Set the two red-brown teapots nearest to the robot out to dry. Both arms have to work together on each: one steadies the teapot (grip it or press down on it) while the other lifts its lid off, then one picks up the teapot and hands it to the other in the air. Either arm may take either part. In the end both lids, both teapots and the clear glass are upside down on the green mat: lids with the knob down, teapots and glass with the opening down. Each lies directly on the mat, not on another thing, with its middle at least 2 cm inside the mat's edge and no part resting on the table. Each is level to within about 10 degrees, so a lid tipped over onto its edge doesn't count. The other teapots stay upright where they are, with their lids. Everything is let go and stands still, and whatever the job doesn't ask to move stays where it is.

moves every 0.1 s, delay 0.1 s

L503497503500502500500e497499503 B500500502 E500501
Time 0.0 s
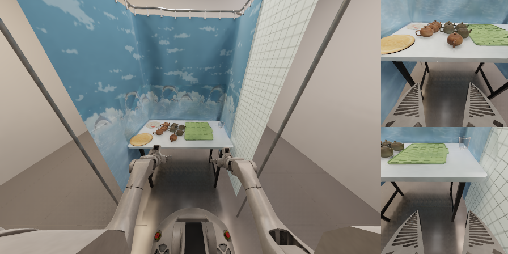C530 R560668410500566575600502498119e553604267 L445664412498564577600497504119e438604265 E500530

L510488511502507501500e489496509
L520477521503514503500e478491518
L525470526504520505500e467484527
L524467524503524507500e458476532
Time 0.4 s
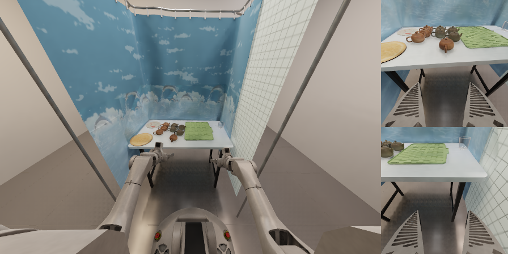C530 R560668410500566575600502498119e553604267 L452658417508562578600500490119e433602270 E500530

L516470517501525509500e453468534
L503475508498525511500e450460534
L486483498495524513500e450453531
L468489489492521513500e451447526
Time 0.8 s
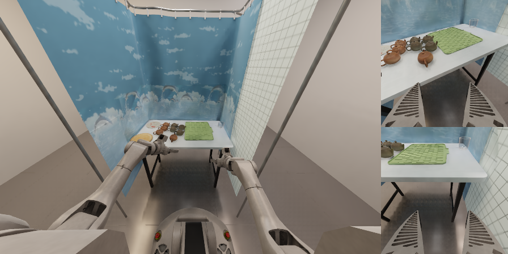C530 R560668410500566575600502498119e553604267 L460648421530567568586511451119e413587283 E500530

L451491482489517513500e455445520
L439491478488512513500e461445514
L435490476489507511500e467449507
L438489476490504508500e473456501
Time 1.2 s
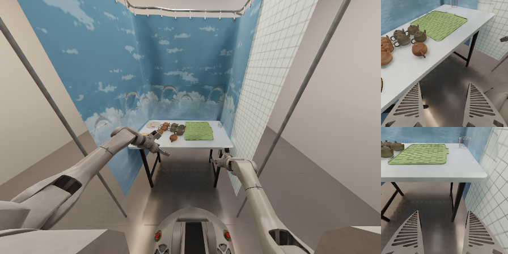C530 R560668410500566575600502498119e553604267 L443647410531581549573513432119e399568289 E500530

L448490480492502506500e481466499
L467492488495501504500e489479500
L486496496e496491500
L496499499
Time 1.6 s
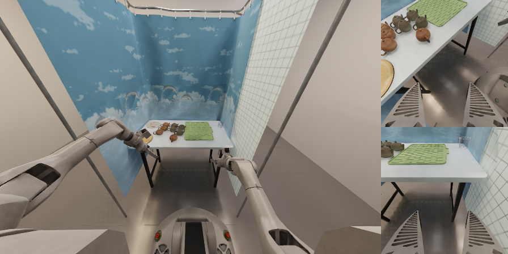C530 R560668410500566575600502498119e553604267 L429644404528587542571511430119e392558289 E500530

hold
hold
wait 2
L501501500e501498503
L503503499498503501500e502494508
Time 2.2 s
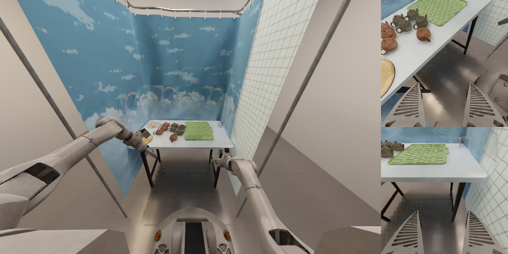C530 R560668410500566575600502498119e553604267 L429644404527587541570511430119e393557290 E500530

L505503499496506501500e504488516
L502502500494509503500e506481521
L494500500494509504500e507475524
L486495500494509505500e506471523
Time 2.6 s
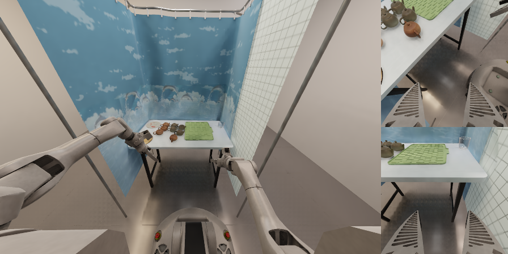C530 R560668410500566575600502498119e553604267 L430649401528591529561506421119e394551296 E500530

L476492498493508506500e506468522
L467487498493507507500e506467520
L462483498494505507500e505469516
L461482497495503506500e504472511
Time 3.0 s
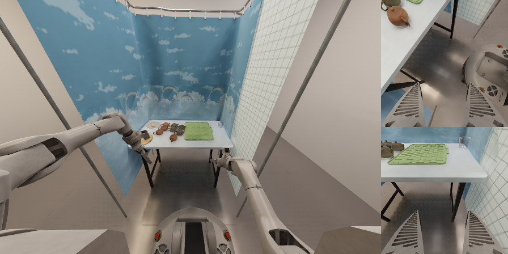C530 R560668410500566575600502498119e553604267 L420648396522596514552501414119e396541303 E500530

L466483498496501505500e503478508
L478486501498500503500e502485505
L491492502e500493502
L498497502
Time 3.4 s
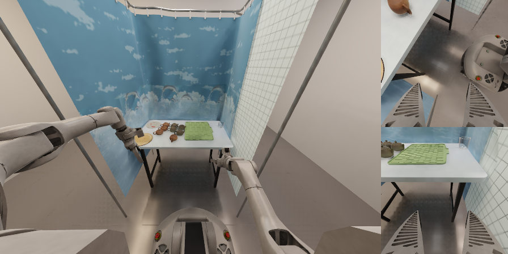C530 R560668410500566575600502498119e553604267 L411644394518598510551500414119e397535306 E500530

hold
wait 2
R491498504501498501500e500500502
R465488515503494502500e499498507
R428474528506487504500e498496515
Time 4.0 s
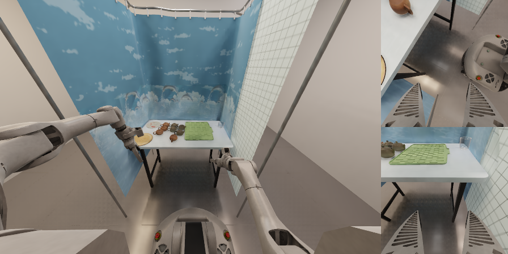C530 R555667411496565576600504502119e553604268 L410644395518598510551500414119e397534306 E500530

R398459537510482506500e498494522
R378451535511477507500e499492527
R367447526511475507500e499490531
R366447513511474506500e500488533
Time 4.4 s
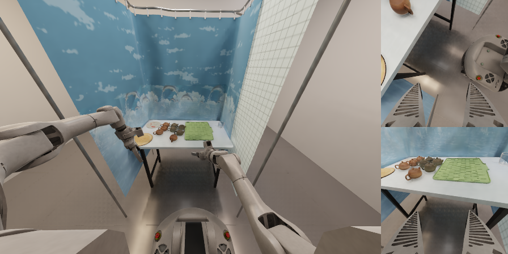C530 R506651421466554577594511533119e552602276 L410644395518598510551500414119e397534306 E500530

R373453499511473504500e502487532
R388464487509474502500e503486532
R407475481507477500500e504485531
R428485479506481499500e506486529
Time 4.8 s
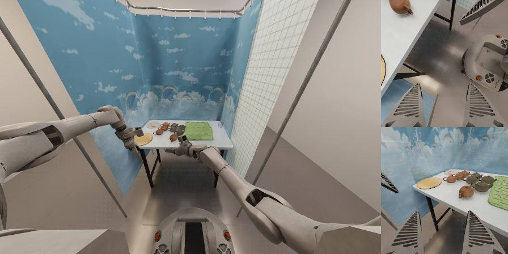C530 R458639413437544564574510566119e552597287 L410644395518598510551500414119e397534306 E500530

R448493482505484498500e507487525
R467499487504487497500e506488521
R481500493504491498500e505490516
R491499498503495499500e504494510
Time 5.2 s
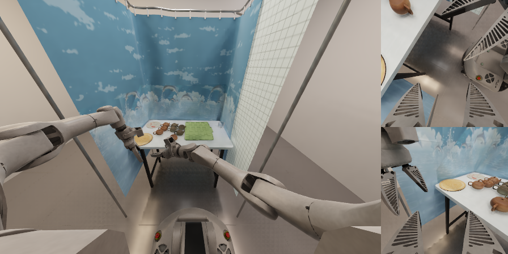C530 R441639405427543553560504580119e554593294 L410644395518598510551500414119e397534306 E500530

R498498502e502497505
R500498503
hold
hold
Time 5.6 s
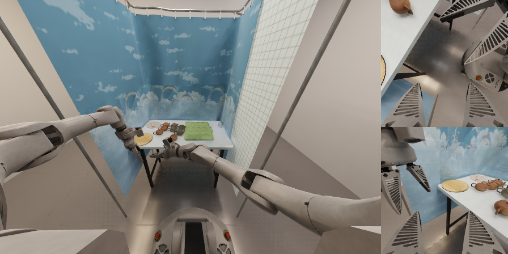C530 R440639405426543552559503581119e554592296 L410644395518598510551500414119e397534306 E500530

R499498501
R499498501
hold
hold
hold
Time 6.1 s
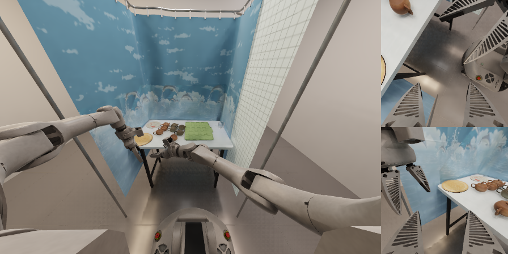C530 R440639406426543552559503581119e554592297 L410644395518598510551500414119e397534307 E500530

B505500500
B510501500
B515501500
B519502500
B521502500
B522502500
B522503500
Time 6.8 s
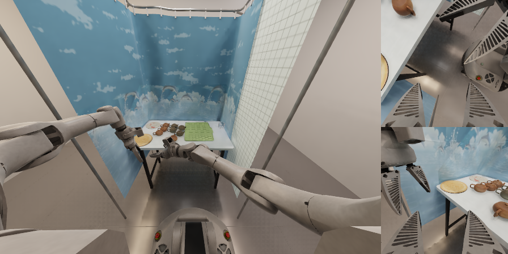C530 R439638401427543553559503580119e552591292 L409643391518598510550500414119e395534302 E500530

B522503500
B522503500
B522504500
B522504500
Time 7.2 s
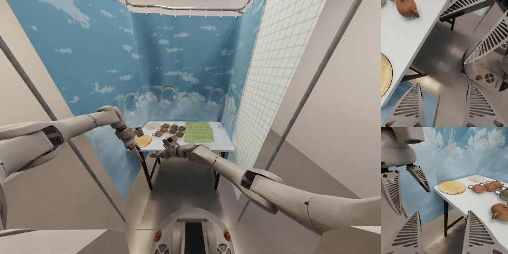C530 R440637407427543554560503580119e552590296 L409642396518598510549500413119e395532308 E500530

B522504500
B522504500
B522504500
B522504500
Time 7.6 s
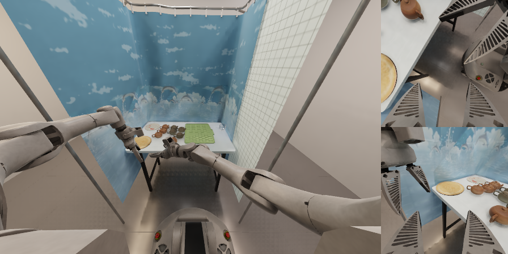C531 R440639402427543553560503580119e552592291 L410644391518598510550500413119e396534303 E500530

B522504500
B522504499
B522504499
B522504500
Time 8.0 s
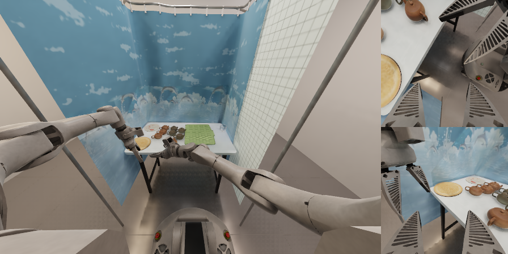C529 R441635403426543552559503581119e555588294 L411640393518598510551500414119e398530304 E500530

B522504500
B522504500
B522504500
B522505500
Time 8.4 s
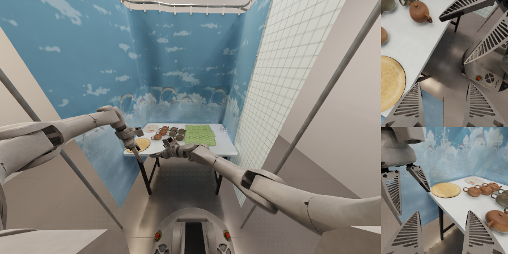C530 R441642402427543553560503580119e553595291 L411647391518598510550500413119e397537303 E500530

B523505500
B523505500
B523504500
B522504500
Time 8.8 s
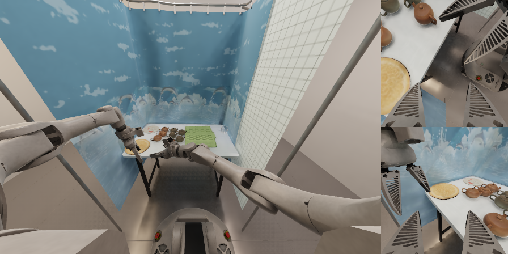C530 R440638404427543553560503580119e554591294 L410643393518598510550500413119e397533305 E500530

B522504499
B522504499
B522504500
B522504500
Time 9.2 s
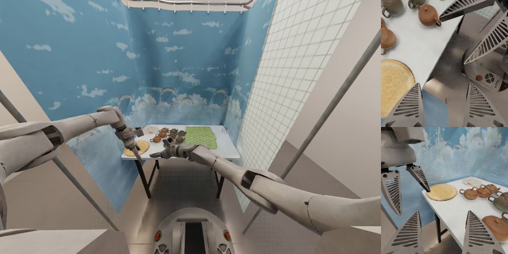C530 R439637401426543552559503581119e553590293 L409642390518598510551500414119e396533301 E500530

B522504500
B522504500
B522504500
B522504500
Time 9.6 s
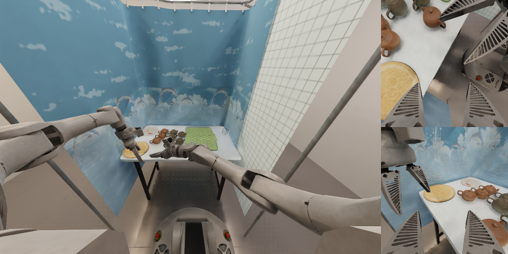C531 R444637399426543552559503581119e558590290 L414642388518598510551500414119e401532299 E500530

B522504500
B522504500
B522504500
B522504500
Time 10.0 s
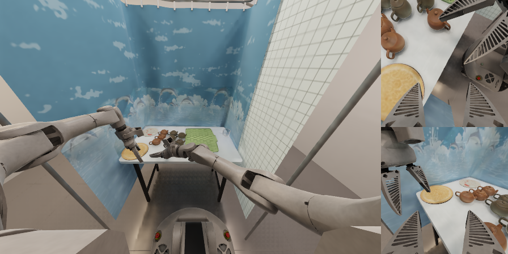C530 R441634402427543553560503580119e554587291 L411639391518598510550500413119e398529302 E500530

B522504500
B522504499
B522504500
B522504500
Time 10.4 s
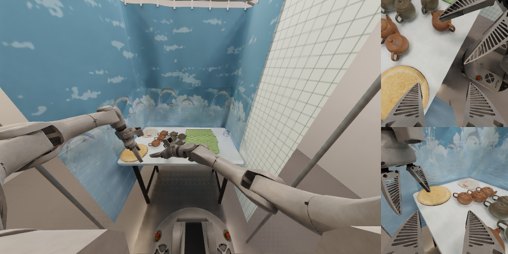C531 R442640402427543553560503580119e555594291 L412646391518598510550500413119e398536303 E500530

B522504500
B522505500
B522505499
B522505499
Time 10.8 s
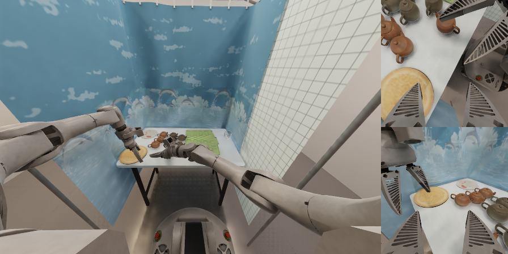C530 R440638404427543553560503580119e553591294 L410643394518598510550500413119e396533305 E500530

B523504500
B523504500
B523504499
B522504500
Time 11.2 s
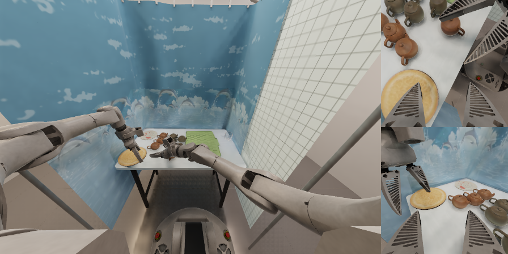C531 R442643400427543553559503580119e555596291 L412648390518598510550500414119e398538301 E500530

B522504500
B522504499
B522504500
B522504500
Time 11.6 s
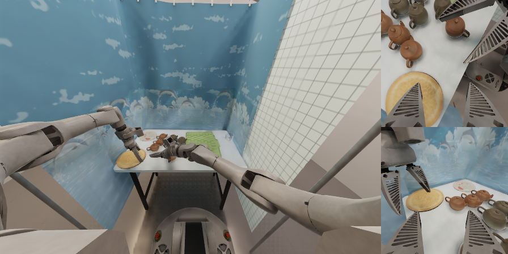C530 R442637404427543553560503580119e556590294 L412642393518598510550500414119e399532304 E500530

B522504499
B522504499
B522504499
B522504500
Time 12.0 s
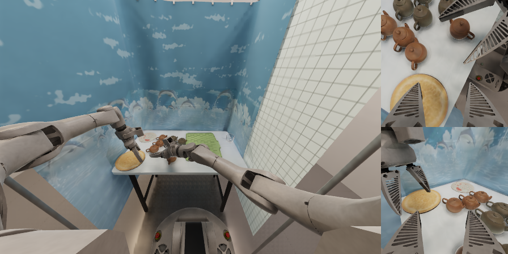C530 R438634399426543552558503581119e553587291 L408639387518598510552500414119e396529298 E500530

B522504500
B522504500
B522504500
B522504499
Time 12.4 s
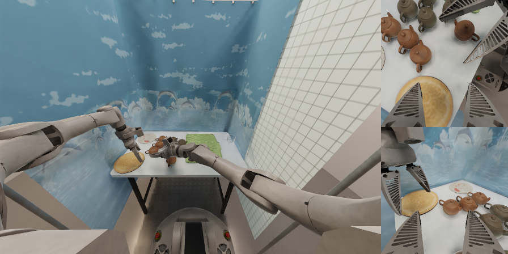C530 R439634402428543554561503579119e550587290 L409639392518598510549500413119e394530303 E500530

B522504500
B522504500
B522504499
B522505499
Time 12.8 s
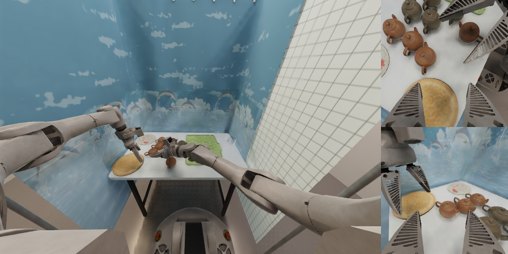C530 R445638403427543553560503580119e558591293 L415643393518598510550500413119e402533304 E500530

B522505500
B523505500
B523504499
B523504499
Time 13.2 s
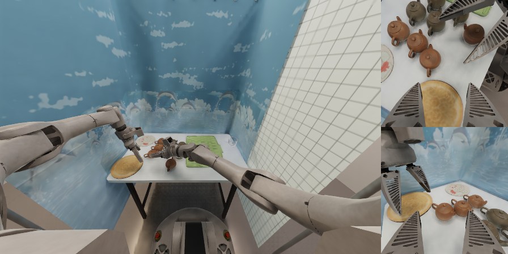C530 R437637404426543552559503581119e551590295 L407642394518598510551500414119e394532305 E500530

B522504500
B522504500
B522504500
B522504499
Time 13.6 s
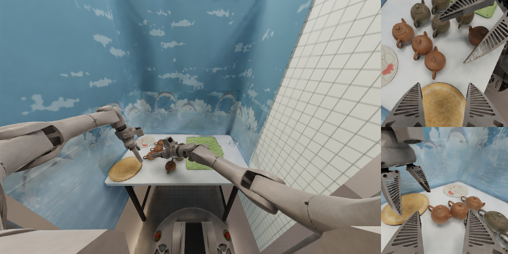C530 R442635402427543553560503580119e555588292 L412640391518598510550500413119e398531303 E500530

B522504499
B522504500
B522504500
B517504500
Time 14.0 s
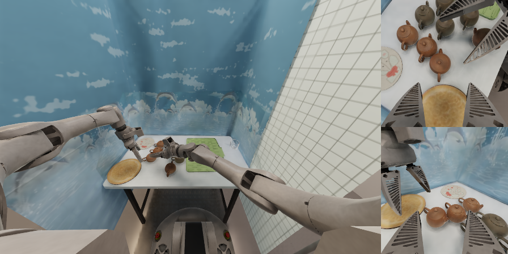C530 R440641399427543553559503580119e554595289 L410647388518598510550500414119e397537299 E500530

B512503500
B508503500
B504503499
hold
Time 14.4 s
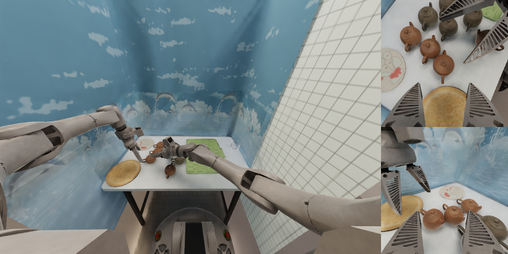C530 R439638403427543554561503580119e551591292 L409643393518598510549500413119e395533304 E500530

hold
hold
R497502500499500500460 L499504500500501500460
R494503499499500500460 L499508501500502500460
R492503499500500500460 L498511501500502500460
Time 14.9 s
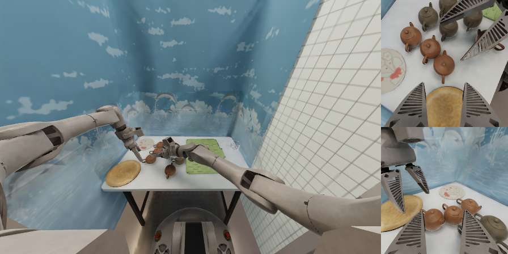C530 R438638403427543553561504579074e550591292 L409644393518598510548500412075e395533305 E500530

R492503499500500500460 L498511501500501500462
R492503500500500500460 L497511501500501500470e504496505
R492503500501500499483 L497512500500502500493e504495506
R493503500 L497505506
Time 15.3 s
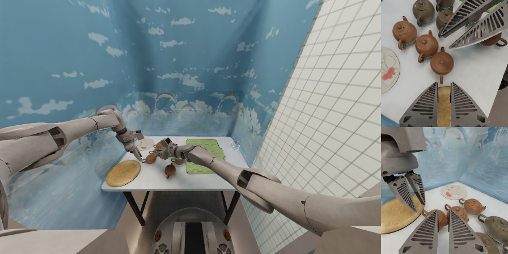C530 R437638402427543552559504580026e550588293 L410648392519598508547499412035e399532306 E500530

R492503500 L499506505
R492504501 L501509502
R491504500 L501510501500501500500
R491504500 L501510501
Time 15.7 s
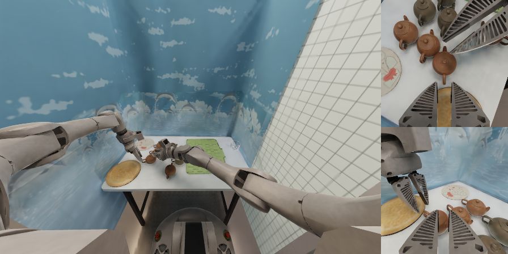C530 R433640402427544552559503580026e547588293 L410650393519598509547499412035e401532307 E500530

R490504500 L501510501e505498505
R492503500 L501510501e504497505
R492502500 L501503506
R492503500 L502505504
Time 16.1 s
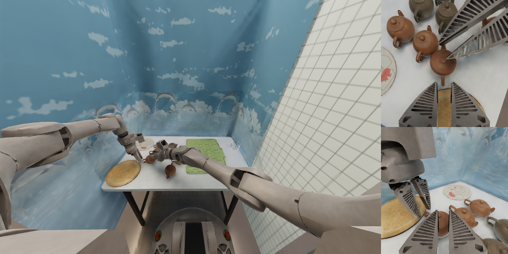C530 R430641402427544552559503580026e544586293 L410653393519598509546499411035e403533309 E500530

R492503500 L501507501
R493503500 L501507500
R494502501 L501506501
R495502501 L501506501
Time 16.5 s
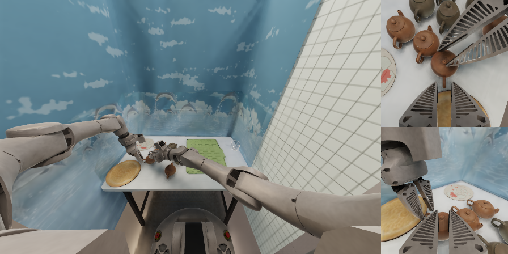C530 R427643401427544552560504580026e541585293 L410655394519598509546499411035e404534310 E500530

R495502501 L501506500
R495502500 L501506500e503496503
R496501500 L501505500e503496504
R498500500 L500497506
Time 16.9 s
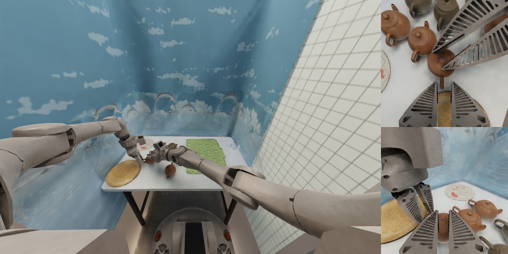C530 R425643401427543552560504580026e539584293 L411658393519598508546499411035e405534311 E500530

L501498504
hold
hold
hold
hold
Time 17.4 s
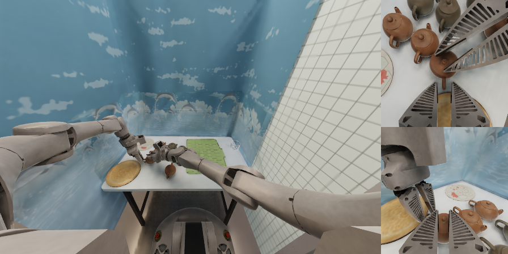C530 R425644401427544553560503580026e538584293 L411657394519598509546499411035e405533311 E500530

hold
L500500500500500500492
L500500500500500500492
L500500500500500500484
L500500500500500500484
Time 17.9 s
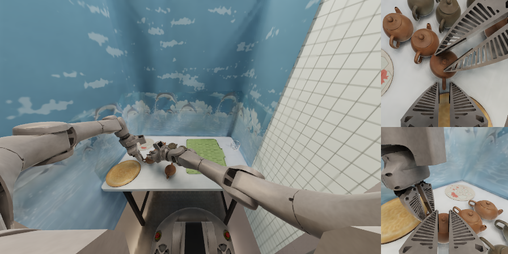C530 R426644401427544553560503580026e538584293 L411657394519598509546499411024e405533311 E500530

L500500500500500500487
L500500500500500500492
L500500500500500500493
L499500500500500500494
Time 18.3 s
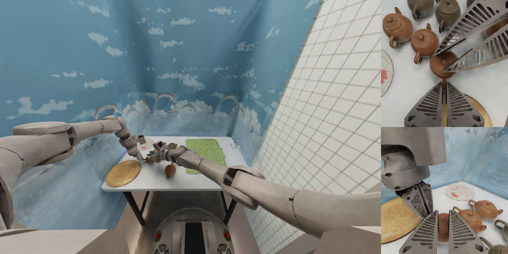C530 R426644401427544553560503580026e538584293 L411657394519598509546499411008e405533311 E500530

L499500500500500500495
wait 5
R500503500
R499505501
R500507501
R499506500
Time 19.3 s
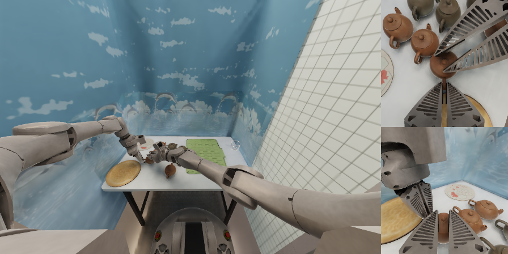C530 R425645402427543553560503580026e537584293 L411657394519598509546499411008e405533311 E500530

R500506500
R500504500
R500503500
R500503499
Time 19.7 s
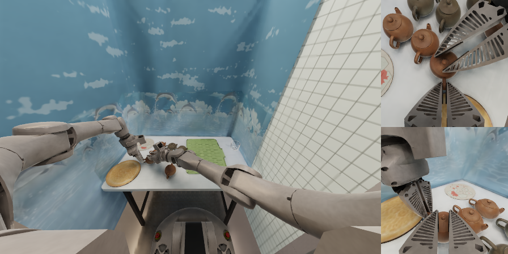C530 R425646402427543553560503580026e536583293 L411657394519598509546499411008e405533311 E500530

R500504499
R500504499
R500504500
R501504500
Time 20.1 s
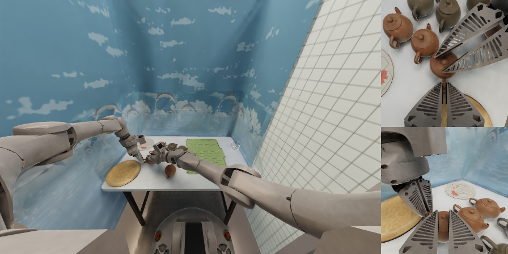C530 R425647402427543553560503580026e535583293 L411657394519598509546499411008e405533311 E500530

R501504500
R501504499
R500500500
hold
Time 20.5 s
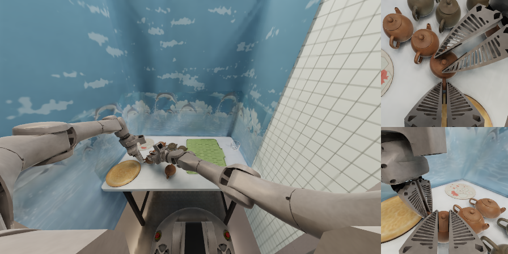C530 R425647402427543553560503580026e535583293 L411657394519598509546499411008e405533311 E500530

hold
hold
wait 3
R501500500
R502499500
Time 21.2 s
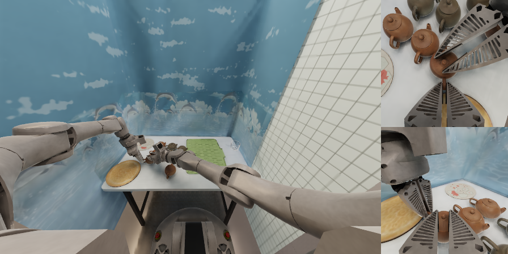C530 R425647402427543553559503580026e535583293 L411657394519598509546499411008e405533311 E500530

hold
hold
R500502499
R500502499
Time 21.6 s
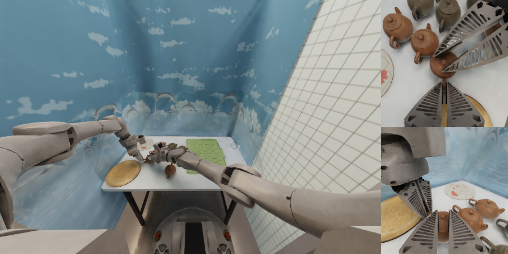C530 R425646402427543553559502581026e536583293 L411657394519598509546499411008e405533311 E500530

R500502499500500501495
R500501499500500501495
R500500499500500501490
R500500500500500500490
R500500500500500500491
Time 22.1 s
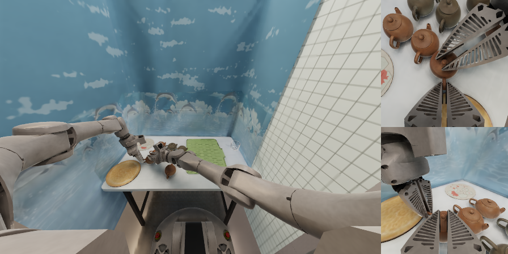C530 R425646402427543553559503580013e536583293 L411657394519598509546499411008e405533311 E500530

R501501500500500500494
R501501500500500500495
R500501500500500500494
R500501500499500500505
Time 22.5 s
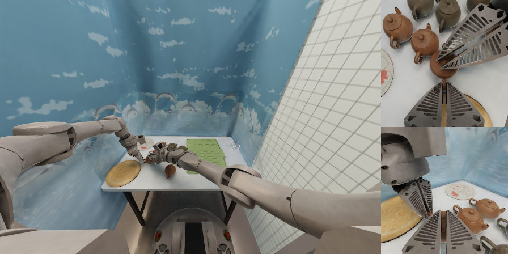C530 R425646402427543553559503580011e536583293 L411657394519598509546499411008e405533311 E500530

hold
hold
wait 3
R501498500
R501495500
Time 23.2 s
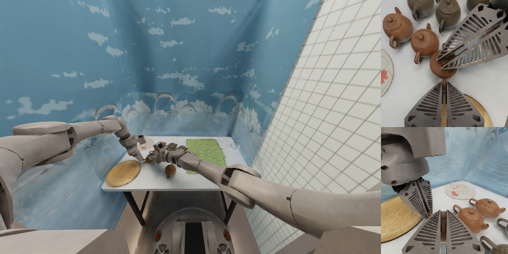C530 R425646402426543552559503580011e536583293 L411657394519598509546499411008e405533311 E500530

R501493501
R500491501
R500489500
R501487500
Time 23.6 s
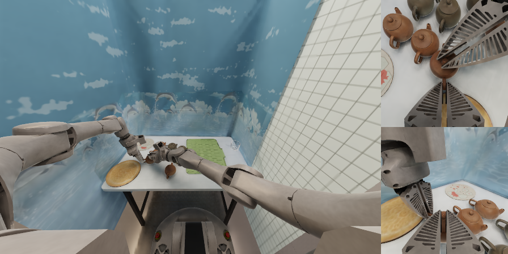C530 R425644401427544552559503581011e538584293 L411657394519598509546499411008e405533311 E500530

R504482498
R506478497
R505486498 L500500500500500500528
R502495500 L500500500500500500528
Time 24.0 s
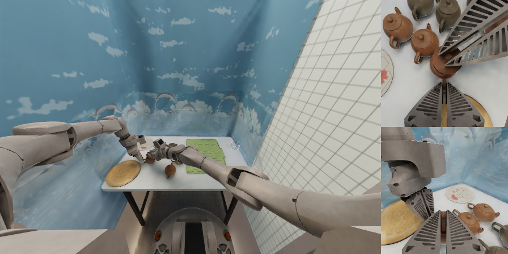C530 R427638400427543552559503581011e542586293 L411657394519598509546499411010e405533311 E500530

L500500500500500500521
R499497501
R499497501
R499497501
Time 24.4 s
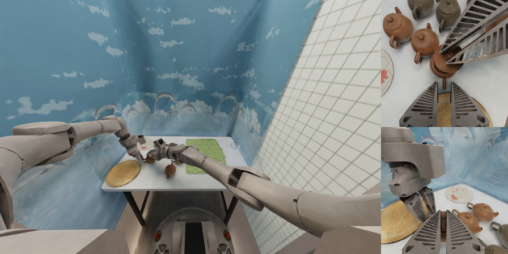C530 R427638400427544552559503581011e543586293 L411657394519598509546499411033e405533311 E500530

R499498501
R510492501 L498488499
R521485501 L496476498
R528484501 L493469498e488477492
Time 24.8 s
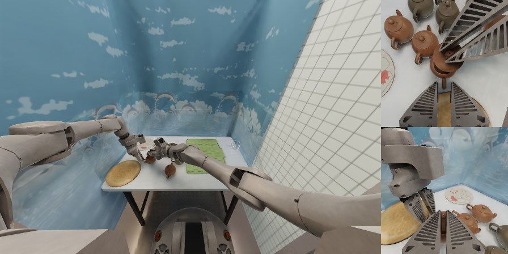C530 R430634401426543552559504581011e547587293 L411653393519598509546499411033e404531310 E500530

R529486501 L491469498e489476493
R533483501497503505500 L510467503500494495527
R537481501494507510500 L529471502498489489527
R539483499492508512500 L536476499496487486516
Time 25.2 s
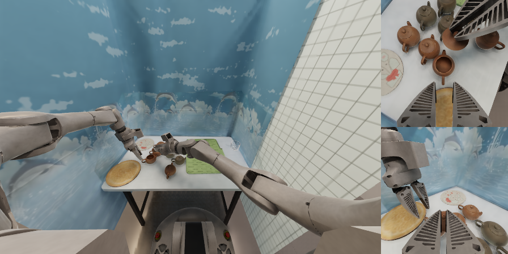C530 R443625402426539554563511577011e557591291 L414642393525596509552495415057e401525308 E500530

R538485498491508512500 L536478499495487486500
R533494498491508512500 L533485499495487486531
R528502497491508512500e514511479 L530492499495486486531
R525505497491508513500e511511478 L527498498495486487518
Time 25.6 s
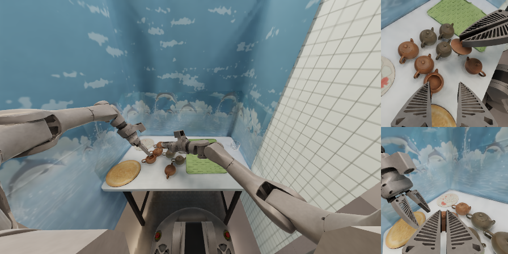C530 R456621402426533558567532567011e564596284 L429634393543590510564478426087e400524307 E500530

R527503500492508513500 L526499498495486487500e499503499
R526504499492508513500 L526499497495487487500e498504498
R525504498492508513500 L524495501495487487500
R524503498492508513500 L526497499495486487500
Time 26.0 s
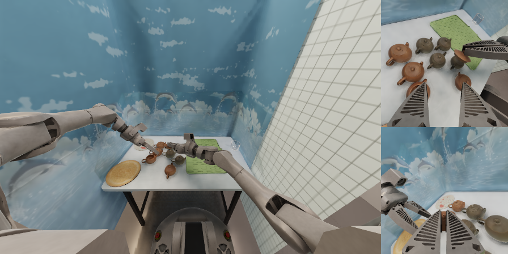C530 R465621403427527563566549556011e566599277 L439632393556582514569463438089e399526306 E500530

R524503499492508513500 L526500497495486487500
R524502499492508513500 L525501495494487487500
R524502499491508513500 L525501495494487487500
R524502499491508513500 L526501495494487487500
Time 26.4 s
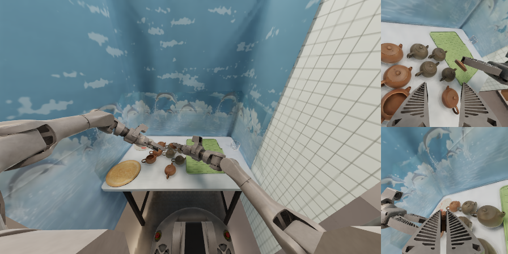C530 R476621403430522568561567542011e567602269 L451629394568570522570446454089e396530303 E500530

R523502499492508513500 L526502494494487487500
R524502499492508513500 L526503495494487487500
R524502499492508513500 L526503495494487487500
R524502499492508513500 L525502496495487487500
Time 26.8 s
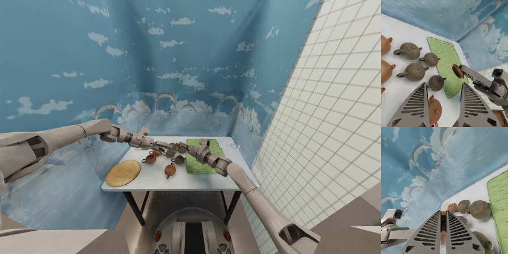C530 R487622403435517574550583525011e565603261 L465627394577556532564428474089e392536296 E500530

R524502499491509514500 L525501495495487487500
R524501500491509514500 L526502496495487487500
R523501500492508513500 L526502496495487487500
R524501500492508513500 L527501497495487487500
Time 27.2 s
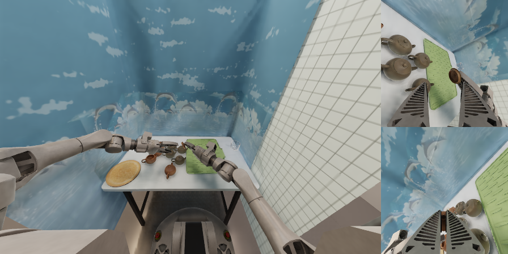C530 R497622403441515580535593509011e562604255 L476624394579542544551415489089e389542290 E500530

R525502500492508513500 L527501497495487487500
R524502500492508513500 L527500497495487486500
R524501500491508513500 L527500497495487486500
R524500500491509513500 L527500497495487487500
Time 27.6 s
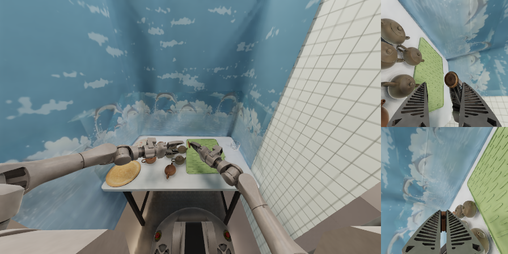C530 R507622403448514584518598494011e559604250 L487622394577529557534406502089e388548285 E500530

R524501500492509513500 L529499497495487487500
R522501500493508513500 L528499497495488487500
R519501500494506511500 L524500497496490489500
R515501500495505508500 L520500498497492491500e507522494
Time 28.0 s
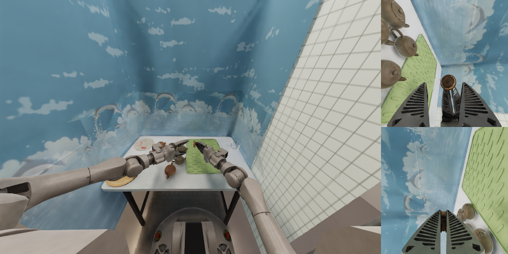C530 R516622403454515588500599483011e555604247 L497621394571520568517402512089e390555282 E500530

R509501500497503504500 L512499498498495494500e504515495
R504500500 L511504496497496495500
L510502498498496496500
L511500498498496496500
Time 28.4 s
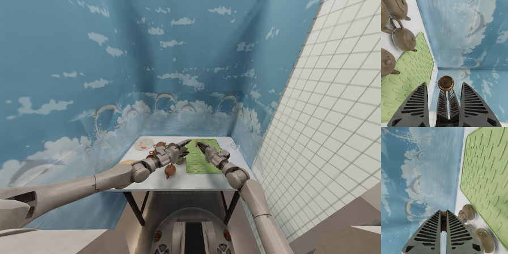C530 R518622403456516588496598480011e554604246 L501620394567516572509401514089e392560281 E500530

L509500499498497496500
L507501499498497497500
L506500500499497497500
L506500499499498497500
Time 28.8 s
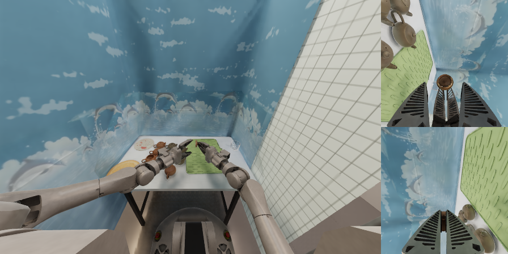C530 R518622403456516588496598480011e554604246 L504620394565515575504401516089e393563281 E500530

L506500499499498497500
L506499500499498497500
L504499500
L502499500
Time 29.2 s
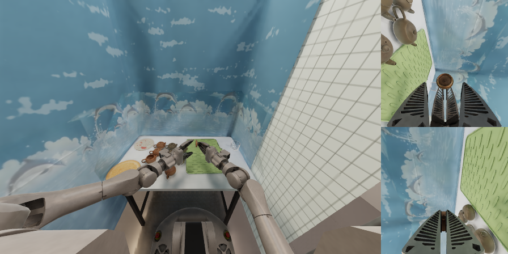C530 R518622403456516588496598480011e554604246 L506620394564514576501401517089e394565281 E500530

hold
hold
L503500503500500499495
L505501506500500500495
L506502508500500500490
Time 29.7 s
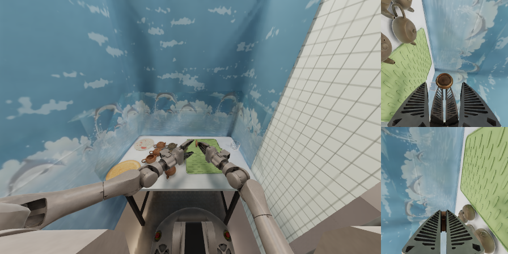C530 R518622403456516588496598480011e553604246 L506619395564513576500401517084e395566282 E500530

L508502507499500500493
L508503507
L507503507
L506503507
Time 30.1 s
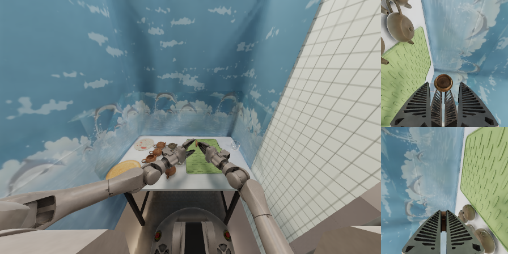C530 R518622403456516588496598480011e554604246 L509620398564513576500402517076e397567283 E500530

L507503507
L507503506
L506503505
L505503504
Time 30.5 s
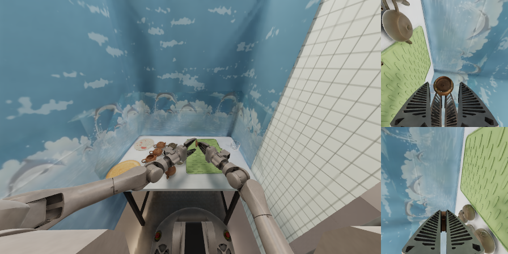C530 R518622403456516588496598480011e554604246 L511620401563513576499402518076e399569286 E500530

L505502503
L505502503
L505503503
L504503503
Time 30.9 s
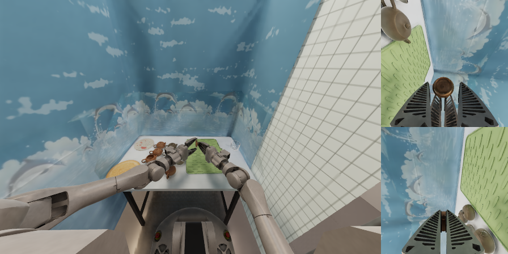C530 R518622403456516588496598480011e554604246 L512620403563513576499402518076e401569287 E500530

L503502501
L502502499
L501502499500501501495
L501502499500501501495
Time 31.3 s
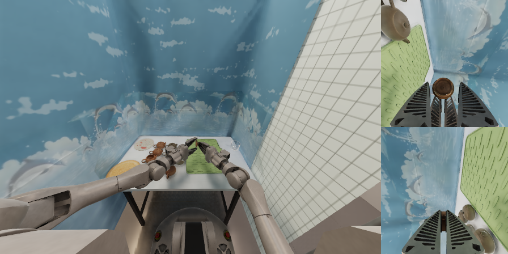C530 R518622403456516588496598480011e554604246 L513620403563513576499402518074e401570287 E500530

L501503499500501501490
L500502499500500501490
L500501500500500500490
L500500500500500500490
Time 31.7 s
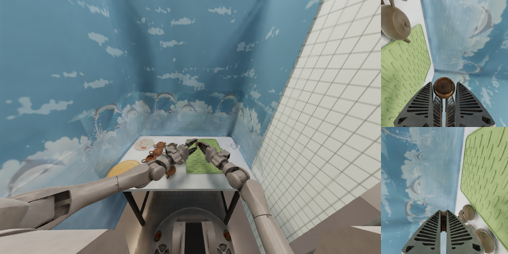C530 R518622403456516588496598481011e553604246 L513621403564514576500402518059e401570287 E500530

L500500500500500500490
L500500500500500500490
L500500500500500500495
L500500500500500500495
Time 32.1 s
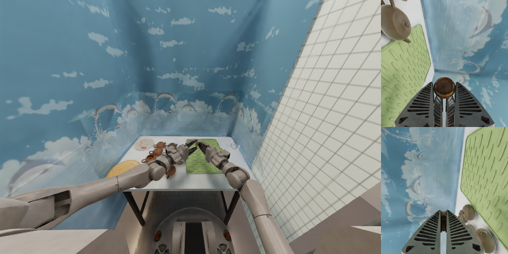C530 R518622403456516588496598480011e553604246 L513621403564514576500402518057e401570287 E500530

L500500500500500500495
L500500500500500500505
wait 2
R500500500500500500515
R500500500500500500515
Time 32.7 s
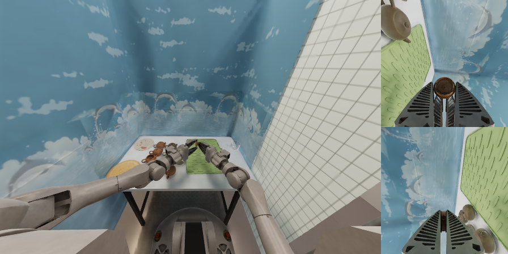C530 R518622403456516588496598480015e553604246 L513621403564514576500402518057e401570287 E500530

R500500500500500500511
R500500500
hold
R500500500
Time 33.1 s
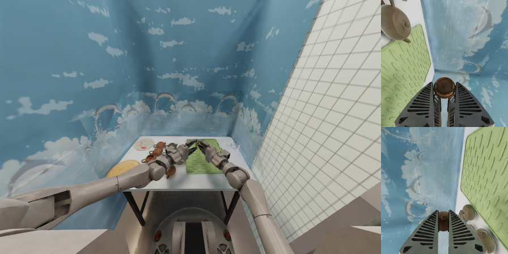C530 R518622403456516588496598480025e554604246 L513621403564514576500402518057e401570287 E500530

hold
R506500499
R513500498
R515500496
R514500495
R526487490501503503540
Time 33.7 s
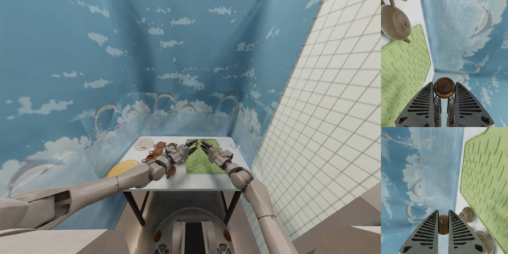C530 R524622402457516589495598480025e556604244 L513621403564514576500402518057e401570287 E500530

R538474485503506506540
R542470481504507507540
R542470481504507507540
R542470481505507507540
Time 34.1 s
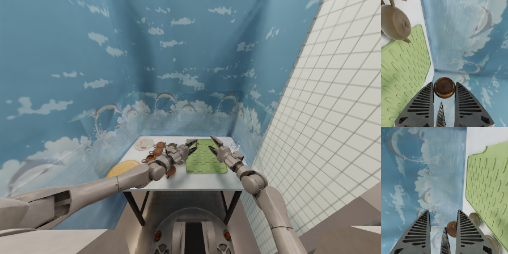C530 R541611397465508593485598486088e558604237 L513621403564514576500402518057e401570287 E500530

R542469481505507507529
R542470481504507507514
R542469481504507507505
R524482488502504504500
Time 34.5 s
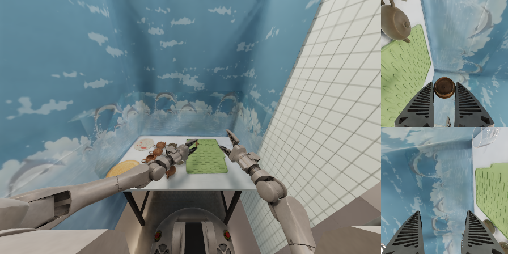C530 R559598390474499597474596494116e558603231 L513621403564514576500402518057e401570287 E500530

R506495496
hold
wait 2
L503500499501501501500e501501500
L510499495502503502500e502502501
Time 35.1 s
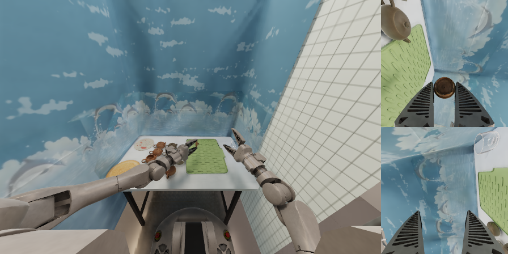C530 R561597389475498597473596495116e558602229 L513621403564514576501401517057e401570288 E500530

L521500490503507504500e504502503
L531502484504510507500e506503504
L537504480505512510500e507504505
L540506477506514513500e509504506
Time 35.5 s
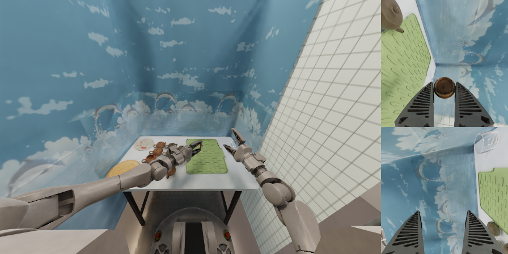C530 R561597389475498597473596495116e558602229 L524622397572517568513401511057e403571289 E500530

L540512475507515516500e510505507
L537519474509516519500e511505508
L532525476510515521500e513505508
L524530481510514524500e513505509
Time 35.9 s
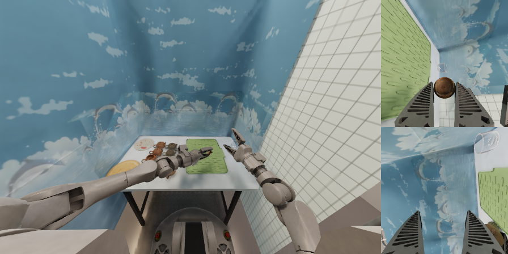C530 R561597389475498597473596495116e558602229 L538630386579530554539408493057e407572292 E500530

L515534487511513526500e514505509
L505537496512511527500e514505509
L494537505513508528500e515505508
L485532514514506528500e514504508
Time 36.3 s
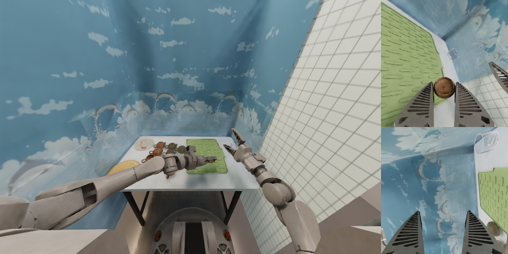C530 R561597389475498597473596495116e558602229 L540643384572549549566429474057e412574294 E500530

L478527521514504527500e514503508
L472521527513501526500e513503508
L469513531513499524500e513502507
L469506531512499522500e511502506
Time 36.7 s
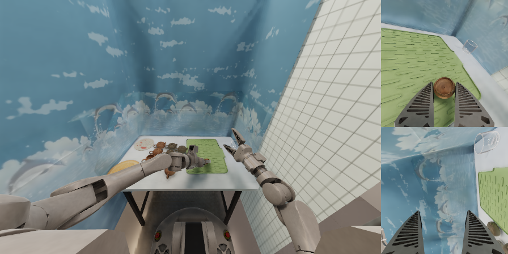C530 R561597389475498597473596495116e558602229 L527654395549564559587471460057e417575297 E500530

L470501529511498519500e510502505
L474498525509498515500e508501504
L481497519506498511500e506501503
L488497512503498506500e504500502
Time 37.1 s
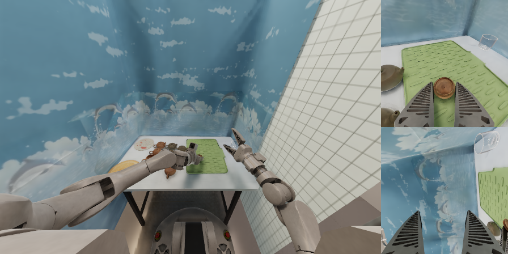C530 R561597389475498597473596495116e558602229 L516654405533565569591496460057e420576299 E500530

L496498505e501500501
L498500502
L498500502
L498500502
L498500501
L498500501
hold
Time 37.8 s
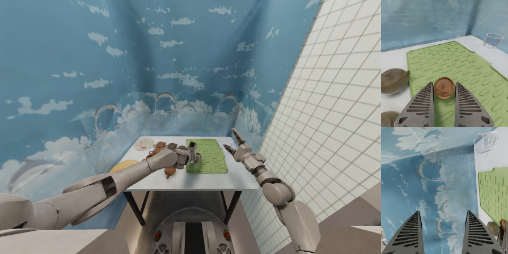C530 R561597389475498597473596495116e558602229 L515653406532565570592498460057e421576299 E500530

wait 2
L500502501
L499504501
L500505500
L502504499501501500500
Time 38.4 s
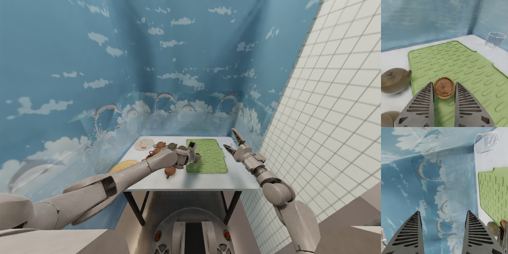C530 R561597389475498597473596495116e558602229 L514654406531565570592499461057e421576299 E500530

L502505499
L501505500
L500506500
L501504499
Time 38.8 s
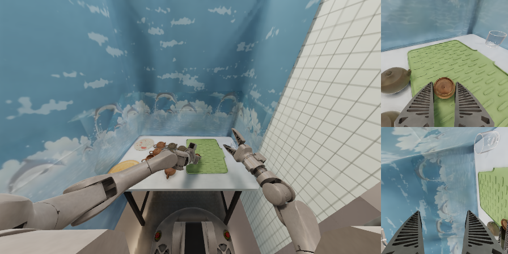C530 R561597389475498597473596495116e558602229 L513656407531564570592499460057e421576299 E500530

L502503499
L503503499
L503503499
L503503499
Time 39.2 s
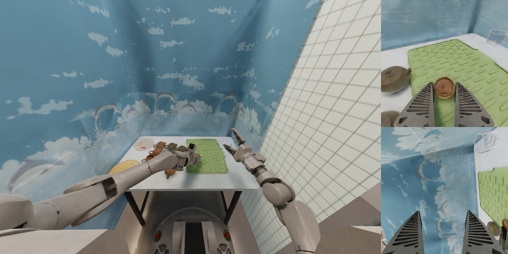C530 R561597389475498597473596495116e558602229 L513657407531564570592499461057e421576299 E500530

L503503499
L500500500
L500500500
hold
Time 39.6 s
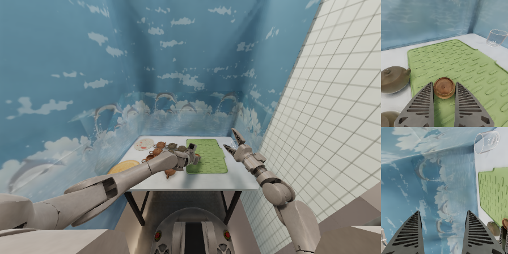C530 R561597389475498597473596495116e558602229 L513657407531564570592499460057e422577299 E500530

hold
hold
L501501499500500500520
L501501499500500500520
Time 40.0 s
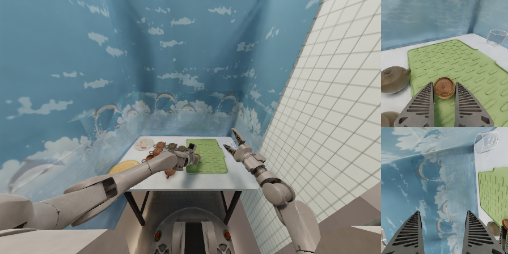C530 R561597389475498597473596495116e558602229 L513657407531564570592499460059e421576299 E500530

L501486499500500500514
L500470500
L500452501501500500490
L500444500501500500495
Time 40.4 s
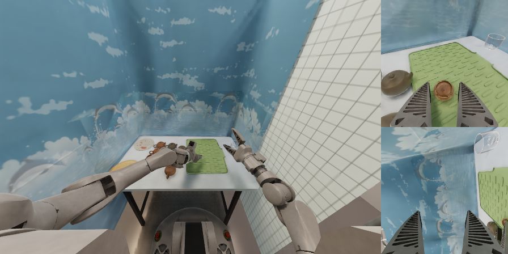C530 R561597389475498597473596495116e558602229 L513650407531564570592499461073e420575300 E500530

L501439500500500501490
L501439501500500501490
L502461501501501500490
L503485500501501500490
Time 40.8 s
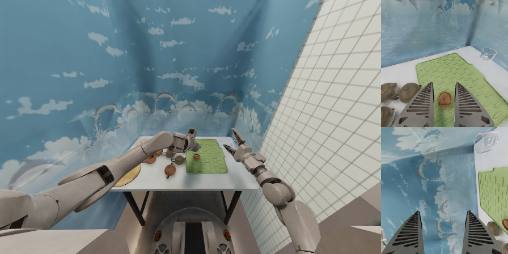C530 R561597389475498597473596495116e558602229 L513626407530564570592499461055e417570303 E500530

L501499499500500500490
L501500499500500500490
hold
hold
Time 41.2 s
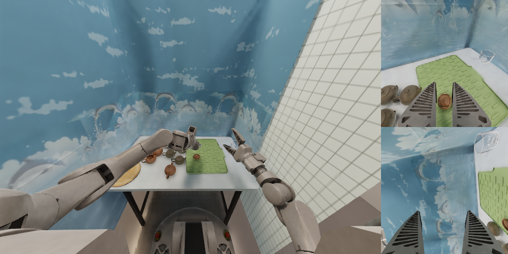C530 R561597389475498597473596495116e558602229 L513626407531564570592499461040e417569303 E500530

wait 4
L500500501e499499500
L501501503501502500500e499497502
L501502506501503501500e498494503
L497502511502503502500e497491505
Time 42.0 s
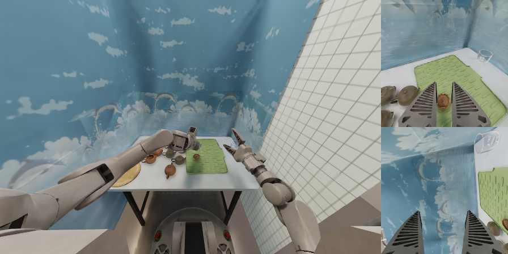C530 R561597389475498597473596495116e558602229 L515627407532564570591499458040e417568304 E500530

L496501514502505502500e496488506
L494502517503506502500e494485507
L491504519503507503500e493482508
L488504521503508504500e493480509
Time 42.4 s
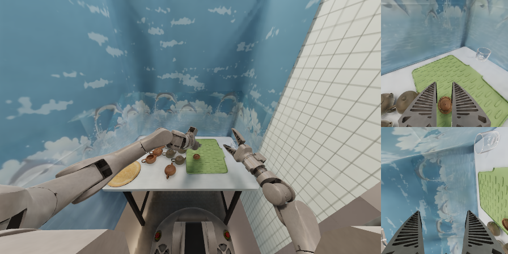C530 R561597389475498597473596495116e558602229 L515629411537563568586503450040e415563306 E500530

L483503523503508505500e493478509
L479504522503509505500e492476508
L473504521502509506500e491475507
L466505521501510507500e491474507
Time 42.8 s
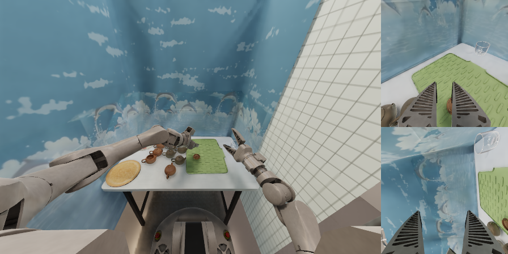C530 R561597389475498597473596495116e558602229 L509633417542565563578510438040e412555309 E500530

L460505519500510508500e490473506
L452506516500510509500e490472504
L446505512499510510500e489471503
L438504509497509510500e489472501
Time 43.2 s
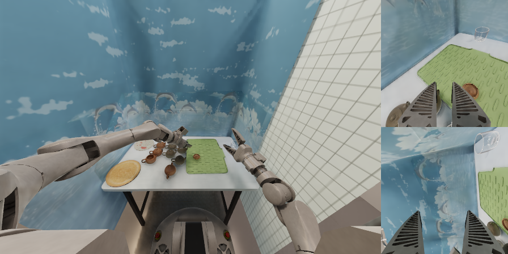C530 R561597389475498597473596495116e558602229 L493638420544572555565517426040e409545311 E500530

L432502505495508510500e489472500
L427503500494507511500e490473499
L423500495493507511500e490474497
L421498490492506511500e489475496
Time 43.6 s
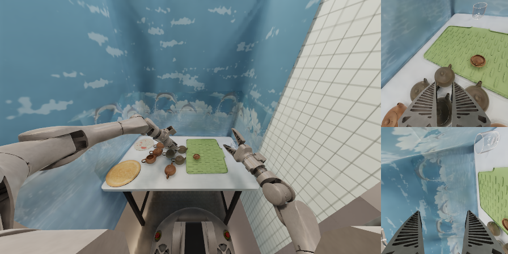C530 R561597389475498597473596495116e558602229 L470642418539581543554517418040e405536310 E500530

L420496486491504510500e490477495
L422494481491503509500e490478494
L424492477491502509500e490480493
L428489476491501508500e491482493
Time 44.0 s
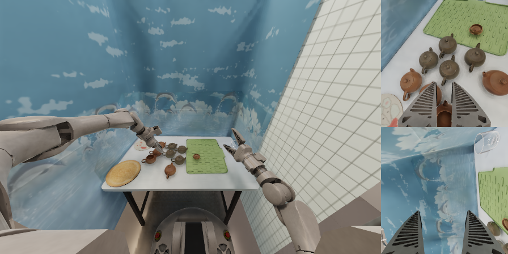C530 R561597389475498597473596495116e558602229 L441642409530591528546512412040e402528309 E500530

L435488475491500507500e492484494
L442488475491499506500e494487494
L451488477492499505500e495489495
L460490480494499504500e496491496
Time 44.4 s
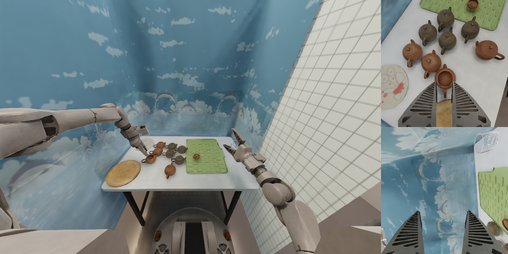C530 R561597389475498597473596495116e558602229 L416639396521597513545502411040e399522306 E500530

L470492486496499503500e496493496
L481493493498499502500e498496498
L491497497e499499499
L495498499
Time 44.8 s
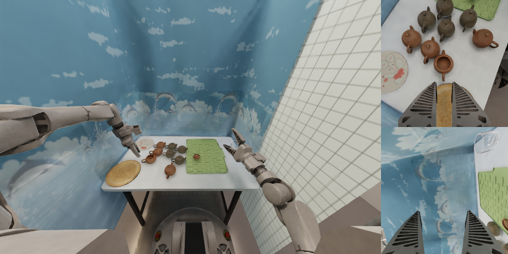C530 R561597389475498597473596495116e558602229 L408637392519598510546500411040e398520305 E500530

L497499499
L497500499
L497500499
L497500499
L498499499
hold
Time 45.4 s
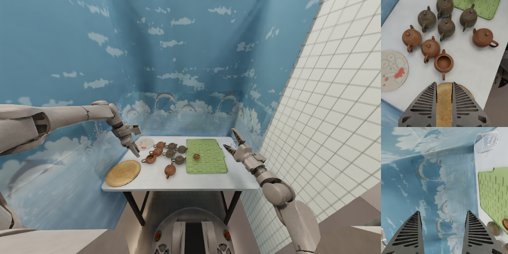C530 R561597389475498597473596495116e558602229 L408637392518598510546500411040e398520305 E500530

hold
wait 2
L500504501
L501508501
L502511501
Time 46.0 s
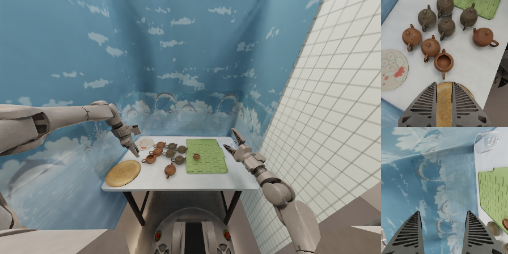C530 R561597389475498597473596495116e558602229 L407638391518598509546500411040e398521305 E500530

L503511502
L503511503
L504511503e508501508
L505511502e508500508
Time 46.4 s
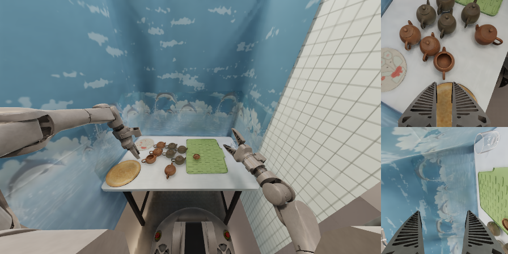C530 R561597389475498597473596495116e558602229 L408643391518598509546499411040e399522306 E500530

L503502506
L503503505
L503507503
L504511502
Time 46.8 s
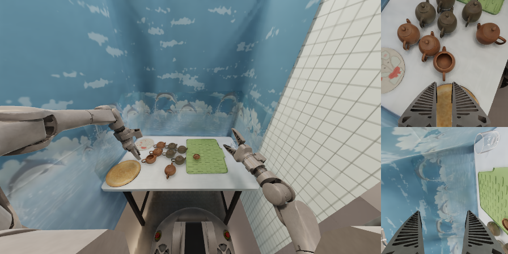C530 R561597389475498597473596495116e558602229 L408645392518598510546500411040e401522308 E500530

L504512502
L504511502
L504511503
L505511503e509505508
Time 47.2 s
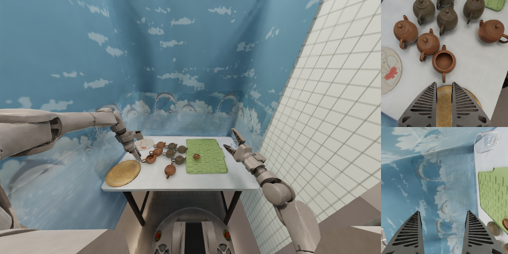C530 R561597389475498597473596495116e558602229 L408649393518598509546500411040e402524310 E500530

L504507502
L503504504
L503506505
L504510503
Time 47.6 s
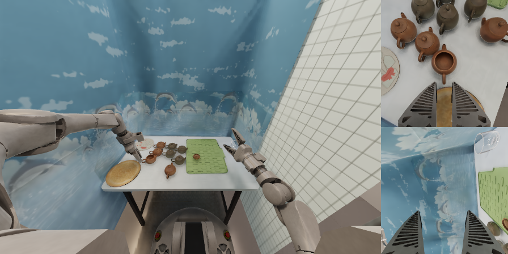C530 R561597389475498597473596495116e558602229 L409652393518598509546500411040e404525311 E500530

L505510503
L504509502
L504507502
L503506502
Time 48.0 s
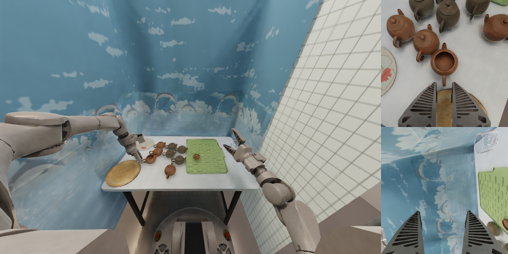C530 R561597389475498597473596495116e558602229 L409655393518598509546500411040e406527312 E500530

L504506502
L504506502e508504506
L504506503e509504506
L502501506
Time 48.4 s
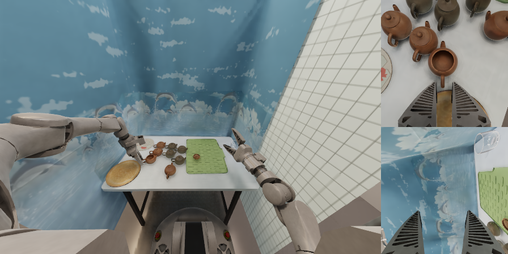C530 R561597389475498597473596495116e558602229 L410658393518598509546500411040e407528313 E500530

L503499504
L502500502
L502500501
L502500502
L502500502
hold
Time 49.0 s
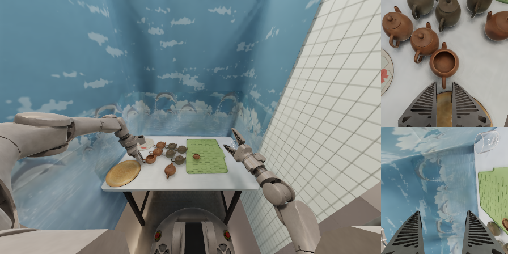C530 R561597389475498597473596495116e558602229 L410657394518598509546500411040e408528314 E500530

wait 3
L500500500499500500492
L500500500499500500492
L501501498499500500484
L500501498500500500484
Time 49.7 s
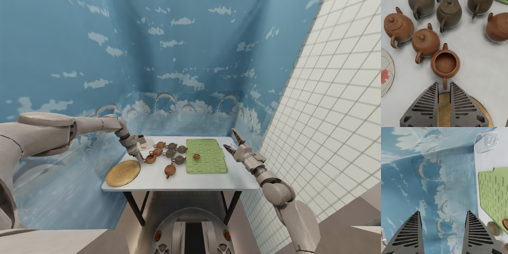C530 R561597389475498597473596495116e558602229 L410657394518598509546500411028e409529314 E500530

L500500499500500500485
L498500500500500500490
L499500500500500500492
L501500500499500500494
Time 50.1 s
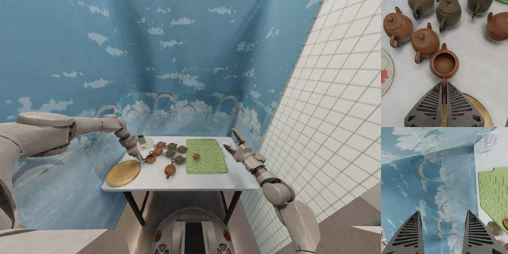C530 R561597389475498597473596495116e558602229 L410657394518598509546500411008e408529314 E500530

L501500500500500500495
L501500500500500500495
hold
hold
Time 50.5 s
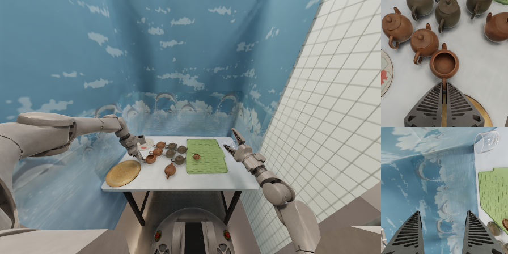C530 R561597389475498597473596495116e558602229 L411658394518598509546500411008e408528314 E500530

hold
hold
L499484499
L499468499
L498459500
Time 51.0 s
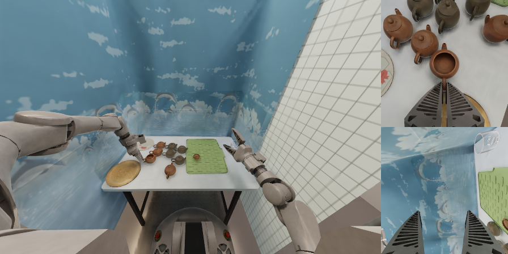C530 R561597389475498597473596495116e558602229 L411652393519598508546499411008e407525313 E500530

L496458500
L496458500
L496458500
L497474501
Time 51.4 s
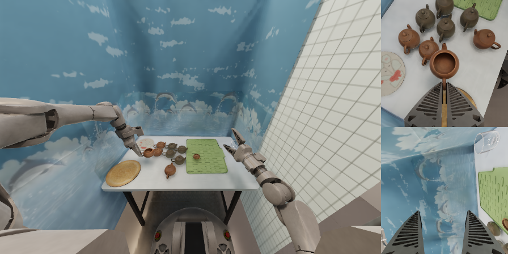C530 R561597389475498597473596495116e558602229 L411636392519598508546499411008e402517309 E500530

L497490501
L498499500
hold
hold
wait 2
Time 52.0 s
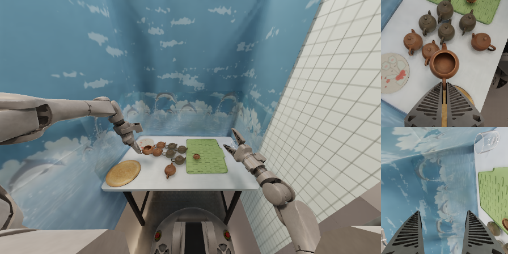C530 R561597389475498597473596495116e558602229 L410634393519598509546499411008e401515308 E500530

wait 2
L504501501501500499494e499501500
L517503506502499496494e500504500
L535504513503497492494e501508502
L553507518504495488494e503513504
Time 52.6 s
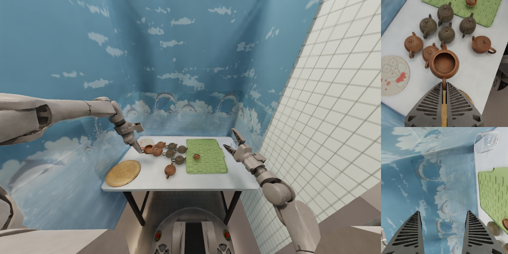C530 R561597389475498597473596495116e558602229 L416633396523596512548500412008e401516308 E500530

L567509519505493485494e503518504
L577508519504491483494e503522503
L583506516502489481494e503526503
L587506512500487478494e503530502
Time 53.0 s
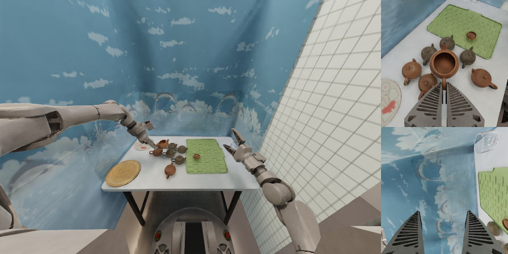C530 R561597389475498597473596495116e558602229 L446633406543587524558494419008e402523309 E500530

L586504506498485477494e502533500
L581502501495484477494e502536497
L574500494491483477494e501538495
L567500487488483477494e501540491
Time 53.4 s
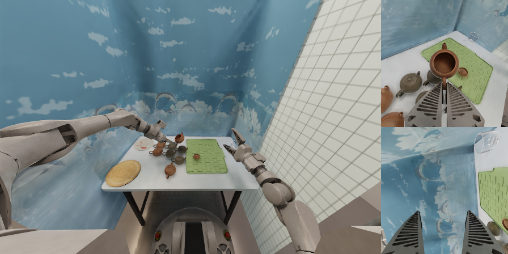C530 R561597389475498597473596495116e558602229 L475630411561572533568473432008e402534308 E500530

L558500480485484478494e500541488
L549499475483485479494e499541484
L540498470481487480494e498541481
L531497466481489482494e498539478
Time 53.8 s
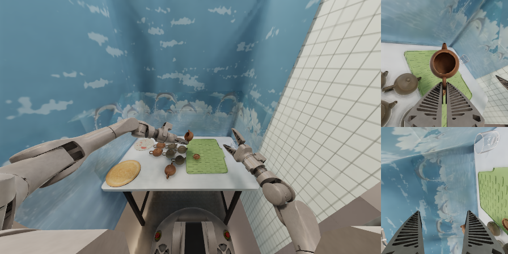C530 R561597389475498597473596495116e558602229 L498623406574555538567437460008e401550302 E500530

L523497464481490483494e497537475
L515495463482492485494e497535473
L508494465484494486494e497531473
L504493466486496488494e498527473
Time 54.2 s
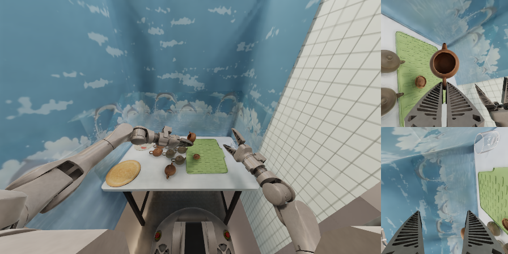C530 R561597389475498597473596495116e558602229 L504617394581546536554417484008e400563292 E500530

L499493469488497490494e498524474
L497493472490498491494e498520476
L496496477492498493494e498515480
L496497483494498495494e498511484
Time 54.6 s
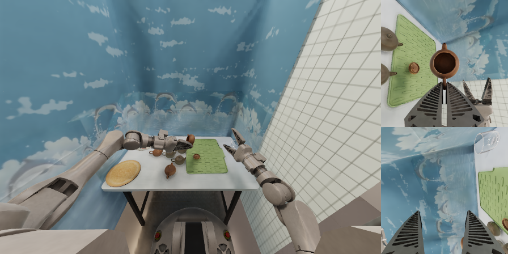C530 R561597389475498597473596495116e558602229 L502613385585540534543410498008e399570284 E500530

L498499489497499497494e499507490
L500500494e500503496
L501500497
hold
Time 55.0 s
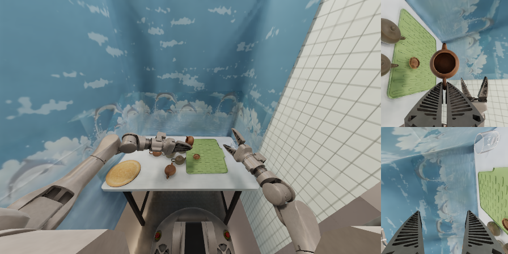C530 R561597389475498597473596495116e558602229 L502613382586539534541409500008e399572280 E500530

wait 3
R495501502501499500500e501501502
R481504506503496501500e503502507
R461508511505492503500e505503515
R444512514507488504500e507505522
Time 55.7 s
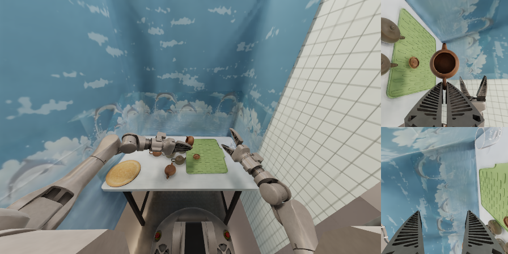C530 R553599391471494595470596497116e559603232 L502613382586539534541409500008e399572280 E500530

R434515512508486505500e509505527
R430519506508485505500e511504530
R432522499507484505500e512503530
R440525493505484505500e512502531
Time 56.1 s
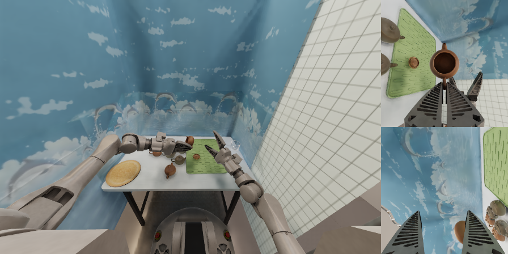C530 R526606393453481586463593501116e562604241 L502613382586539534541409500008e399572280 E500530

R451525489504486504500e512501529
R464524487503489503500e511500524
R477520489501492502500e509499519
R489513494500495501500e506499513
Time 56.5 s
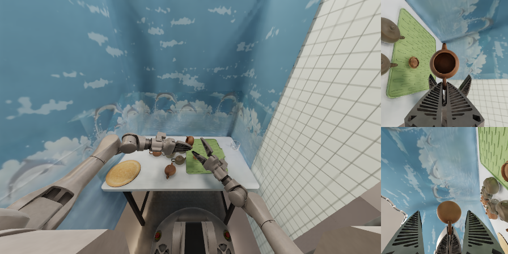C530 R510615388441474577457590498116e565605250 L502613382586539534541409500008e399572280 E500530

R496505498e503500508
R498501499
R498500499
R498501499
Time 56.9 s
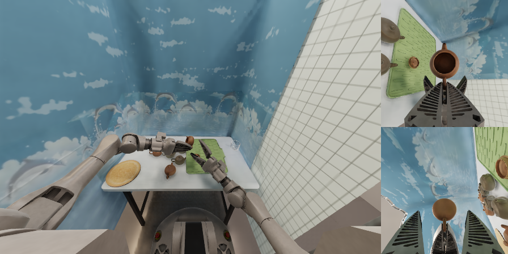C530 R509616387440474576457590497116e566605252 L502613382586539534541409500008e399572280 E500530

R498501499
R498500499
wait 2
R497499502500499500494
R495498505501499500494
R494498508500500500489
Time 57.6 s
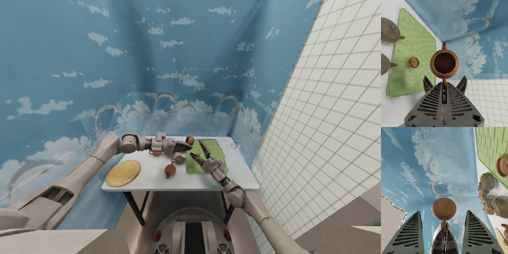C530 R508616387439474575457590497112e566605253 L502613382586539534541409500008e399572280 E500530

R494497509500500500494
R494497509
R495496509
R496498507
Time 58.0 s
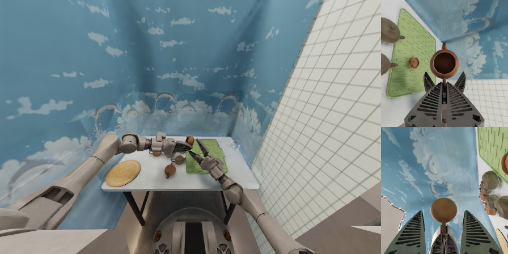C530 R505615390439474575457590497103e565604256 L502613382586539534541409500008e399572280 E500530

R496499507
R496499508
R495498509
R495498508
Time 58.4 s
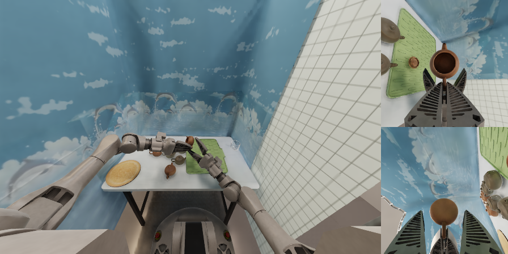C530 R503614392439474575457590497103e563604257 L502613382586539534541409500008e399572280 E500530

R496499506
R497500506
R497500506
R497499506
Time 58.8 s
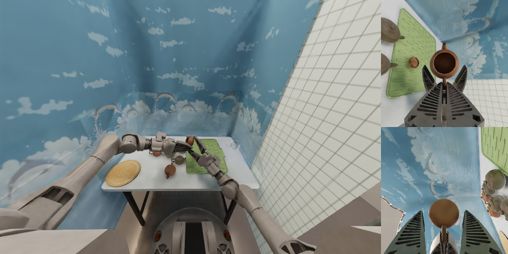C530 R501613395439474575457590497103e562604259 L502613382586539534541409500008e399572280 E500530

R497499505
R499500504
R500501502
R500502502500500500494
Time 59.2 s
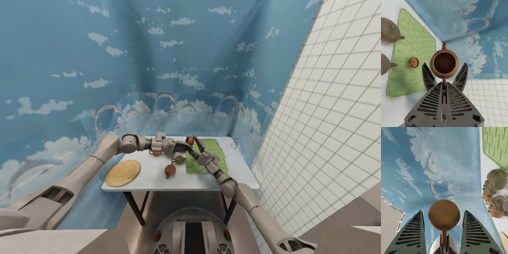C530 R501613395439474575457590497103e562604260 L502613382586539534541409500008e399572280 E500530

R500502501500500500494
R501500501500500500488
R501500500500500500488
R501500500500500500488
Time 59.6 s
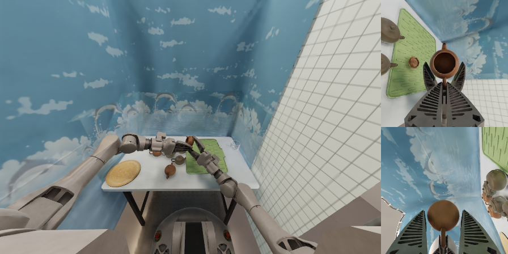C530 R500613396439474575457590497086e562603261 L502613382586539534541409500008e399572280 E500530

R501500500500500501488
R500500500500500501488
R500500500500500500488
R500500501500500500494
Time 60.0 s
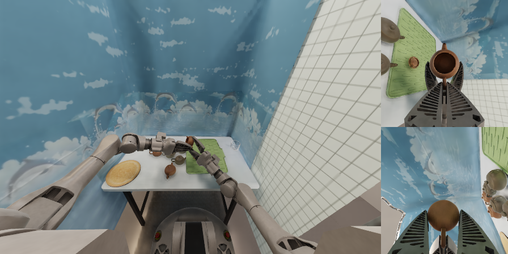C530 R501613396439473575457590497082e562603261 L502613381586539534541409500008e399572280 E500530

R500500501500500500494
R500500500500500500494
R500500500500500500504
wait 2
L500500500500500500524
L500500500500500500524
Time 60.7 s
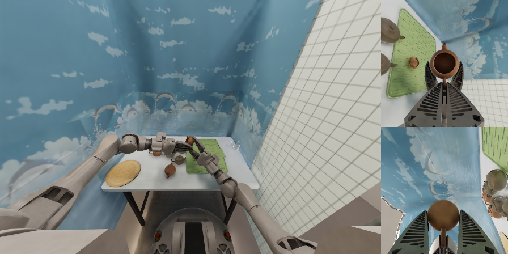C530 R501613396439473575457590497082e562603261 L502613382586539534541409500009e399572280 E500530

L500500500500500500519
hold
hold
hold
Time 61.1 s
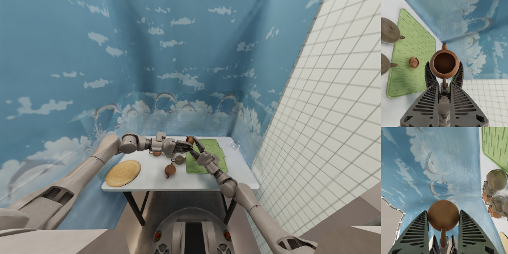C530 R501613396439474575457590497082e562603263 L502613382586539534541409500029e398572279 E500530

hold
R509502512501500498500 L490496496
R518503524501500495500 L481493493
R517501524501500495500 L481496492
R514502518501501490500 L486503491502500505511e486488489
R514506515501501483500 L488507490504499508511e485489484
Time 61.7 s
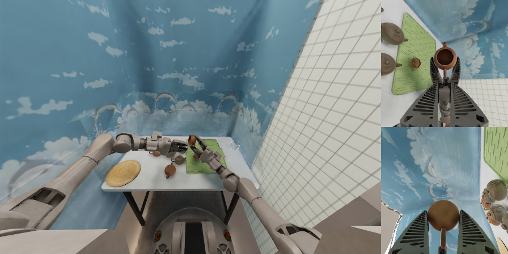C530 R505615403437478574465594497082e566602268 L496611379585539534542409499033e395570276 E500530

R516507515502502480500 L487511490505498510507
R516509514502501480500 L488515490506497511500
R516509514502501480500 L490517490506497512500
R517507515502502480500 L491518489505498512500
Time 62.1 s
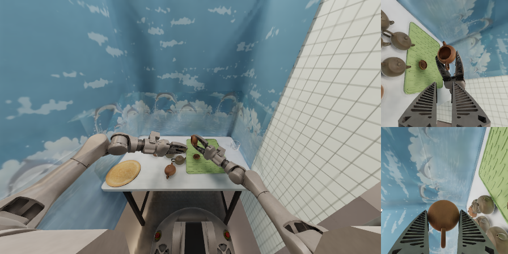C530 R510619408434493574489599499082e571601269 L492613376579546540553415494039e391567270 E500530

R517505516503502480500 L490517490505498511500
R517505516503501480500 L489515490506497511500
R516505516502501480500 L490516489506497511500
R514505515502501480500 L491516488505498511500
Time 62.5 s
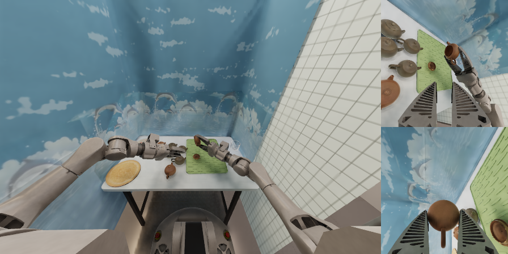C530 R517623414436512576520598502082e577600271 L488618373569555548567426489039e389567261 E500530

R514505515502501480500 L491516489505498511500
R514505515503501480500 L490514491506497511500
R514504515503501480500 L490514490506497511500
R514504515502501480500 L491514489505498511500
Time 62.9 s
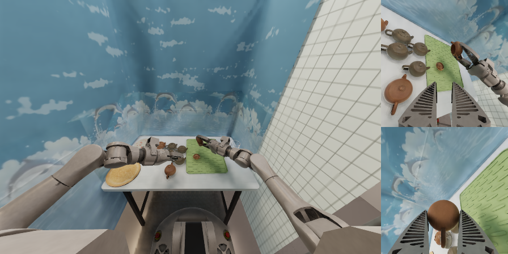C530 R522626419442527577547588504082e580598274 L484623369558560555577438486039e388568254 E500530

R515503516502501480500 L491514490505498511500
R514503516503501480500 L490513491506497510500
R513504515503501480500 L490513491506497510500
R513504515502501480500 L491514489506498510500
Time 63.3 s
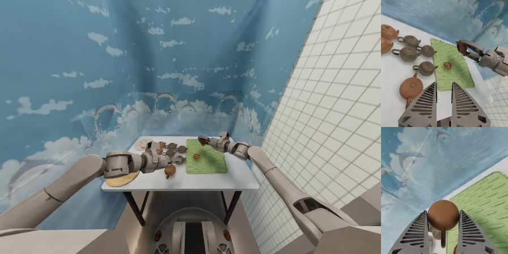C530 R528629425453540578570571505082e582596279 L480628366547563562586452485039e388568248 E500530

R514503516502501480500 L492513490506498510500
R514503516502500480500 L492513489505497510500
R514503516502500480500 L492512490505497510500
R514504516502501480500 L492511490506498510500
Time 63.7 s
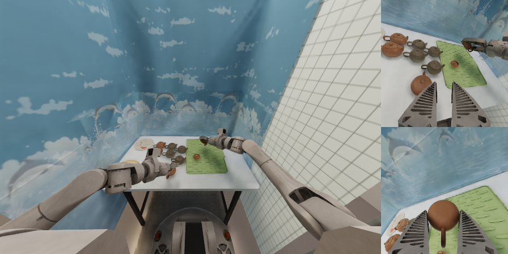C530 R533632431466550580587549506082e582593285 L476633363535564568593466484039e388569243 E500530

R515505516502501480500 L491511490506498510500
R514505516502501481500 L491512489506497510500
R514504516502501481500 L489514489505497510500
R514504515502501480500 L487516488505498509500
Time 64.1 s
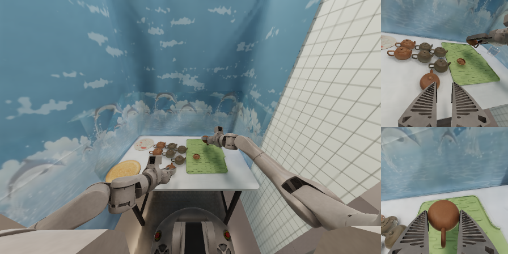C530 R539635436482555581597522506082e580590290 L472637359524562575597481485039e389570239 E500530

R512511514502501483500 L483519486505498509500
R509518512501501487500 L484522483504498508500
R506513508501501493500 L489516487502499504500
R502511505 L491512491501499503500
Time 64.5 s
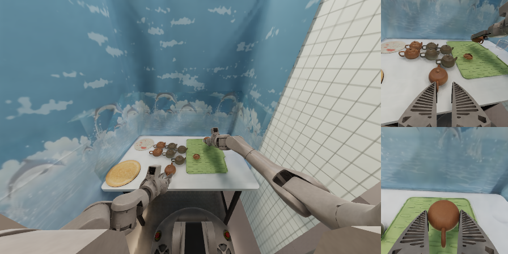C530 R542641440493556582600504506082e577589294 L467644354516560579599492487039e390570235 E500530

R501514503 L492509494502499503500
R500517500 L493509494501499503500
R500514500 L493508495
R500513499 L493506497501500502500
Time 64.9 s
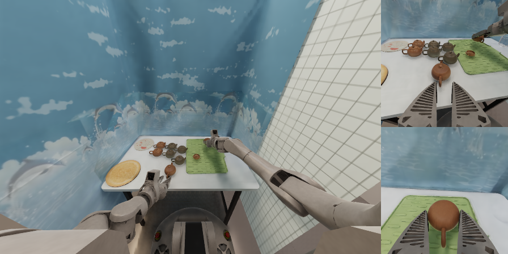C530 R542646441494556583600503505082e576589294 L465646352513559580599495487039e390570232 E500530

R500511499 L494505497e502501493
R500509499 L497504497501500502500e503503494
R499508500 L497505497
R499507500 L497505498
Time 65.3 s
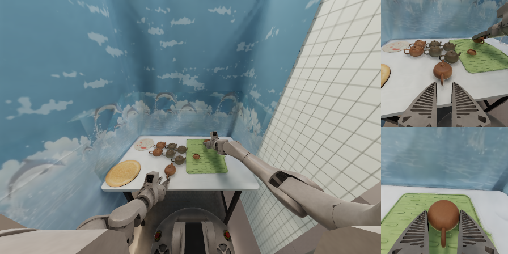C530 R542649440494556583600503505082e575589293 L464648351512558580599497487039e390570231 E500530

R500506500 L496503499
R500506500 L497503499
R500505500 L497503499501500501500
R499503500 L498502499
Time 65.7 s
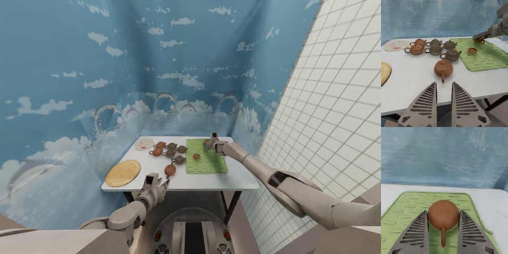C530 R543651440494556583600503505082e574589293 L462649350512558581599497488039e390570230 E500530

L499501499
hold
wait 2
R500503499
R500505499
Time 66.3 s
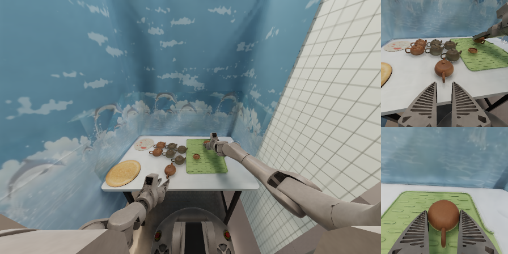C530 R542651441494556583600503505082e574590293 L462649350512558581599498488039e390570230 E500530

R500507499
R500505500
R500505500
R500505500
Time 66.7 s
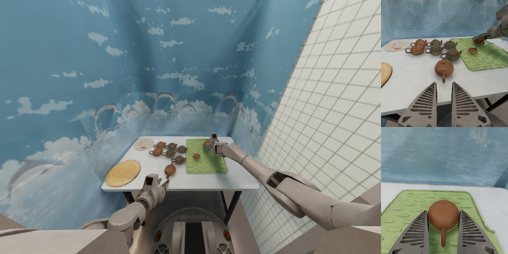C530 R542654440494556583600503505082e573590293 L462649350511558581599498488039e390570230 E500530

R500505500
R500504500
R499504500
R500500500
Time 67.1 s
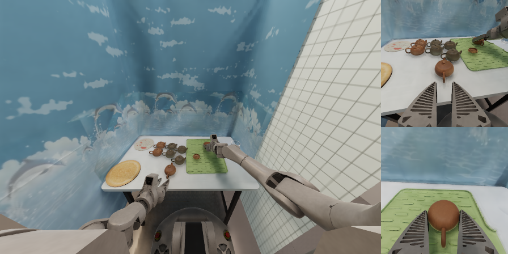C530 R542655441494555583600503505082e573590293 L462649350511558581599498488039e390570230 E500530

R500500500
hold
hold
R500501500500500500525
R500501500500500500525
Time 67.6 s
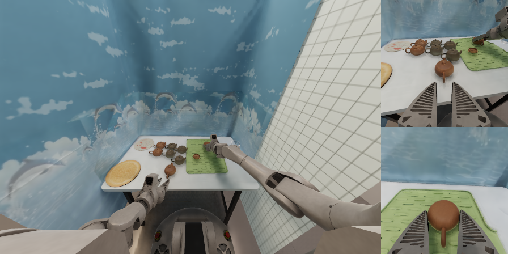C530 R542655441494555583600503505089e572590293 L462649350511558581599498488039e390570230 E500530

R500500500500500500516
hold
hold
hold
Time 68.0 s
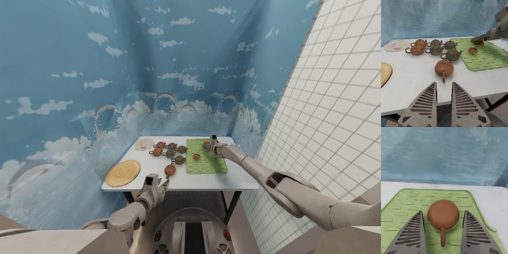C530 R543655441494555583600503505104e573590293 L462649350511558581599498488039e390570230 E500530

hold
R500482496
R501464492
R503456489
R503458488
R502458490500500500494
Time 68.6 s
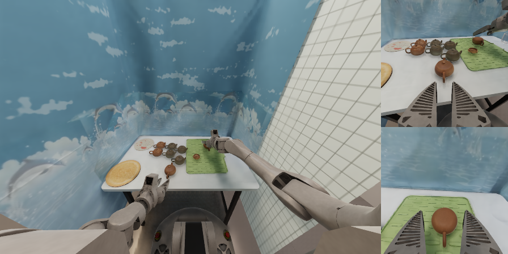C530 R542638438494555583600503505104e578589292 L462649350511558581599498488039e390570230 E500530

R502458492500500500494
R502457495500500500488
R502455498500500500488
R501470501500500500488
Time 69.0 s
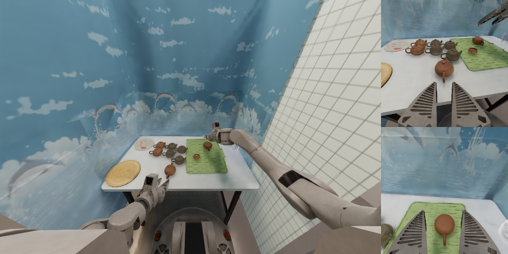C530 R543622435494555583600504505087e580588293 L462649350511558581599498488039e390570230 E500530

R501488501500500500488
R500498500500500500488
R501498501500500500488
R501499501500500500488
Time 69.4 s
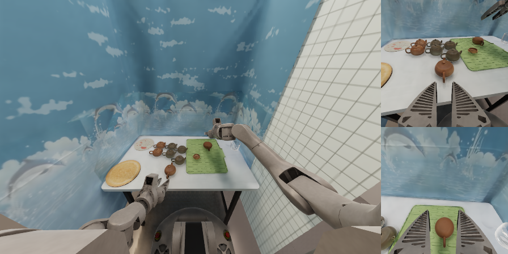C530 R543619435494555583600503506069e580587295 L462649350511558581599498488039e390570230 E500530

R502499501500501500488
R501500500500501500488
R501500500500500500488
R500500500500500500488
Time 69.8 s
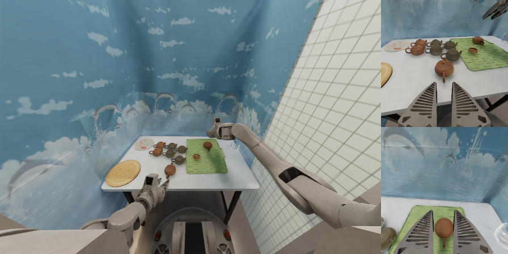C530 R543619436494555583600503505048e580587295 L462649350511558581599498488039e390570230 E500530

R501500500500500500488
R500500500500500500488
R500500500500500500491
hold
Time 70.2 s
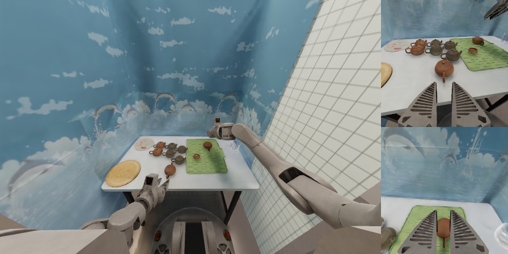C530 R543619436494555583600503505030e580587295 L462649350511558581599498488039e390570230 E500530

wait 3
R496502498500499500500e501501498
R483505493502494500500e504505492
R463511484504488500500e508510483
R446518472505482499500e512513474
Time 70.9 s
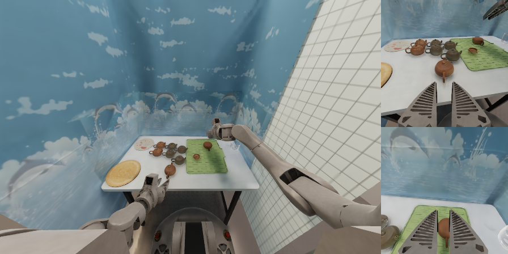C530 R538619434489554584599503511030e582588293 L462649350511558581599498488039e390570230 E500530

R431522457506477500500e515514468
R420524440506473501500e518514463
R415527422504470501500e518513461
R415526408503468501500e518510461
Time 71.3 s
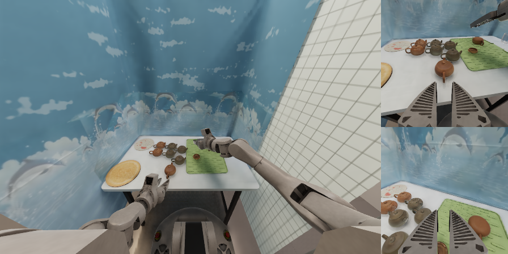C530 R505628412456546577587501549030e588593280 L462649350511558581599498488039e390570230 E500530

R422524401501469502500e517507463
R435519404500473503500e515505468
R453513420500479502500e512503474
R472508447500487501500e507501483
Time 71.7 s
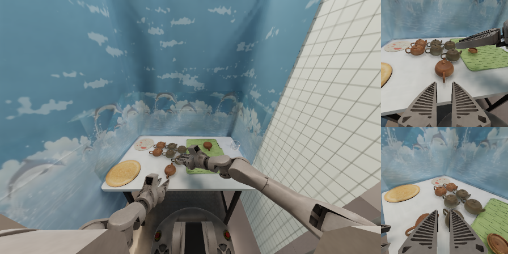C530 R481635380431544558566503575030e593596269 L462649350511558581599498488039e390570230 E500530

R488504476500495501500e503500492
R496502492
R499501497
R499501498
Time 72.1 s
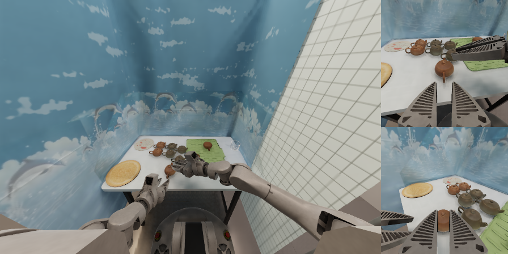C530 R476636371427543553560503580030e595596265 L462649350511558581599498488039e390570230 E500530

R498501498
hold
hold
hold
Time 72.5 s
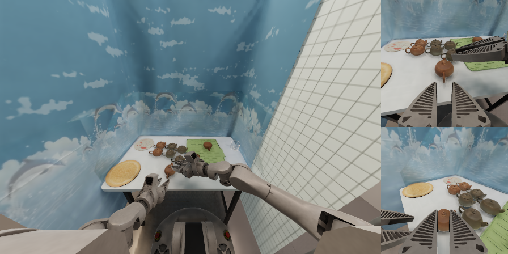C530 R476636370427543553560503580030e594596265 L462649350511558581599498488039e390570230 E500530

R497502502 L501503503
R495504504 L501505507
R494505506 L501505509
R494503507 L501505509
R493503507 L502506509
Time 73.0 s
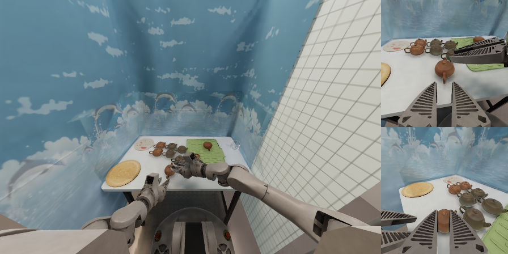C530 R474638371427543553560504580030e592597266 L462651353511558581599498488039e391572232 E500530

R493503507 L502505509
R493503506 L501505509
R496502505 L501503506
R496502505 L501504506
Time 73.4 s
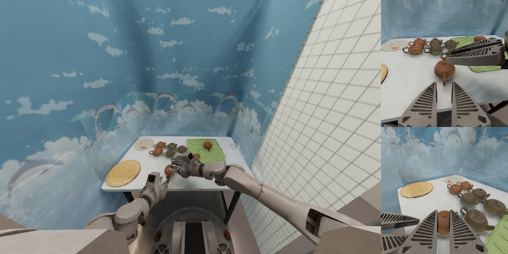C530 R471640373427543553560504580030e590597268 L462653356511558581599498488039e392574234 E500530

R495503506 L502505507500501500500
R494504506500499499500 L502506508
R494503506 L501505508
R495502506 L501505507
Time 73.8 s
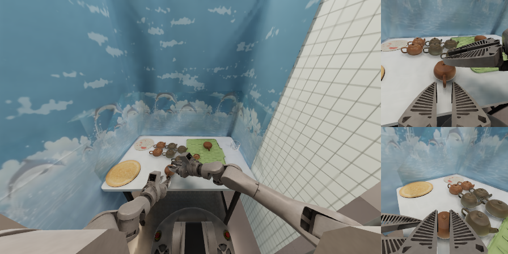C530 R469641374426543552559503581030e588598269 L463655358512558581599498487039e393576235 E500530

R496503505 L501504506
R497503504 L502503505
R497502504 L502503504
R497502504 L502503504
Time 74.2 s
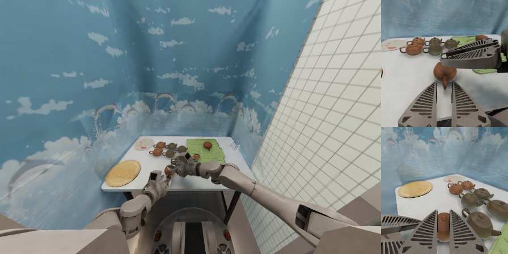C530 R468643375427544552559503581030e586598270 L463656360512557581599498487039e394577237 E500530

R497501504 L501504504500501501500
R498500503 L501502503
R499500502 L501501501
hold
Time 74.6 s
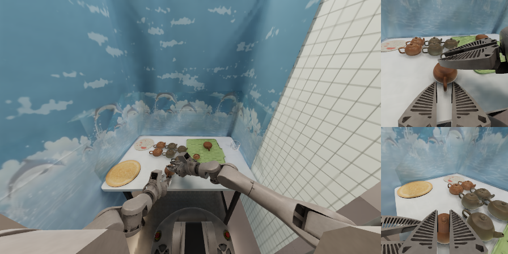C530 R467643376427544552559503581030e585598271 L463657362512557581599499486039e394577237 E500530

hold
hold
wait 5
L500500500499500500492
L500500500500500500492
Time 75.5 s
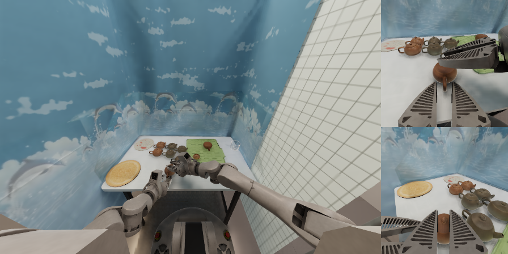C530 R467643376427544552559503581030e585598271 L463657361512558581599499486036e394578238 E500530

L500499501500500499484
L500499501500500499484
L500501500500500500485
L500501499500500500490
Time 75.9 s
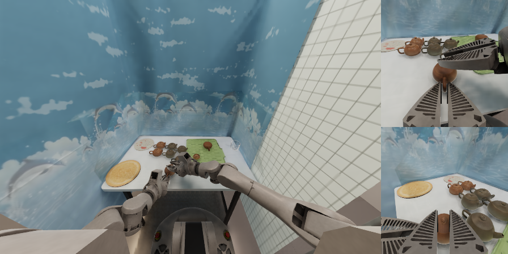C530 R467643376427544552559503581030e585598271 L463657362512558581599498486013e394577238 E500530

L499501500500500500492
L499500500500500500494
L499500500500500500495
L500500500500500500495
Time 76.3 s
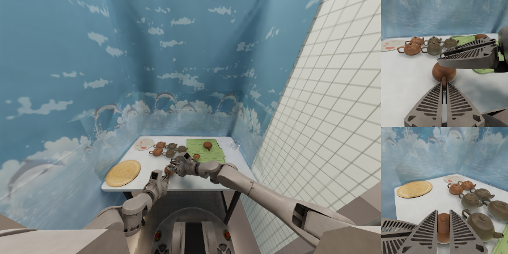C530 R467643376427544552559503581030e585598271 L463657362512558581599498486008e394577238 E500530

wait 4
R500502500
R499505500
R499506500
R500505500
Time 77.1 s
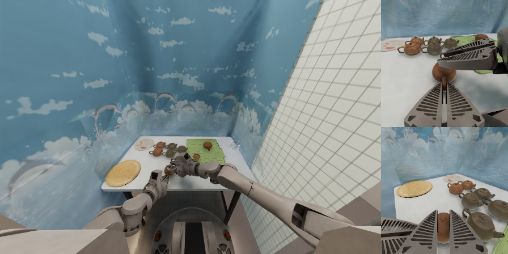C530 R467645376427544552559503581030e584598271 L463657362512558581599498486008e394577238 E500530

R500505500
R499506499
R499505499
R500502499
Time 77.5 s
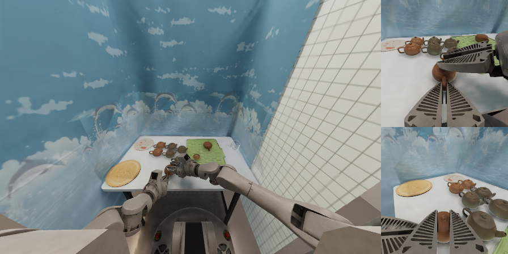C530 R467646377427544552559503581030e584598271 L463657362512558581599498486008e394577238 E500530

hold
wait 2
R500501499500500500495
R500501499500500500495
R500501499500500500490
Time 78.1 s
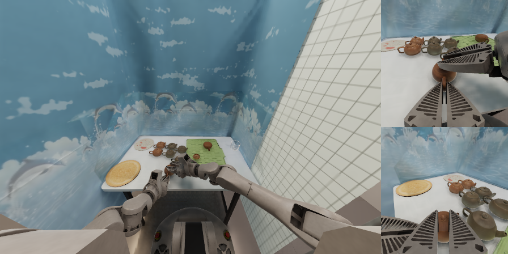C530 R467646377427544552559503581025e584598271 L463657362512558581599498486008e394577238 E500530

R500501499500500500490
R500501500500500500490
R500500500500500500492
R500500500500500500494
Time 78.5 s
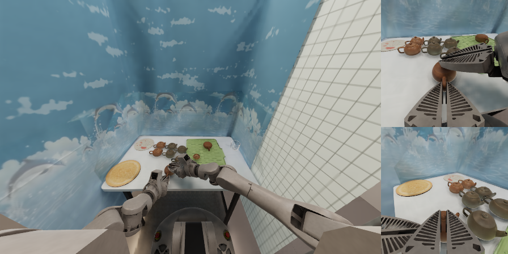C530 R467646376427543552559503581011e584598271 L463657362512558581599498486008e394577238 E500530

R500500500500500500495
R500501500500500500495
R500501500500500500495
R500500500500500500505
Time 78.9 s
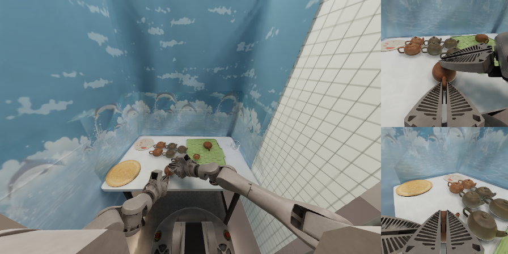C530 R466646376427543552559503581011e584598271 L463657362512558581599498486008e394577238 E500530

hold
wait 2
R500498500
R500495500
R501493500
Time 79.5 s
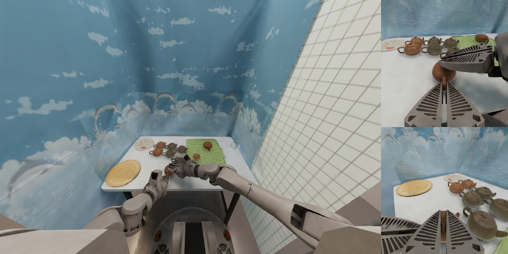C530 R466646376426544552559503581011e584598271 L463657362512558581599498486008e394577238 E500530

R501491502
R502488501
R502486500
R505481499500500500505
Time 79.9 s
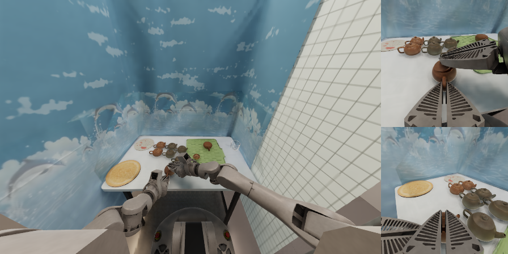C530 R467643375426544552558503581003e585598271 L463657361512558581599498486008e394577238 E500530

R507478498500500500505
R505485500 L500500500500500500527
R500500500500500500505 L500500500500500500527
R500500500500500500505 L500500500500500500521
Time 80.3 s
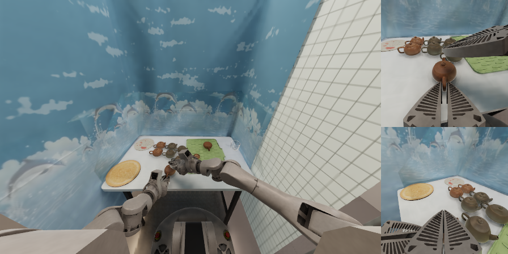C530 R468638375426544552558503581000e587597271 L463657361512558581599498486030e394577238 E500530

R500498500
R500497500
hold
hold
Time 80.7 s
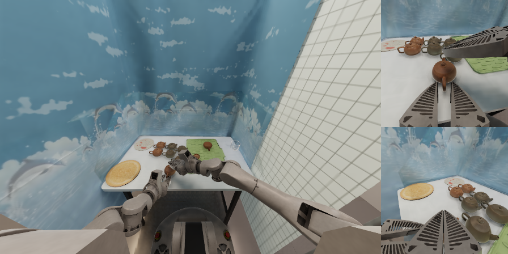C530 R468638374426544551558502581000e587597271 L463657361512558581599498486033e394577238 E500530

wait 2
L500500500500500500492
L500500500500500500492
L500500500500500500484
L500500500500500500485
L500500500500500500488
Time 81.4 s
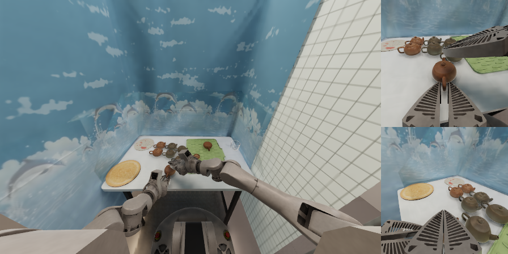C530 R468637375426544551558502581000e587597271 L463657361512558581599498486008e394577238 E500530

L500500500500500500493
L500500500500500500495
L500500500500500500495
hold
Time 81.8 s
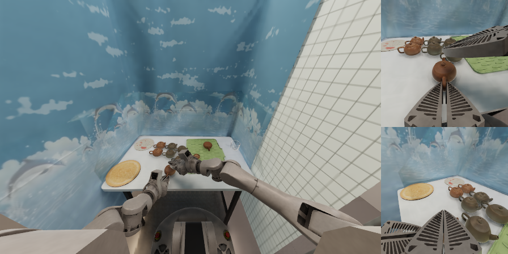C530 R468637375426544551558502581000e587597271 L463657361512558581599498486008e394577238 E500530

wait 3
R498503501500500500526
R497506501500500500526
R496507502500501500517
R496506501
R496505501
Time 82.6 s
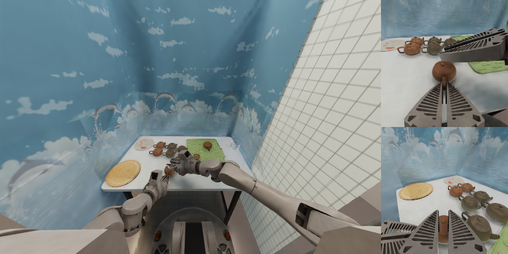C530 R467639375427544552559503581024e586598271 L463657361512558581599498486008e394577238 E500530

R496506500
R496506500
R497504500
R497502500
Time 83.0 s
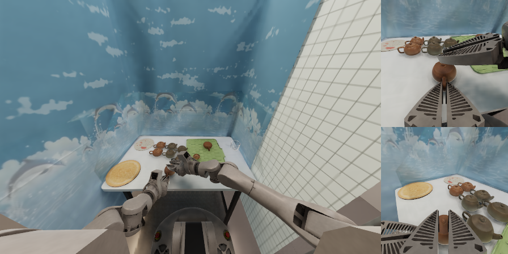C530 R467641376427544552559503580024e585598271 L463657361512558581599498486008e394577238 E500530

R498501499
R498501499
hold
R498501499
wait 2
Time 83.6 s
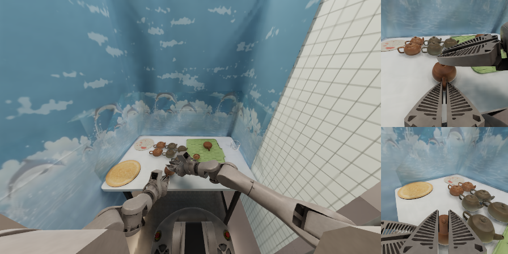C530 R466641375427544552559503581024e585598271 L463657361512558581599498486008e394577238 E500530

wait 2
R500502500
R500504501
R501506501
R500503500
R500503500
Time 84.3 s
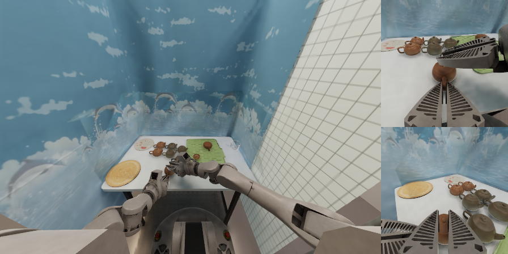C530 R466643376427544552559503581024e584598271 L463657361512558581599498486008e394577238 E500530

R500505500
R501507500
R501504499
R500504499
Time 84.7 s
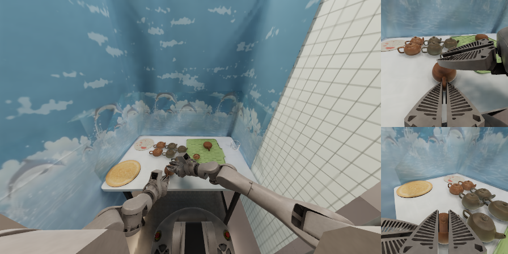C530 R466644376427544552559502581024e584598271 L463657361512558581599498486008e394577238 E500530

R500506499
R500506499
R500504499
R500504498
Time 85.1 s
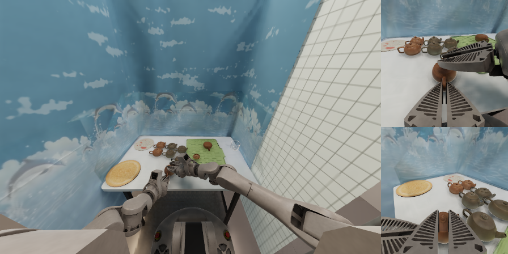C530 R466645376427543552559502581024e584598271 L463657361512558581599498486008e394577238 E500530

R500504498
R500505498
R500505498
R500505498
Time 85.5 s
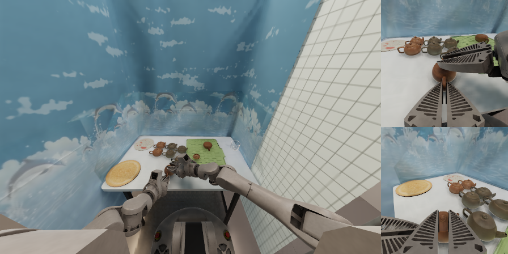C530 R466646377427543552559502581024e584598271 L463657361512558581599498486008e394577238 E500530

R500504498
R500505498
R500505498
R500505498
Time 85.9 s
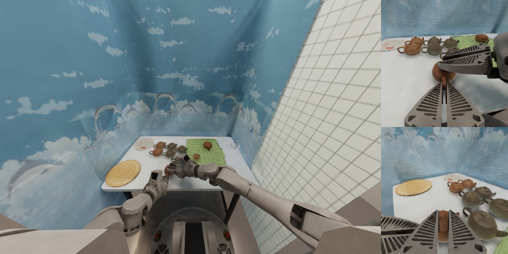C530 R466647377427543552559502581024e584599271 L463657361512558581599498486008e394577238 E500530

R500505497
R500500500
hold
hold
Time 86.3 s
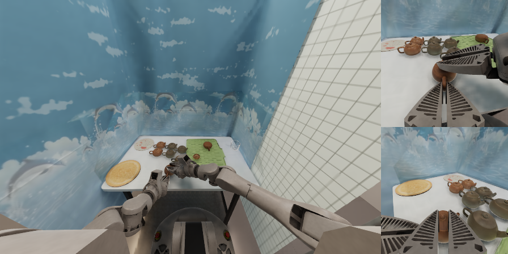C530 R466647377427543552559502581024e583599270 L463657361512558581599498486008e394577238 E500530

hold
hold
hold
hold
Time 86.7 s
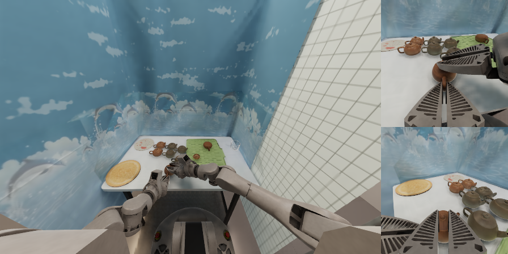C530 R466647377427543552559502581024e583599271 L463657361512558581599498486008e394577238 E500530

hold
R500500499
R500499498500500501500
hold
hold
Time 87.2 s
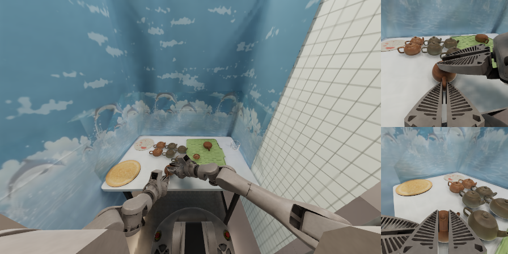C530 R466647376427543552559503581024e583599271 L463657361512558581599498486008e394577238 E500530

hold
hold
R500499499500500501495
R500499500500500500495
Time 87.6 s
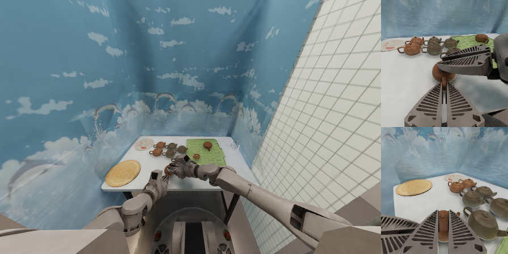C530 R466647376426543552559503581023e584599270 L463657361512558581599498486008e394577238 E500530

R500499500501500500490
R500500501501500500490
R500500501500500500492
R500502500500500500494
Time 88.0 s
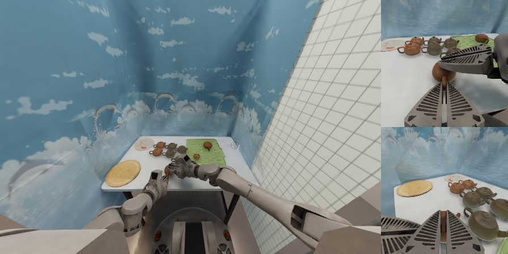C530 R466647376426543552559503581011e584599270 L463657361512558581599498486008e394577238 E500530

R500501500500500500495
R500501500500500500495
R500501500500500500505
hold
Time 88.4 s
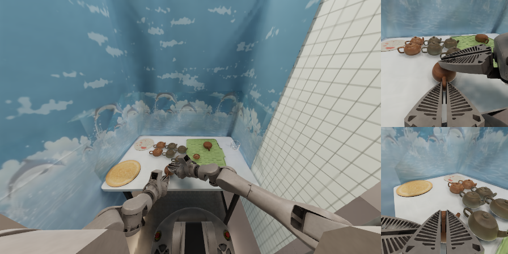C530 R466647376426542552559503581011e584599270 L463657361512558581599498486008e394577238 E500530

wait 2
R500498499
R500495499
R500493500
R500491501
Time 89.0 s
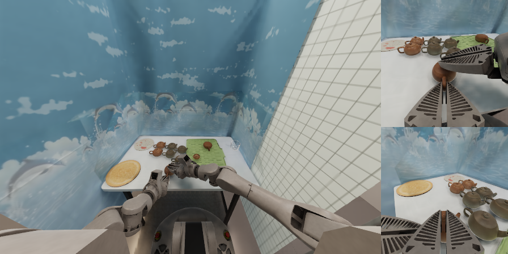C530 R466646376426543552559503581011e584599270 L463657361512558581599498486008e394577238 E500530

R501488500
R502485499
R504480497
R506477497
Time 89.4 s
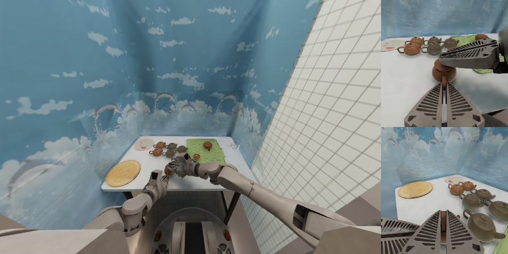C530 R467642375426543552559503581011e585598270 L463657361512558581599498486008e394577238 E500530

R504485497 L500500500500500500527
R501495499 L500500500500500500527
L500500500500500500522
hold
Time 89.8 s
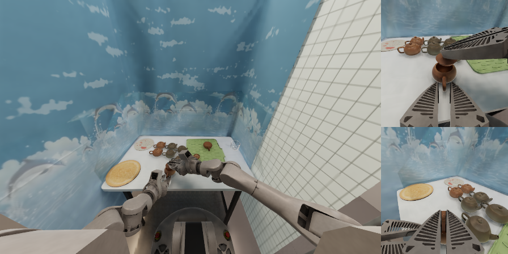C530 R468638375426543552559503581011e587597270 L463657361512558581599498486033e394577238 E500530

R500498500
R500498500
hold
R509491505 L498493490
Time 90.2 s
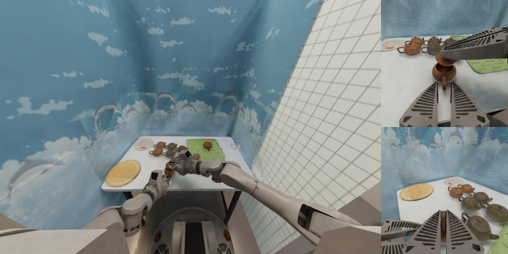C530 R468638375426543552559503581011e588597271 L463657361512558581599498486034e393576237 E500530

R518485511 L496486480
R523483513 L496484473
R523482514 L497485471
R527479516497504505500 L510483491498500494527
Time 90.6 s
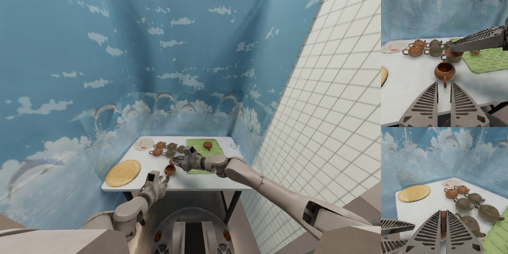C530 R476632379426543552559504581011e592595271 L462650354512557581599499486034e391573234 E500530

R531476518493507511500 L522481511496499488527
R532478516491508513500 L527476526497498486515
R532480515491508514500 L528473530498498486500
R523490511491509514500 L521479525498498486531
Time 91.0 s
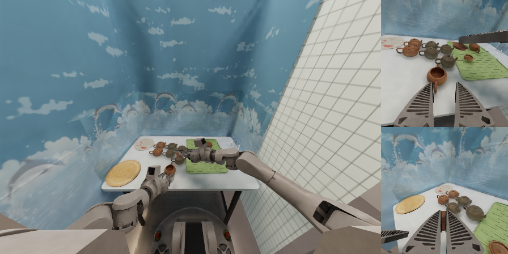C530 R489621387425535556565523572011e595594270 L472643360521558578597480489059e392574235 E500530

R515501507491509514500 L513485519498498486531
R511504505491508514500 L512492514497498485518
R512503506491509514500 L512492513497498485500
R511502506491509514500 L511491514498498485500
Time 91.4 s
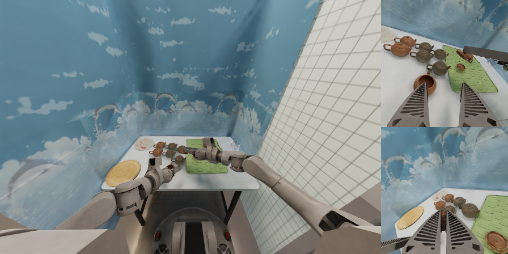C530 R494621390426528561567544560011e593597264 L477638366531556577591460492089e394578237 E500530

R511502506491509514500 L511491514498498485500
R512502506491509514500 L511492514497498486500
R511502506491509515500 L511491514497497486500
R511502506491509515500 L511491514497498485500
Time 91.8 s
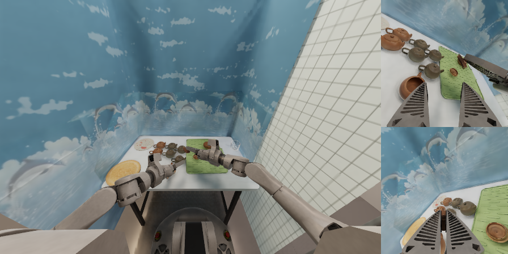C530 R499621393429522567563564545011e589599259 L482635371540552576582443496089e397581238 E500530

R512502507491509514500 L511491514497498485500
R512502507491509514500 L510491515497498486500
R512502507491509515500 L511491514497498485500
R512502507491509515500 L511491514497498485500
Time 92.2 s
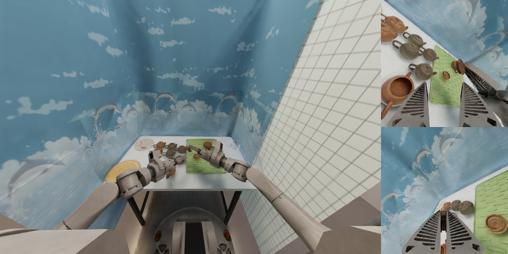C530 R503621395433518572554578531011e585601255 L486632375547547575570429500089e399584240 E500530

R512502507491509514500 L511492513497498486500
R512502507491509514500 L512491514497498486500
R512502507491510514500 L512491513497498485500
R513502507490510514500 L513491513497498485500
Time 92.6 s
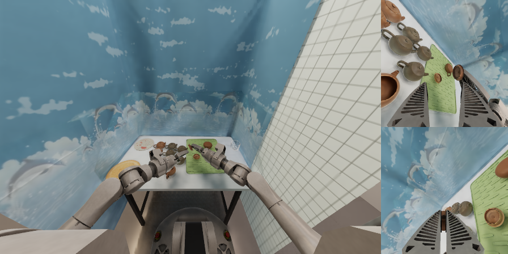C530 R508622398440515579538592512011e578603251 L491628381555538574552415506089e404588243 E500530

R512501507491509515500 L513492513497498485500
R512499507491509515500 L513491513497498485500
R513502507491509514500 L513492513497498485500
R512501507491509514500 L513491512497498485500
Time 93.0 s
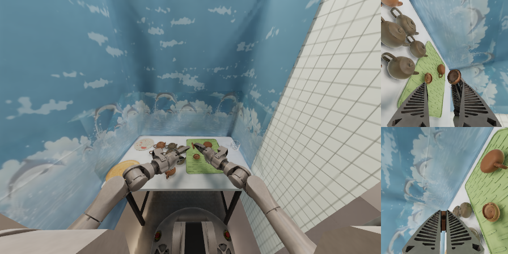C530 R512622400446514583522598497011e572604248 L496625385559531575536407510089e408591245 E500530

R512500507491509515500 L513491512497498485500
R511500507492509513500 L512492512497499486500
R509499506494508511500 L510493510498499489500
R508498505495506509500 L508494508499499491500
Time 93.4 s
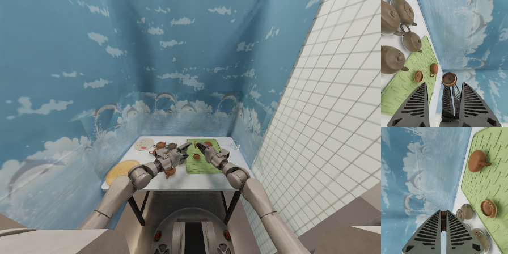C530 R516623403455515588501599483011e565605246 L501622390562521575516402515089e412594248 E500530

R506499503497503506500 L506496504499499494500
R503499501 L505497504499500495500
L505497504499500495500
L505497504499500495500
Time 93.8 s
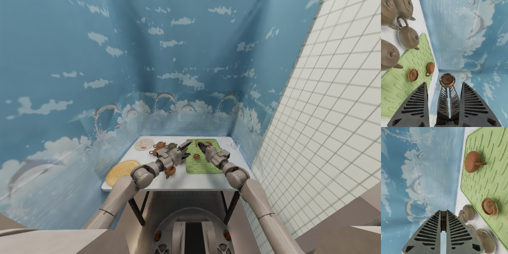C530 R518622403456516588496598481011e563605245 L502621392563517576508402516089e415595250 E500530

L505497503499500495500
L505497503499500495500
L505497503499499496500
L504497503499499496500
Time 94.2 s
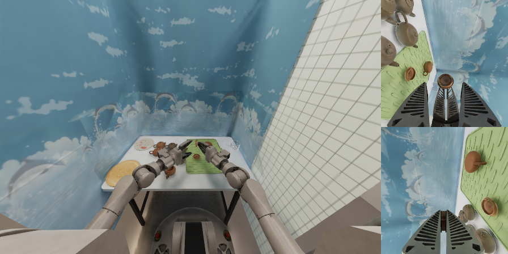C530 R518622403456515588495598481011e563605245 L504620393564515576502402517089e416596251 E500530

L502498502
hold
hold
hold
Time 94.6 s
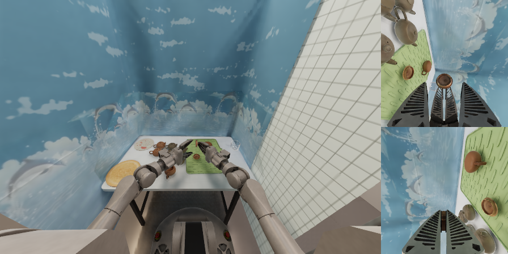C530 R518622403456515588495598481011e563605245 L504619393564514576500402518089e417597251 E500530

L503500504500500500495
L506501506500500500495
L506501508500500500490
L505502509500500500493
L505502509
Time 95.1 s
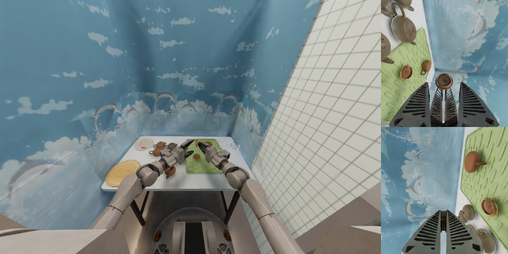C530 R518622403456515588495598481011e563605245 L507620396564514576499402518076e419597254 E500530

L506502508
L505501506
L504501507
L505501508
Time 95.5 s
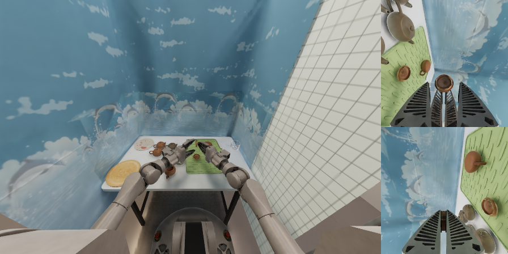C530 R518622403456515588495598481011e563605245 L509620398564514576499402518076e420597257 E500530

L505501508
L505501507
L504502506
L503501505
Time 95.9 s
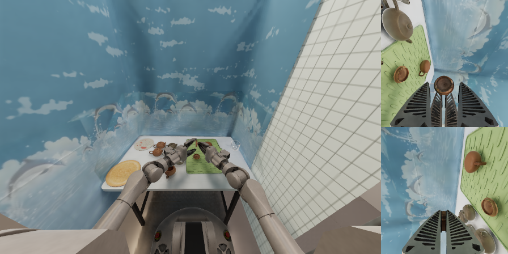C530 R518622403456515588495598481011e563605245 L511620401564513576499402518076e421598259 E500530

L503501505
L503501505
L503501505
L502501504
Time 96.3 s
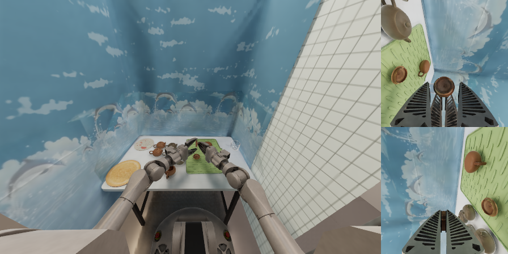C530 R518622403456515588495598481011e563605245 L513621403564513576499402518076e422598261 E500530

L500501502
hold
L499501500500500501495
L499501500500500501495
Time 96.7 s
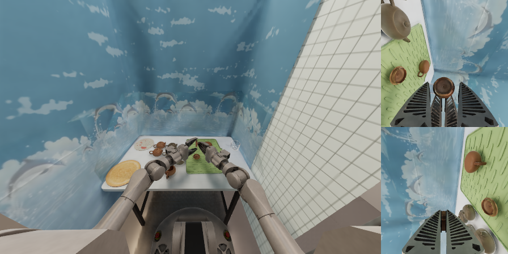C530 R518622403456515588495598481011e563605245 L513621403564513576499402518074e423598261 E500530

L499501500500500501490
L500501500500500501490
L500501500500500500490
L500500500500500500490
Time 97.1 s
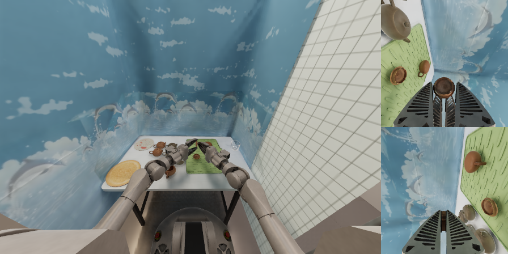C530 R518622403456515589495598481011e563605245 L513621403564514576500402518058e423598261 E500530

L500500500500500500490
L500500500500500500490
L500500500501500500495
L500500500501500500495
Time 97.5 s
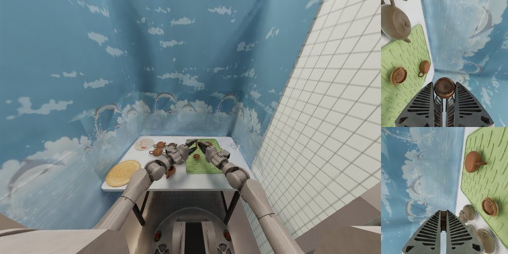C530 R518622403456515589495598481011e563605245 L513621403564514576500402518056e423598261 E500530

L500500500500500500495
L500500500500500500505
hold
hold
R500501500500500499515
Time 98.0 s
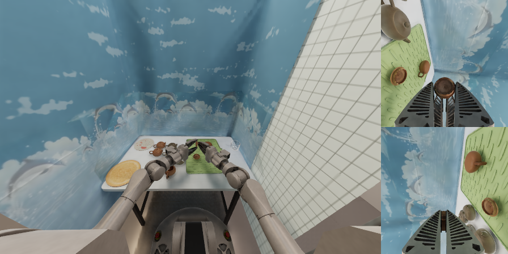C530 R518622403456515589495598481011e563605245 L513621403564514576500402518056e423598261 E500530

R500501500500500499515
R500500500500500500511
hold
hold
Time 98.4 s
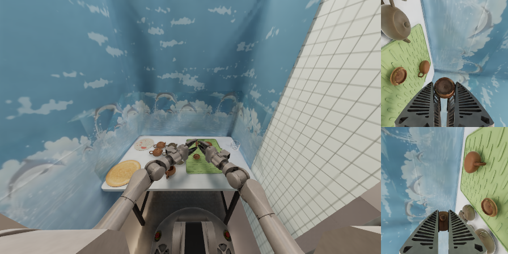C530 R518622403456516589495598481024e563605245 L513621403564514576500402518056e423598261 E500530

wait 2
R506499499
R513499498
R516499496
R515498495
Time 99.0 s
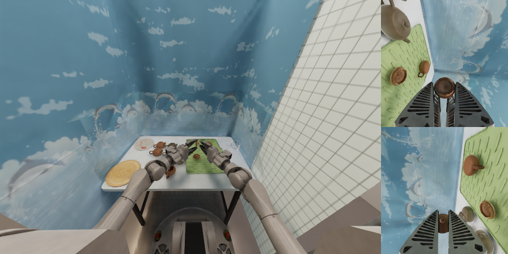C530 R522623403457516589495598480024e565605244 L513621403564514576500402517056e423598261 E500530

R527485490502503503540
R539473485504506505540
R543469481504507507540
R543470481504508507540
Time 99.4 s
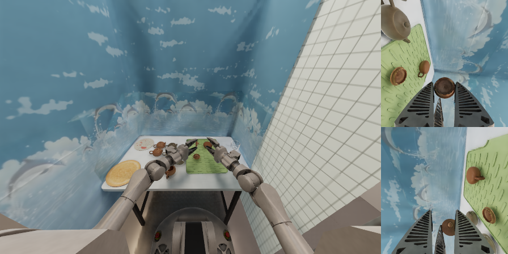C530 R536614398462510592488598485071e567604238 L513621403564514576500402517056e423598261 E500530

R544470481504508507540
R544470481504508507529
R544470481504507507515
R544469481504507508506
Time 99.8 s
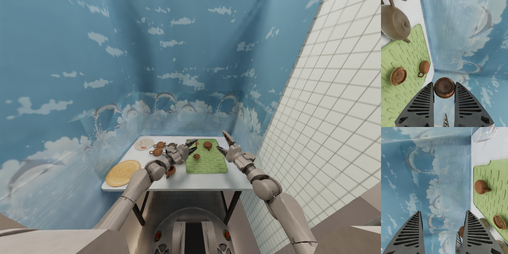C530 R552603393471502596479597492114e568603229 L513621403564514576500402517056e423598261 E500530

R525482488502504505500
R506494495
hold
hold
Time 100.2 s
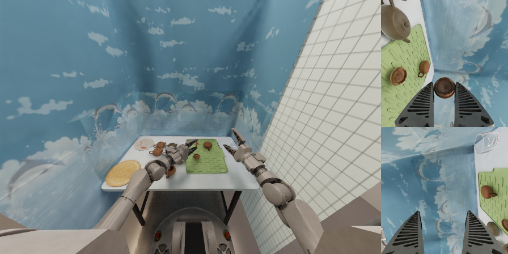C530 R561597389475498597474596495116e568602225 L513621403564514576500402517056e423598262 E500530

hold
L504500498501501502500e499499502
L516501493503506508500e497497507
L530503485507511516500e494494514
L540508478510516523500e490490521
L540517472513518530500e487486525
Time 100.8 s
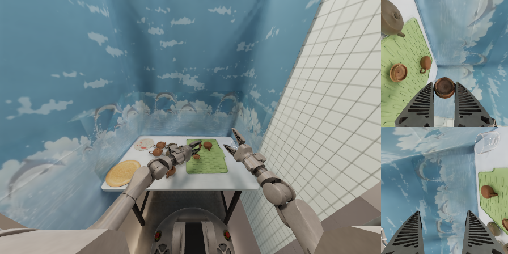C530 R561597389475498597473596495116e568602225 L524624397570521568521403508056e420595266 E500530

L531525471515519535500e485483528
L518532473517520538500e484480529
L501537479519519540500e483477529
L485538487520517540500e483476527
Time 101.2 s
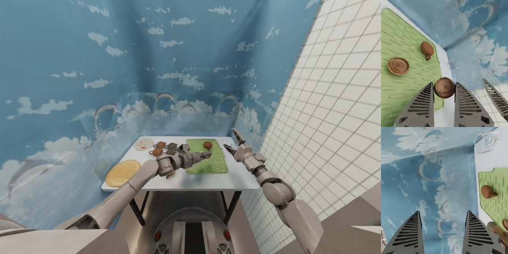C530 R561597389475498597473596495116e568602225 L533638385570545555566428476056e415588276 E500530

L470534496520514539500e484476523
L461528504519511536500e485476520
L459519508517509531500e486478517
L460511512515507526500e488481513
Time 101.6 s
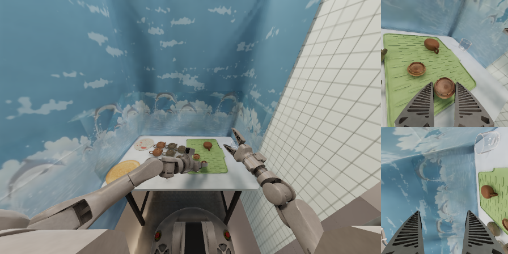C530 R561597389475498597473596495116e568602225 L520652383552562558584477450056e409580284 E500530

L467505512512505519500e491485509
L479501508507503511500e494491505
L490499505503501505500e498496503
L497500502
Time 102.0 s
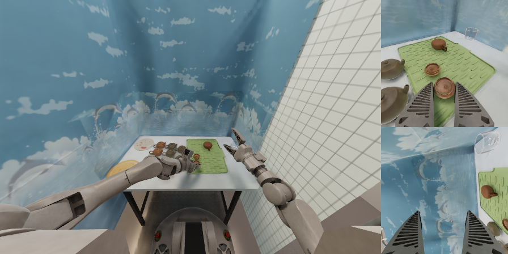C530 R561597389475498597473596495116e568602225 L511653386544564563583497445056e407576287 E500530

hold
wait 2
L499502501
L498504501
L498505501
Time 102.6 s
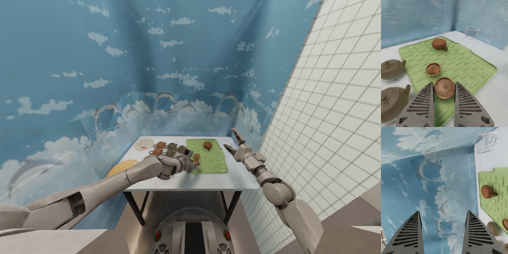C530 R561597389475498597473596495116e568602225 L511654387543565563583499445056e407576287 E500530

L500503501
L500504501
L500505501
L500505501
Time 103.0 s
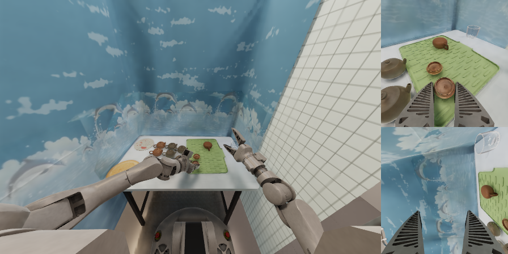C530 R561597389475498597473596495116e568602225 L510655387543565563583499445056e407576287 E500530

L501504500
L501503500
L501503499
L501503499
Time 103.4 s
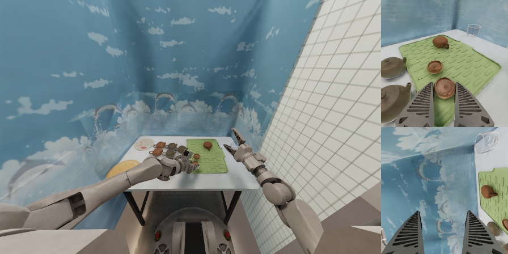C530 R561597389475498597473596495116e568602225 L510656387543565563583499445056e407576287 E500530

L502503499
L501503500
L502503499
L502503499
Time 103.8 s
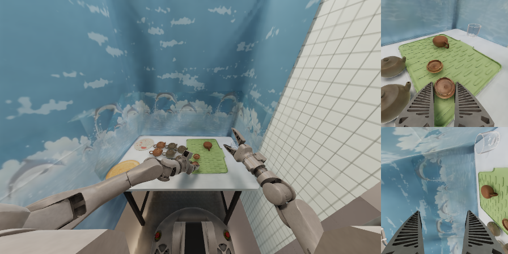C530 R561597389475498597473596495116e568602225 L510657387543565563583499445056e407576287 E500530

L502503499
L501503500
L500500500
hold
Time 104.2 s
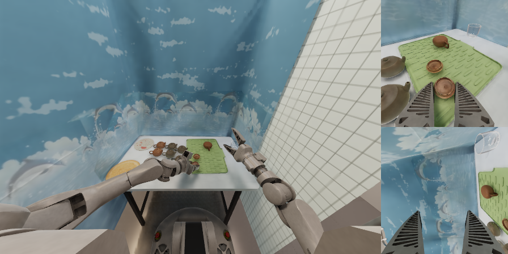C530 R561597389475498597473596495116e568602225 L510657388543564563583499445056e407577287 E500530

hold
hold
L500501500500500500521
L500501500500500500521
L500486500500500500515
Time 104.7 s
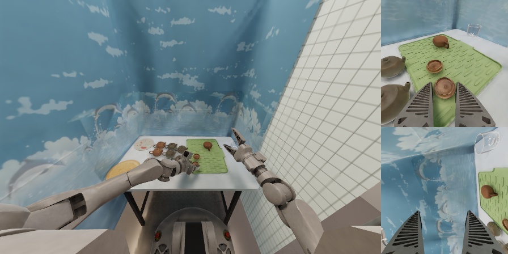C530 R561597389475498597473596495116e568602225 L510657388543564563583499445073e407576287 E500530

L500471500
L500453501501500500490
L500444500501500500495
L500440501501500501490
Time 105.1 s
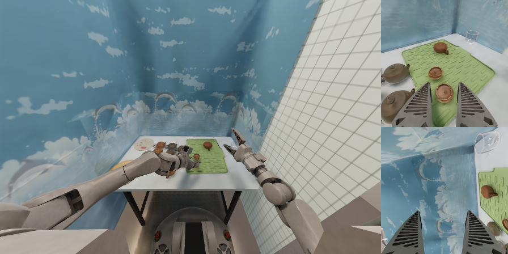C530 R561597389475498597473596495116e568602225 L510641387543564563584498445066e405573288 E500530

L500440501500501501490
L502462501501501500490
L502486502501500500490
L501500500500500500490
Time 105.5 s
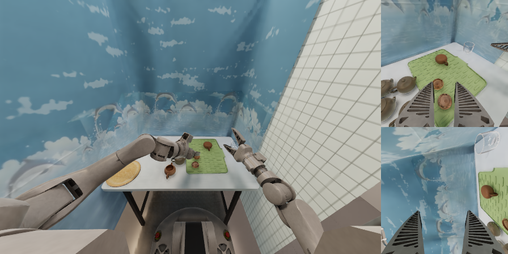C530 R561597389475498597473596495116e568602225 L510626388543564563583499445051e403569290 E500530

L501500499500500500490
hold
hold
hold
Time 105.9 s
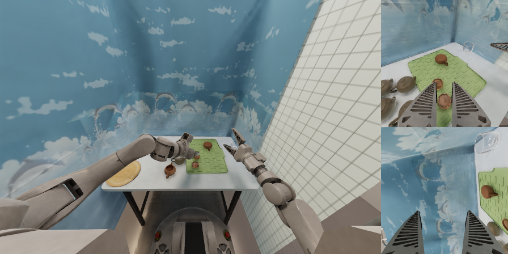C530 R561597389475498597473596495116e568602225 L510626388543564563583498445040e403569290 E500530

hold
L501501499e501502499
L502502495500499499500e501507494
L502505491500499497500e501514486
L502508485500498496500e502521477
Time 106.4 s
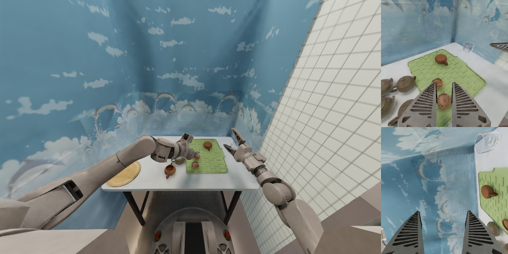C530 R561597389475498597473596495116e568602225 L510626387543563564584498446040e403572287 E500530

L501512479499497495500e503526469
L497515475499496495500e503529461
L490518473498494495500e503529453
L483521469497493496500e504528447
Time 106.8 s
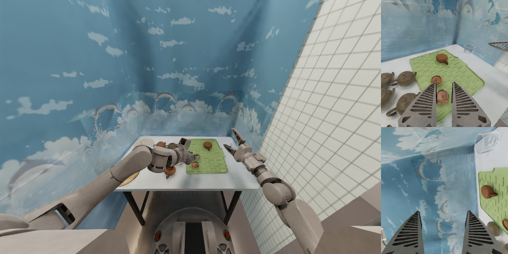C530 R561597389475498597473596495116e568602225 L507629380542560568587493452040e404581273 E500530

L475523468497491497500e504524441
L467526466497490498500e504519436
L459527465497489500500e504513434
L453527464496488501500e504507435
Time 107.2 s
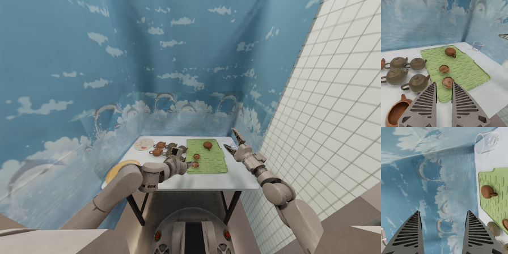C530 R561597389475498597473596495116e568602225 L492637370532560573593491465040e406588251 E500530

L450526463496488502500e504501437
L450524463496489504500e504496442
L454521464496491504500e503493449
L459517469496493504500e503491458
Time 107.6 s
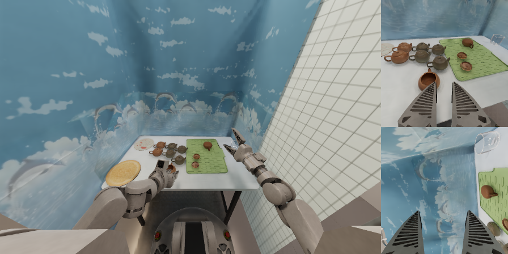C530 R561597389475498597473596495116e568602225 L471644358517564575598496481040e407588230 E500530

L469513475496495504500e502492469
L482509483498497502500e502495482
L492504492e501497491
L499501497
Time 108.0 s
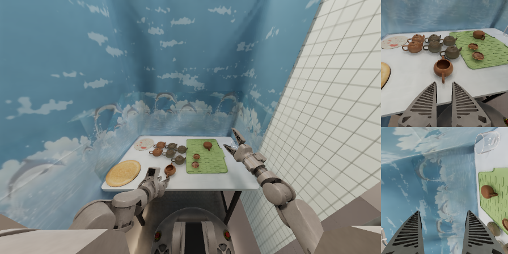C530 R561597389475498597473596495116e568602225 L462648351511567573599499486040e408586220 E500530

hold
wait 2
L500502504
L500505507
L501507508
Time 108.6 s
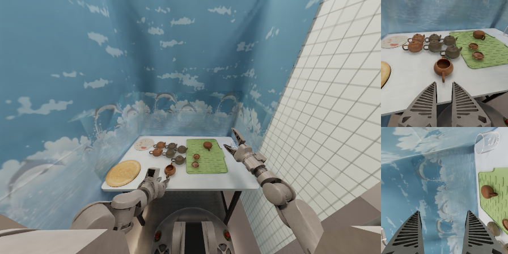C530 R561597389475498597473596495116e568602225 L463649352511567573599498486040e408586220 E500530

L501507509
L501507509500499500500
L500507509
L499506509
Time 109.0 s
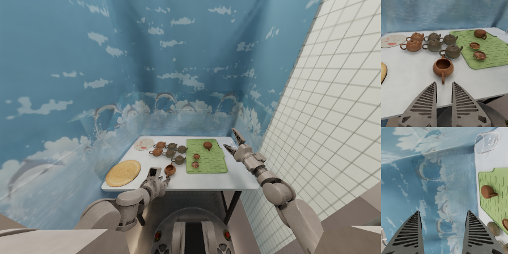C530 R561597389475498597473596495116e568602225 L463651355511567573599498486040e409588223 E500530

L499504507
L500505506
L501506507
L501507508
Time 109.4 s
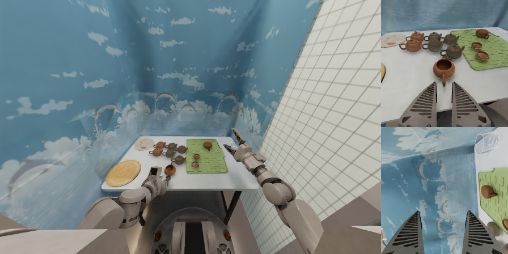C530 R561597389475498597473596495116e568602225 L463653357511567574599498487040e409589225 E500530

L500506508500499500500
L500506507
L500505506
L499504506
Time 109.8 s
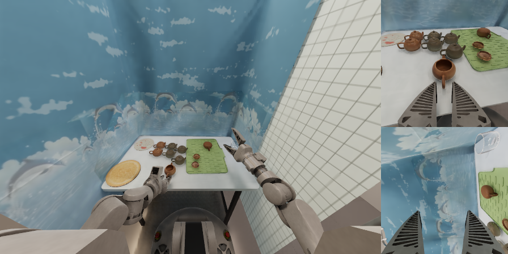C530 R561597389475498597473596495116e568602225 L463655359510567574599498488040e410590227 E500530

L500503505
L501504505
L501504505
L500503503
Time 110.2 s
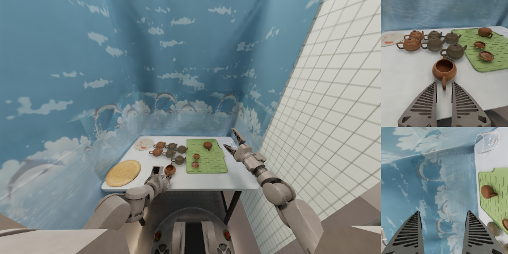C530 R561597389475498597473596495116e568602225 L463657361510567574599498488040e410591229 E500530

hold
hold
hold
hold
hold
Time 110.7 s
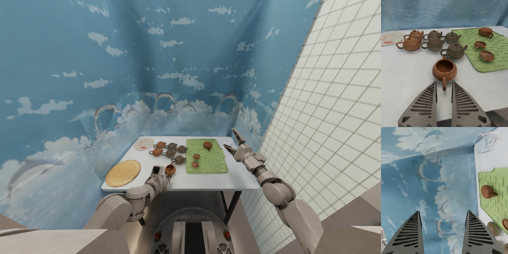C530 R561597389475498597473596495116e568602225 L463657361510567574599498488040e411591229 E500530

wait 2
L500500500500499500492
L500500500500499500492
L499500501500500500484
L499500501500500501484
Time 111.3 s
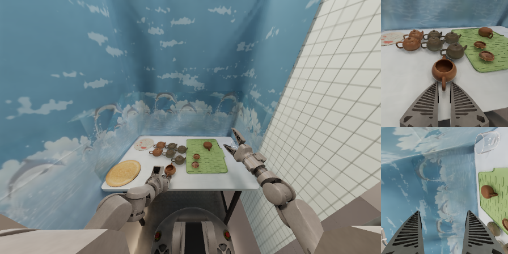C530 R561597389475498597473596495116e568602225 L464657362510567574599498488025e411591229 E500530

L499500500500500501485
L499500499499500500490
L500501499499500500492
L501500500500500500494
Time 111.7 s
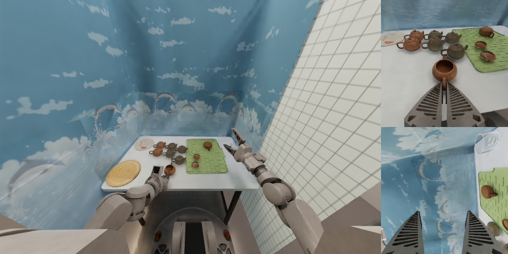C530 R561597389475498597473596495116e568602225 L463657362510567573599499488008e411591229 E500530

L502500500500500500495
L500500500500500500495
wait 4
L500484500
L500468500
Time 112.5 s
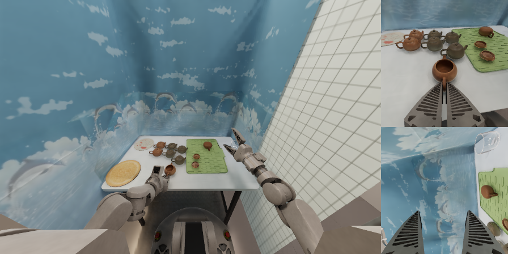C530 R561597389475498597473596495116e568602225 L463656361509568573599499488008e411592230 E500530

L502459501
L503459501
L503458501
L503458501e510508514
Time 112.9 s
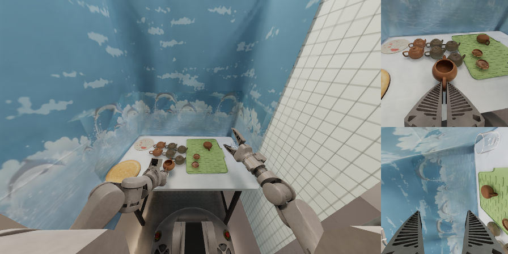C530 R561597389475498597473596495116e568602225 L463640361509568573599499488008e414594231 E500530

L503473501e503504511
L500489503
L501498501
hold
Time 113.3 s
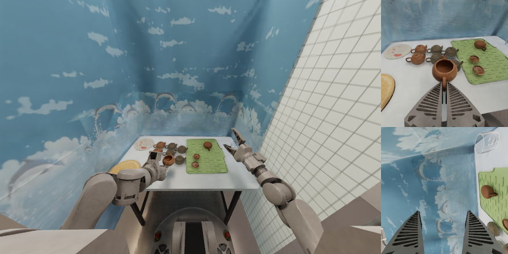C530 R561597389475498597473596495116e568602225 L463633362509567573599499488008e415595234 E500530

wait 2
L507501500500501498493e498499501
L524505500498505493493e495498505
L546510500496509486493e490496511
L562510499494512481493e485493517
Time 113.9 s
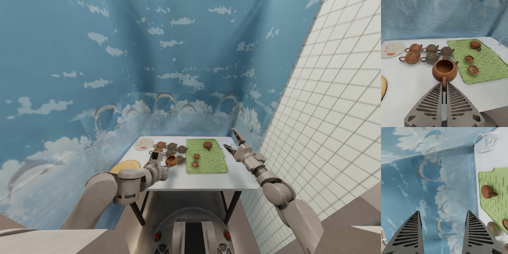C530 R561597389475498597473596495116e568602225 L473635361521568571598488482008e413594237 E500530

L569506497493513476493e481490522
L567499498492511473493e479487524
L557491501490508470493e477484526
L542481509490505469493e477481527
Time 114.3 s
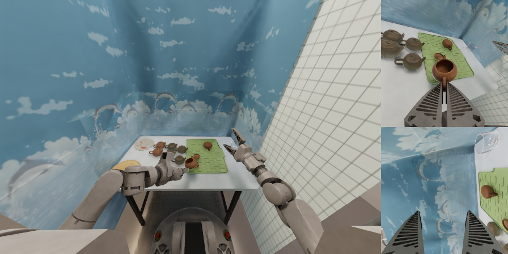C530 R561597389475498597473596495116e568602225 L503635359558559556581449470008e406590245 E500530

L522472521491500470493e477479526
L504467533492496472493e479478524
L486466544494492475493e481478522
L472467550496490478493e483479518
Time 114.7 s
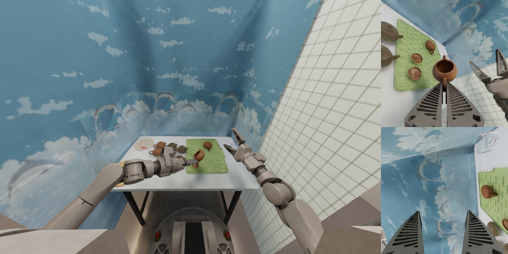C530 R561597389475498597473596495116e568602225 L509622369577537552553417480008e398582253 E500530

L465472548498489483493e486481514
L466479540499490488493e490485511
L477487526500494493493e494491507
L489495512500497497493e498496503
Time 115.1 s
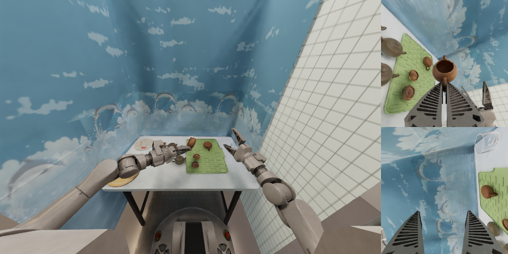C530 R561597389475498597473596495116e568602225 L498613383576523561538408487008e394577258 E500530

L497498504
hold
hold
hold
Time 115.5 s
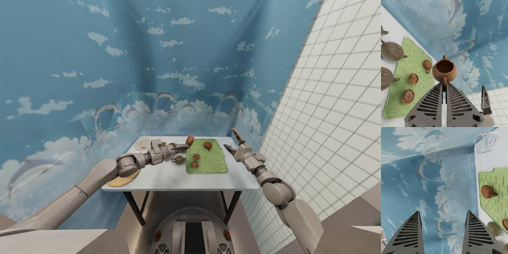C530 R561597389475498597473596495116e567602225 L497613384576523561538408488008e394576259 E500530

R497503502e498500501
R491510505502501502500e494501504
R480519509503501504500e488502507
R469527512504501506500e484503512
R456529512505500506500e481503515
R445530509506499506500e480503517
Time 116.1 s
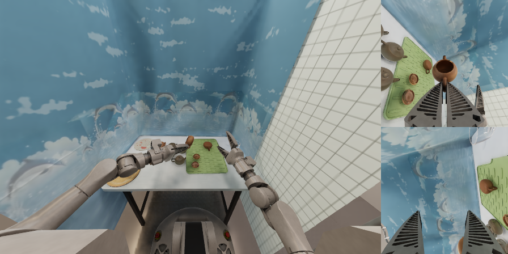C530 R550605391476492597467595500116e563602227 L497613385575523562538408488008e394576259 E500530

R435526504507497505500e479502517
R429522497507496504500e479501517
R429514491507495503500e481500515
R435508488507495502500e484500513
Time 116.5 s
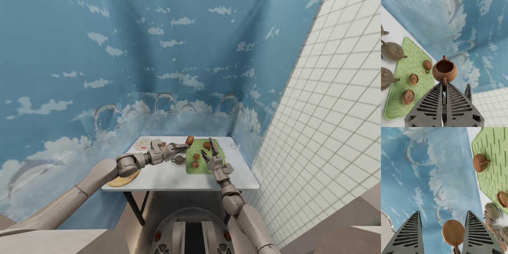C530 R519616390471480594460591508116e555603233 L497613385576523562538408488008e394576259 E500530

R449504488506495501500e488500511
R469502493504497500500e492500508
R487500498e496500504
R495499500
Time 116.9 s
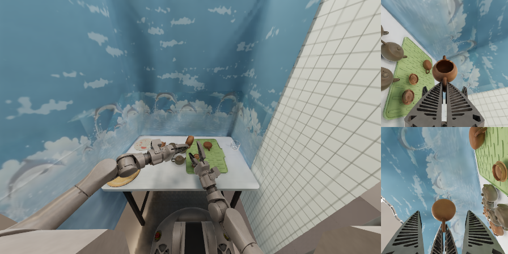C530 R505617386467474591458590511116e551603236 L497613385576523562537408488008e394576259 E500530

R498499501
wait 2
R497498504500500500494
R496497507500500500494
R496497509500500500489
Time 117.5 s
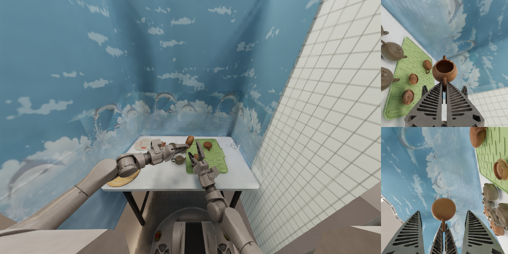C530 R505616387467474591458590511111e550603237 L497613384576523562537408488008e394576259 E500530

R496497510500499500493
R495497510
R495496509
R496497507
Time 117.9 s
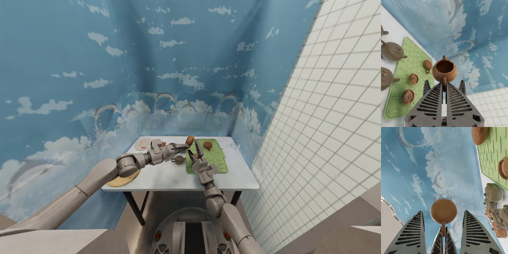C530 R503615391467474591459590511104e550603240 L497613384576523562537408488008e394576259 E500530

R496497507
R496497508
R496497509
R497497509
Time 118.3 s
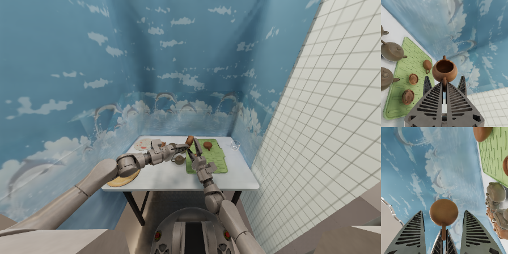C530 R502614393466474590459590511104e549603242 L497613384576523562537408488008e394576259 E500530

R497498507
R497498506
R498499506
R498498506
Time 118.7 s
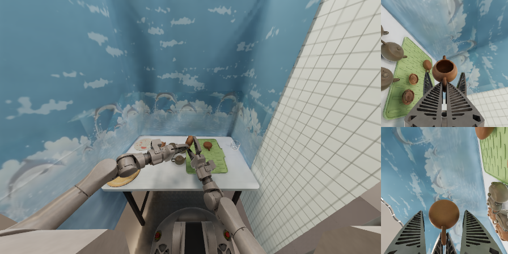C530 R501613396466474590459590511104e548603244 L497613384576523562537408488008e394576259 E500530

R498498506
R498499504
R499500502
hold
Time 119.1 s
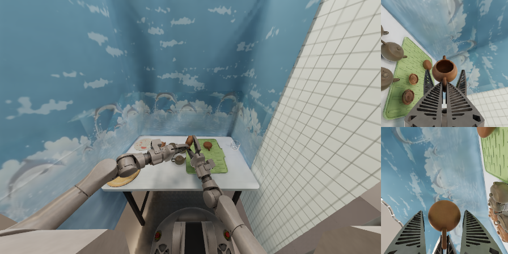C530 R500612397466474590459590511104e548603246 L497613384576523562537408488008e394576259 E500530

R500501501500500500494
R500501501500500500494
R500500500500500500488
R500499500500500500488
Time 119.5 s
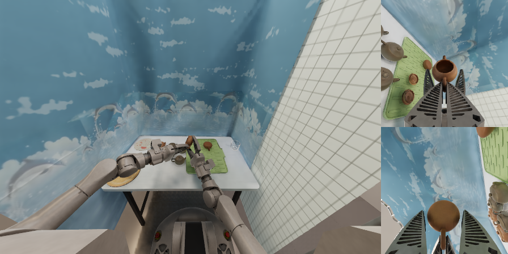C530 R500613397466474590459590511095e548603246 L497613384576523562537408488008e394576259 E500530

R500500500500500500488
R500500500500500500488
R500500500500500500488
R500500500500500500494
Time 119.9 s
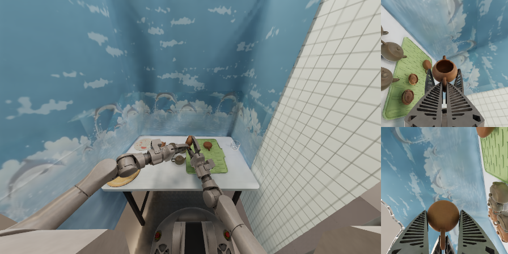C530 R500613397466474590459590511084e548603246 L497612384576522562537408488008e394576259 E500530

R500500500500500500494
R500500500500500500494
R500500500500500500504
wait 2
L499500500500500500523
L499500500500500500523
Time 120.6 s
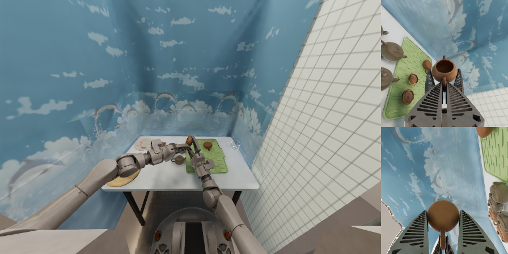C530 R500613397466474590459590511084e548603246 L497612384576522562537408488010e394576259 E500530

L500500500500500500520
hold
hold
hold
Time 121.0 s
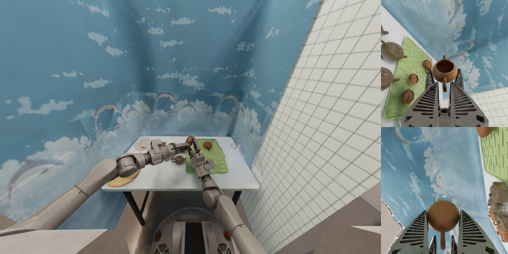C530 R500613397466474590459590511084e548603247 L497612384576522562537408488030e393576258 E500530

hold
R512501509500500499500 L495499496
R524502519499500497500 L491498493
R524502520499500496500 L493498492
R517503510500499489500 L494498491
R515507503499498483500 L493496490
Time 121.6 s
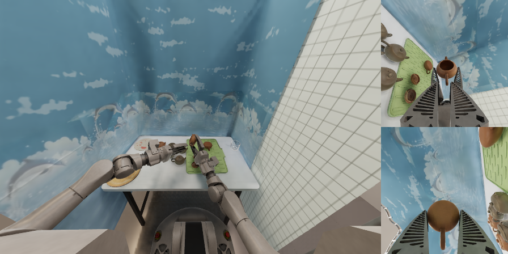C530 R507614403464478590465593509084e553604249 L493611383575522562538408488030e392574256 E500530

R518508501499499480500 L495497492498499500540
R518511500498499479500 L498498494497498500540
R517511500498499479500 L501498499496497500540
R518509501499499479500 L503498502496496500540
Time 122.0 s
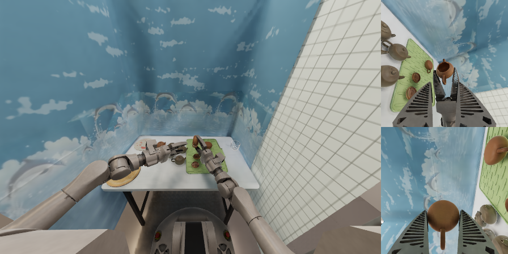C530 R513617404457491590492599507084e562605247 L492611381574525563538408492075e391573253 E500530

R518510501499499480500 L504496503496496500537
R519509501498499480500 L505495503496496500520
R518510500498499479500 L504495504496496500506
R517509500499499479500 L505494504497496500500
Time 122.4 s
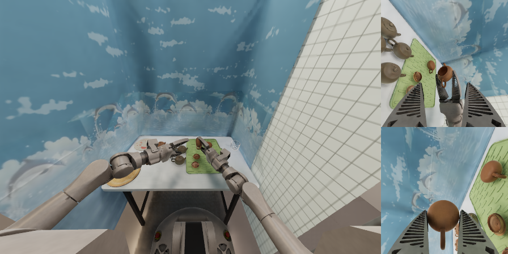C530 R520621404455505589520598505084e571604247 L493610382570529566538408500111e392575253 E500530

R517510500499499479500 L505494504497496500500
R517509500498499479500 L506495504496496499500
R517508501498498479500 L505495504496496499500
R517507501499498479500 L505494504496495500500
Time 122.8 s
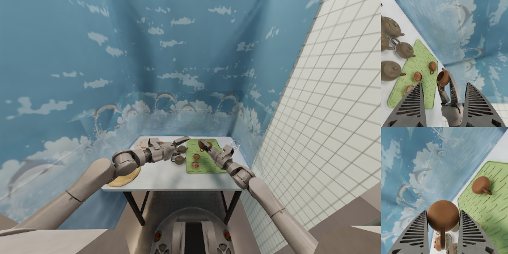C530 R526625404457520588547588503084e579603247 L494609383566533568538408507111e393577253 E500530

R518506502499498479500 L505494504496495500500
R516506502499499480500 L506493504496496499500
R515506502499498479500 L505494504496496499500
R514507502499498479500 L505494504497496500500
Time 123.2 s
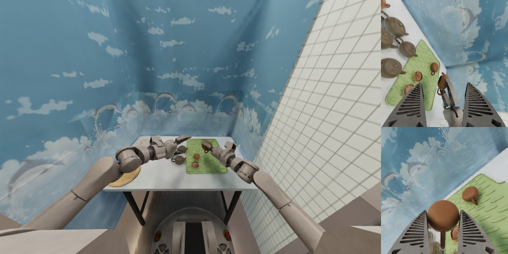C530 R533628404463533587570572502084e586601250 L496608385561537570538409516111e396579254 E500530

R516506502499498479500 L505494504497496500500
R516506502499498480500 L505493504496496500500
R516506502499498479500 L505493504496496499500
R516506503499499479500 L505492505496496499500
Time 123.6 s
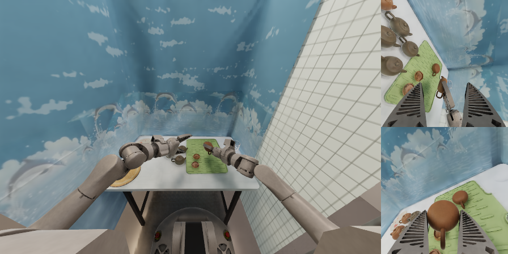C530 R539632404472545585587549503084e591599255 L497606386557541571537410523111e398582257 E500530

R516505503499499479500 L505494504496495500500
R517505503499498479500 L506493504497495500500
R517504504499498479500 L505493505497496500500
R518504504499499480500 L504493506497496499500e501496516
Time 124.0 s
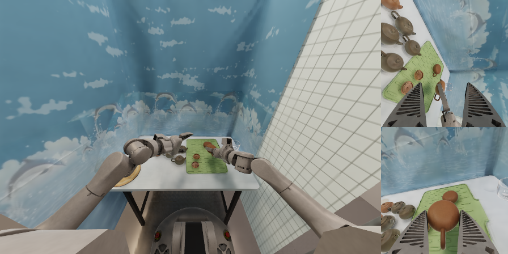C530 R545635405484553583597523504084e594597261 L499606387553546571535412531111e401584261 E500530

R515511504500499483500 L504492506497495499500e499494518
R513518504500499485500 L501493505496495501500
R510523502499500491500 L501493504497497501500
R506519503500500496500 L502493504
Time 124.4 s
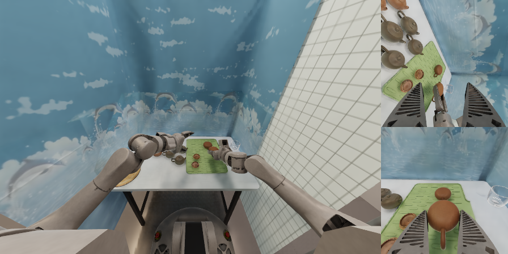C530 R549642405493556583600504506084e594596264 L500604388549550572533414538111e402582266 E500530

R503516502 L501496503500498500500e493489510
R503513502 L501498502e490485512
R502511501 L498495504
R502510500 L499496503500499500500
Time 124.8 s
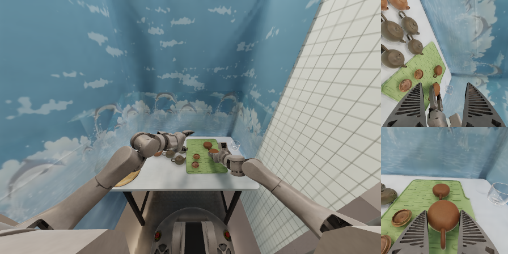C530 R549647406494555583600503506084e594597264 L501604389547550572533414539111e400580270 E500530

R502509500 L501497501
R502508500 L501498500e492487509
R501507499 L502499499e489483510
R501506500 L497496503
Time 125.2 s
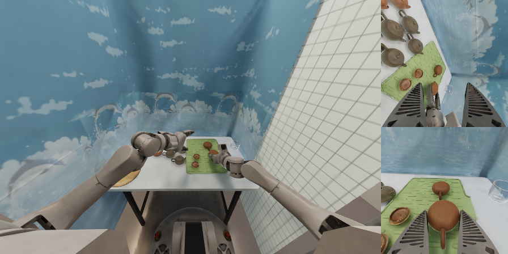C530 R549649406494555583600503506084e593597263 L501603389547551572532414540111e399578271 E500530

R501507500 L500498501499500500500
R502506500
R502503500 L502501499e493488508
R501502500 L500502499e493488506
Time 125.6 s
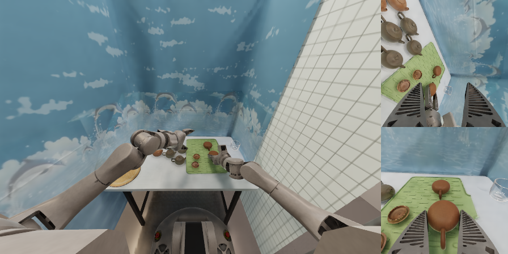C530 R549651406494555583600503506084e593597263 L502603389548551571532414540111e398575273 E500530

L497498502
hold
hold
hold
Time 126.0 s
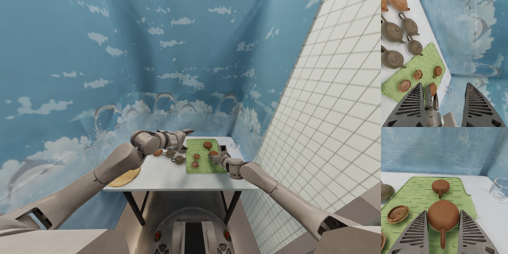C530 R549651406494555583600503506083e593597263 L501603389547551572532414540111e397573274 E500530

R501502499
R501504499
R501506500
R500506500
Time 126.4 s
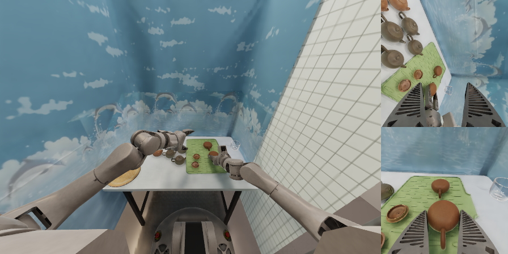C530 R550652406494555583600503506083e592597263 L501603389547551572532414540111e396573274 E500530

R500506500
R500503500
R500503500
R500504500
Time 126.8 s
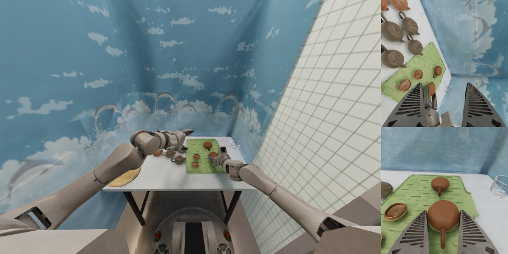C530 R550654406494555583600503506083e592598262 L501603389547551572532414540111e396573274 E500530

R500504500
R500504500
R500504500
R500500500
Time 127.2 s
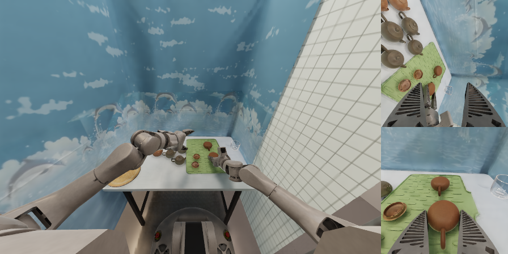C530 R549655406494555583600503506083e592598262 L501603389547551572532414540111e396573274 E500530

R500500500
R500500499
hold
R500500500500500500523
R500500500500500500523
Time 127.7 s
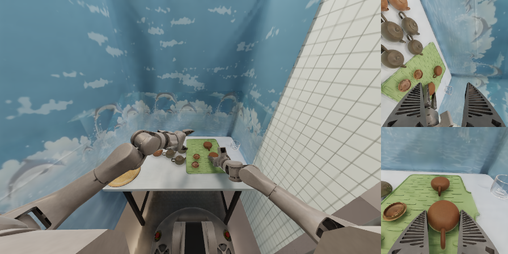C530 R549655406494555583600503506090e592598262 L501603389547551572532414540111e396573274 E500530

R500500500500500500515
hold
hold
hold
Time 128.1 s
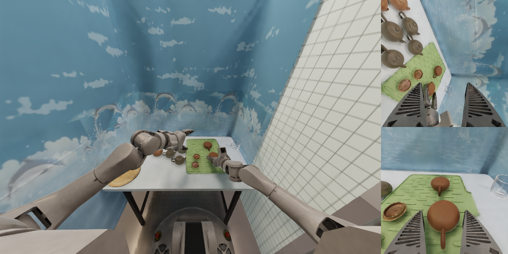C530 R549655406494555583600503506104e592598262 L501603389547551572532414540111e396573274 E500530

hold
R501477494
R501454489
R503446489500501500495
R505453490500502500495
R514469500500508499500
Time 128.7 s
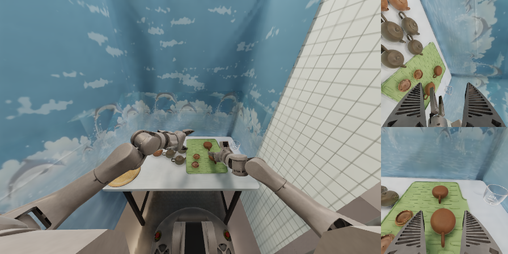C530 R551636402495555583600503503099e593597263 L501603389547551572532414540111e396573274 E500530

R522484508500514499500
R525491515500518501500
R529493518500520501500e454512514
R529494520501520501500e448510516
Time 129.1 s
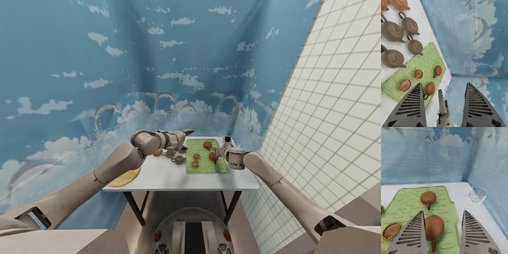C530 R562632406516555582598502480099e584599267 L501603389547551572532414540111e396573274 E500530

R525497518500519501500
R526497518500519501500
R527496519500520501500
R523499517500520502500e433486526
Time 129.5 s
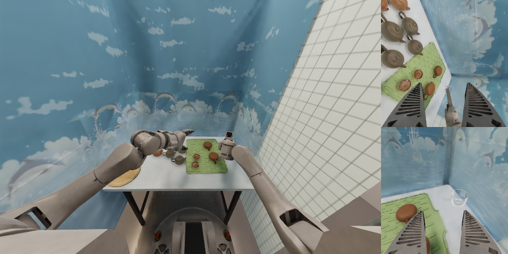C530 R576631413539554574588501453099e563599274 L501603389547551572532414540111e396573274 E500530

R520498518500519503500
R520498520500518503500
R521496519501517501500
R511496514501511501500
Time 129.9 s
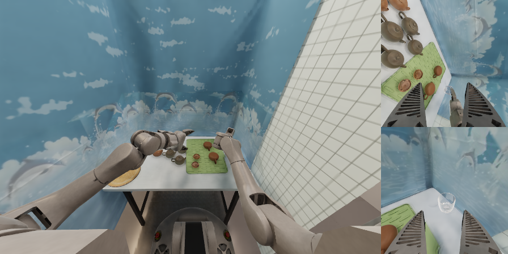C530 R585632418554555563575501434099e546593283 L501603389547551572532414540111e396573274 E500530

R506502512501505501500
R509507511e492490511
R511508510e493491509
R504506509
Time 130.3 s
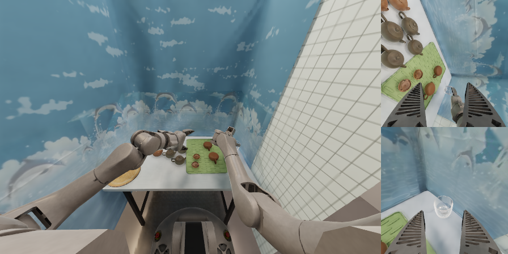C530 R589634423559555559570502429099e540587290 L501603389547551572532414540111e396573274 E500530

R504504507501501501500
R506503506
R506502505
R506501504
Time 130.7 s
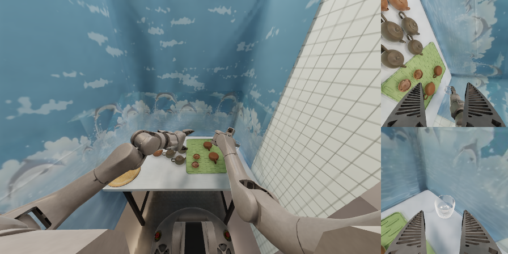C530 R590637425558556559570503428099e539586292 L501603389547551572532414540111e396573274 E500530

R507501504e496494506
R507501504500501499500e495493507
R500502505
R501499504
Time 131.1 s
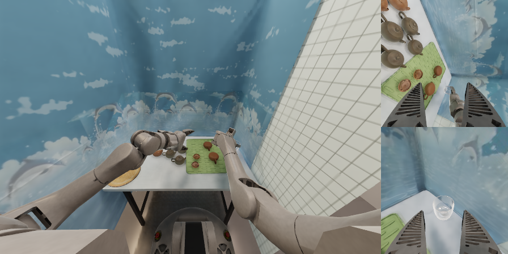C530 R592638425559556558569502428099e539585293 L501603389547551572532414540111e396573274 E500530

R503497502
R503497502
R503497502
R503497501
R503498501
R502498501
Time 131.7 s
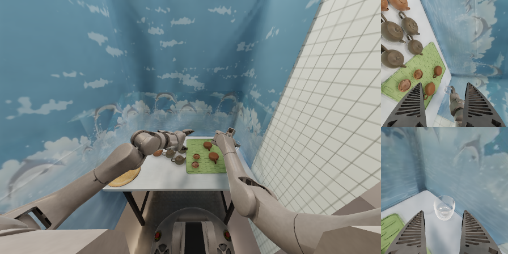C530 R592638426559556558569502428099e539584293 L501603389547551572532414540111e396573274 E500530

R501498501
hold
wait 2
R502502501
R503503502
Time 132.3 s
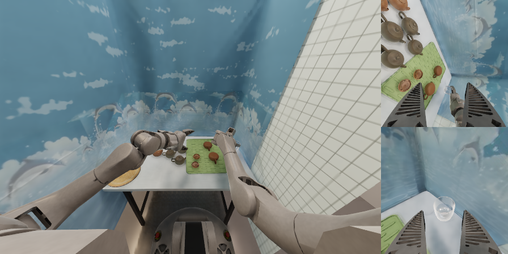C530 R592638427559555559569502428099e539584294 L501603389547551572532414540111e396573274 E500530

R503504503
R503504503
R503504503
R503503503
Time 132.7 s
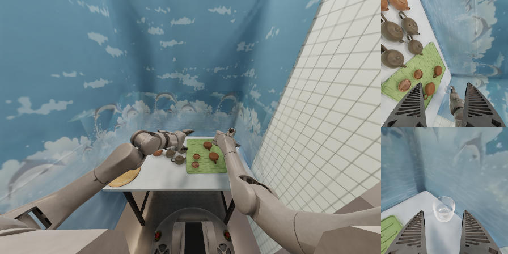C530 R594639428559555558569502428099e540583295 L501603389547551572532414540111e396573274 E500530

R503503503
R503503503
R503504503
R503504504
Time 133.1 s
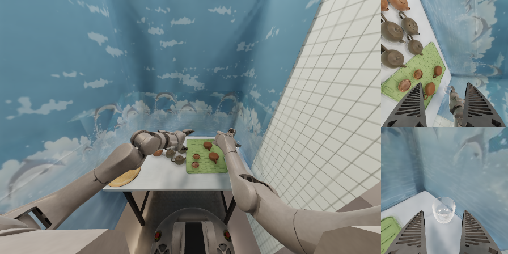C530 R595641429559555558569502428099e541583296 L501603389547551572532414540111e396573274 E500530

R503503503
R502503503
R502504503
R503504503
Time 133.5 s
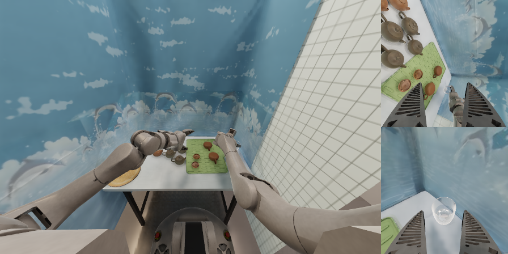C530 R596642430559555558569502428099e541582297 L501603389547551572532414540111e396573274 E500530

R503503503
R503503503
R503504503
R503504503
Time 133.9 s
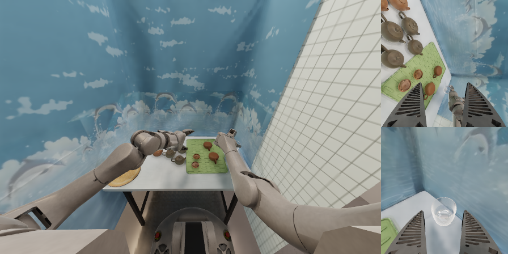C530 R597643431559555558569502428099e542581299 L501603389547551572532414540111e396573274 E500530

R503504503
R503503504
R503503504
R503503503
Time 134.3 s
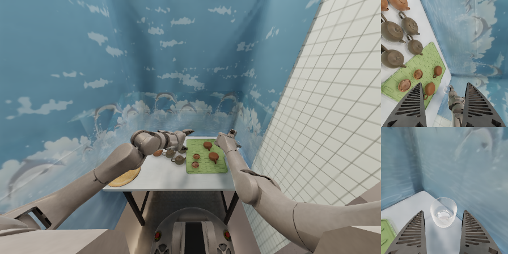C530 R598645432559555558569502428099e543580300 L501603389547551572532414540111e396573274 E500530

R503503503
R503504503
R502503503
R503503503
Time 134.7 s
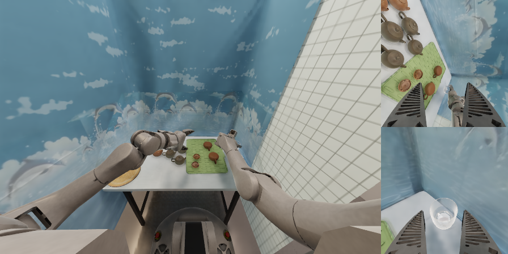C530 R599646433559555558569502428099e544579302 L501603389547551572532414540111e396573274 E500530

R503503503
R503504503
R503504503
R503503503
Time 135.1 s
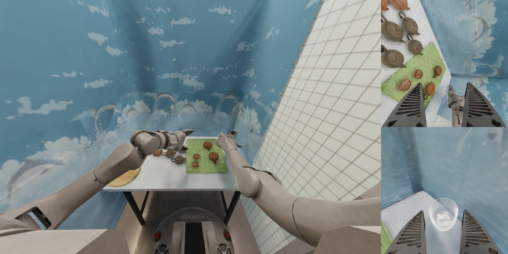C530 R600648434559555558569502428099e545578303 L501603389547551572532414540111e396573274 E500530

R503503503
R503503503
R503503503
R502501502
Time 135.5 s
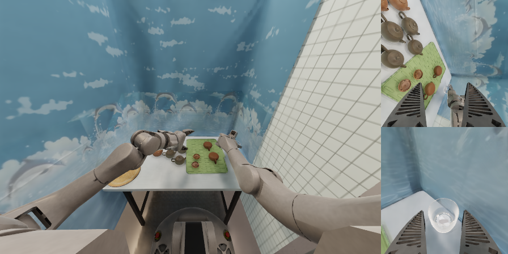C530 R602649436559555558569502428099e546577305 L501603389547551572532414540111e396573274 E500530

hold
hold
hold
R500500500500500500495
R500501500500500500495
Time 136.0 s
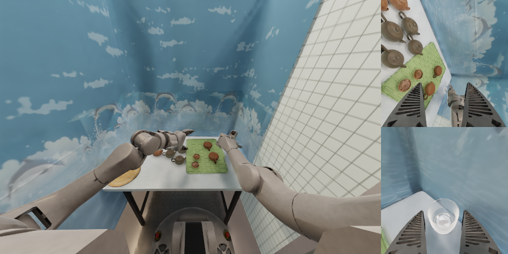C530 R602649436559555558569502428097e546576306 L501603389547551572532414540111e396573274 E500530

R500501500500500500490
R500500500500500500490
R500500500500500500490
R500500500500500500490
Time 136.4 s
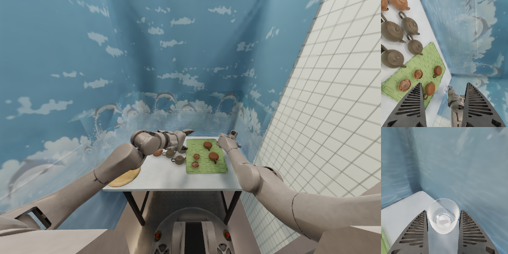C530 R602649436559555558569502428083e546576306 L501603389547551572532414540111e396573274 E500530

R500500500500500500490
R500500500500500500490
R500500500500500500490
R500500500500500500495
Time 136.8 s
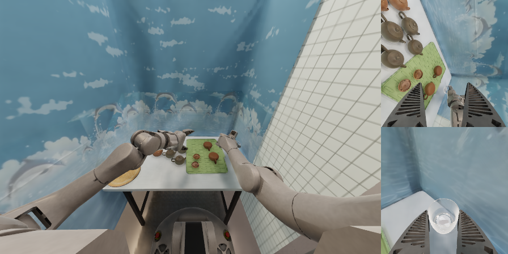C530 R602649436559555558569502428077e546576306 L501603389547551572532414540111e396573274 E500530

R500500500500500500495
R500500500500500500495
R500500500500500500505
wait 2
R494477499
R488454497
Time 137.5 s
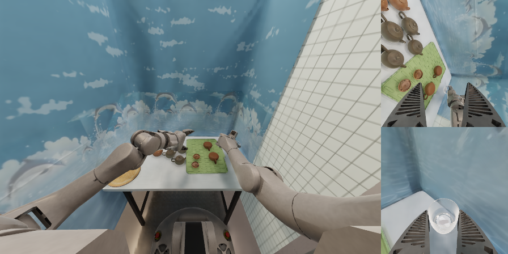C530 R602646436560555558569502428077e545577305 L501603389547551572532414540111e396573274 E500530

R481449495501500503500
R476458494501499505500
R473473491503497510500
R470487488505495515500
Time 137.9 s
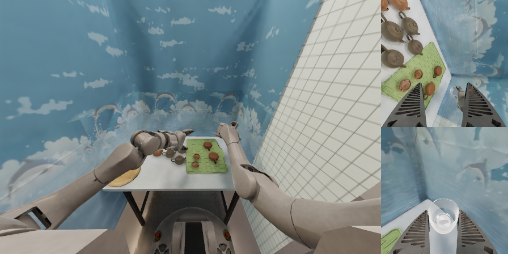C530 R595627434555557561569509428077e541579300 L501603389547551572532414540111e396573274 E500530

R469496485506495518500
R468499485506495519500
R468499486507494519500
R467499486507494518500
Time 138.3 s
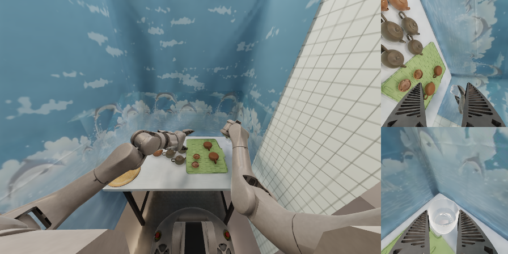C530 R584624429535563570569534436077e537584293 L501603389547551572532414540111e396573274 E500530

R468499485506495518500
R467498485506495519500
R467497486507494519500e503513481
R467497486507494519500e507516480
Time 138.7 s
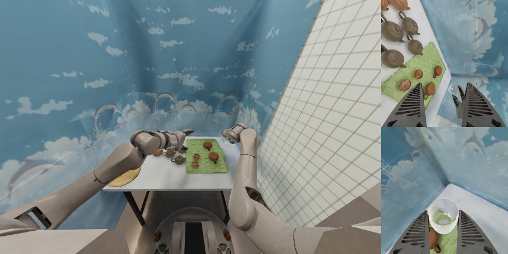C530 R573623425516562577562554443077e535587287 L501603389547551572532414540111e396573274 E500530

R474500484506495517500
R473499484506495517500
R468497485506494518500
R467497485506495519500e509514478
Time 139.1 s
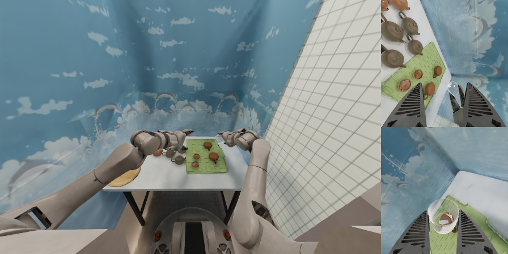C530 R561621419492555583548575455077e537592279 L501603389547551572532414540111e396573274 E500530

R467496486507495519500e514517474
R474502484506495518500
R473502484505495518500
R469500484506495518500
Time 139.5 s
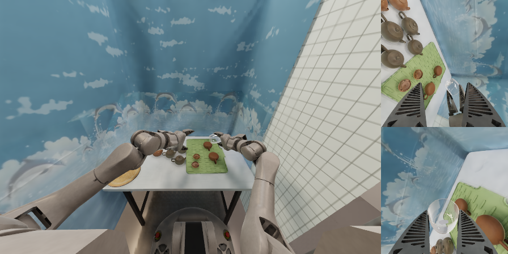C530 R550619414474542587529589466077e540596271 L501603389547551572532414540111e396573274 E500530

R466498485506494519500e514513473
R468499484506494519500e520515472
R475504484505495517500
R472502484505495518500
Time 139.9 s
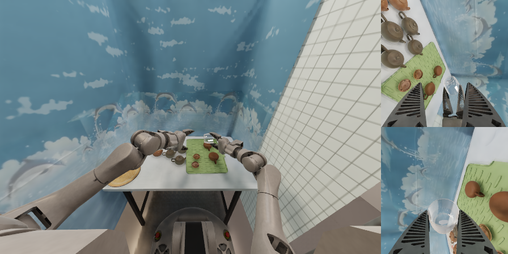C530 R538617410458524588506597476077e544600264 L501603389547551572532414540111e396573274 E500530

R468498484506494519500e512507482
R470498485506495519500e515507482
R476503486505495516500
R479502488504496514500
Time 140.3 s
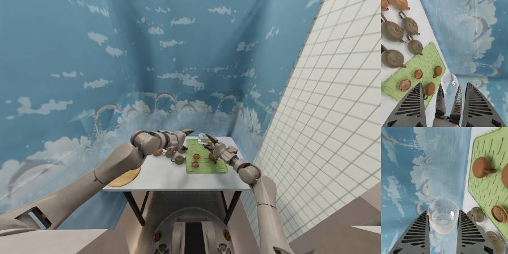C530 R527615405449504586483597485077e547602259 L501603389547551572532414540111e396573274 E500530

R479499489504496512500
R485498493502497508500e508503494
R487499494501498506500e510503494
R492500495502499506500
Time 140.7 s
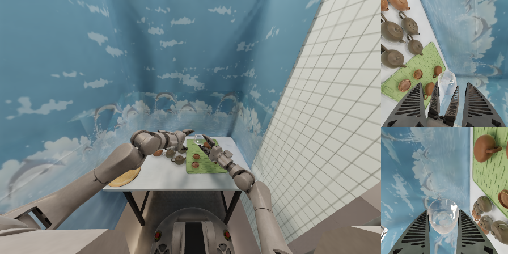C530 R520613402446494584472595488077e549602258 L501603389547551572532414540111e396573274 E500530

R491502494502498506500
R491501495501498505500
R490498496501498504500
R490497496501498504500
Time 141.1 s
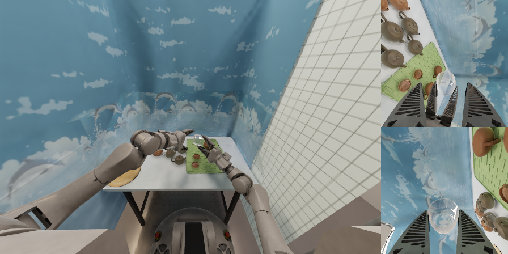C530 R518614401445489583465593490077e551603258 L501603389547551572532414540111e396573274 E500530

R490497496502498504500
R491497497502498504500e506501499
R492499497501498503500e506501499
R498500499
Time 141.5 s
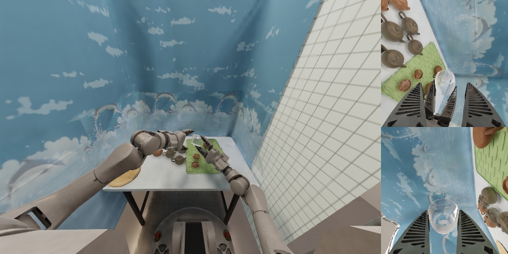C530 R515614399444485581461592490077e551603258 L501603389547551572532414540111e396573274 E500530

R498498500
R498497500
R498498500
R498498500
R498498500
R499498500
hold
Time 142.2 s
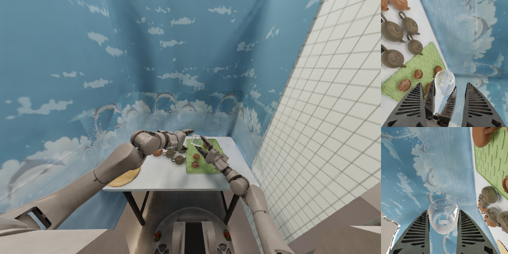C530 R515614399444484581461592490077e552603258 L501603389547551572532414540111e396573274 E500530

hold
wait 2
L502502503500499500495
L504504506500499500495
L504504509500500500493
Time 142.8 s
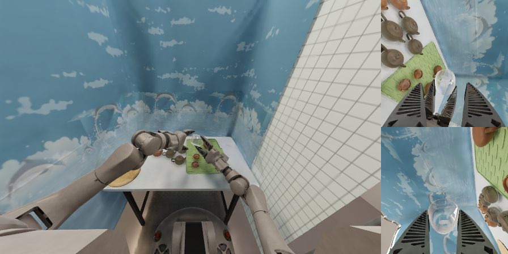C530 R515613399444484581461591491077e552603258 L502604390547551572532414540106e397573275 E500530

L503504509e500492512
L505503508e498490512
L501502510
L502503510
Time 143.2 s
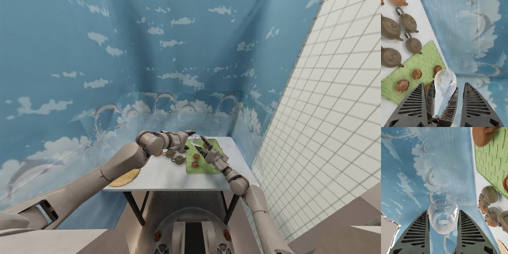C530 R515613399444484581461591491077e552603258 L504605393547551572533414540102e398572279 E500530

L504504509
L505503509e503496510
L505503508e501494510
L502502509
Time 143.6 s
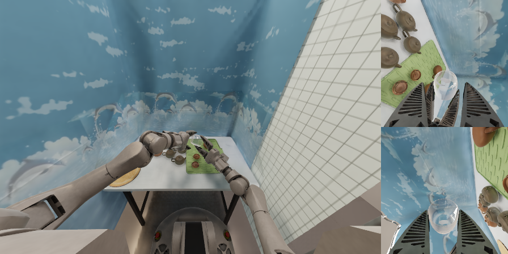C530 R515613399444484581461591490077e552603258 L506607395547551571532414540102e399572281 E500530

L502502508
L503503507
L503502506
L503502505e501495507
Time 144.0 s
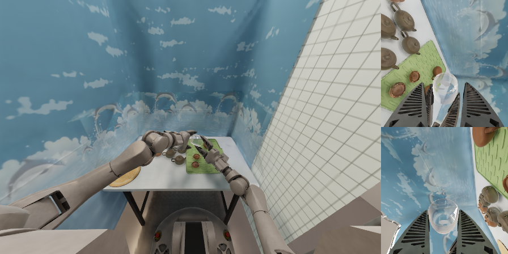C530 R515613399444484581461591490077e552603258 L507609398547552572532414541102e400571284 E500530

L503501505e500494508
L500500507
L501501506
L501501503
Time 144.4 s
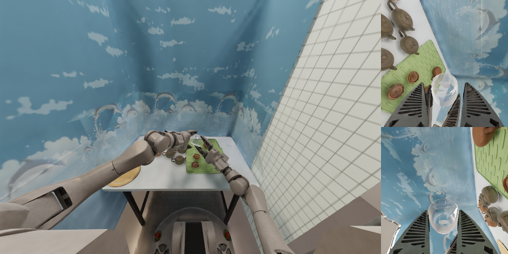C530 R515613399444484581461591490077e552603258 L508610399547551572532414540102e400570286 E500530

hold
L500500501500499500495
L500500500500499500495
L500500500500500500490
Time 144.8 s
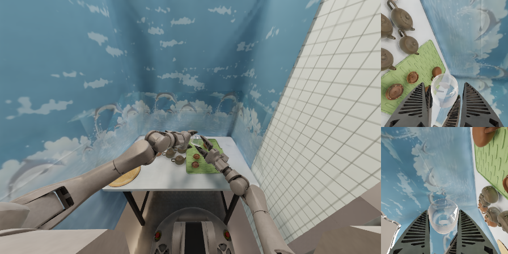C530 R515613399444484581461591490077e552603258 L508610400547551572532414540096e401570286 E500530

L500500500500500500490
L500500500500500500490
L500501500500500500490
L500501500500500500490
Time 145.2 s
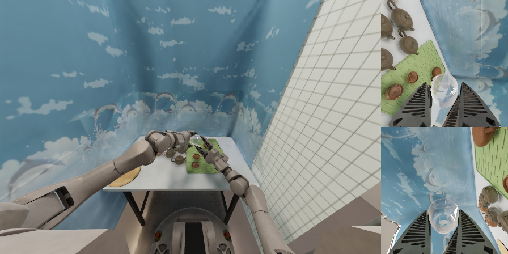C530 R515613399444484581461591490077e552603258 L508610400547551572532414540079e401570286 E500530

L500500500500500500490
L500500500500500500490
L500500500500500500495
L500500500500500500495
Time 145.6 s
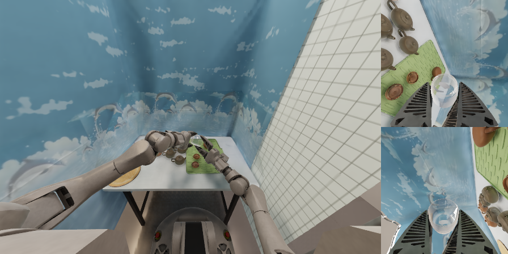C530 R515613399444484581461591490077e552603258 L508610400547551572532414540075e401570286 E500530

L500500500500500500495
L500500500500500500505
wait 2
R500500500500500500525
R500500500500500500525
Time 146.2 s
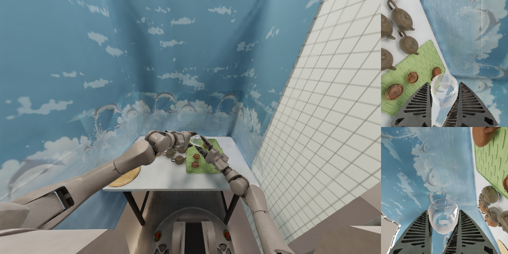C530 R515613399444484581461591490084e552603258 L508610400547551572532414540075e401570286 E500530

R500500500500500500517
hold
hold
hold
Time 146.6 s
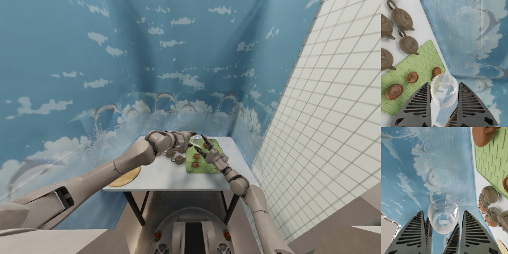C530 R515613399444484581461591490100e553603258 L508610400547551572532414540075e401570286 E500530

hold
R512505498
R524510496
R532513495
R533513494
R538497492495504495500
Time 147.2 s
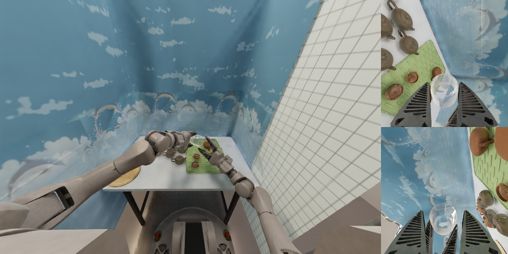C530 R525617397444484581460591491100e556604256 L508610400547551572532414540075e401570286 E500530

R542482490491507489500
R542474486489509487500
R543477486488510488500
R544476486489510488500
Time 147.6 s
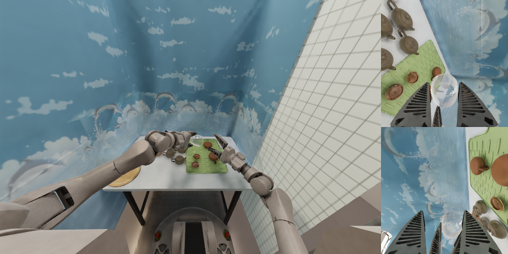C530 R541608394452505588474595481100e556604248 L508610400547551572532414540075e401570286 E500530

R545475487489509488500e506500480
R545474487489509488500e513501488
R546474488489510487500
R529483492494506492500
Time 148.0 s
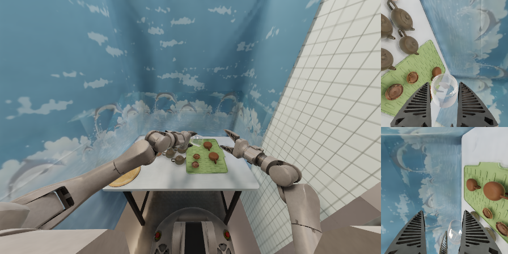C530 R558599389466527590488594468100e557604242 L508610400547551572532414540075e401570286 E500530

R511492498499502497500e509501498
R503500500e507500498
hold
hold
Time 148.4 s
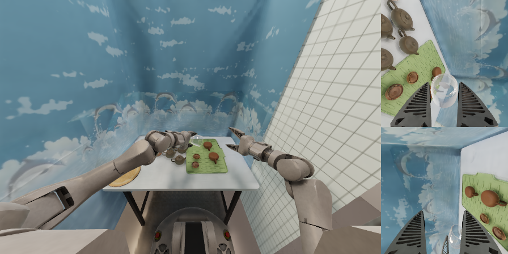C530 R561596389468528591489594467100e560604242 L508610400547551572532414540075e401570286 E500530

hold
L502499501501501501500e500500500
L507494503505504503500e501500502
L515487505511507506500e503500504
L524482505516511509500e505500506
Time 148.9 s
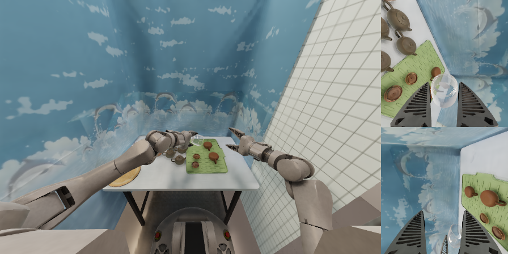C530 R561597389468528590490594467100e560604242 L510608401548548573538413533075e402570287 E500530

L532481502519515512500e507500508
L538484498520518515500e508500510
L542492492521520518500e510500512
L544502487521522520500e510499513
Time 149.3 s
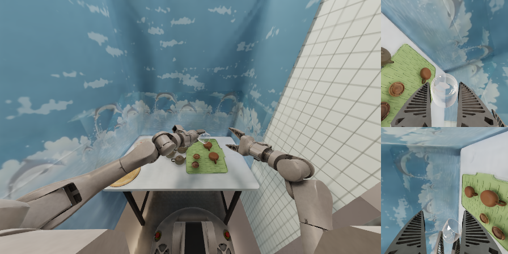C530 R561597389468528591490594467100e560604242 L524603401556539573560420497075e405570291 E500530

L542515482520523523500e511498513
L535527480519523525500e511498514
L526538479516522527500e511497513
L514547481513520528500e511497513
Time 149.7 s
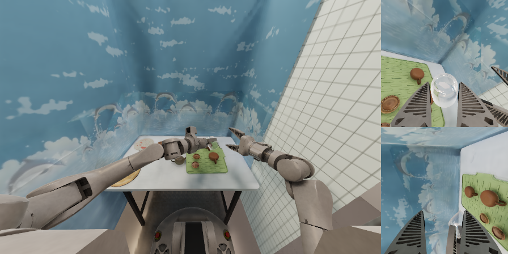C530 R561597389468528591490594467100e560604242 L537614393564543564576450458075e409570295 E500530

L504551485511519527500e510497512
L494551489509516526500e509497511
L486547494507512524500e509497510
L484538497505509520500e507497508
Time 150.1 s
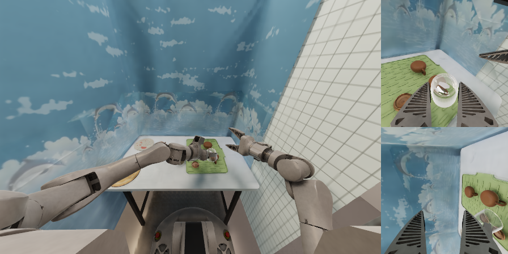C530 R561597389468528591490594467100e560604242 L535634388558558557576486436074e412569299 E500530

L485528499503506514500e505497506
L491516500501504508500e503498504
L496505501501502504500e502499502
hold
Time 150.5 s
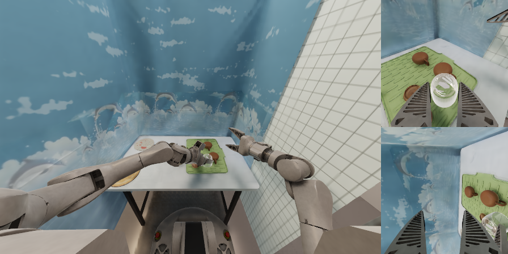C530 R561597389468528591490594467100e560604242 L531643388553565555573498431074e414569301 E500530

L501498501
L501498501
L500498501
L500498501
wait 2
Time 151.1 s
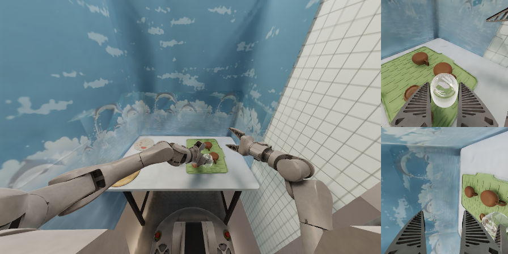C530 R561597389468528591490594467100e560604242 L531642388553565555572499431074e414569301 E500530

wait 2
L500502500
L499504501
L499506500
L500505499
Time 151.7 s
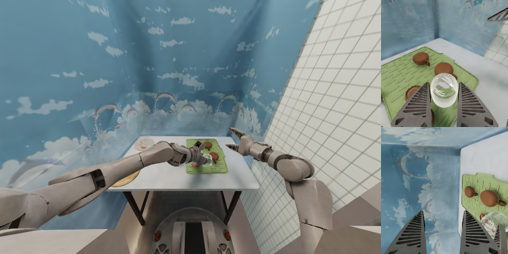C530 R561597389468528591489594467100e560604242 L531643389553564555573500431074e414569301 E500530

L501505499
L501506499
L501507499
L501505499
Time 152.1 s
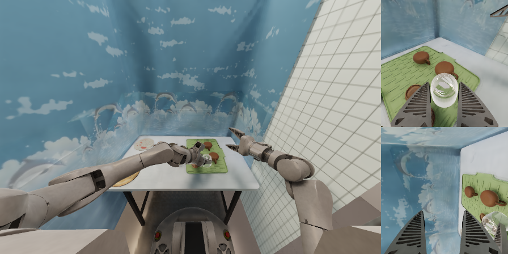C530 R561597389468528591489594467100e560604242 L530644389553564555573500431074e414569301 E500530

L501505499
L501506499
L501507498
L502505498
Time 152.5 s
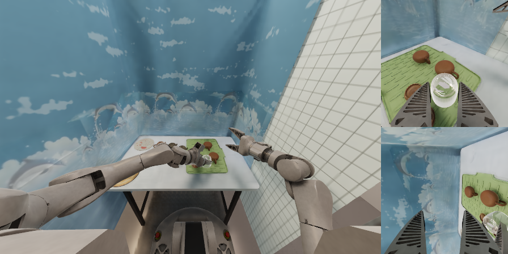C530 R561597389468528591489594467100e560604242 L530646389553564555573500431074e414569301 E500530

L502505498
L502506499
L501507499
L501506499
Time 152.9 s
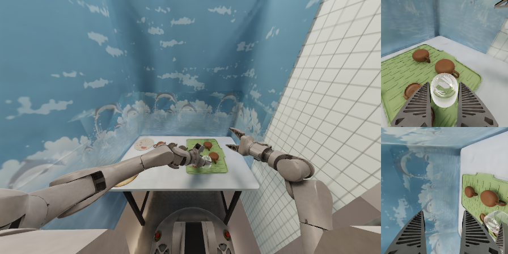C530 R561597389468528591489594467100e560604242 L530648389553564555573500431074e415570301 E500530

L502506498
L502506498
L502506498
L502505498
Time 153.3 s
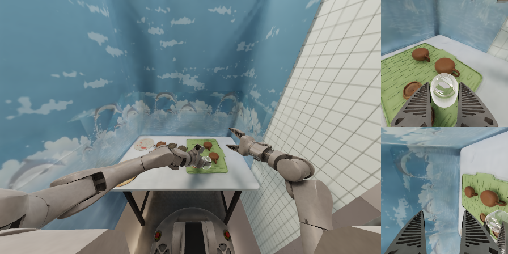C530 R561597389468528591489594467100e560604242 L530649389553564555573500431074e415570301 E500530

L502505498
L502506498
L500500500
L500500500500500500500
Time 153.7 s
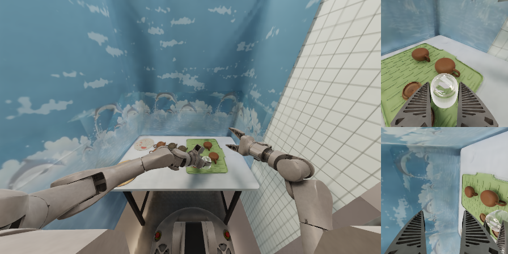C530 R561597389468528591489594467100e560604242 L530650390553564556573499431074e415570301 E500530

hold
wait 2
L500501499500500500529
L500501499500500500529
L500501499500500500519
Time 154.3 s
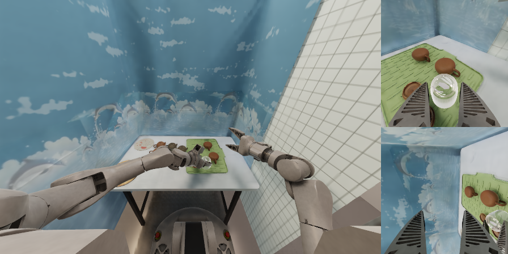C530 R561597389468528591489594467100e560604242 L530650390553564556573500431091e415570301 E500530

hold
hold
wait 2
L498480497
L495460495
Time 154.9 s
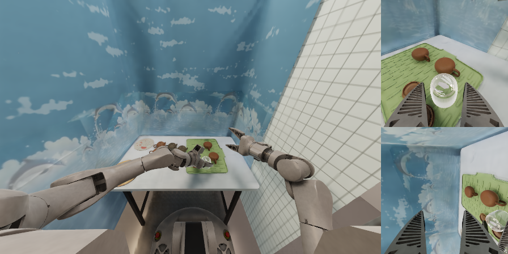C530 R561597389468528591489594467100e560604242 L530647389553564556573500432101e414569301 E500530

L493451493
L492452492
L493451492
L493451493
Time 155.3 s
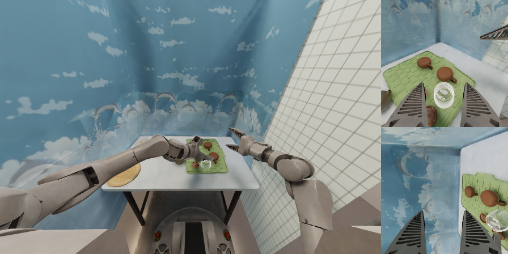C530 R561597389468528591489594467100e560604242 L527627387553564556573499432101e409565301 E500530

L495471496
L498491498
L500500498
hold
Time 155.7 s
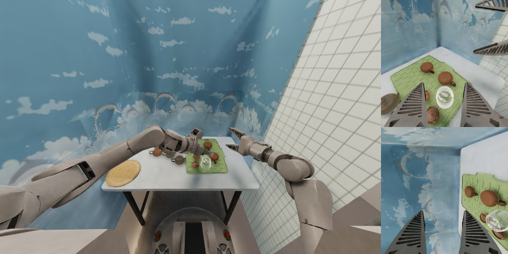C530 R561597389468528591489594467100e560604242 L526620386553564556573500432101e407562301 E500530

hold
hold
hold
hold
hold
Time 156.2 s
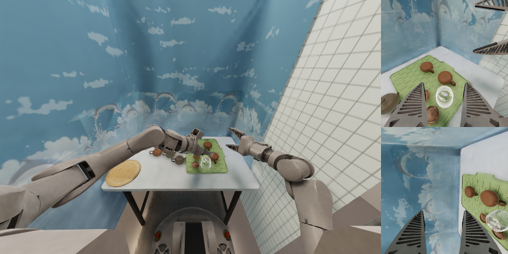C530 R561597389468528591489594467100e560604242 L526620386553564556573500431101e407562301 E500530

hold
hold
hold
hold
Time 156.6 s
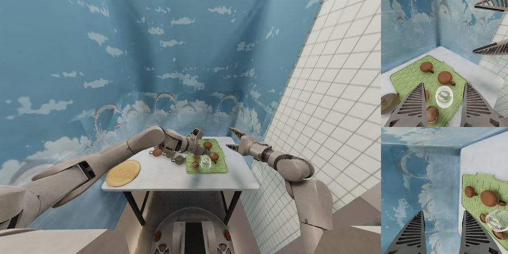C530 R561597389468528591489594467100e560604242 L526620385553564556573500431101e407562301 E500530

hold
hold
hold
hold
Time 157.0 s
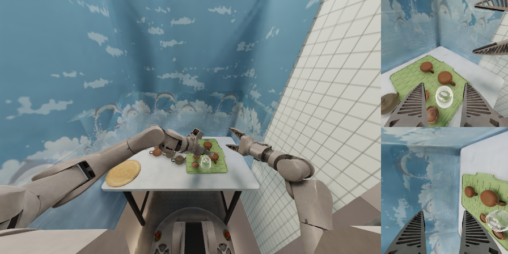C530 R561597389468528591489594467100e560604242 L526620385553564556573500431101e407562301 E500530

hold
hold
hold
hold
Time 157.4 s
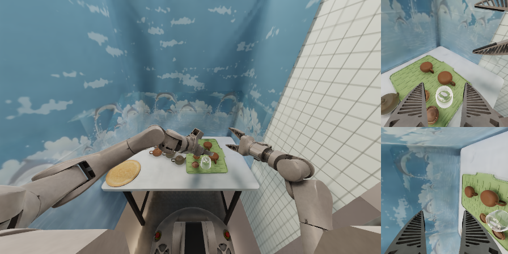C530 R561597389468528591489594467100e560604242 L526620385553564556573500431101e407562301 E500530

done
